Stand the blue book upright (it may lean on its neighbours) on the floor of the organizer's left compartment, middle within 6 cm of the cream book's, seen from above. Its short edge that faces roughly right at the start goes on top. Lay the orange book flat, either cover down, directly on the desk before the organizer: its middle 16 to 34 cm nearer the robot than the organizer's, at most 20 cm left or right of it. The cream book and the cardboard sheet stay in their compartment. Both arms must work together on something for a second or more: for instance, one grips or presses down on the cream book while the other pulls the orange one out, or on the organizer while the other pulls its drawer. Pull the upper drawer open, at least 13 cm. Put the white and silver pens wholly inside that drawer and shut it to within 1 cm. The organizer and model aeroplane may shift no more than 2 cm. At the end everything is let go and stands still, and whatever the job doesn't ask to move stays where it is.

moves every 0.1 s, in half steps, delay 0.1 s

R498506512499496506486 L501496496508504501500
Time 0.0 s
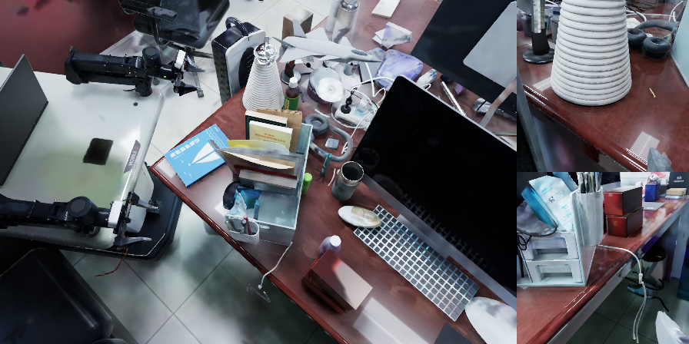C563 R422724322599504490489510401088 L444734470598517490490499401088

R496510527496492513486 L503494492514508502500
R492520554492486525479 L505482481531518504500
R488528572487480534486 L508470473545526504500
R485538581484478543479 L509466466555532504500
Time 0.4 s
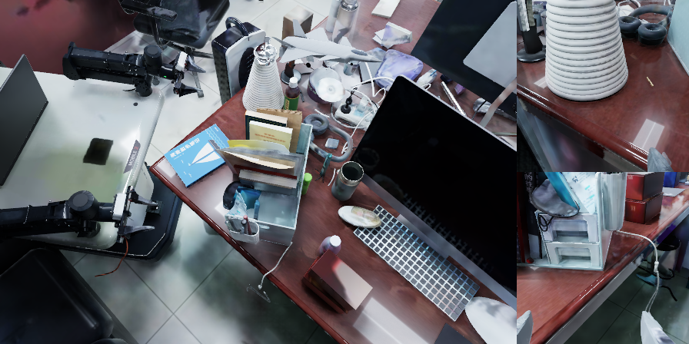C563 R421727331599516500499507400065 L445734468596523485483511402088

R484540585482478545485 L509470464559534506500
R484538587482478545479 L513478464559538506500
R484536589484478545485 L515482464559540504500
R485534591486476544479 L519484461559542502500
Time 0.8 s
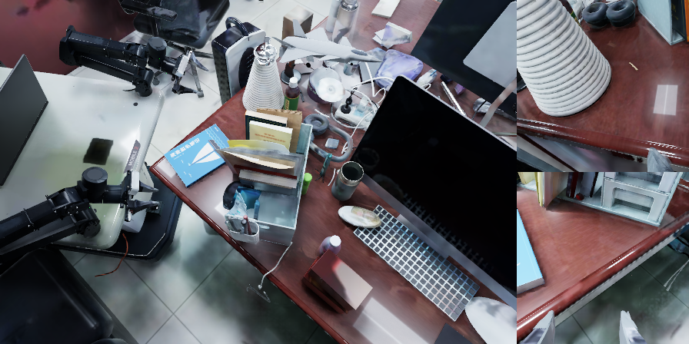C563 R418735350588546514518496402038 L447729462590535475461542418088

R483536593488476546485 L520484459557544500500
R481536596488474546481 L522488458554546498500
R480538598488472546487 L522490458552548497500
R481536594488472544487 L522496456550550495500
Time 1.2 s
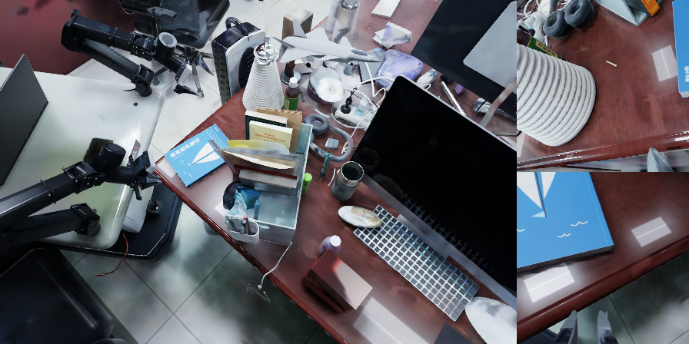C563 R415743368566572521537494407010 L452727455581547466442564450088

R480534588488474544494 L524498454549552493500
R483524563491482534500 L523502452548554493500
R486516540493486523500 L523502452545556492500
R492506517495494511500 L522508452543558492500
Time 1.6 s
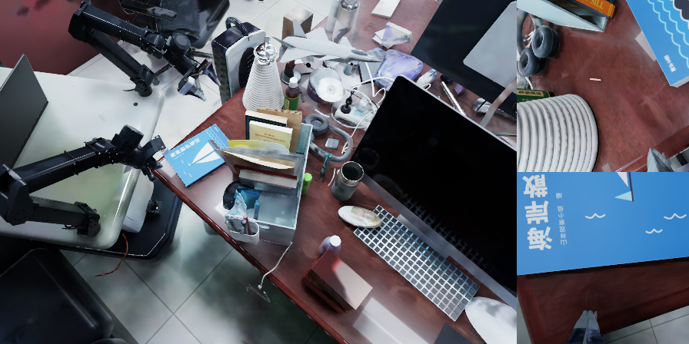C563 R412749383542588524551499414000 L457727447570558457434574493088

R495502505 L521512451541558490500
L519518449537560489500
L519520449535562489500
L517522447533562487500
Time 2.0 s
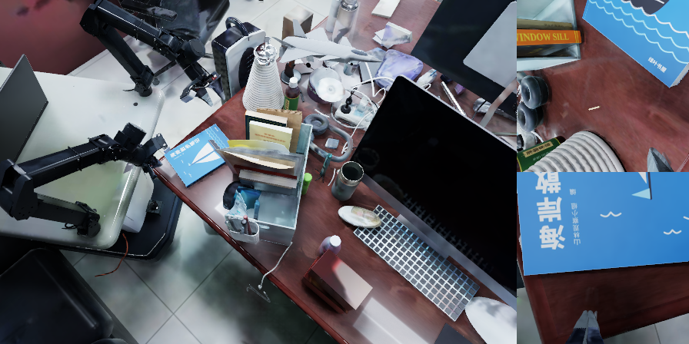C563 R412750385539589524552500415000 L463731438555567450443574535088

L512524446531564488500
L510530446526564486500
L508532446524566484500
L507532447522564485500
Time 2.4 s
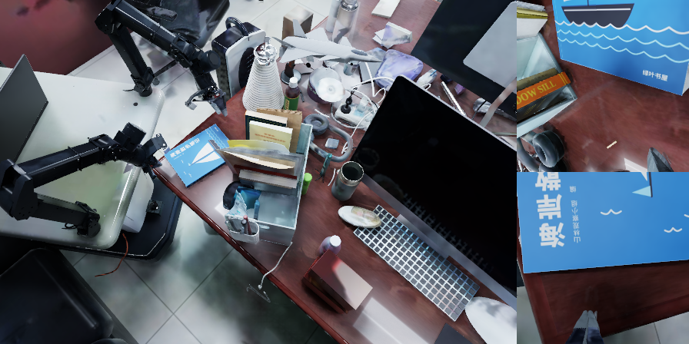C563 R411750385538589523552500415000 L466737428540573445468567567088

L505532449518562487500
L501524462513548490500
L496516474509536493500
L496502484504520497500
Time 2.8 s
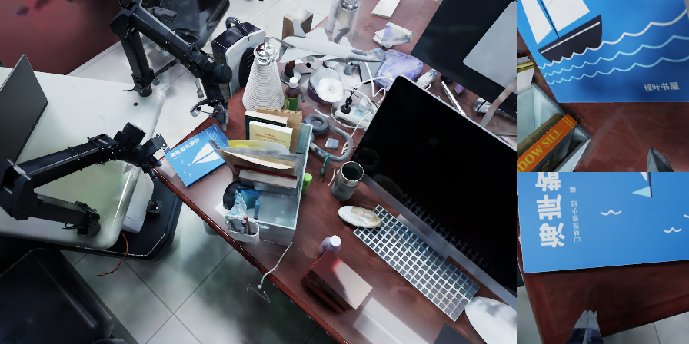C563 R411750385539589523552500415000 L469743421527578443497560580088

L495498491500510500500
L493496495
L493496495
L493498495
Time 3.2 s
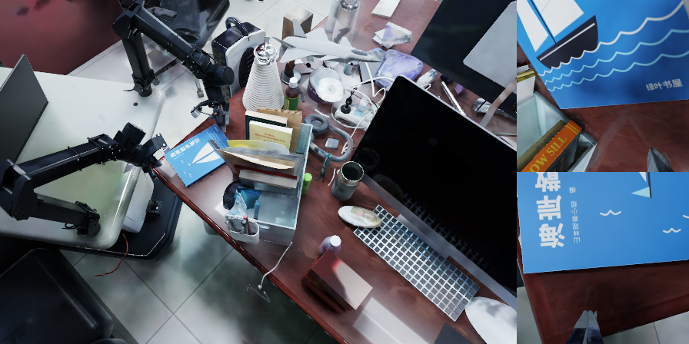C563 R412749385539589523552499415000 L469743420525578443502559581088

L493498495
L493498495
L493498495
L493496495
L493498497
L496498499
hold
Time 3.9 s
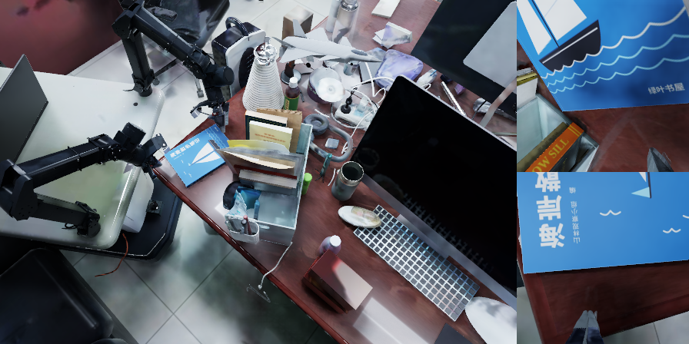C563 R412749385539589523552499415000 L468743419524578442503559581088

hold
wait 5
R502506502 L502506498
R502514502 L501514496
R505528503 L503528492
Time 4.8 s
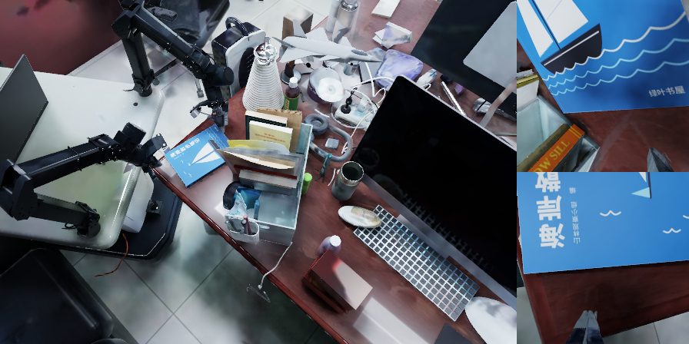C563 R412750385539589523552500415000 L468743419523578442503559580088

R507540503500502500500 L505542489500502500500
R511536508 L502540488
R516528512 L498530486
R523516517 L488516484
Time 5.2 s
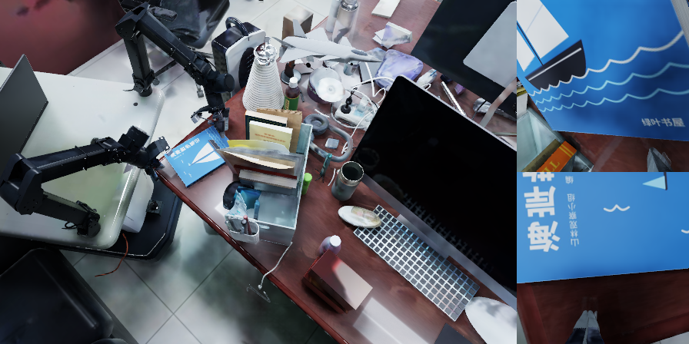C563 R413756386539589523552499415000 L467749417522578441504560580088

R525508519 L479510483
R530494524 L473504480
R530488524 L470498476
R523486523 L466498473
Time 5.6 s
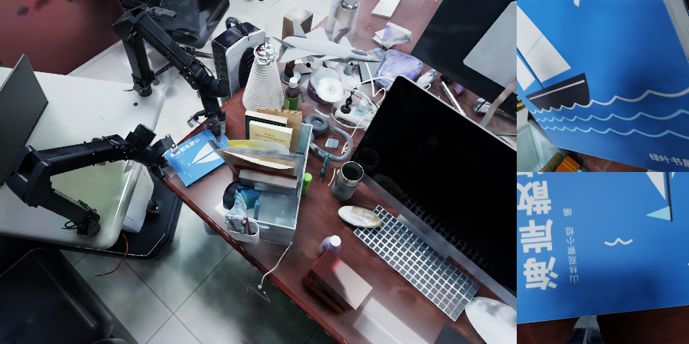C563 R416757388538590521552499414000 L464751414525579444505557582088

R528480526507502495500 L459498467493504509500
R528480540511502492500 L457498482490508512500
R526480555513502490500 L457498496488510514500
R527480577514502488500 L458498516486512516500
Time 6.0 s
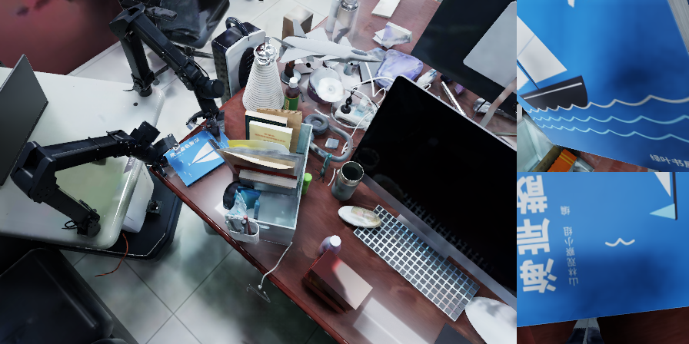C563 R416758389533593517552497415000 L464751416531580448504554584089

R525478593516502488500 L460498528486514516500
R524476598516502488500 L456498534486514516500
R524476596516504486500 L454500535486514516500
R527476591516506486500 L454500535484514516500
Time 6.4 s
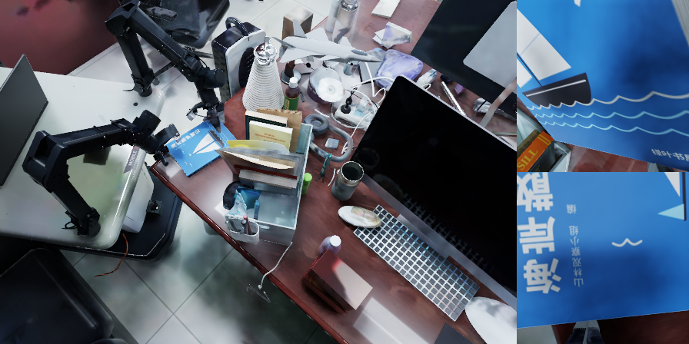C563 R416758401532593517553497416000 L464750427532579448504553584089

R530476583514506486500 L456502529484514516500
R530478566514506486500 L457504512486512516500
R530478556514506486500 L456506504486512518500
R532476554514506486500 L456506504486510518500
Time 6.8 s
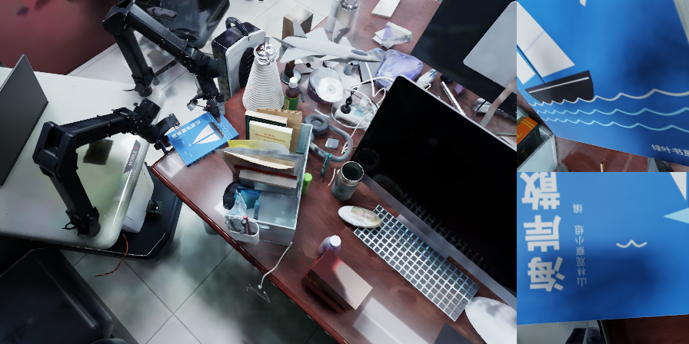C563 R415758411532593518554498416000 L463750436532579447506554584089

R532476552514506486500 L456506504486510518500
R531476546512506484500 L455508498487510520500
R532476542512506484500 L457508494487508520500
R533478536514506484500 L458508488487508520500
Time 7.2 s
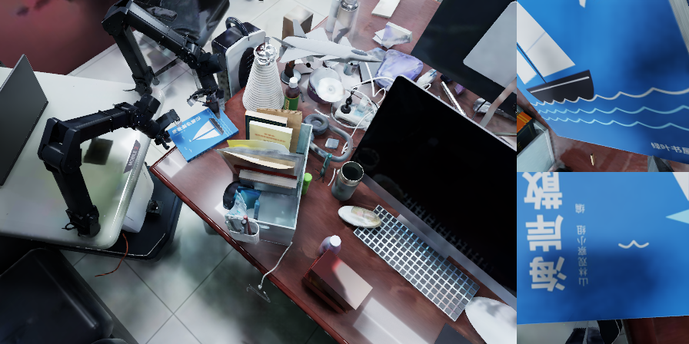C563 R414758416532593518554498416000 L463749440531578446507554584089

R533478536514508484500 L458508490487508520500
R534476540514508484500 L458508492487506520500
R534476542514506486500 L459508494489506520500
R536476537514506486500 L458508490489506520500
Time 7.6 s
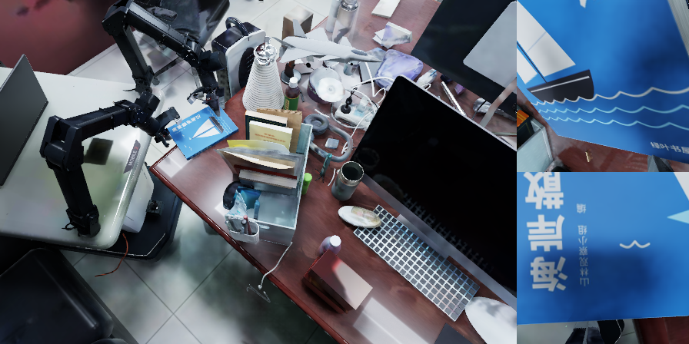C563 R414758418532593518554497416000 L463749443531578446508554584089

R535476531514506484500 L458508486487506520500
R534476527514506484500 L459508482487506520500
R536476527514506484500 L459508480487506520500
R536476527514506484500 L461508479487506520500
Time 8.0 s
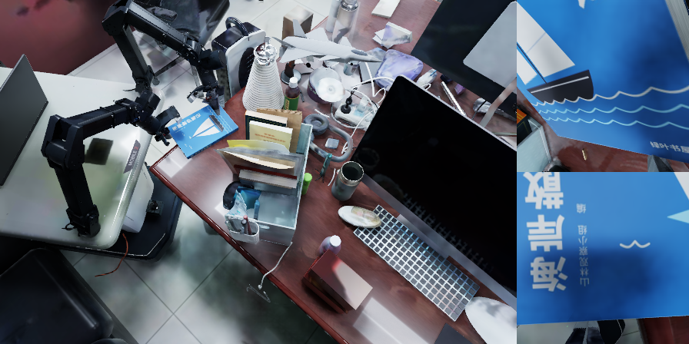C563 R414758419532593518554497416000 L463749444531578446508554584089

R536476527514506484500 L461508479487506520500
R536476525514506484500 L460508477487506520500
R536476525514506484500 L460508477486506518500
R536476525514506484500 L460508477486506518500
R527476520514506484500 L469508484487506520500
R518476514514506484500 L478508489487506520500
R500468502514506486500 L496506503486504518500
R480462491510506488500 L514504516490502514500
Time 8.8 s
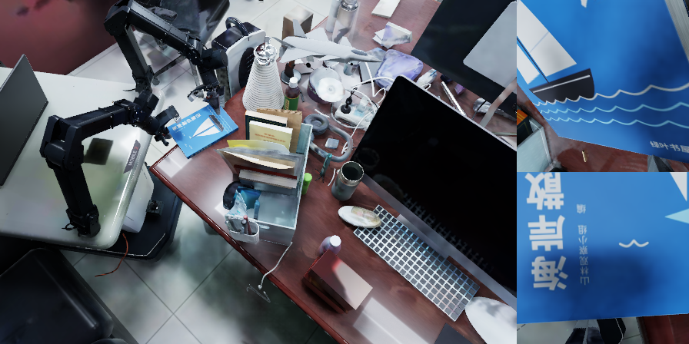C563 R414757419535592520553498415000 L463749444527578444507557582089

R476452475507506491514 L504502540488494512500
R473448464501506496507 L492498560487486508500
R500458445501510490506 L469500555481480509500
R521476432502514484500 L456502543479478507500
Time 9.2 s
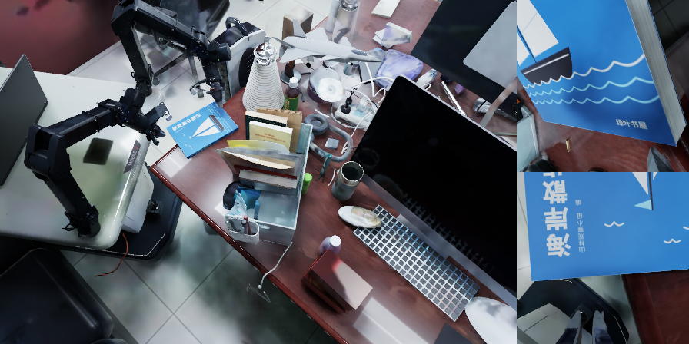C563 R410747415541588523550499414008 L463749452526574439498564577089

R528490439502514484500 L460502532481480507500
R537490444503516481506 L463506509482480505500
R540494440505516479505 L458514490481478507500
R543494435505516477500 L457516482481476507500
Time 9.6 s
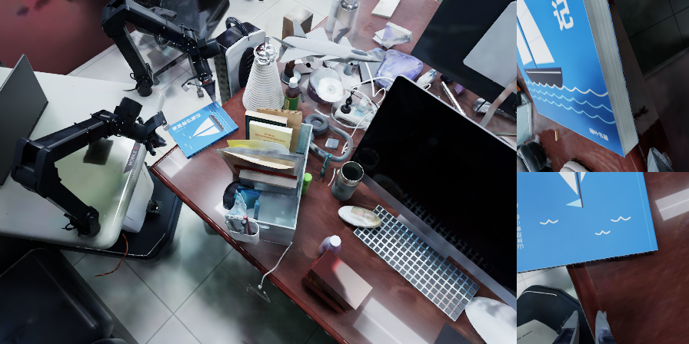C563 R415745403552583520542495409013 L454750456532568434487572568089

R532494457504512483500 L476508487486484504500
R533494459504512483506 L477510483486484504500
R537496446503512481506 L466516475485480506500
R543494433503516477500 L459518467481478507500
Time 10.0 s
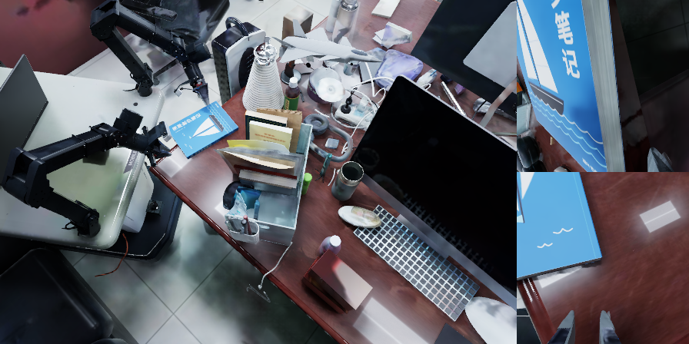C563 R421744393562576516533493406018 L447752453538563432478577560089

R530492457502510484500 L477510479486484504500
R530492457504510483506 L488506488490488503500
R537494446503512481506 L488506490490488503500
R543494433503516477500 L484510488491488505500
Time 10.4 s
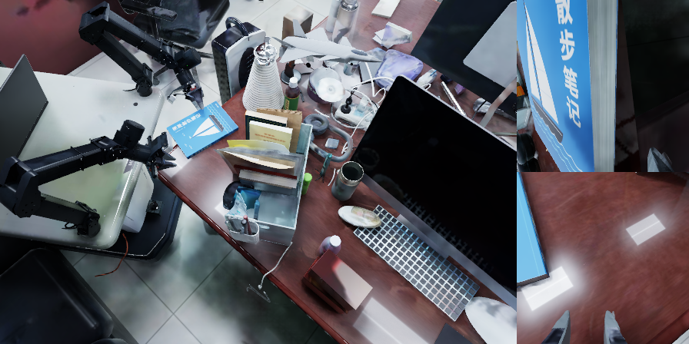C563 R427744382571569512525492403023 L442754449543559431471581551089

R530494457504512483500 L491508493495490505500
R531492459504510483507 L500506500498494502500
R537494446503512479507 L503504504
R543492435503516477500 L503504504
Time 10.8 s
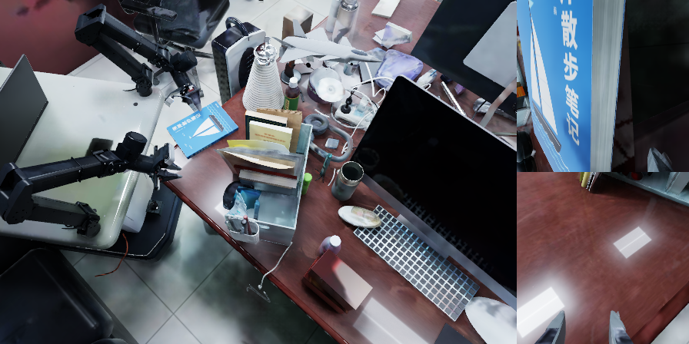C563 R433743372579561507515491402030 L440755447545557431469582547089

R531490459504510483500 L500506502
R530490457503510481506 L500504502
R535494445503512479506 L501504504
R541492436505514477500 L501504504
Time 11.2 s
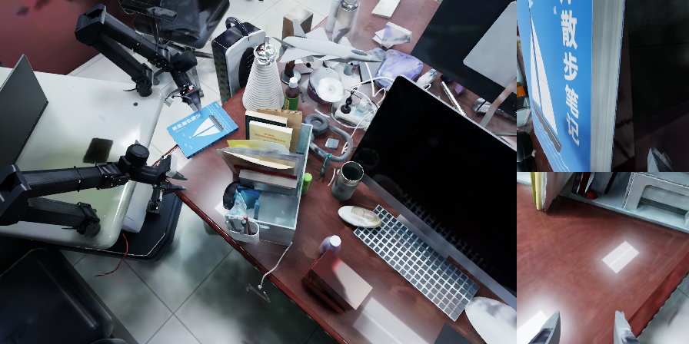C563 R439743361586552500505491401035 L440755447545557431469582547089

R529490464506508483500 L500506502
R529490464504508483506 L500506502
R535494451503510481506 L500506502
R540492438505512477500 L500504502
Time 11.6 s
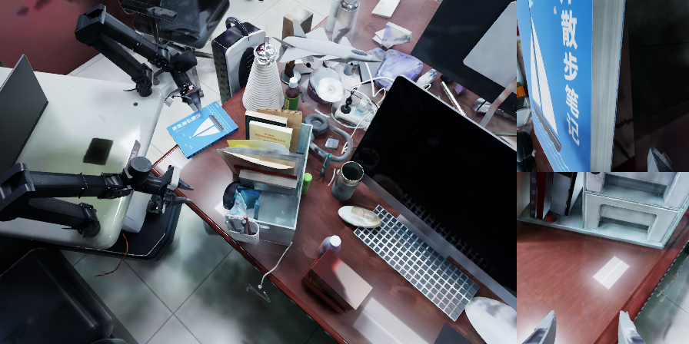C563 R445742350590542493495493400041 L440755447545557431469582547089

R529490462504506483500 L501504504
R531488463503506481500 L501504504
R536492452503510481500 L500506502
R537490446505512479500 L500506502
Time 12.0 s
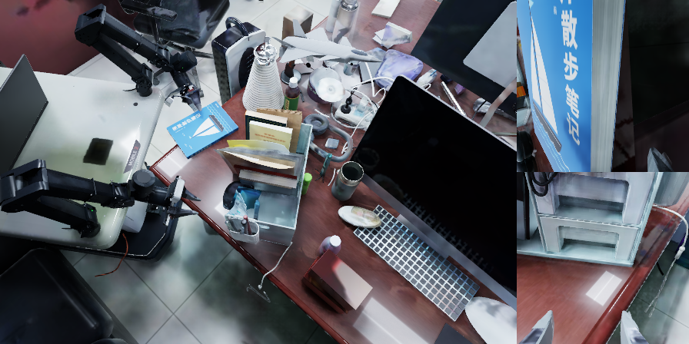C563 R451742340593533486487495401042 L440755447545557431469582547089

R527488466504506483500 L500504502
R527490478502502488500 L500504502
R530494484501500492500 L500504502
R530494486501500492500 L501506504
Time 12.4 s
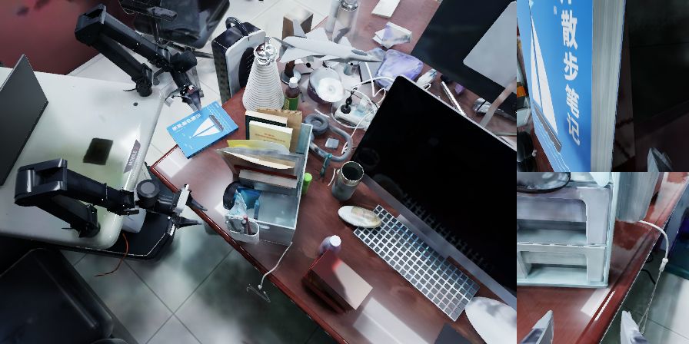C563 R457741333595526481481498402042 L440755447545556431469583547089

R525494490501500494500 L501506504
R521494493 L500506502
R516494496 L500504502
R514498498 L500504502
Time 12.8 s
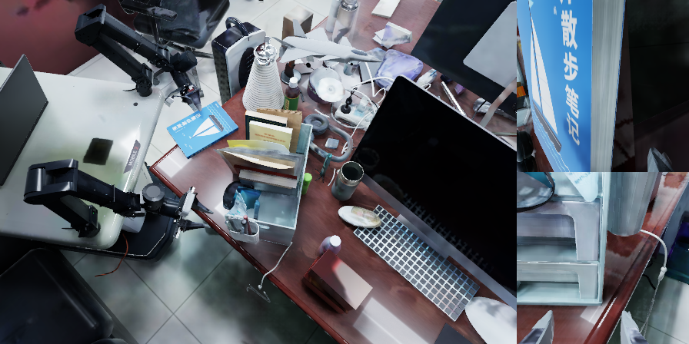C563 R462741331595524480479499402042 L440755447545557431469582547089

R514498498 L500504502
R516498498 L501506504
R516498500 L501506504
R510500501 L500506502
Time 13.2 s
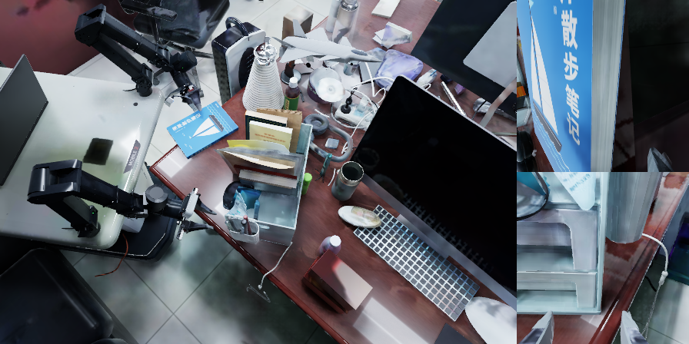C563 R464741330595524480479499402042 L440755447545557431469582547089

R504498501 L500504502
L500504502
L500506502
L500506502
L501504504
L501504504
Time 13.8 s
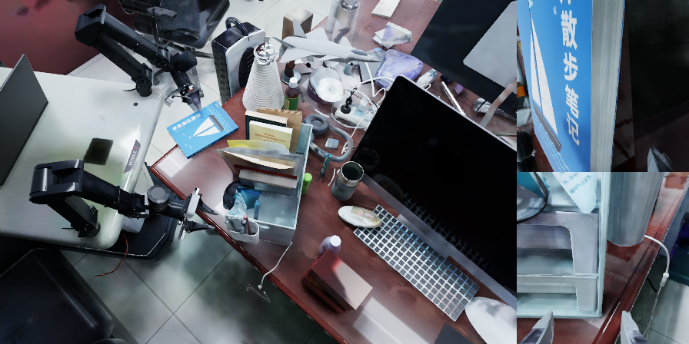C563 R465741330595524480480499402042 L440755447545557431469582547089

L500504502
L500506502
L500506502
L500504502
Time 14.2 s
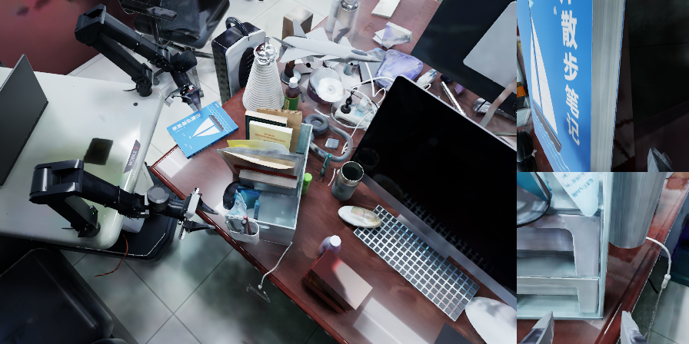C563 R465740330595523481480500402042 L440755447545557431469582547089

L501504504
L501504504
L500506502
L500506502
L500504502
L500504502
L500504502
L501506504
L501506504
L500504502
L500504502
L500504502
L500506502
L500506502
L503504504
L503504504
L502502502
hold
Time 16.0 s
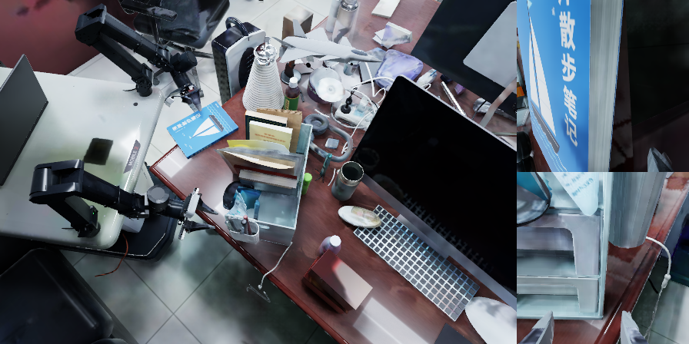C563 R465740330595523481480500402042 L440755447544557431468582547089

L503502504
L506502497
L509502491
L520502481
L527502474
L529498476500494498482
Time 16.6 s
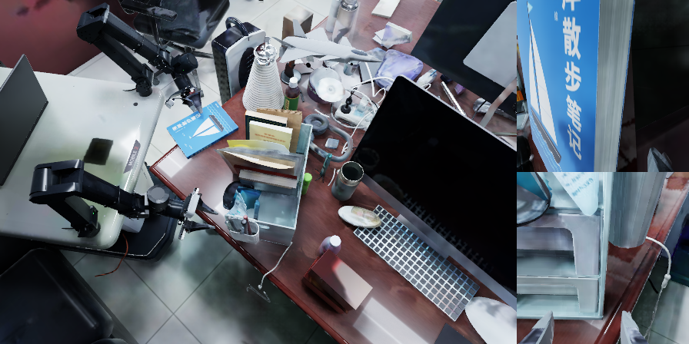C563 R465740330595523481480500402042 L441756444543557430468582548089

L525494480500494498482
L517488492495494497474
L510482501493496495482
L504470501489498492471
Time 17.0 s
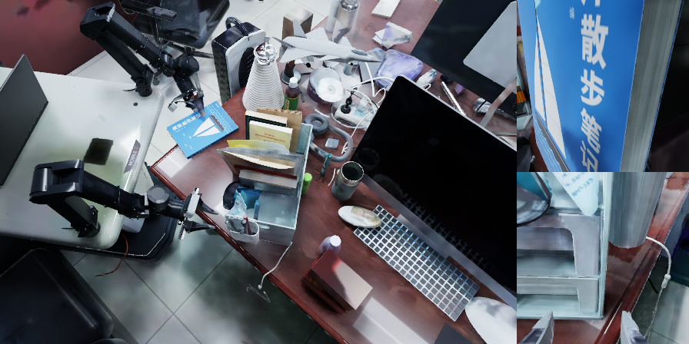C563 R465740330595523481480500402042 L444755441545557431467582547060

L502458500486500488479
L499458496484502488465
L499460494482504490474
L501462492482504490476
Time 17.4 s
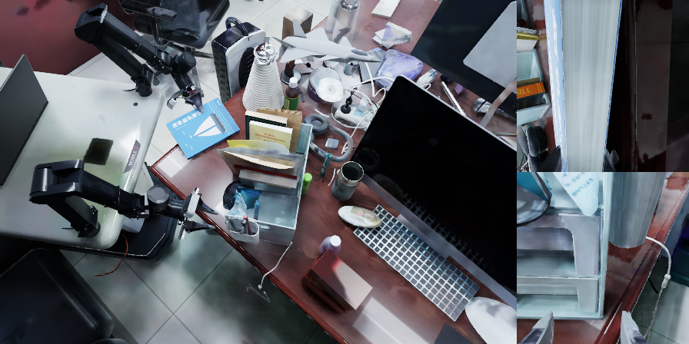C563 R465740330595523481480500402042 L444749442550550429471587541022

L501470494487502494480
L502480498491502495482
L502480498491502495482
L502468498493500497483
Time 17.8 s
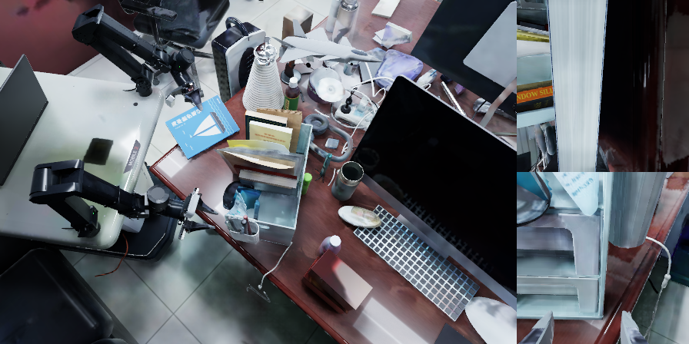C563 R465740330595523481480500402042 L444745441550543425475590535018

L504454497
L503442492490494501490
L501432482482490505490
L503432465469482508490
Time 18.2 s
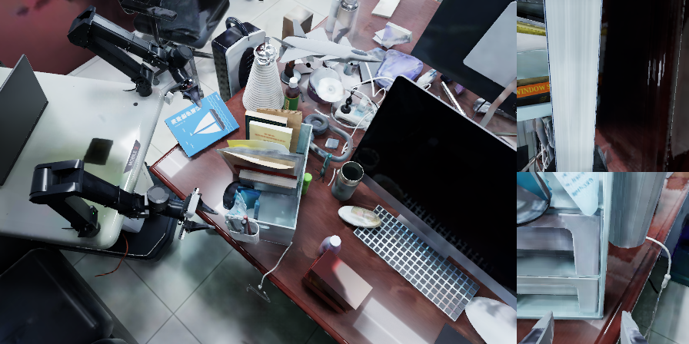C563 R465740330595523481480500402042 L444740441553544427470590532016

L504442457461474512490
L506450455456466514490
L508450456452462515490
L512444456449458513490
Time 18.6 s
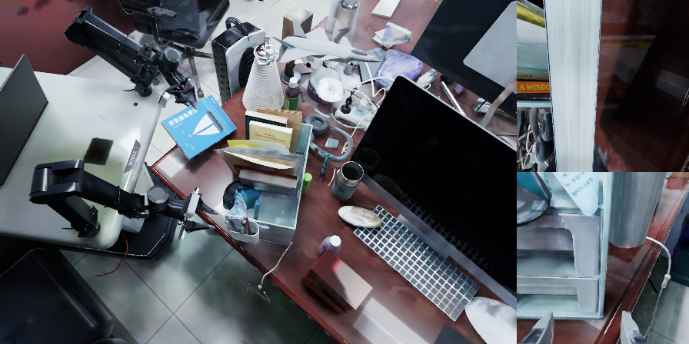C563 R465740330595523481480500402042 L442736434559539429454588510016

L514438458449456513490
L516434459447454512490
L516432459445452510490
L516434457441454508490
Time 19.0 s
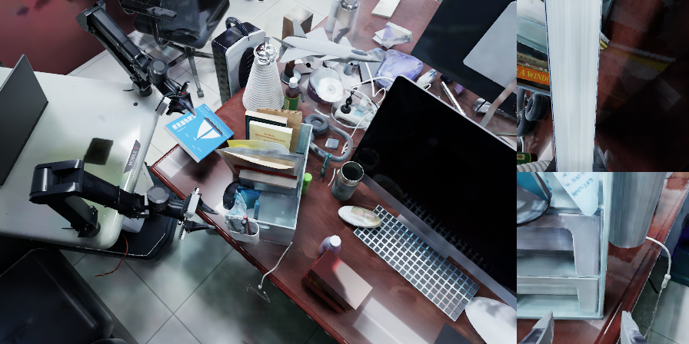C563 R465740330595523481480500402042 L441735426571535438443579479016

L514438456434456507490
L510444454430460506490
L507450451426462505490
L505456449424464503490
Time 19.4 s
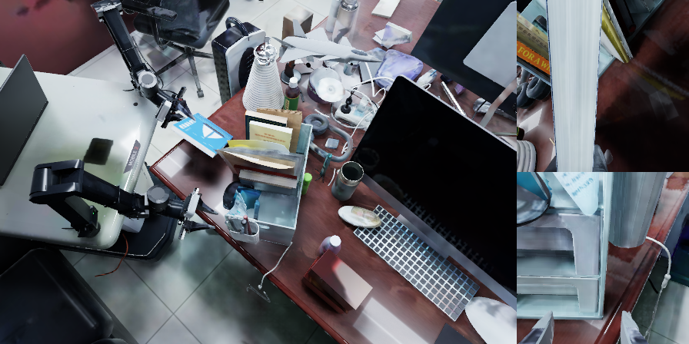C563 R465740330595523481480500402042 L441733418583526451447565446016

L503460449424464503490
L501464451424466503490
L499470452424466505490
L498472456426468505490
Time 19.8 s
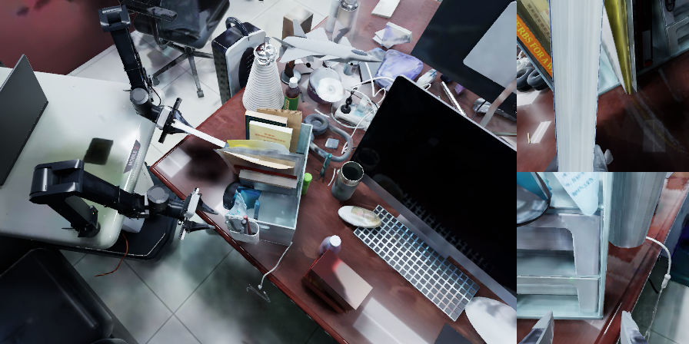C563 R465740330595523481480500402042 L441733408592514463461541417016

L496476460430470504490
L498478472444476504490
L502478484456482502490
L503480493470488500490
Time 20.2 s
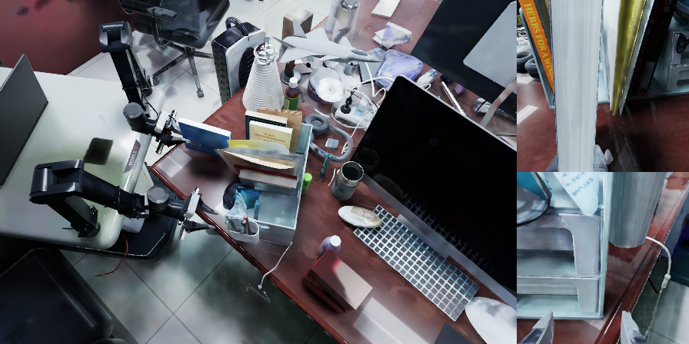C563 R465740330595523481480500402042 L440733400596508474473513405016

L502480502480490499490
L503478504484494498490
L503480504485496496490
L503480504485496496490
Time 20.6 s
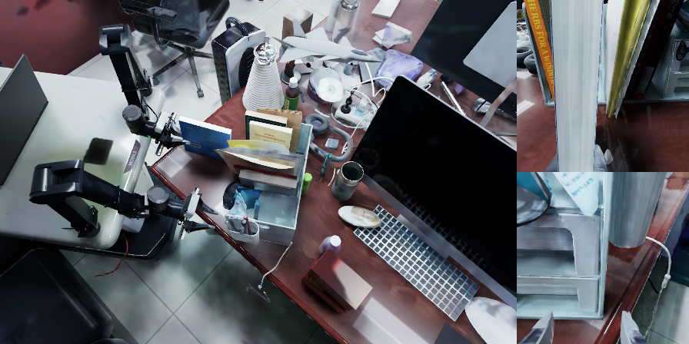C563 R465740330595523481480500402042 L439733399597508476475508403016

L505478503486496498490
L503480504488496498490
L503480504488496498490
L503478504488496498490
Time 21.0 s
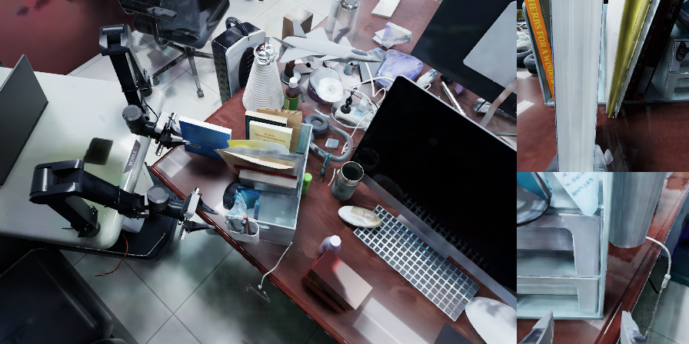C563 R465740330595523481480500402042 L439733399597508476475507403016

L503478504488496498490
L505480503488496498490
L503480504487496496490
L505478503485496496490
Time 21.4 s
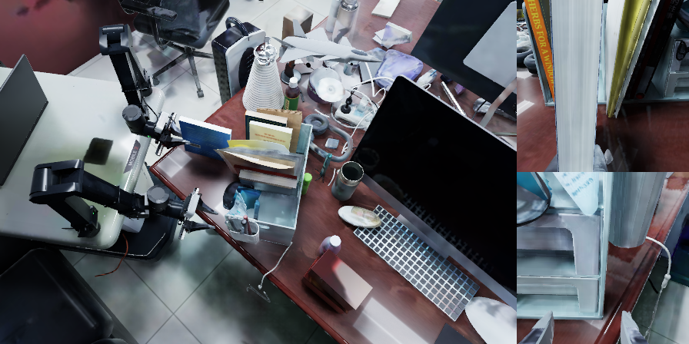C563 R465740330595523481480500402042 L439733399597508476475508403016

L505478503486496498490
L503480504488496498490
L503480504488496498490
L505480503488496498490
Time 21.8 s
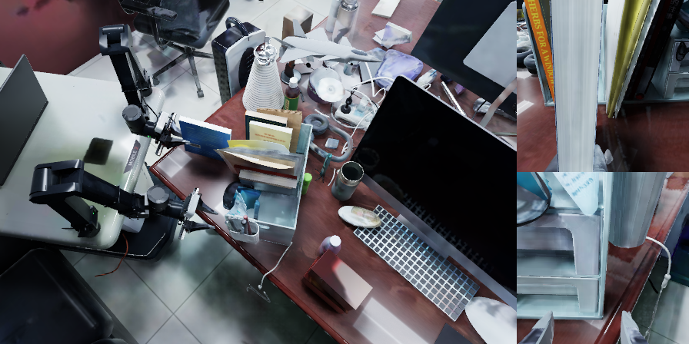C563 R465740330595523481480500402042 L439733399597508476475508403016

L505480503488496498490
L503480504488496498490
L503478504487496496490
L503478504487496496490
L505478503486496498490
L503480504488496498490
L503482504488496498490
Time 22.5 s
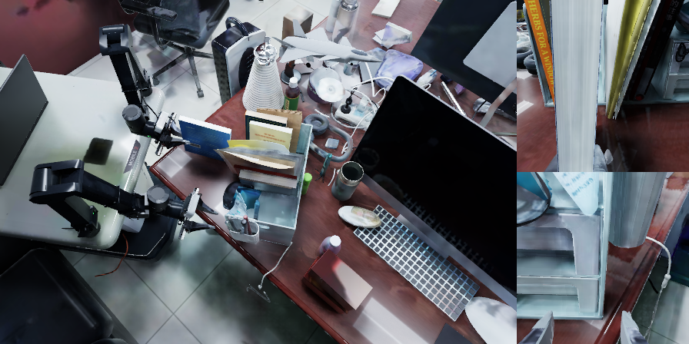C563 R465740330595523481480500402042 L439733399597507476475507403016

L505480503488496498490
L505480503488496498490
L510478503485496494490
L518474501485496492490
L536470499482496486490
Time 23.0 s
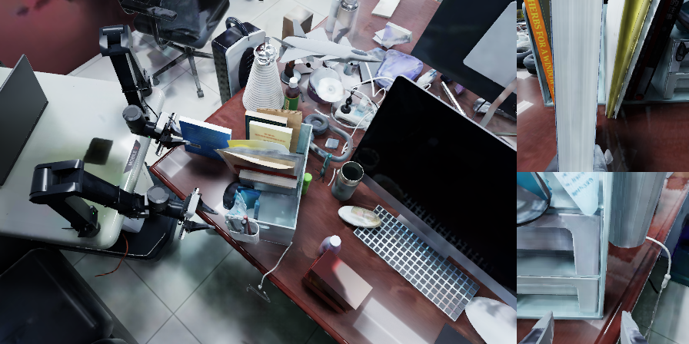C563 R465740330595523481480500402042 L440733399597507476475507403016

L550466497479496483490
L564464493479498483490
L569464488480500485490
L572470484482500488490
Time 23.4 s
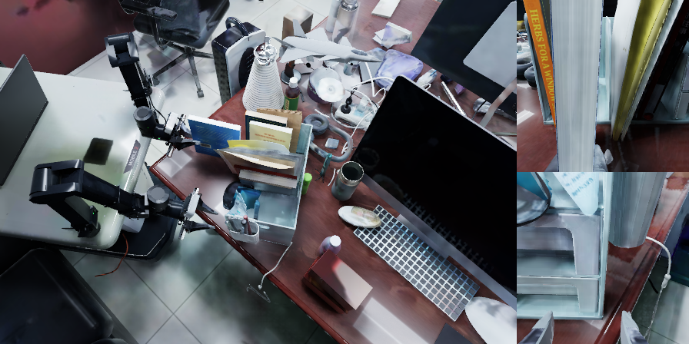C563 R465740330595523481480500402042 L450732399597500478478505403016

L572476484484500490490
L549476487487502492490
L551478487487502494490
L563476485487502492490
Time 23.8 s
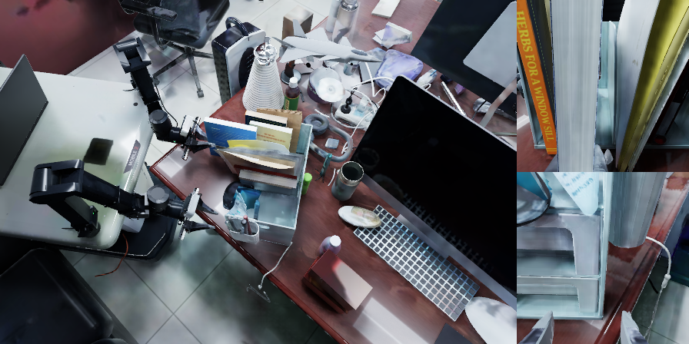C563 R465740330595523481480500402042 L462733396598498478478505402016

L551474487487502492490
L551474491487500492490
L563472487485500492490
L551472489487502492490
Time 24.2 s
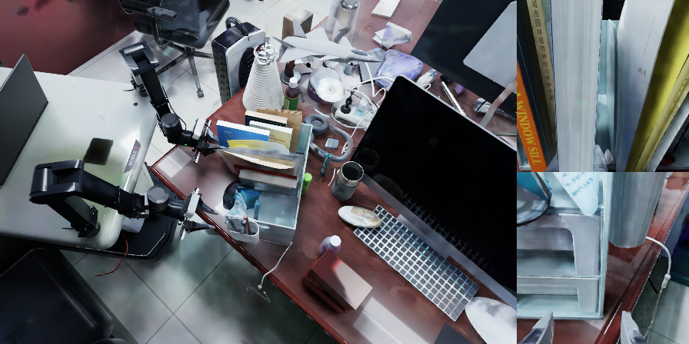C563 R465740330595523481480500402042 L473734393597498477477504403016

L551476493489498492490
L555476490489498492490
L545476490489502492490
L538482497489500492490
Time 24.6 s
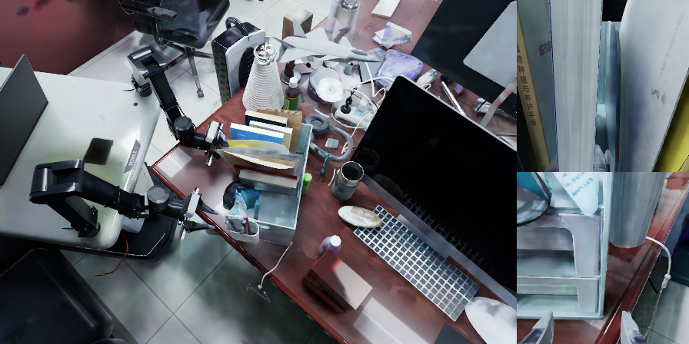C563 R465740330595523481480500402042 L483734391597497477477503403016

L534486497489498493490
L526484496491500493490
L516490500493498495490
L510496503493498495490
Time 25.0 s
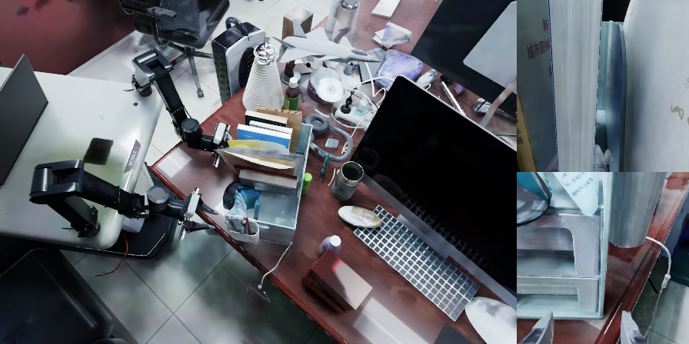C563 R465740330595523481480500402042 L488735390597496477477502403016

L508500503493498495490
L507504503
L505506503498498498490
L505510503
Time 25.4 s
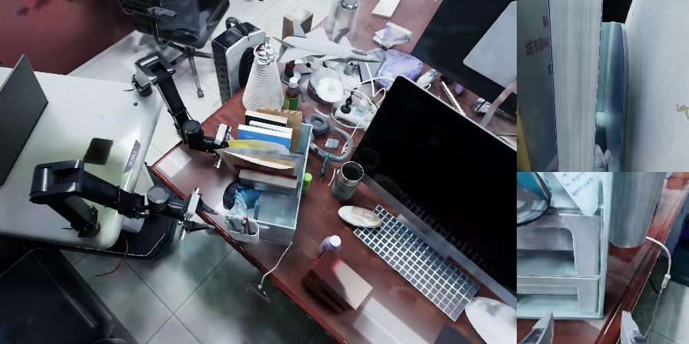C563 R465740330595523481480500402042 L489736390597494477477500403016

L503510504
L503514504502500500514
L503516504502500502508
L503514504502500502514
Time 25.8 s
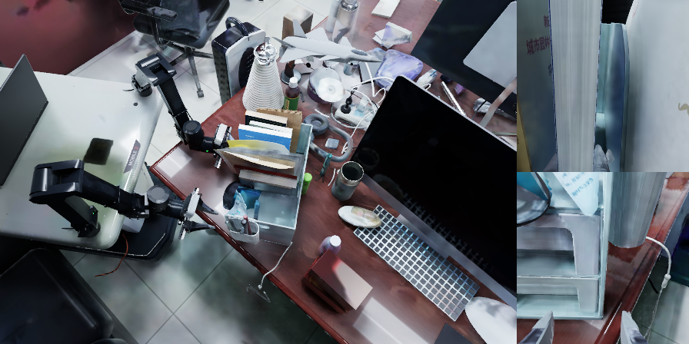C563 R465740330595523481480500402042 L489737389597494477477500403022

L501504506500498500508
L501502506500498500505
L501502506
L503502506
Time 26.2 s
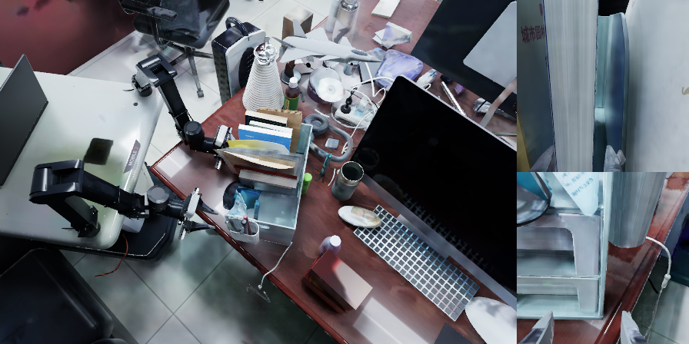C563 R465740330595523481480500402042 L489738389597495476476501403032

L503500506
L501500506
L501500506
L503500506
L503500506
L501500506
L501500506
L501498506
L503500506
L503500506
L501498506
L501498506
L503500506
L503500506
L501498506
L501500506
L501500506
L503498506
L503498506
L501500506
L501498506
L501498506
L503498506
L503498506
L503498506
L501498506
L501498506
L501498506
L493498507
L483498508
L465494513
L449488511495498497500
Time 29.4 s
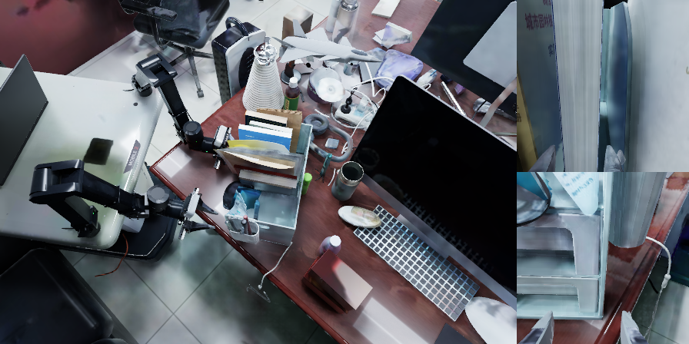C563 R465740330595523481480500402042 L487740391597496476476502403032

L446486518495498497500
L451484525496498499500
L476476542494498503500
L495474549495498507500
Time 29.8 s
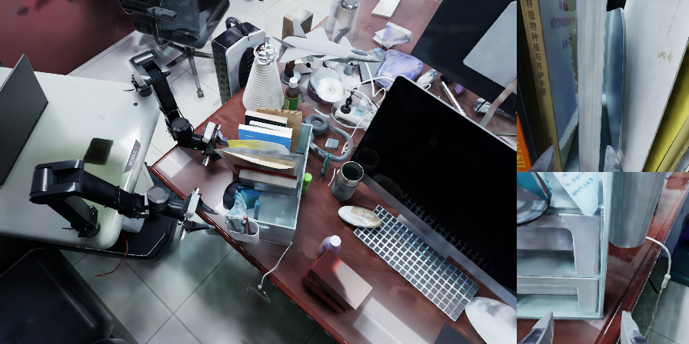C563 R465740330595523481480500402042 L478738394597496476476501403032

L503484536497500507500
L506492527499502506500
L505494523499502506500
L508490525497500505500
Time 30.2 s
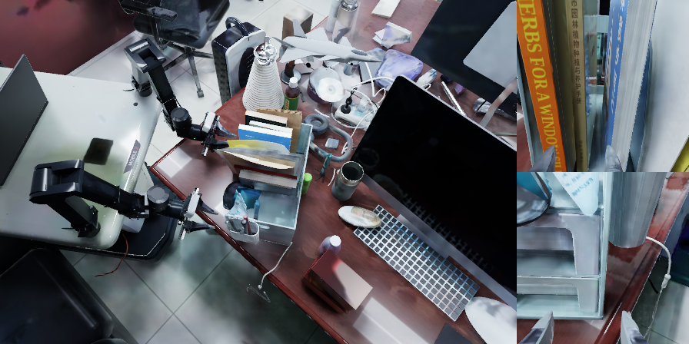C563 R465740330595523481480500402042 L478735401597500476476499403032

L507492521497500505500
L507494517
L504494512499502504500
L504496512
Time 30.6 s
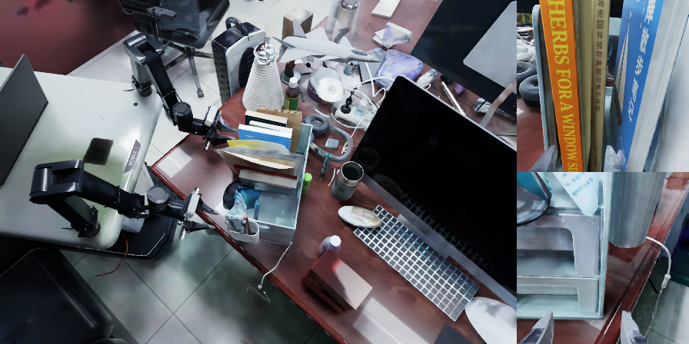C563 R465740330595523481480500402042 L479734405597502476476497403032

L504494514
L504496516498500502500
L504494512
L501496506
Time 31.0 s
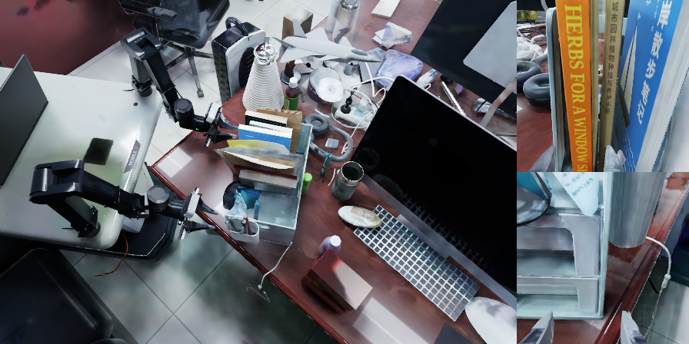C563 R465740330595523481480500402042 L480733407597503475475497403032

hold
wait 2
L508498501
L514498498
L529500494498500502500
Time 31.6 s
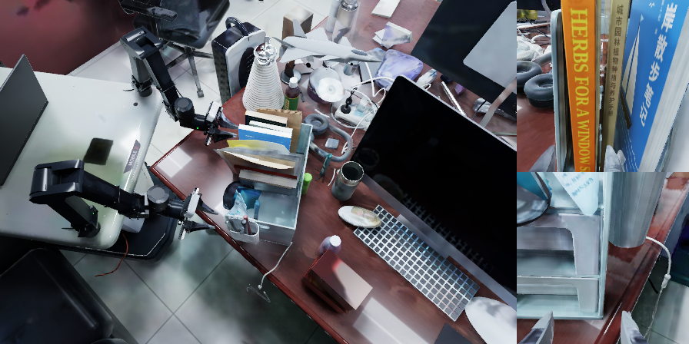C563 R465740330595523481480500402042 L481732408597503475475496403032

L539506490496500503500
L543508492
L543506492496500503500
L535504493498500502483
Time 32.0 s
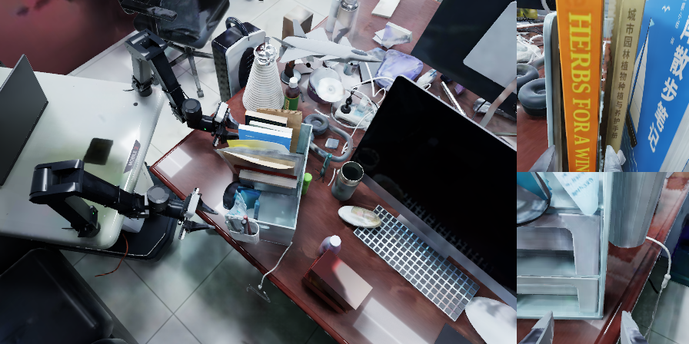C563 R465740330595523481480500402042 L488733406597504476476494403032

L525504492498500502483
L514506496500500500481
L508506499500500500486
L504504501500500500481
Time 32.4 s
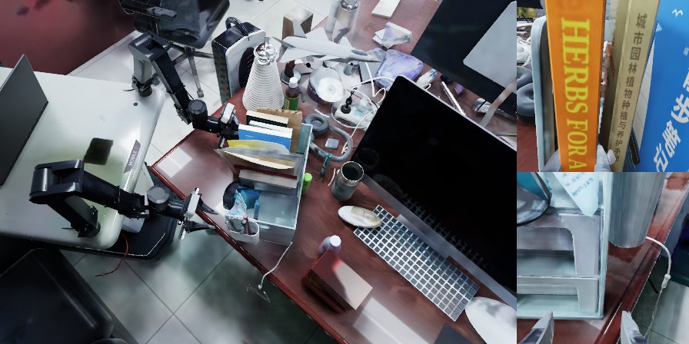C563 R465740330595523481480500402042 L492732405597504475476492403020

L502504502500500502481
L502498502500500502481
L500490502
L486480504
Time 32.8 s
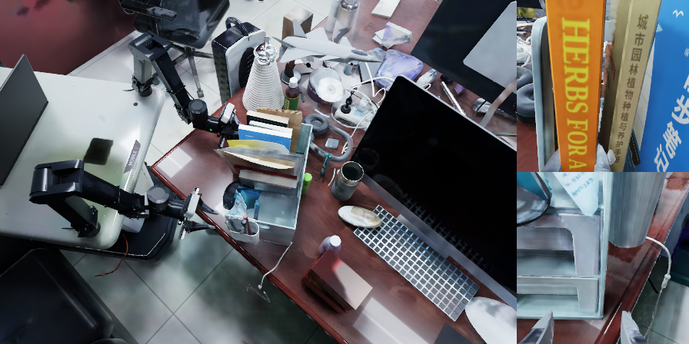C563 R465740330595523481480500402042 L492732405597504475475492403020

L475472508
L451472513
L436474515497498494490
L449474513495498493490
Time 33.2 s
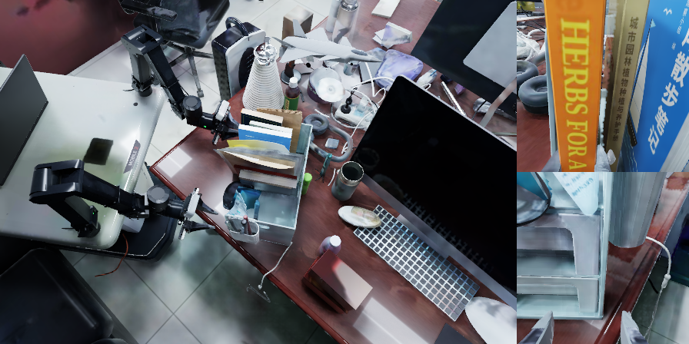C563 R465740330595523481480500402042 L485732407596508474475494403020

L449472513493498491490
L440470517493496491490
L445470514493496491490
L446468516491498491490
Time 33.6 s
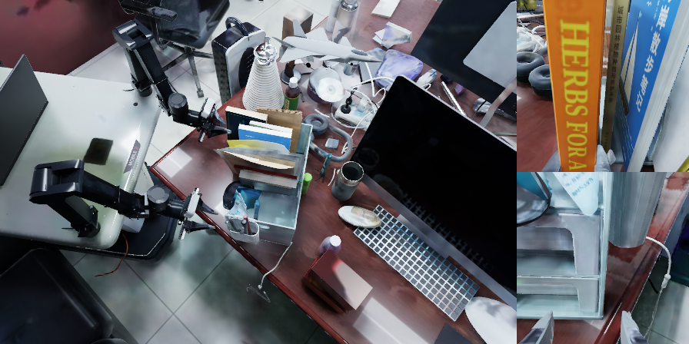C563 R465740330595523481480500402042 L473732410596509474475495403020

L438468521491498491490
L446466516491496491490
L455468512491496491490
L460470514491496491490
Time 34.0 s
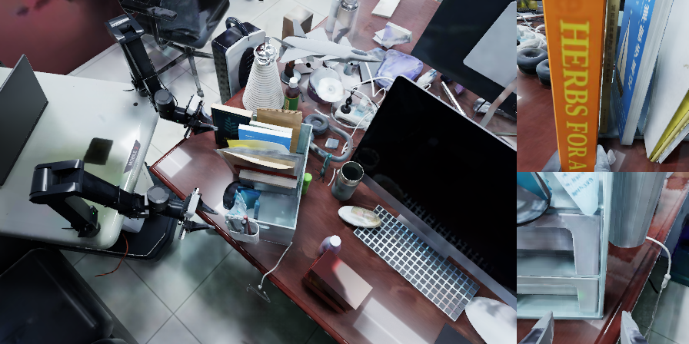C563 R465740330595523481480500402042 L462731413596509474474495403020

L465472513491496491490
L473472510491496491490
L477474507491498493490
L485474506491498493490
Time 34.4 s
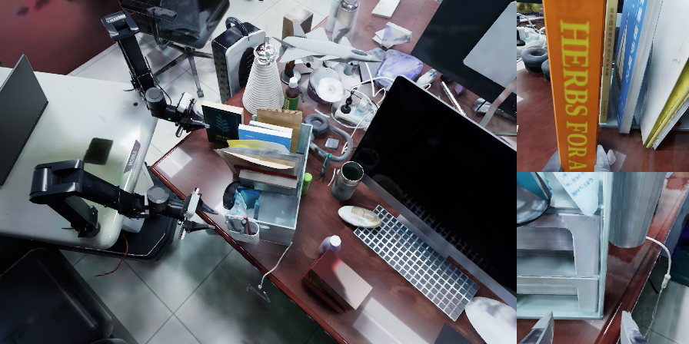C563 R465740330595523481480500402042 L455730414596507474475496403020

L488476504491498493490
L488480504491496495490
L488478504491498495490
L489478506491498495490
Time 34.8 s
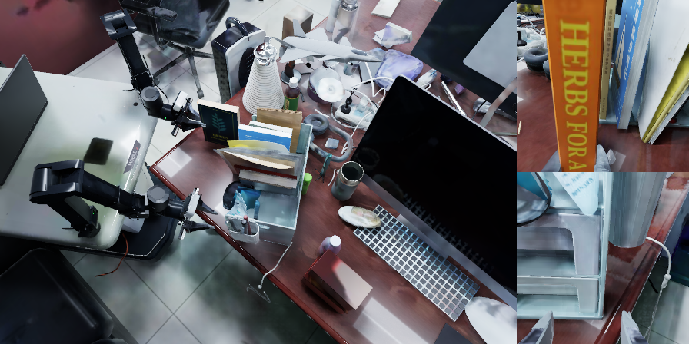C563 R465740330595523481480500402042 L452729415596507474475495403020

L487482506493498495490
L490484503493498495490
L498482502493498495490
L502478500491496495490
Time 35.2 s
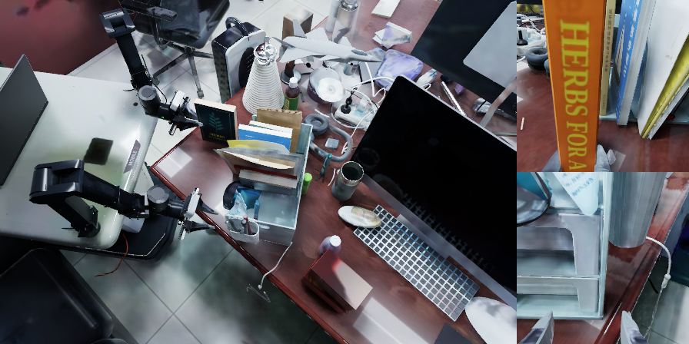C563 R465740330595523481480500402042 L450729416596507474475496403020

L502478500491498495490
L502478500491498495490
L502480500491498495490
L502482500491498495490
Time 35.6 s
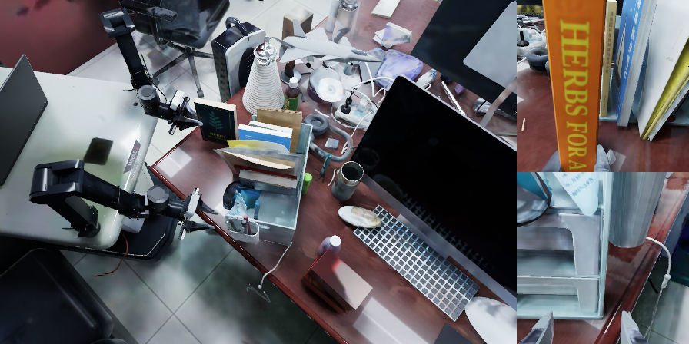C563 R465740330595523481480500402042 L450729416597507475475495403020

L502482500493498495490
L502482500491498495490
L502482500491498495490
L502480500491498495490
L502480500491498495490
L502482500491498495490
L502482500491498495490
L502480500491498495490
L502482500491498495490
L502482500493498495490
L502482500491498495490
L502482500491498495490
L502480500491498495490
L502482500491498495490
L502482500491498495490
L502480500491498495490
L502482500493498495490
L502482500493498495490
L502480500491498495490
L498480498499498496490
L493480495510498497490
L485480492528498496490
L476482489544498496490
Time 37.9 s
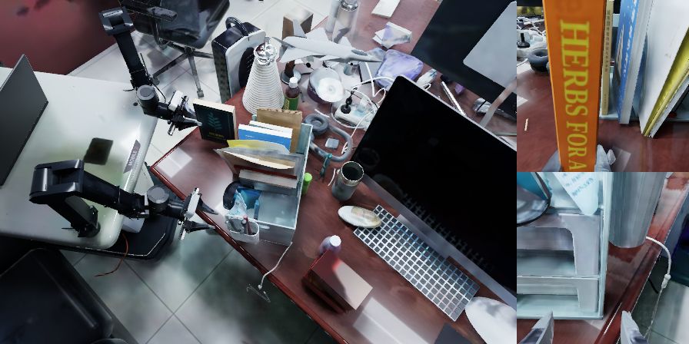C563 R465740330595523481480500402042 L449728416596508475475502403020

L472484490556496498490
L472486490563496499490
L479490491563498501490
L483494492563502503490
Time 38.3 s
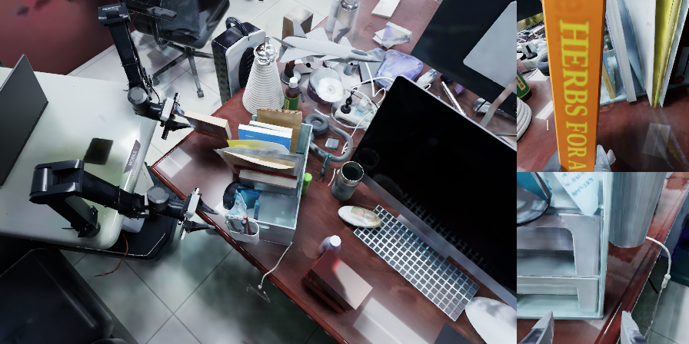C563 R465740330595523481480500402042 L443727413596517478473536411020

L487496492563506505490
L491496491563508505490
L495498491563508505490
L495500491561510505490
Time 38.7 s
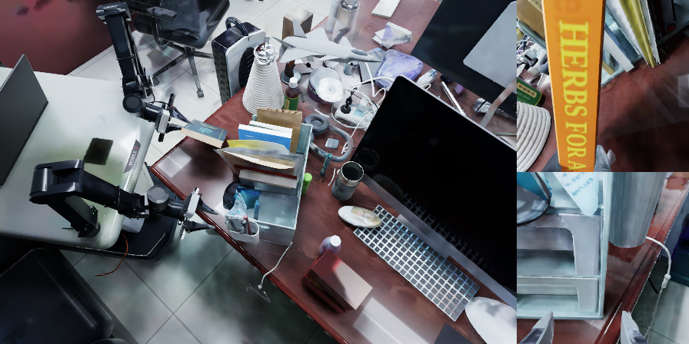C563 R465740330595523481480500402042 L440728410593531481464568436020

L503506490562514507490
L510510488560516508490
L522514487558520508490
L529516488558522508490
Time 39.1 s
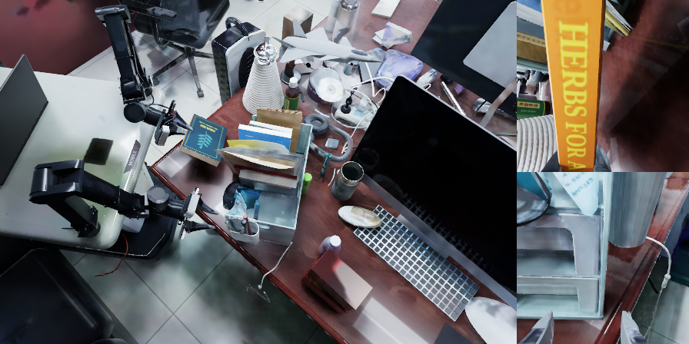C563 R465740330595523481480500402042 L440732407587546484452583472020

L529516488553522507490
L527514488547520505490
L523512493533512501514
L518508495520506499500
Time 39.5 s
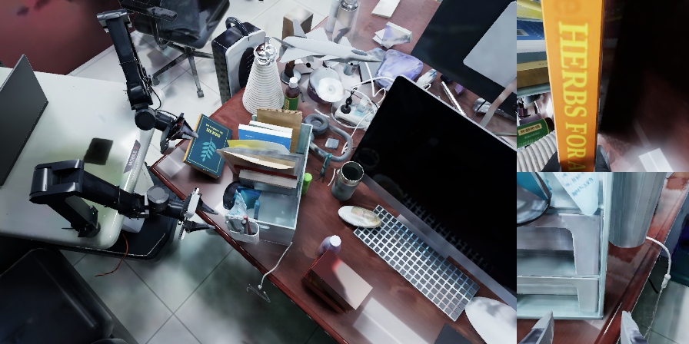C563 R465740330595523481480500402042 L444738405581558488443582507020

L510506499508502497512
L506508501
L504508499501498496517
L504506499501498496516
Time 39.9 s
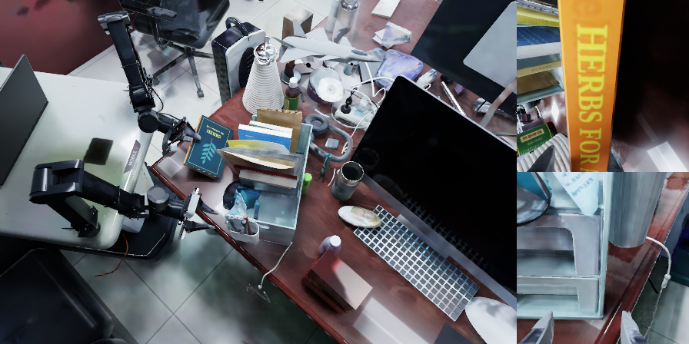C563 R465740330595523481480500402042 L445740405580559489443581513037

L502506502499498496524
L502506502499498496517
L504510501499498496524
L504510501499498496516
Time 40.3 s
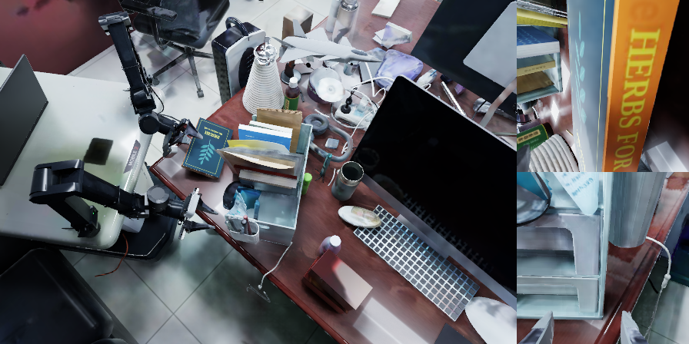C563 R465740330595523481480500402042 L444742405580559489443581514068

L504512499499498496513
L506512499501498496506
L506510499501496496505
L504508499
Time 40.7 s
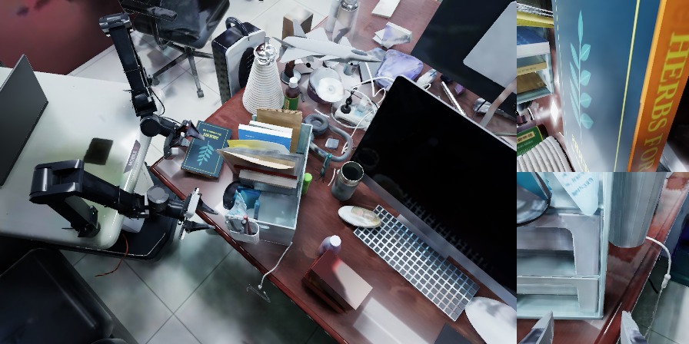C563 R465740330595523481480500402042 L444746405580559489442580514085

L496504503497496494500
L488502504497496494500
L479496507499496494500
L475492510499496494500
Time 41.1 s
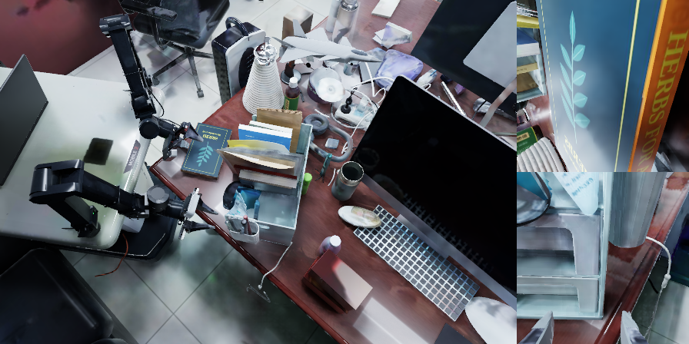C563 R465740330595523481480500402043 L442748405580559489442580514087

L481490509499496496500
L487494510
L493498509
L499498506
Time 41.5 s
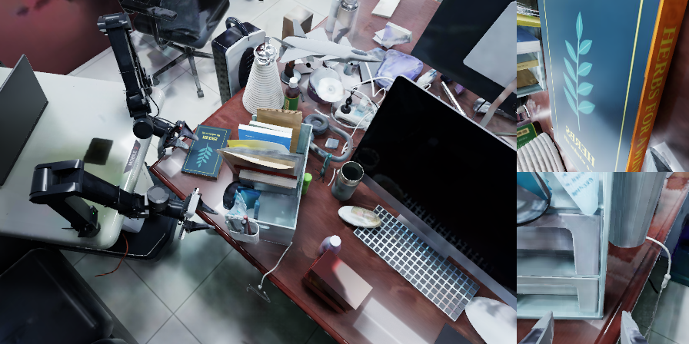C563 R465740330595523481480500402043 L438748406580559489443581513087

L503496506
L503496506
L503496504
L503498504
L503498504
L503496504
L503496504
L503498504
L503496504
L503496504
L503496504
L503496504
L503496504
hold
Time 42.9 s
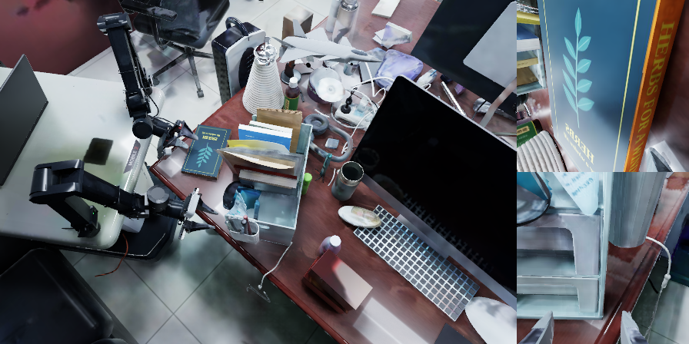C563 R465740330595523481480500402043 L438747406581558489443581513087

hold
hold
hold
hold
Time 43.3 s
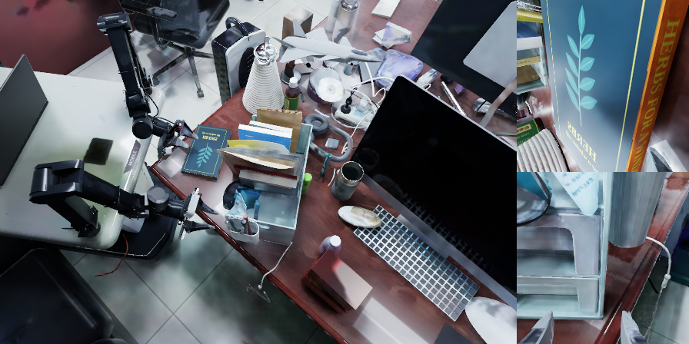C563 R465740330595523481480500402043 L438747407581558490444582513087

L500492500
L500484500
L502466502496498499492
L507454503490496497492
L520454509475490495484
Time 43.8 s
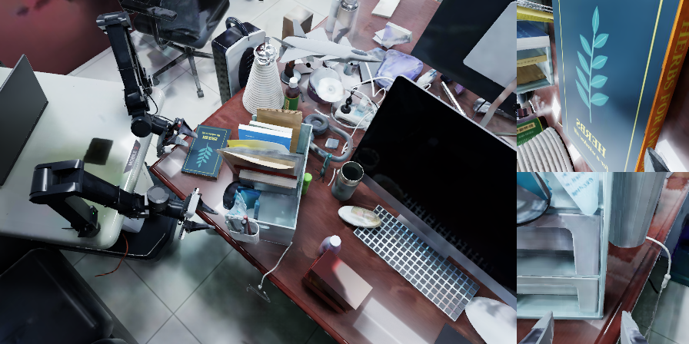C563 R465740330595523481480500402043 L438743406581557490444582511082

L532462514461484495488
L543470516445478496482
L546476514435476495487
L550476511430476494482
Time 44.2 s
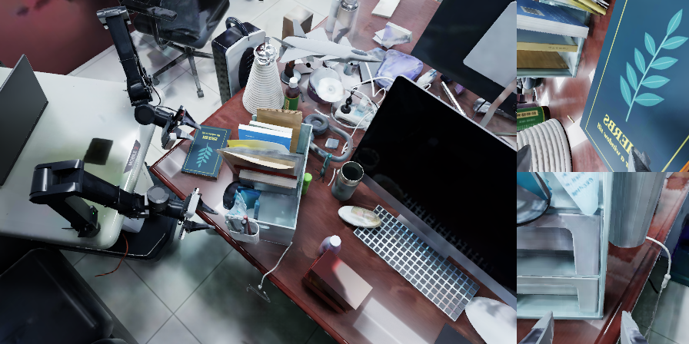C563 R465740330595523481480500402043 L445736410585551486447583484060

L552476509428476492488
L554474508426476492487
L554474508426476492492
L561480503426480492492
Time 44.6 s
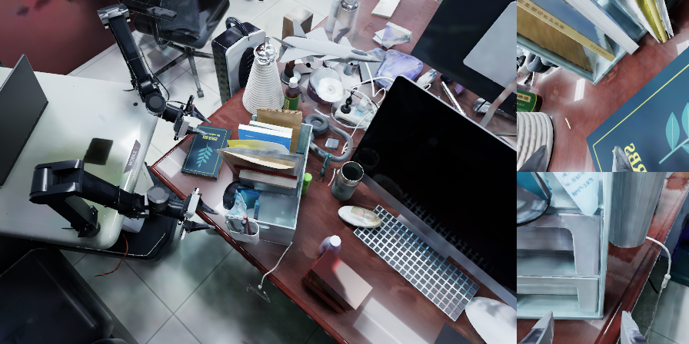C563 R465740330595523481480500402043 L455733413590540483458570442041

L571490500426482492495
L580496495426486492494
L588498492426488492500
L585498490430490492500
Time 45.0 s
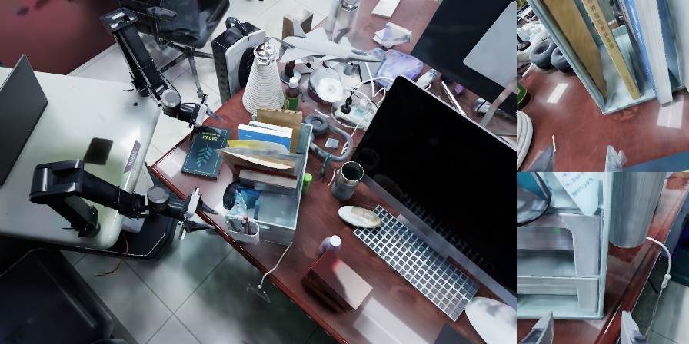C563 R465740330595523481480500402043 L469734415594529481471539413033

L581494488434490491500
L559490490450494491500
L539490492463498493500
L519488493479500495500
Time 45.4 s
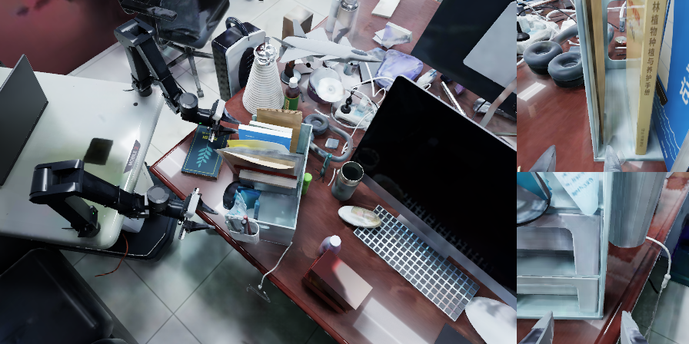C563 R465740330595523481480500402043 L483736414596520482480507402032

L505490491489504495500
L501492494495504497500
L501494496
L499496496
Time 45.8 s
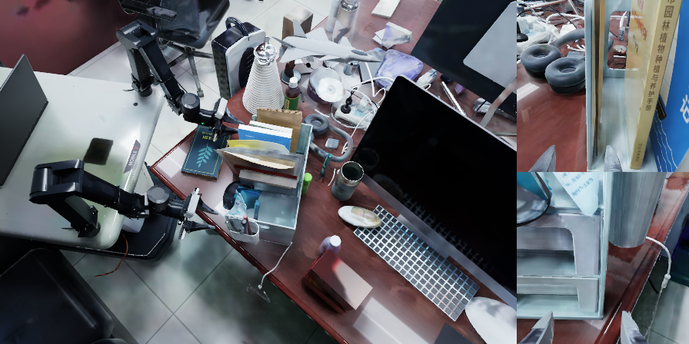C563 R465740330595523481480500402043 L484735414597517481481502402032

L499496496
L499494496
L499494496
L499496496
L502496498
L502494498
L499494496
L499496496
L499496496
L499494496
L499496496
L499496496
L500494498
L499494496
L499496496
L499496496
L499496496
L499494496
L500496498
L500496498
L500496498
L500496498
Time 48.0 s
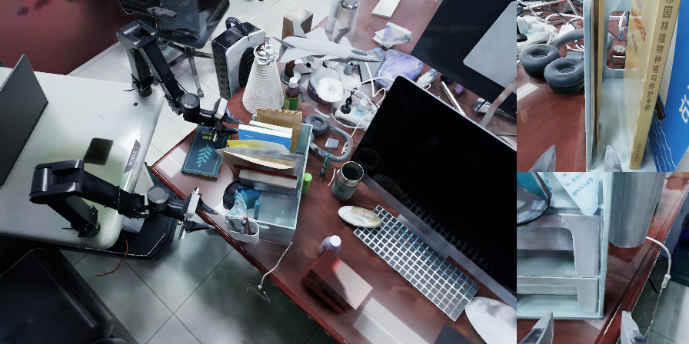C563 R465740330595523481480500402043 L484735414597517481480502402032

R512502496 L510496497
R523502495 L518498495
R539500490 L531498492
R549500489500500498500 L541500490
R547502489 L543504490500502500491
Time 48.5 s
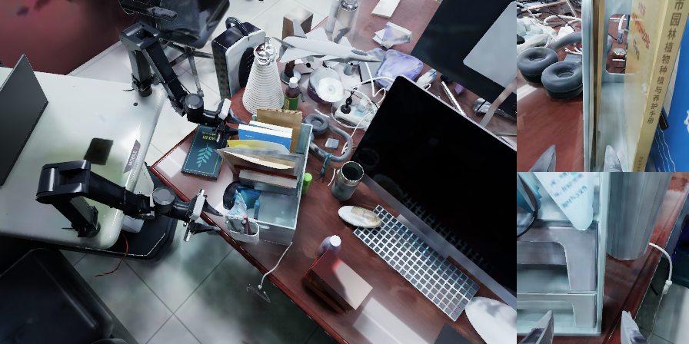C563 R471741328595523480479500402043 L488735413597516480480501402032

R541502492 L539506490502502500491
R529500494 L525504492502502500483
R520504497 L512502496502502500486
R509504493500498502491 L504500497502502502483
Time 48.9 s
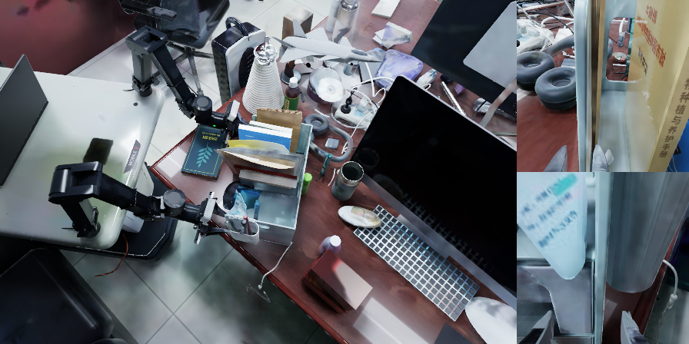C563 R478741326595522479479500402043 L495736411597516480480500402014

R502502486500498502491 L502500498502502502489
R498502484500500502495 L502502500
R495502480 L500504500
R489502481
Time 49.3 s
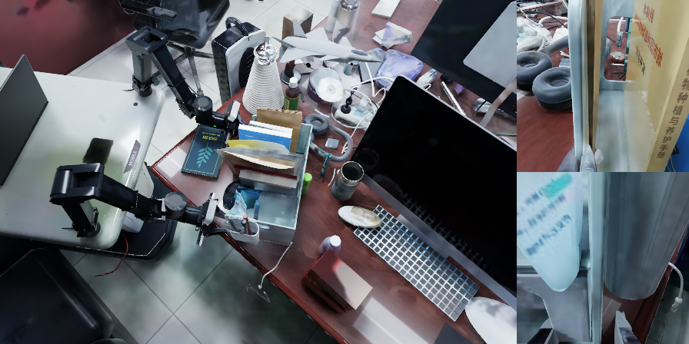C563 R479741326596523483482501402035 L495736411596516479479500402004

R483502482498506500500
R471500484498508500500
R466500487496508501500
R462500487496510501482
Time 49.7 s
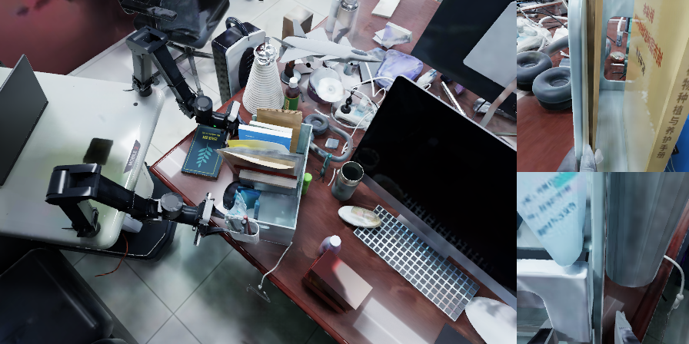C563 R475741327596522485484502401035 L495736411596516479479500402004

R458500488498512500482
R455500480498514500473
R452500473496518501480 L500504502
R451500479496518501481
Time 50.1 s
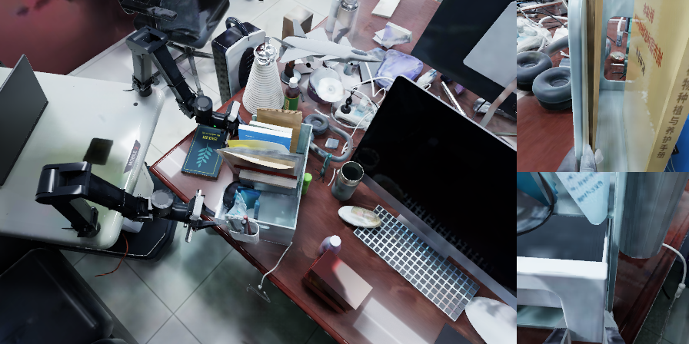C563 R468741330597523488488501401020 L495736411596516479479500402004

R449498485498518500481
R449498495498518500490
R448498503498516500490 L500504502
R446498506498512498490
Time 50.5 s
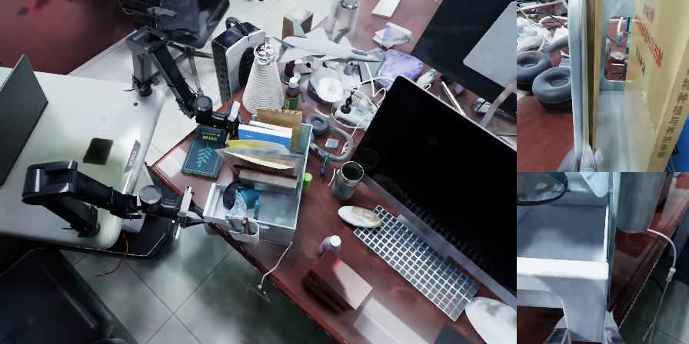C563 R459741332596523485484500401020 L495736411596516479479500402004

R450498505498508498490
R468496501498506498490
R474496500
R474496500
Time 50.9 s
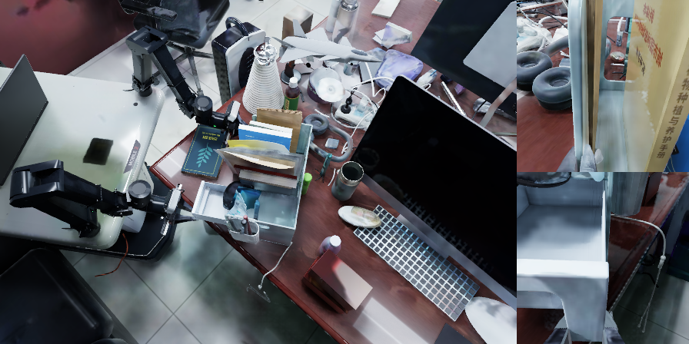C563 R451741334596523482481500402020 L495736411596516479479500402004

R476496499
R480496499
R484496498
R486496498
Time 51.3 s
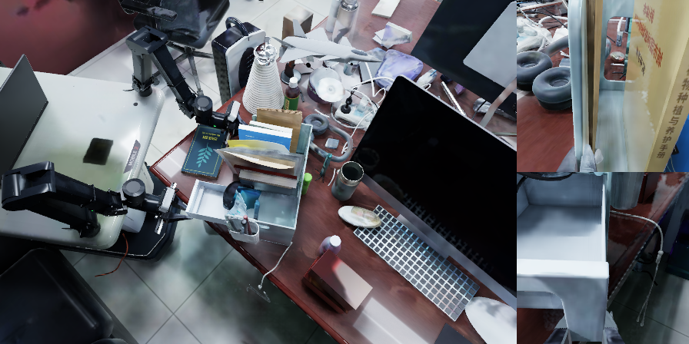C563 R446741335596523482481500402020 L495736411596516479479500402004

R486496498
R486496498
R488496498
R493496495
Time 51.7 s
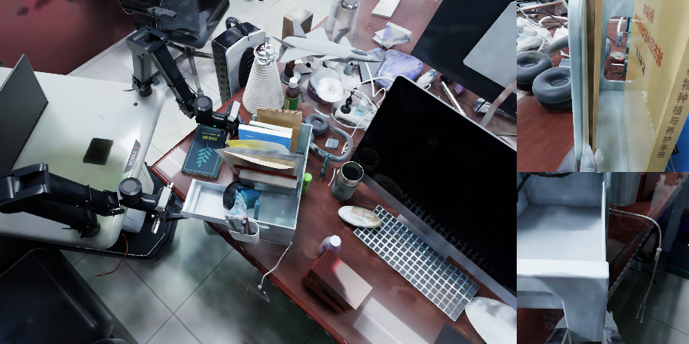C563 R444741335596523481481500402020 L495736411596516479479500402004

R497496494
R499496494
R499496494
R499496496
R499496496
R499496494
R499496494
R499496494
R499496494
R499496496
R499496496
R499496494
R499496494
R499496494
R499496494
R499496494
R499496496
R499496496
R499496496
R499496494
R499496494
R499496496
R502496498
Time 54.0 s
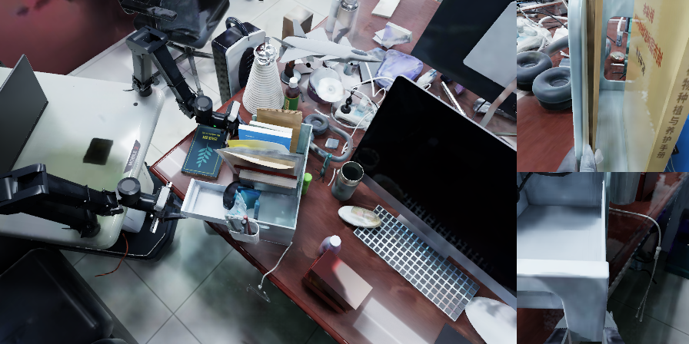C563 R443741336596523481481500402020 L495736411596516479479500402004

R501496496
R501496496500504498514 L500504502502500500514
R501496496500502498506 L500504502502500500512
R501496496 L500502500500500500509
R501500504 L498496498
R501502504 L498496498
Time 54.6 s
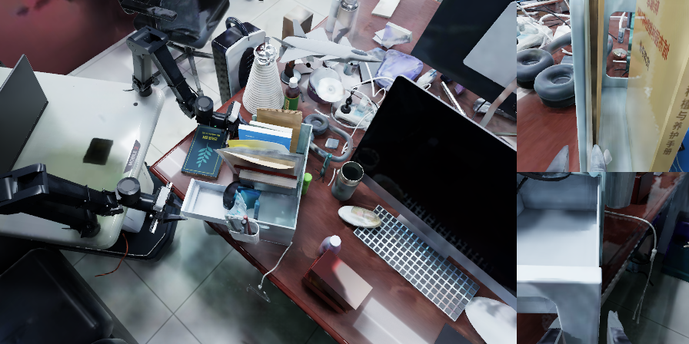C563 R443740335596521480479499402026 L495737411596517480479502402015

R501504504 L498494498
R501504504 L500494498
R499504504500500502513 L498494498498500498514
R497504505500500502513 L497494496498500498514
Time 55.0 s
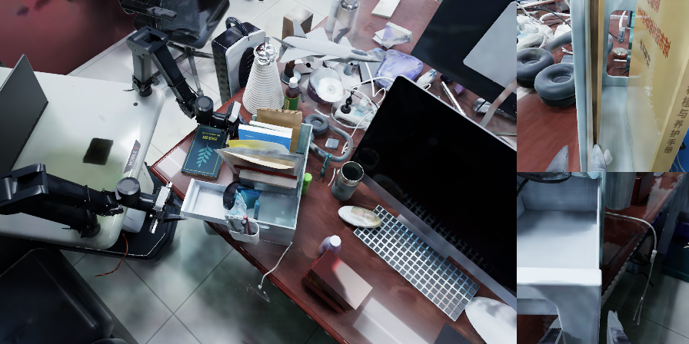C563 R443740335596521479479499402028 L495737412596518480479502402019

R485502506500498502507 L488494500498500498507
R473502510 L478492501
R469484506 L458488506495500497506
R468466501 L445482508495500495506
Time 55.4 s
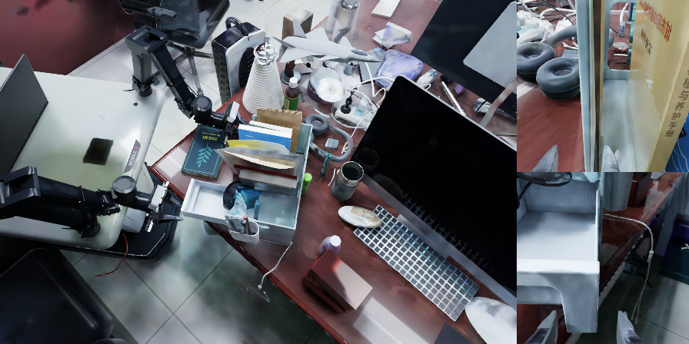C563 R439738335596520479479499402037 L492739412596520480479503402030

R484442490501494508500 L432472522493498493519
R501428482500488512500 L426464533493498493516
R524426472499470518493 L420456546493498495523
R538436466497458523493 L413452553493498495517
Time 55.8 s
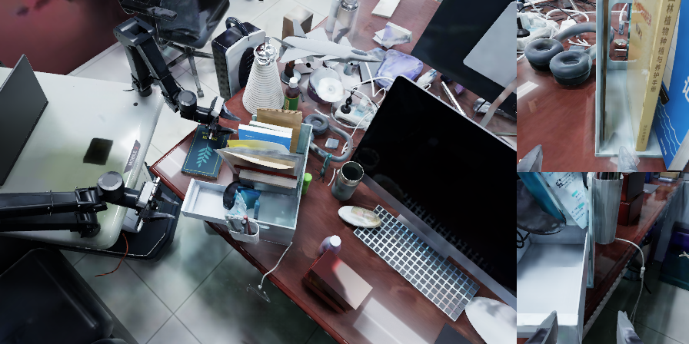C563 R438722331596519481481500402036 L478735418596518480479503402053

R548438469499446524493 L409454557495498497524
R553436472501440522500 L409460559496498499517
R557446476500434516500 L413464557498500500515
R562456479497432510500 L419470556498500500508
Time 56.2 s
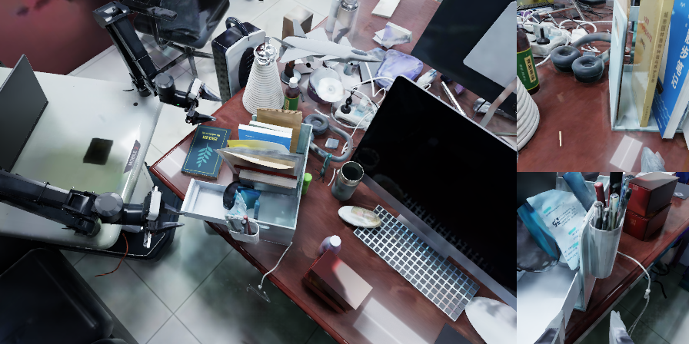C563 R449708320595531506507498400028 L461726429597516479479502402082

R568472484494430503500 L439482541
R573480488493428497500 L458492528
R571488488493428493500 L480498513
R567488488493432491500 L493500505
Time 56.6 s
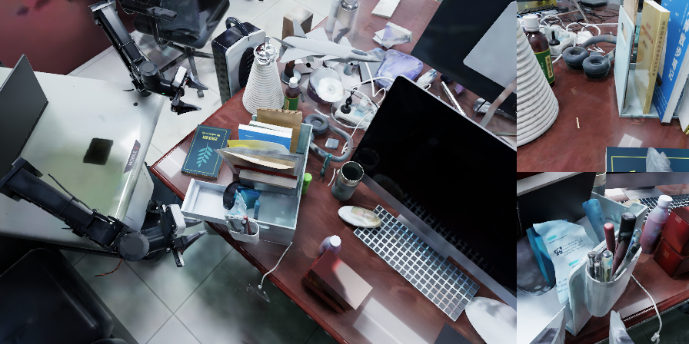C563 R464702312585533541546494411028 L450722436597515479478502402087

R544490498497446494500
R523494505499460496500
R503494510504478499500
R495496511506488501500
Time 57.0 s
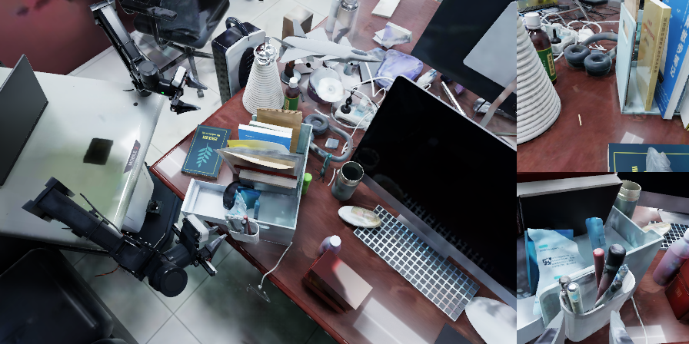C563 R474701309571534561568487428028 L450722437596516479478503402087

R493494511508492501500
R493494511510494501500
R493494511510496501500
R493494509508496501500
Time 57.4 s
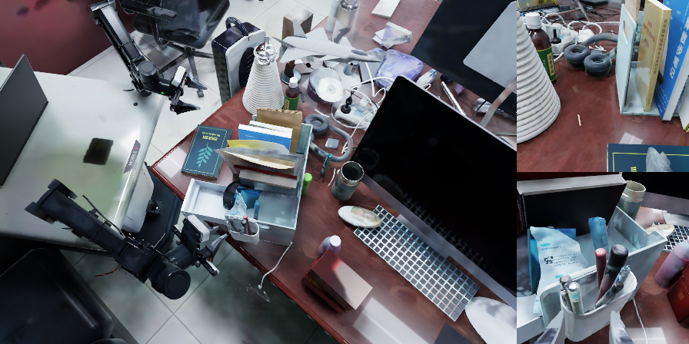C563 R475701309570534563570486430028 L450722436597516479479501402087

R493492509508494501500
R492490511508494501500
R492492511508496501500
R493494511508496501500
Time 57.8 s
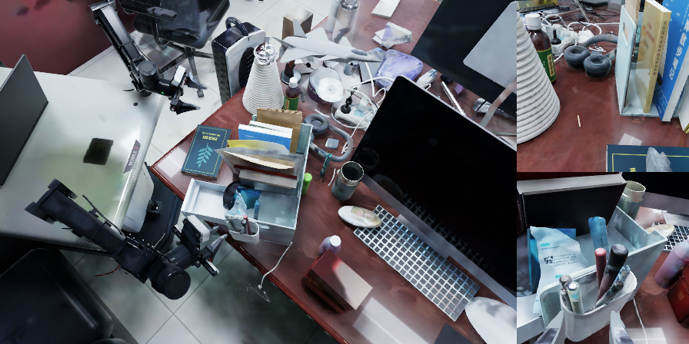C563 R475701309570534563570486430028 L450722436597515479479501402087

R493492509508496501500
R493490509508496501500
R493490511508496501500
R493490511508496501500
R493490509508496501500
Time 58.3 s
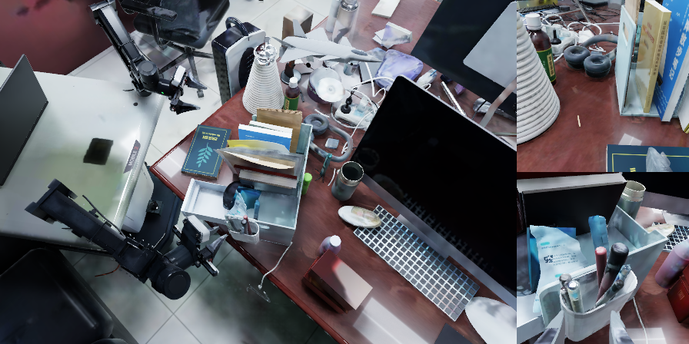C563 R475701309570533563570486430028 L450722436597515479479501402087

R493490511508494501500
R492490511508494501500
R492492511508496501500
R493494511508496503500
R493492509508496501500
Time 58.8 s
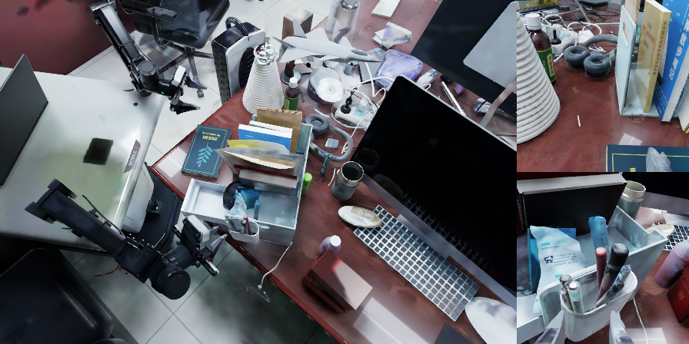C563 R475701309570533563570486430028 L450722436597515479479501402087

R493492509508496501500
R493492509508494501500
R493492511508494501500
R493492511508496501500
R493494511508496503500
R493494511508496501500
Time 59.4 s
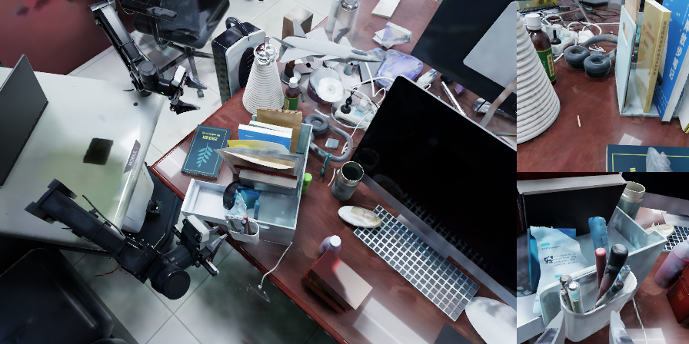C563 R475701309570533563570486430028 L450722436597515479479501402087

R493492509508496501500
R493492509508496501500
R493490511508494501500
R493490511508494501500
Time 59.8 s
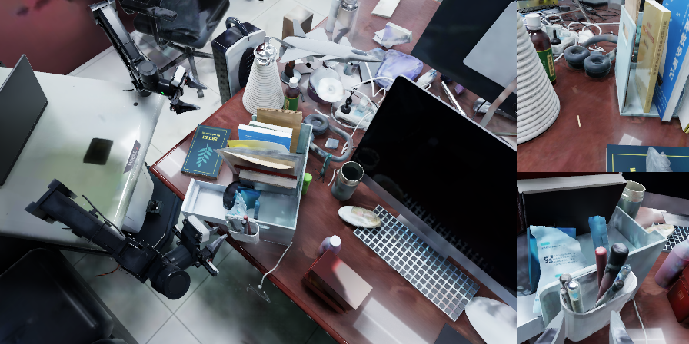C563 R475701309570533563570486430028 L450722436597515479479501402087

R493492511508496503500
R493494511508496503500
R493494511508496503500
R497498519508496503500
R500500526508496503500
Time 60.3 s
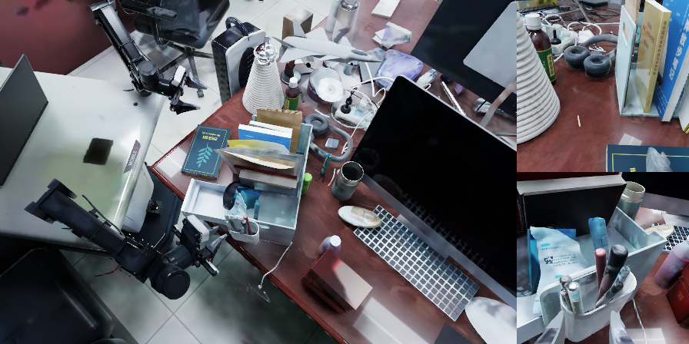C563 R475701309570533563569486429028 L450722436597515479479501402087

R507502533508498501500
R513502535506498501500
R514500530506498501500
R514502524506498501500
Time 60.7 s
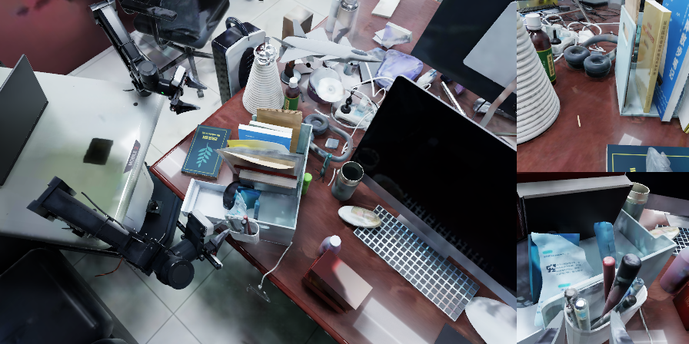C563 R477703314570533563570486430028 L450722436597515479479501402087

R507502517507498503486
R501500510507498503486
R497500507508498503484
R497500507507496503490
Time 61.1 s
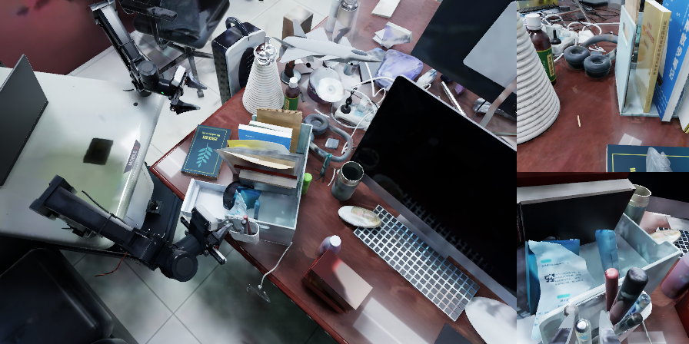C563 R479703316571533563569486429012 L450722436597515479479501402087

R495500507507496503500
R495500509507496503500
R495500509507496503500
R495498507507496503490
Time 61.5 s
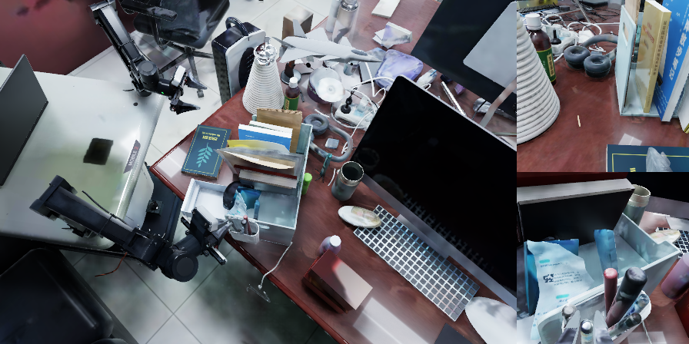C563 R479703316571533563569486429009 L450722436597515479479501402087

R493498507507496503492
R493486509507496503492
R491474509507496503492
R491468509507496503492
R489470510507496503492
R489480510507496503492
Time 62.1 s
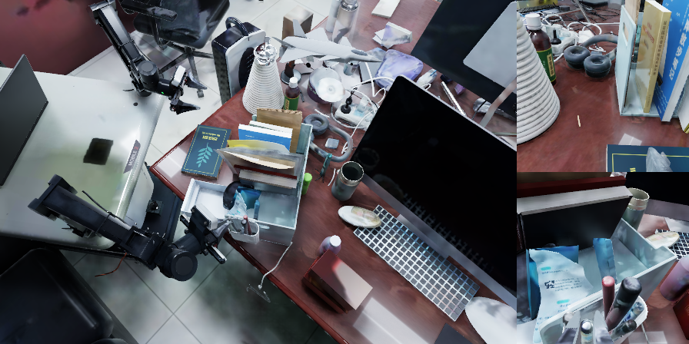C563 R479700316570533563569487429009 L450722436597515479479501402087

R491488507507496503492
R493492507506496501492
R493492507506496501492
R493492509506496501492
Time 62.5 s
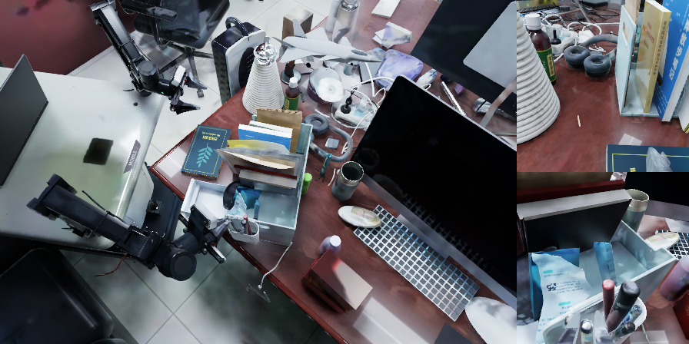C563 R479698316570533563569487429009 L450722436597515479479501402087

R493492509506496501492
R493494509506496501492
R493494509506496501492
R493492509506496501492
R493492509506496501492
R493492509506496501492
R493492509506496501492
R493492509506496501492
R493492509506496501492
R493492507504496499492
R495494507
R497496505
R497498505
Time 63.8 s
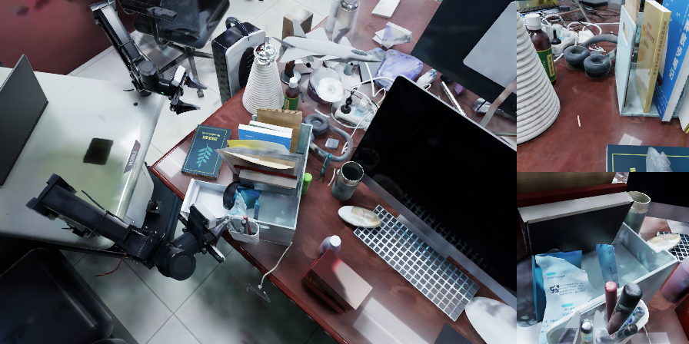C563 R478698317570532564570488429009 L450722436597515479479501402087

R497498505
R497498505
R499498504
R499498504
R498498502
R498498502
R499498504
R497488505
R494476503
R492452503
R490434503
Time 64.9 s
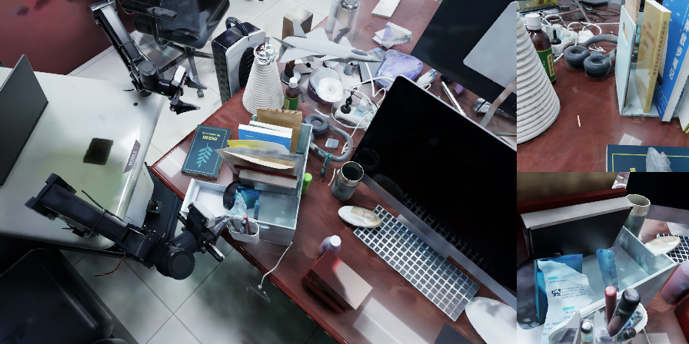C563 R478694317570532564570488430009 L450722436597515479479501402087

R490424501
R490426499
R486436502
R478440503503496504492
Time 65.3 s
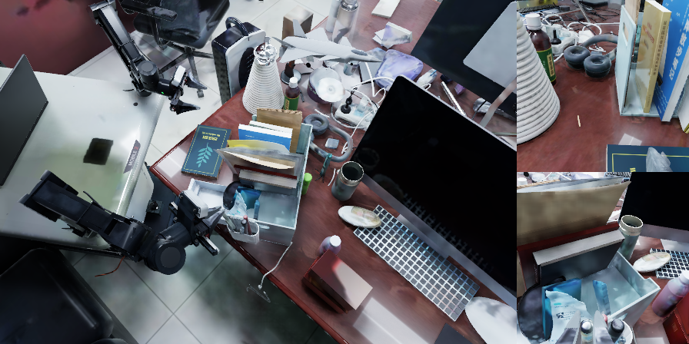C563 R476678317570531564570487430009 L450722436597515479479501402087

R455462510498490500492
R434486518494486499492
R421514538489480493492
R415532553486476488492
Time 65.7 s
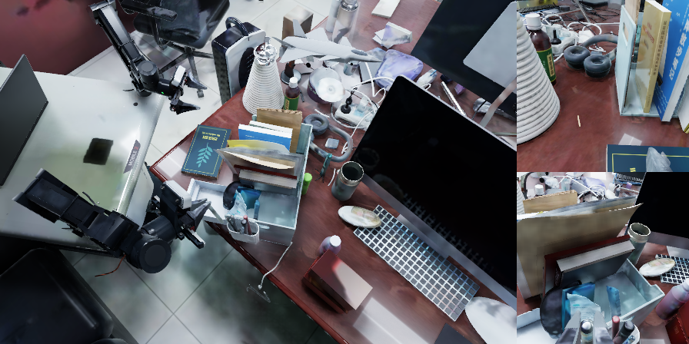C563 R467671319567532567574484434009 L450722436597515479479501402087

R424548565482472484492
R435558572482472484492
R451564570476462485492
R466568559469456484492
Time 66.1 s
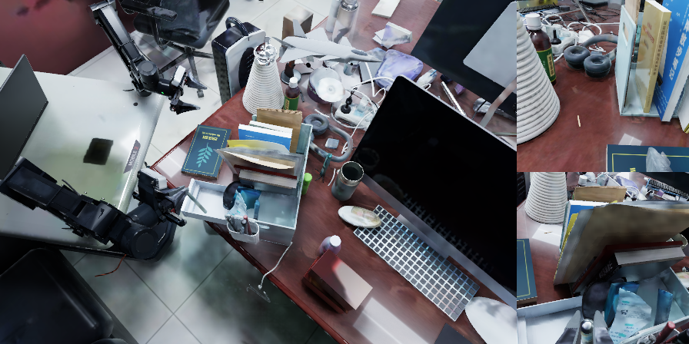C563 R452680332557535575582472450009 L450722436597515479479501402087

R479582549462446487492
R488588542456438488492
R489590538454434488492
R485588538454432488492
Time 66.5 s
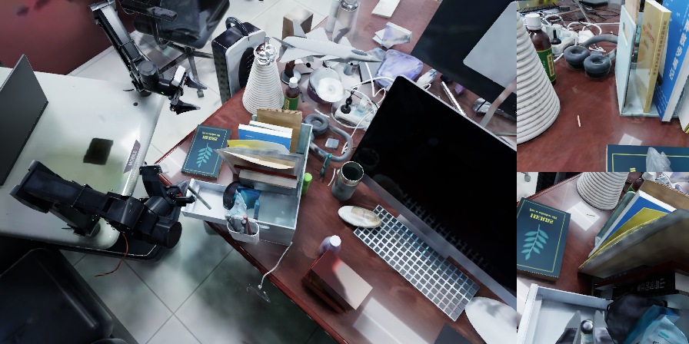C563 R449694342533549581590457490009 L450722436597515479479501402087

R490584528450436487492
R493582519445440486492
R499576504441448482492
R503572493436454479492
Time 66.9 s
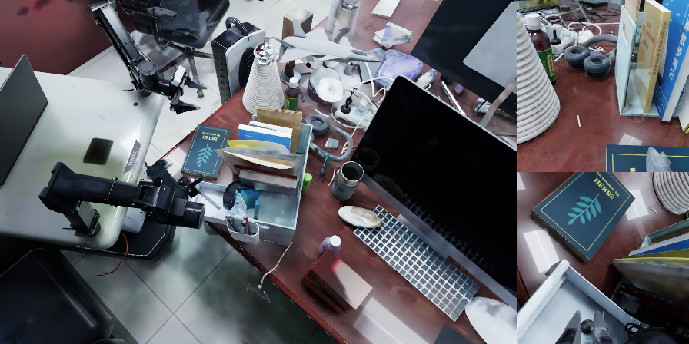C563 R448709348508572569579453540009 L450722436597515479479501402087

R510570484436462475492
R514570484438466475492
R518566483441476470492
R520566483445484467492
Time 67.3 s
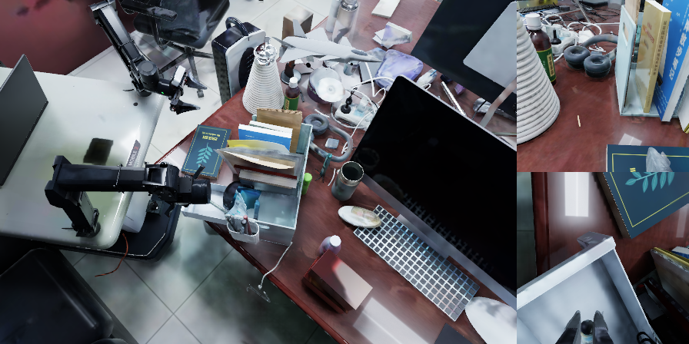C563 R450723347507592538558465574009 L450722436597515479479501402087

R522558483449488467492
R524556482453492468492
R518540485464494477514
R514526488476496485509
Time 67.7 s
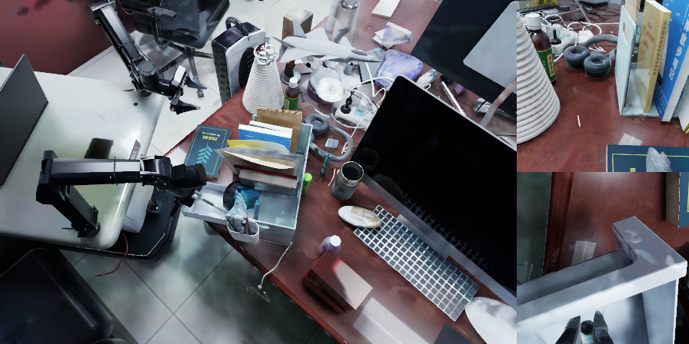C563 R452734346524596511545479587010 L450722436597515479479501402087

R507512491487498492514
R503504492492500497508
R501502494494500501505
R499502494
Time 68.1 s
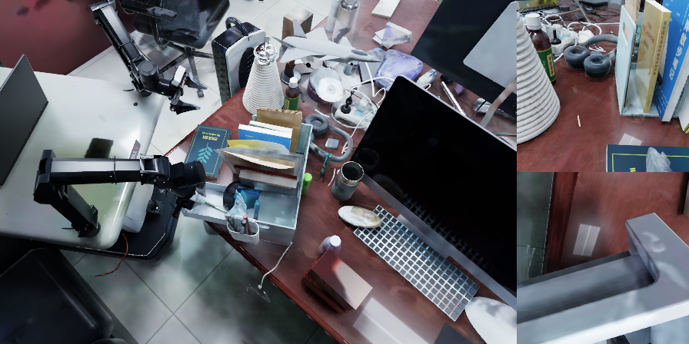C563 R454736345529596505543482588025 L450722436597515479479501402087

R497504492
R497506492
R497506492
R497506494
R497506494
R497506492
R497506492
R497506494
R497506494
R497506492
R497506492
R497506492
R497506492
R497506494
R497504496
R499502496
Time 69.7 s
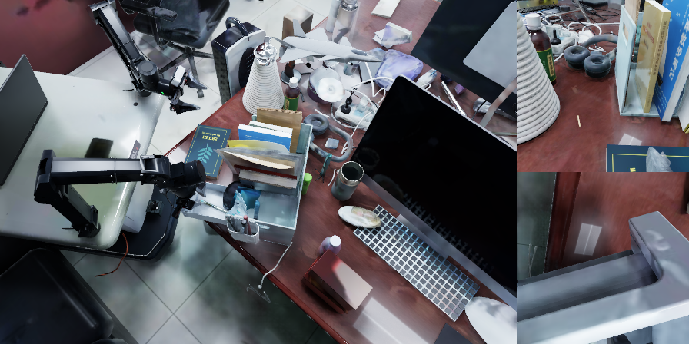C563 R454736344529596504543483589026 L450722436597515479479501402087

hold
hold
R500490498
R500478498
R498452498
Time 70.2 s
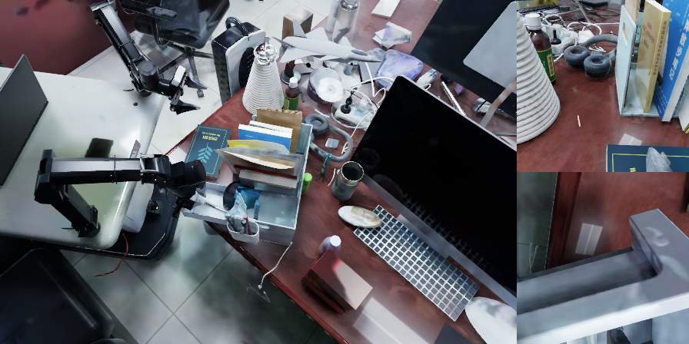C563 R454734344529596504543484589026 L450722436597515479479501402087

R496436499500502500500
R495432491511510505500
R493436483521518509500
R492448473542534514500
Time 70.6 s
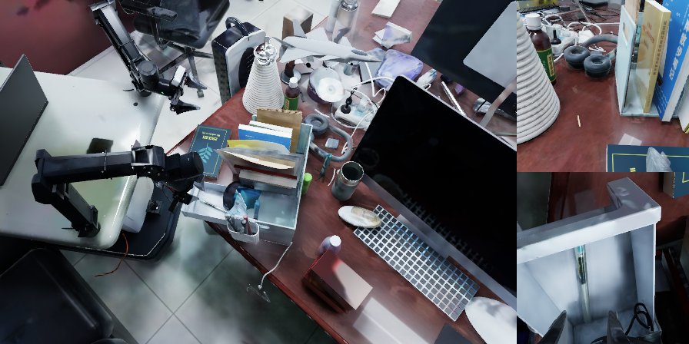C563 R455721343530595507545480587026 L450722436597515479479501402087

R489460467559546516500
R491464465569554518500
R495462466573556518500
R495462468575556518500
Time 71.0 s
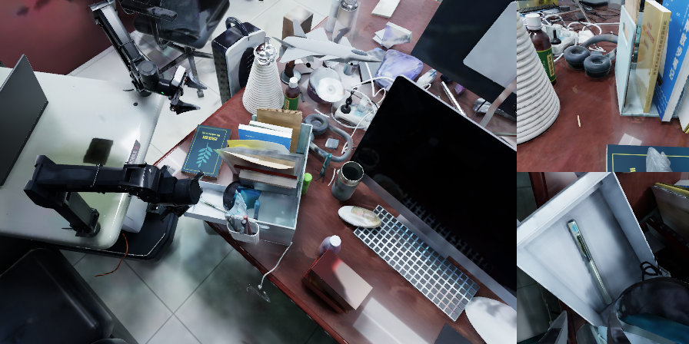C563 R454713335528591531570458557026 L450722436597515479479501402087

R497460468575556518500
R499456468575556518500
R501456467577558517500
R514464468575556516500
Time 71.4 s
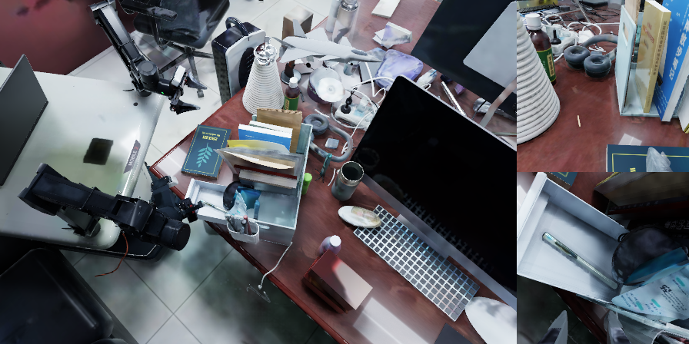C563 R454705327537573557587452505026 L450722436597515479479501402087

R528472468571552514500
R548484469566548511500
R562494469564546511500
R568500468560544510500
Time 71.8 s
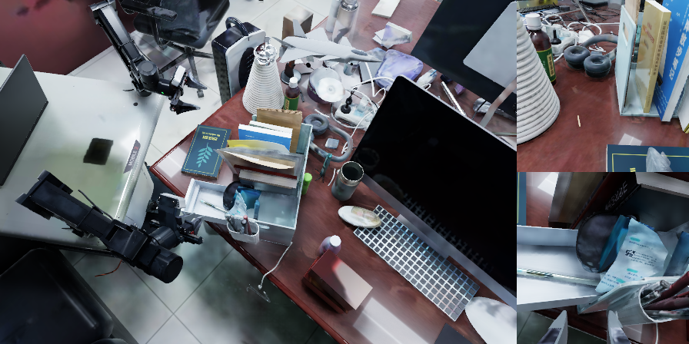C563 R460703320553551567585468457026 L450722436597515479479501402087

R566500468556542508500
R551496477543532506500
R536488483531522502500
R517484493518510499500
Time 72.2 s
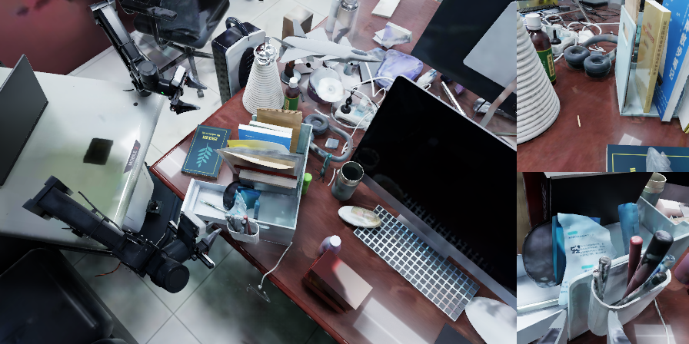C563 R471706314567536565572490431026 L450722436597515479479501402087

R506486499510502499500
R499490504
R499492504
R498492502
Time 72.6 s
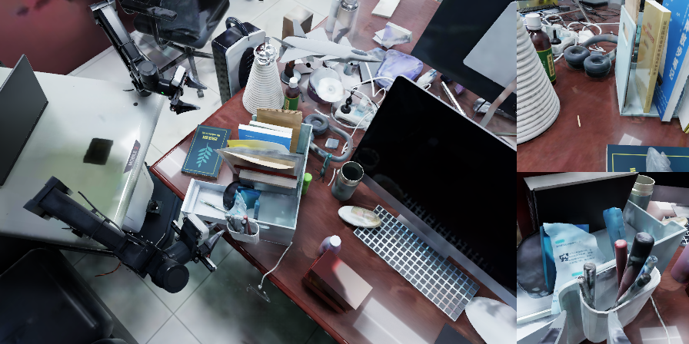C563 R472705313569533564569494428026 L450722436597515479479501402087

R498492502
R498492502
R499492504
R499492504
R500494502
R500494502
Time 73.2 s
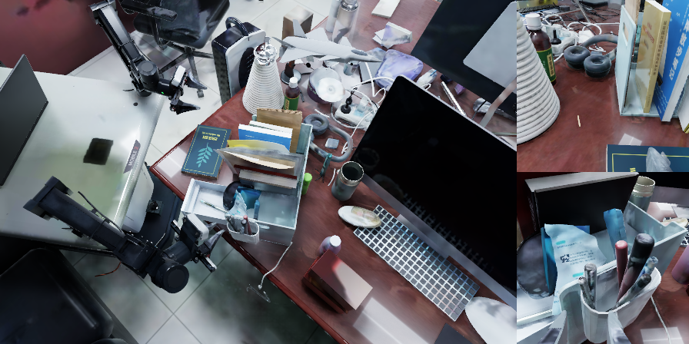C563 R472705313569533564569494428026 L450722436597515479479501402087

R500494502
R500494502
R500494502
R500496502
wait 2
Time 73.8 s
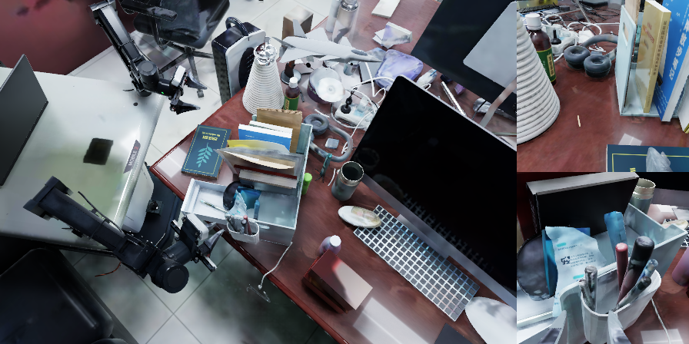C563 R472704313569532565570494429026 L450722436597515479479501402087

hold
R503500506500508500500
R505500509500516500500
R516502512498530500500
R522506515500540500500
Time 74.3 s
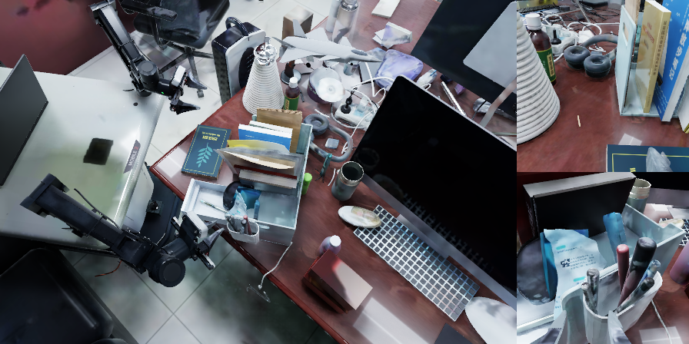C563 R472704315573532561565494425026 L450722436597515479479501402087

R526506514500544500500
R528504510502546500500
R529504506502534500500
R531506504500524500500
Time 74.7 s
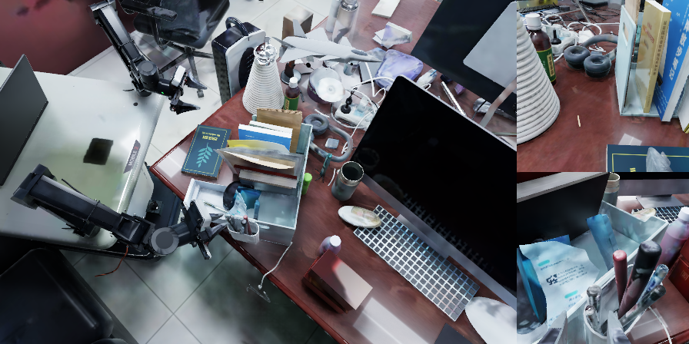C563 R476706320585532543547495412026 L450722436597515479479501402087

R528508500500514500500
R526514498498508502500
R518508497498504500488
R509502495498504498488
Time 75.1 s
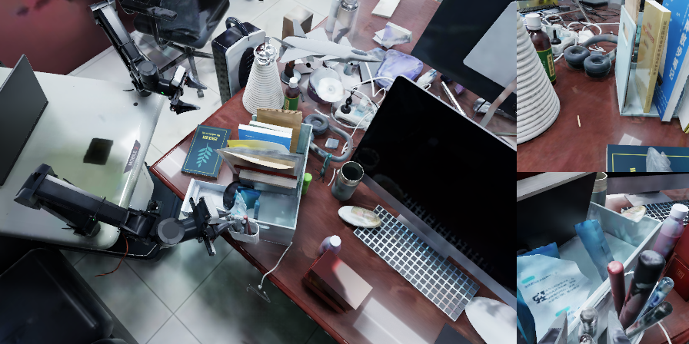C563 R481707321587533537541496409023 L450722436597515479479501402087

R505500493498504498480
R505502493498504500485
R503502495500504500491
R503504495500504500491
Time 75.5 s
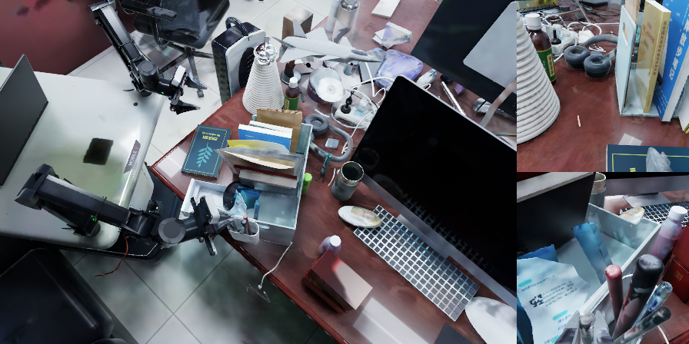C563 R481707321587532537540495409010 L450722436597515479479501402087

R503504495498504500491
R503502495
R501502496
R501490496
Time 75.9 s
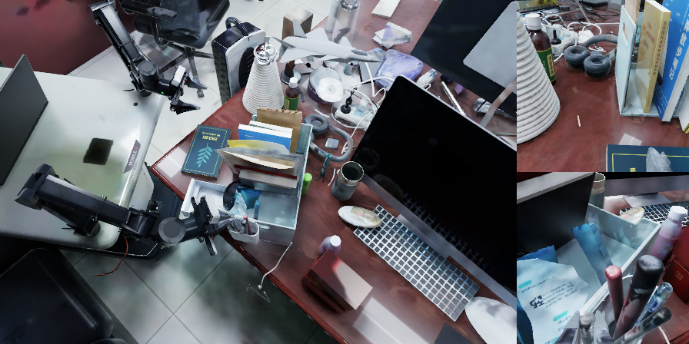C563 R481707321587532537540495409010 L450722436597515479479501402087

R501478496
R501472496
R499474496
R499488496
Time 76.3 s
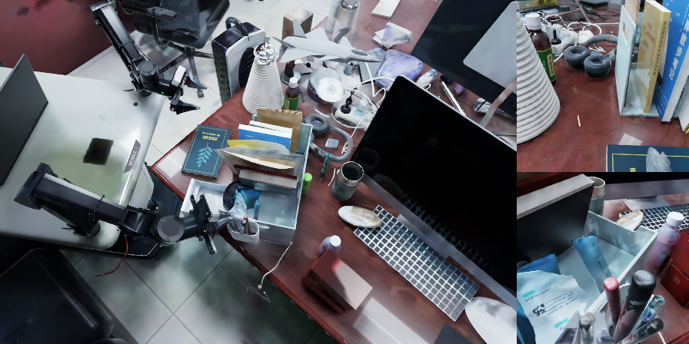C563 R481703321587532537540495409010 L450722436597515479479501402087

R501496496
R501500496
R501498496
R501498494
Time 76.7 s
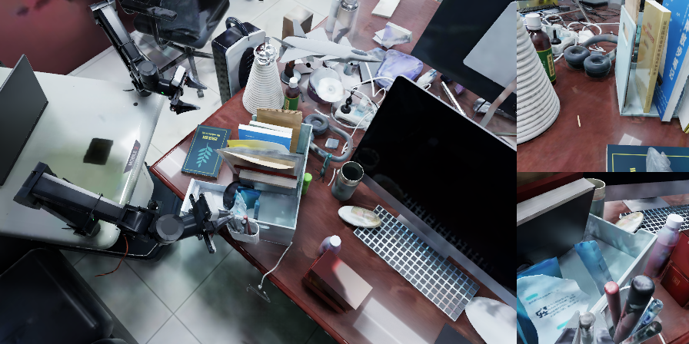C563 R481702322587532537540496409010 L450722436597515479479501402087

R501500494
R501498494
R501498496
R501498496
R501498494
R501498494
R501498494
R501498496
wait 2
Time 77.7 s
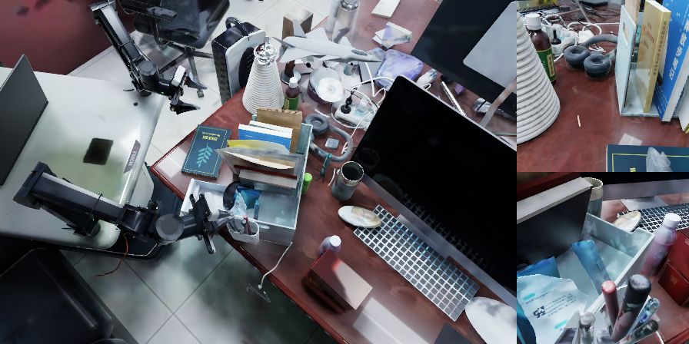C563 R481702321588533536539495408010 L450722436597515479479501402087

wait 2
R500488500
R500476500
R498452502
R497434505
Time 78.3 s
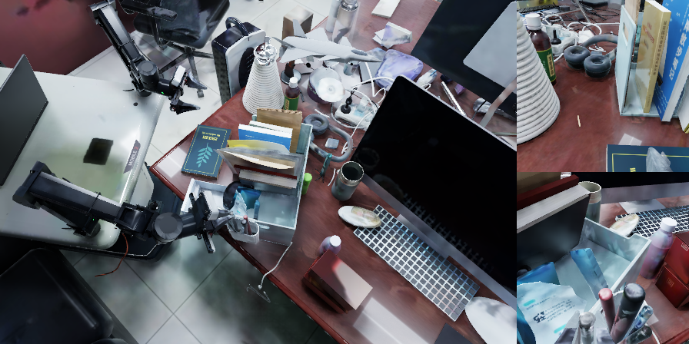C563 R482698321588532535539495408010 L450722436597515479479501402087

R495424505
R495422505
R487432506501496504491
R481442509498492502491
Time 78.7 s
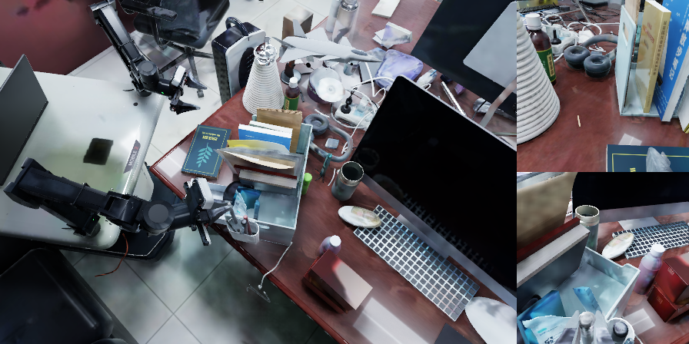C563 R481681321589531535539493408010 L450722436597515479479501402087

R452474519494474499491
R427496525489460493491
R406524538484444488491
R400542551481434482491
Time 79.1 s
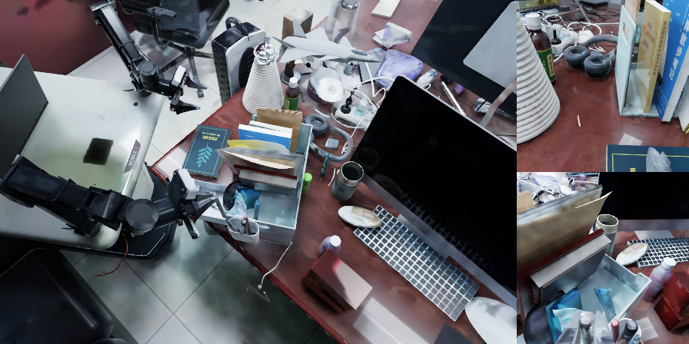C563 R471675324582530548553487416010 L450722436597515479479501402087

R407564558477428481491
R416572561475426479491
R440578561469426482491
R460582560466426487491
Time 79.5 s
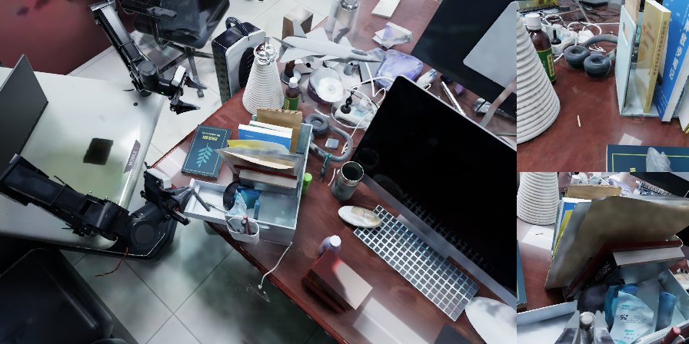C563 R455686334559532574581469449010 L450722436597515479479501402087

R475584562460424488491
R482586559456426488491
R487586552454428486491
R490584544452430487491
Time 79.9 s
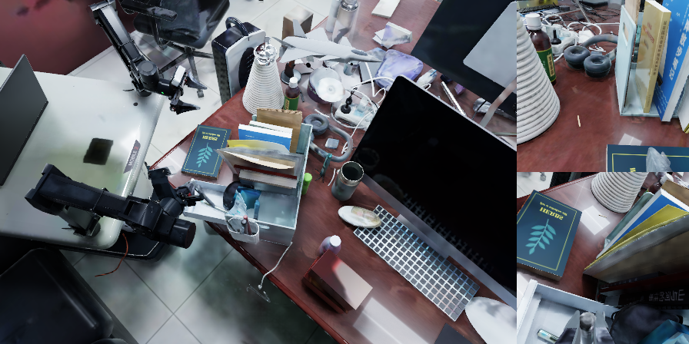C563 R452701345524551583589455501010 L450722436597515479479501402087

R496580527447438485491
R500574512443444484491
R506568497439454480491
R509568491436458479491
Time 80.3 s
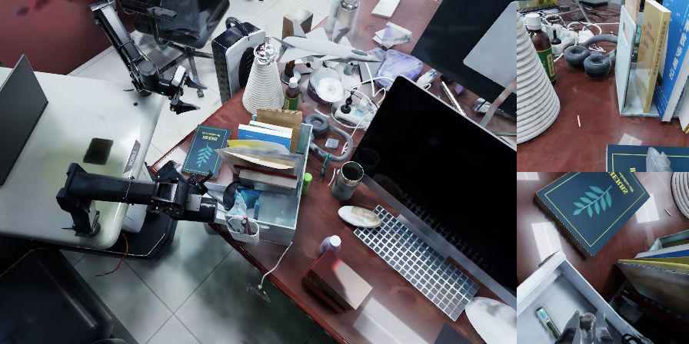C563 R453716350502577564573455551010 L450722436597515479479501402087

R516568486437468473491
R518570485439476470491
R522564485443484466491
R524560486447486465491
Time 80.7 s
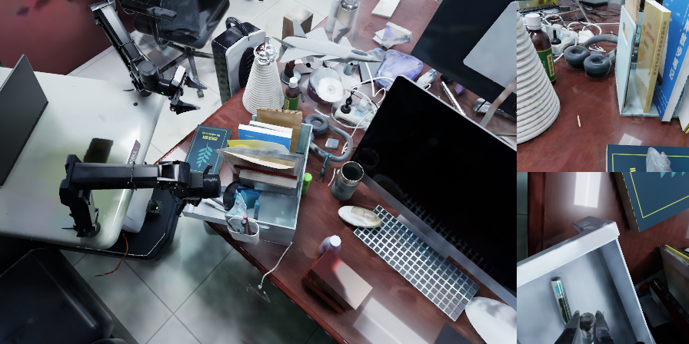C563 R455728348508595530552470580010 L450722436597515479479501402087

R520546487460492473514
R515534490471496482507
R505516493487498492514
R501506494493500497508
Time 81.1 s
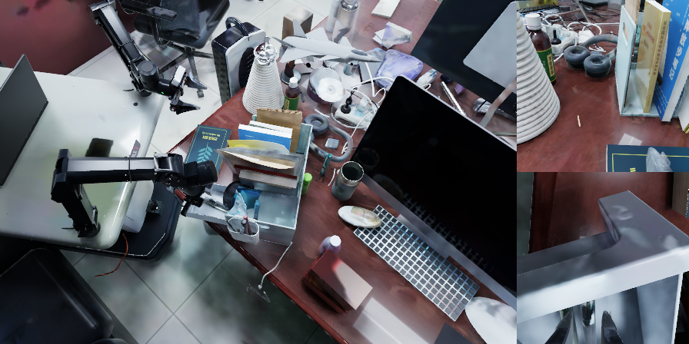C563 R459736347523597508544483588020 L450722436597515479479501402087

R496504499498500500505
R494506499
R494506499
R494506499
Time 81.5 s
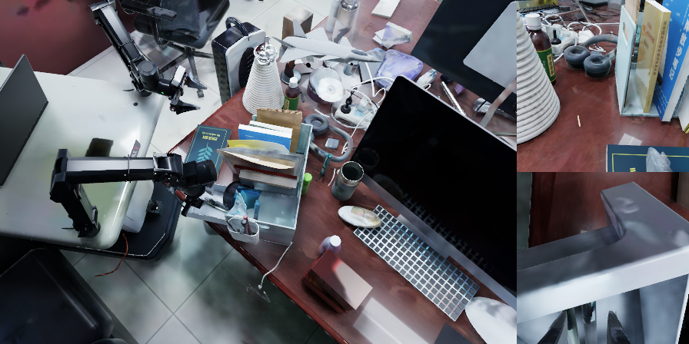C563 R459736346525597506543483588025 L450722436597515479479501402087

R494506499
R494504499
R496502499
hold
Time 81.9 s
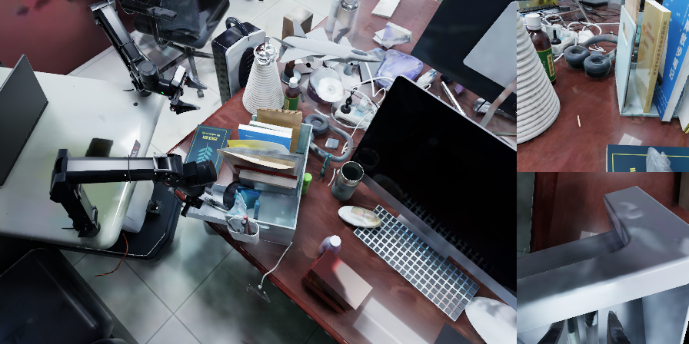C563 R459737346524597506543483589025 L450722436597515479479501402087

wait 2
R498488500
R498476500
R498450500
R496434501
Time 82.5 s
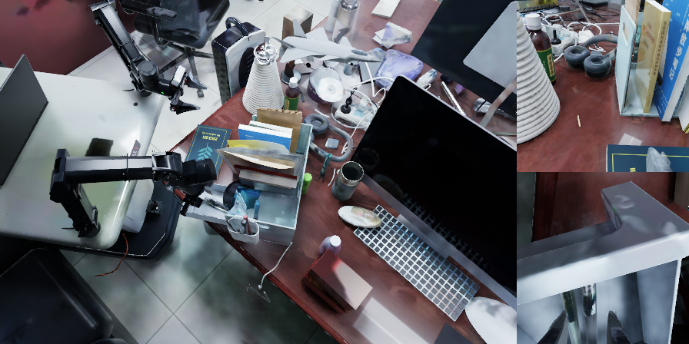C563 R459733346524597506543483589025 L450722436597515479479501402087

R490438497512512500495
R481452495522522501495
R473470494540542494493
R469482492553556488495
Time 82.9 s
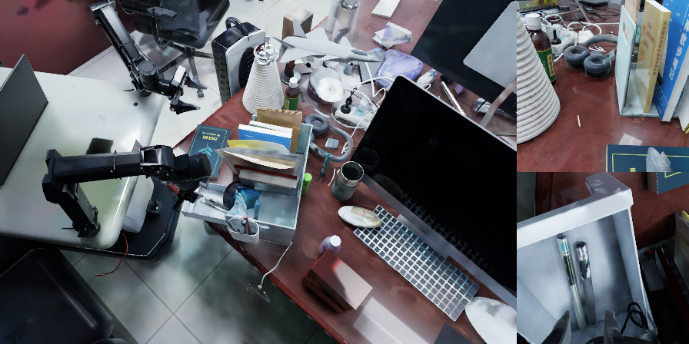C563 R456722345527596512551475582021 L450722436597515479479501402087

R469492494563564485493
R475492495566568482495
R477490495568570482494
R479488495570570482500
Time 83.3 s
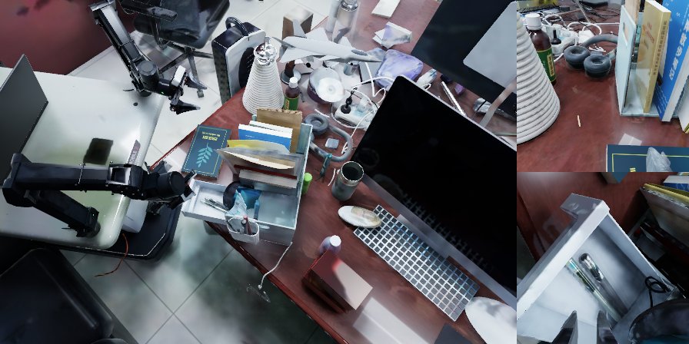C563 R448721343544585530574447541012 L450722436597515479479501402087

R479488493570568482500
R479486493570568480500
R479486491570568482492
R478484487570568482492
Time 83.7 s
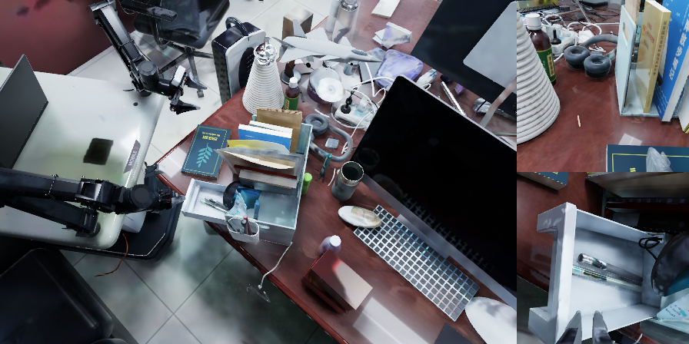C563 R441721341568565535573434482004 L450722436597515479479501402087

R482492486568568482500
R488502486566568482500
R494516489564568483500
R499524490564566483500
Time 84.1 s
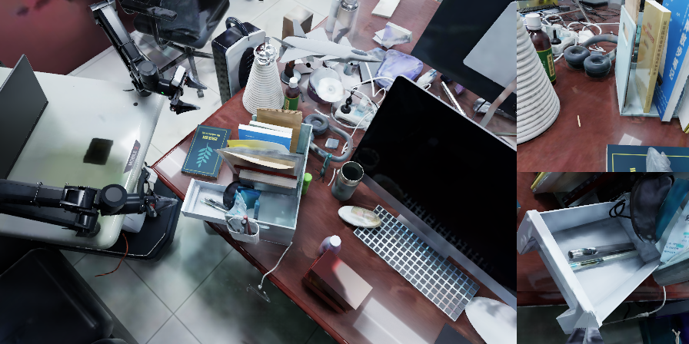C563 R436723339586545523547445431000 L450722436597515479479501402087

R503528490562566481500
R503528490562566479500
R500526488560566479500
R498524486560564479500
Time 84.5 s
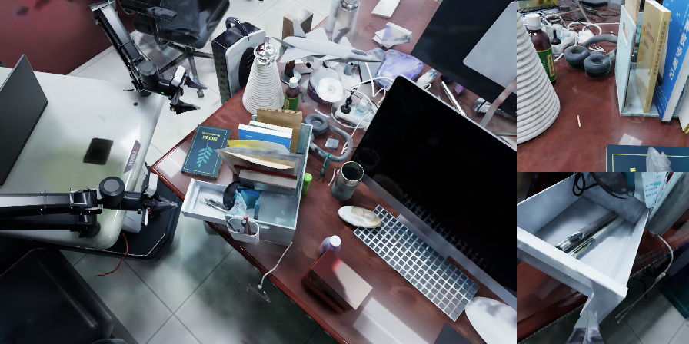C563 R435732339594533500510472405000 L450722436597515479479501402087

R500512486546550481500
R500504488534536485500
R503496493521518489500
R502496498511508494500
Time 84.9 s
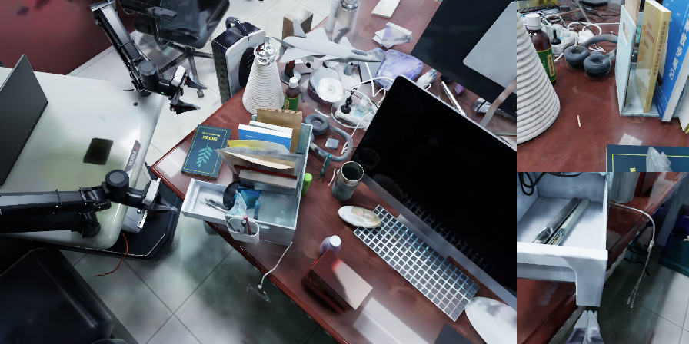C563 R434736337594529481482495402000 L450722436597515479479501402087

R502494500505504495500
R502496500
R504496497
R502494498
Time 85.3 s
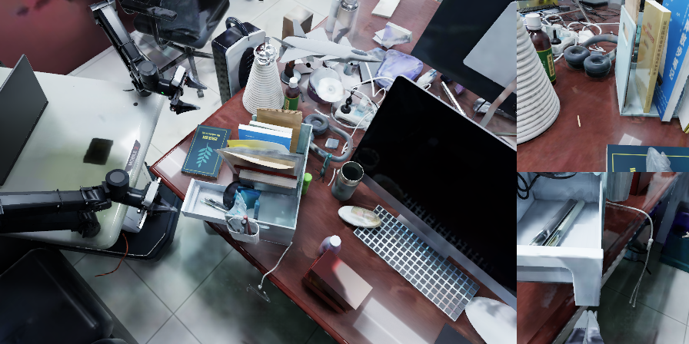C563 R434736337594528480480498402000 L450722436597515479479501402087

R502496500
hold
hold
R502496500
R502496500
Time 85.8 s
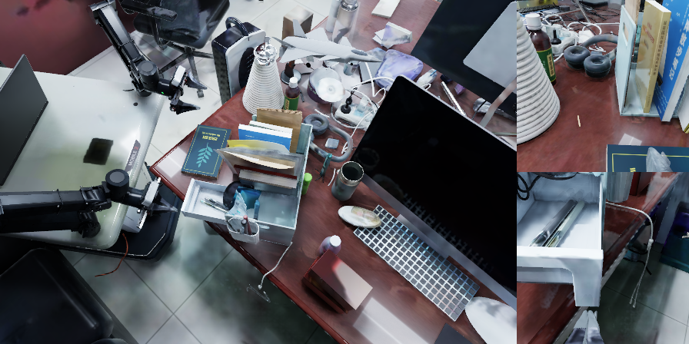C563 R434736337594528480480498402000 L450722436597515479479501402087

R502496500
R502496500
R502496498
R502496500
R502496500
R502496500
R502496500
R502496500
R502496500
R502496498
R502496498
hold
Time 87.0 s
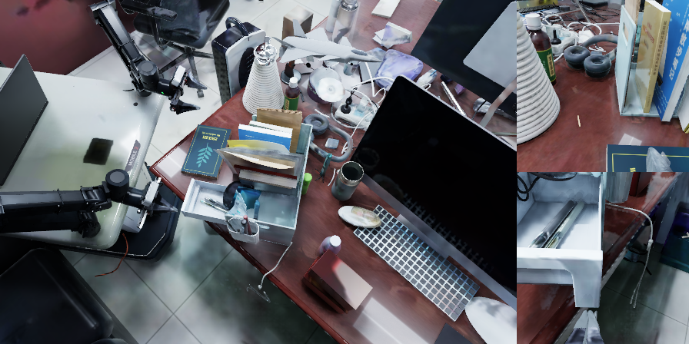C563 R434736337594528480480498402000 L450722436597515479479501402087

hold
R508498499
R516500498
R538502495
R554498494
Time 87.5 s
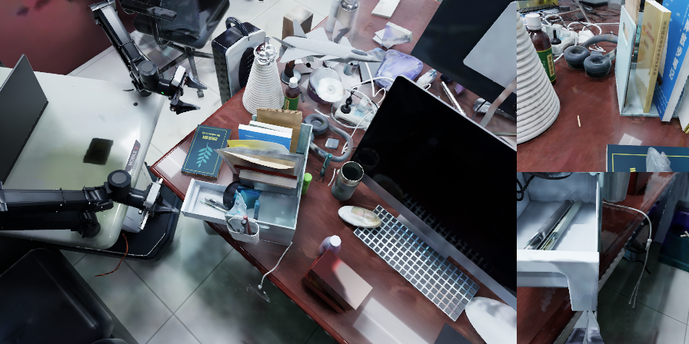C563 R436737336594528479478499402000 L450722436597515479479501402087

R568496492
R576496491
R552494497
R552496497
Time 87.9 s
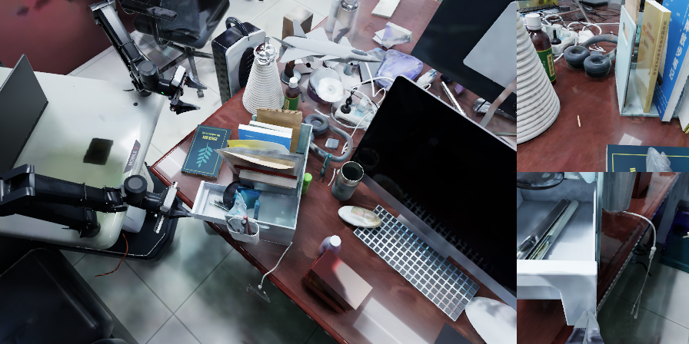C563 R448738333593529479478499402000 L450722436597515479479501402087

R566498493
R554496494
R554496494
R559498492
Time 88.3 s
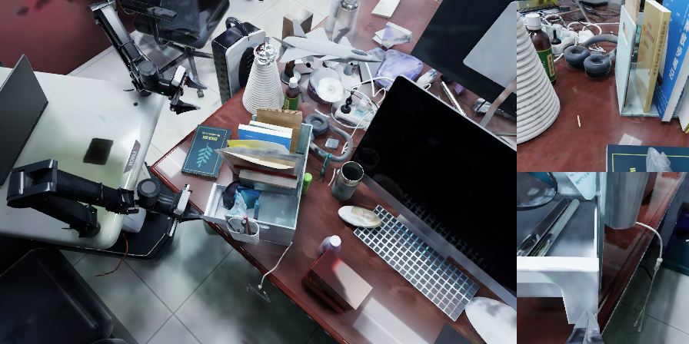C563 R458739331594528479478500402000 L450722436597515479479501402087

R551500493
R544500496
R540500496
R534498497
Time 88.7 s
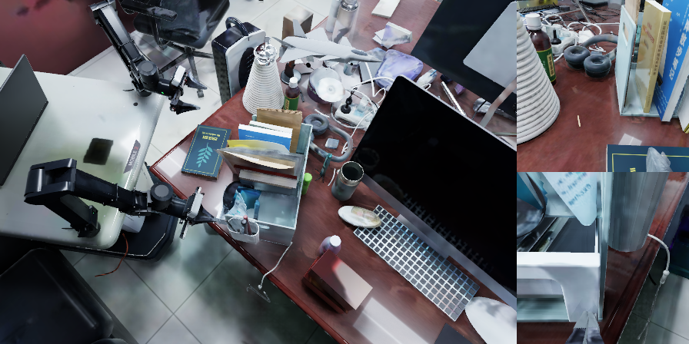C563 R468740329594528479478500402000 L450722436597515479479501402087

R528498496
R518498499
R514498500
R516498500
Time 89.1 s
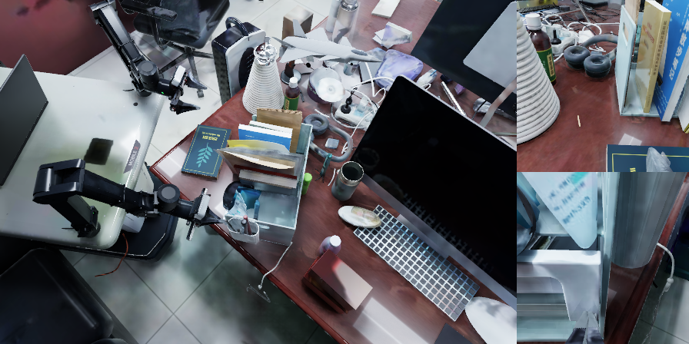C563 R472740329594528479478500402000 L450722436597515479479501402087

R518498499
R518498499
R512498500
R510498501
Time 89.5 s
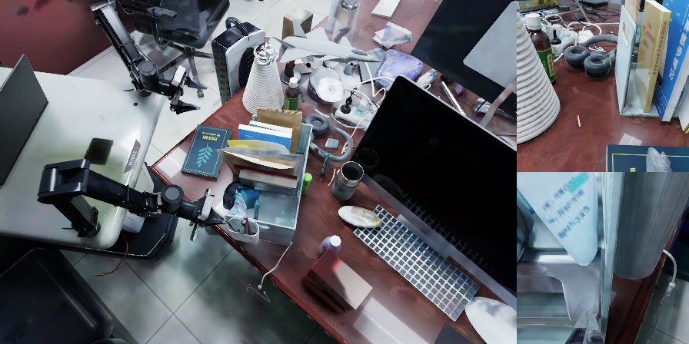C563 R475740328594528479478500402000 L450722436597515479479501402087

R510498501
R508498501
R506498501
R506498501
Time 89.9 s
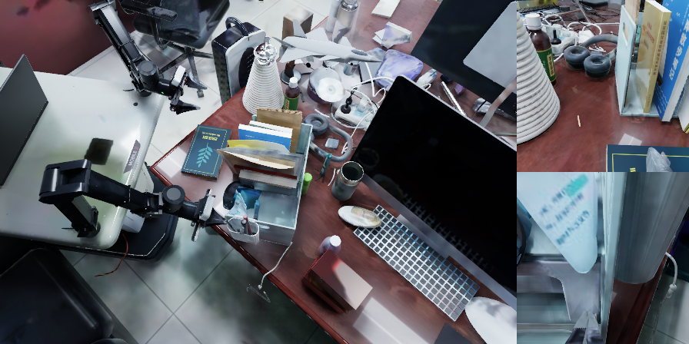C563 R475740328594528479478500402000 L450722436597515479479501402087

R506498501
R504498501
R506498501
R506498501
R506498501
R498498502
R490498503
R471494506500498500514
R455488508500498498513
R440480505500498498540
R433476499498500500534
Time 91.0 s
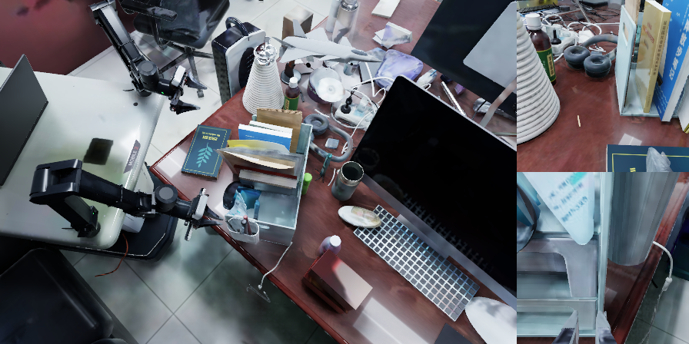C563 R469739329594528480479500402019 L450722436597515479479501402087

R453480499498500500520
R453482497498500502538
R443478494500500502535
R443474494500500502520
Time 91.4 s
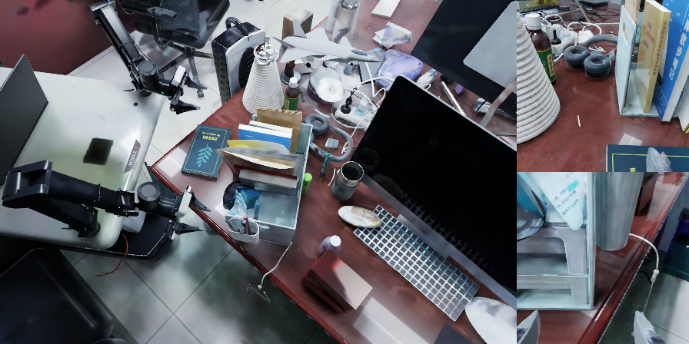C563 R458733328594527480479500402068 L450722436597515479479501402087

R451482495499500504511
R459488496499500504508
R467492495501500504505
R473494496
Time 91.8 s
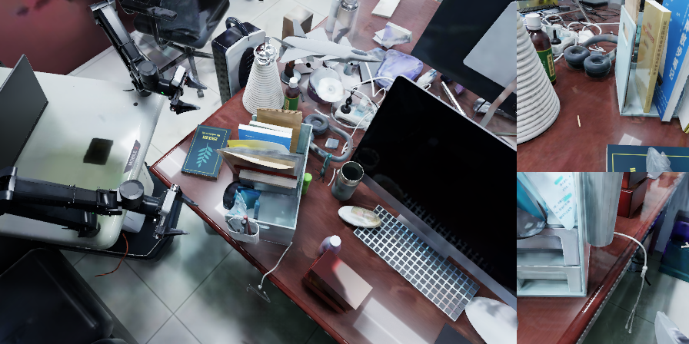C563 R449728327594527480479500402087 L450722436597515479479501402087

R479496497
R484498498
R486500500
R486498500
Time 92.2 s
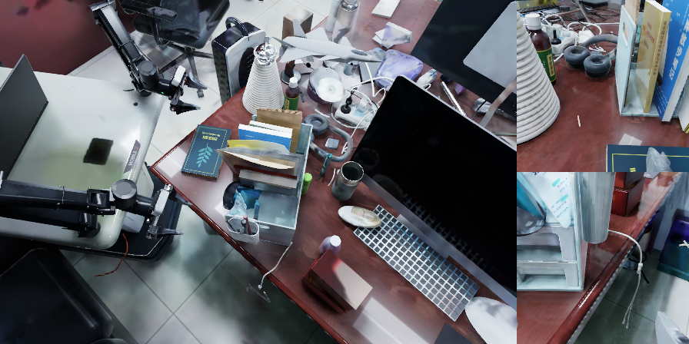C563 R445727326594527480479500402087 L450722436597515479479501402087

R486498500
R486498500
R490500499
R496502499
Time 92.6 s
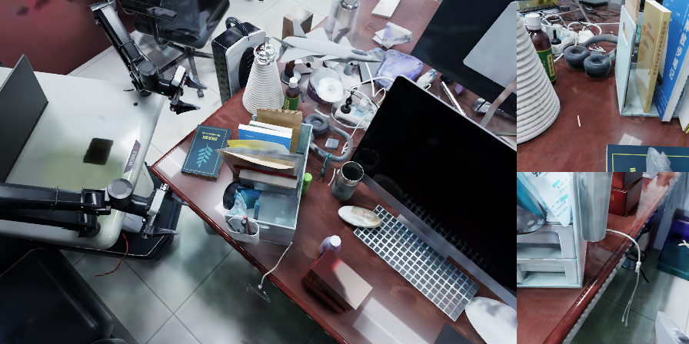C563 R443726326594527480479500402087 L450722436597515479479501402087

hold
hold
hold
hold
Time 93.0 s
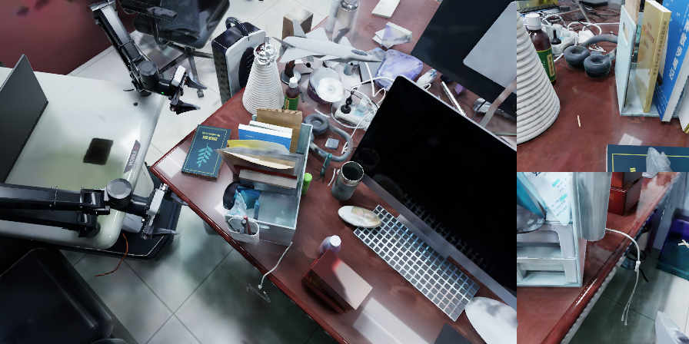C563 R443726326594527480479500402087 L450722436597515479479501402087

hold
hold
hold
hold
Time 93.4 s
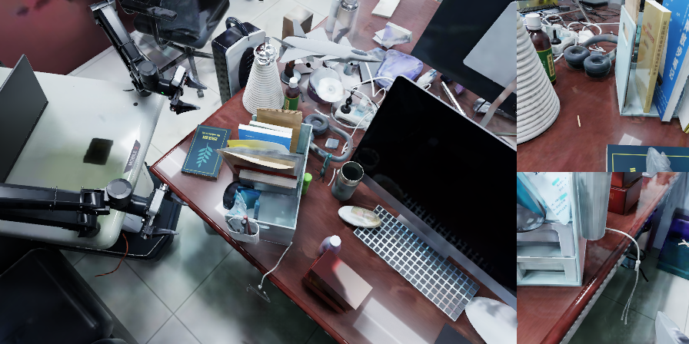C563 R443726326594528480479500402087 L450722436597515479479501402087

hold
hold
hold
hold
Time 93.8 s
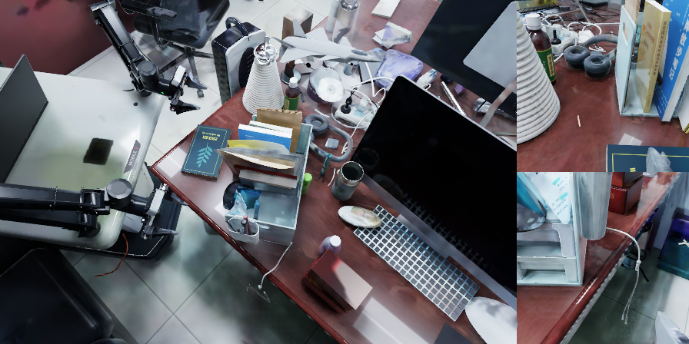C563 R443726326594528480480500402087 L450722436597515479479501402087

hold
hold
hold
hold
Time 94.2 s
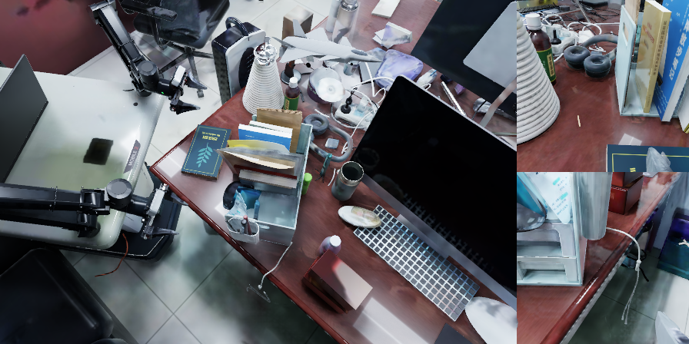C563 R443726326594528480480500402087 L450722436597515479479501402087

done
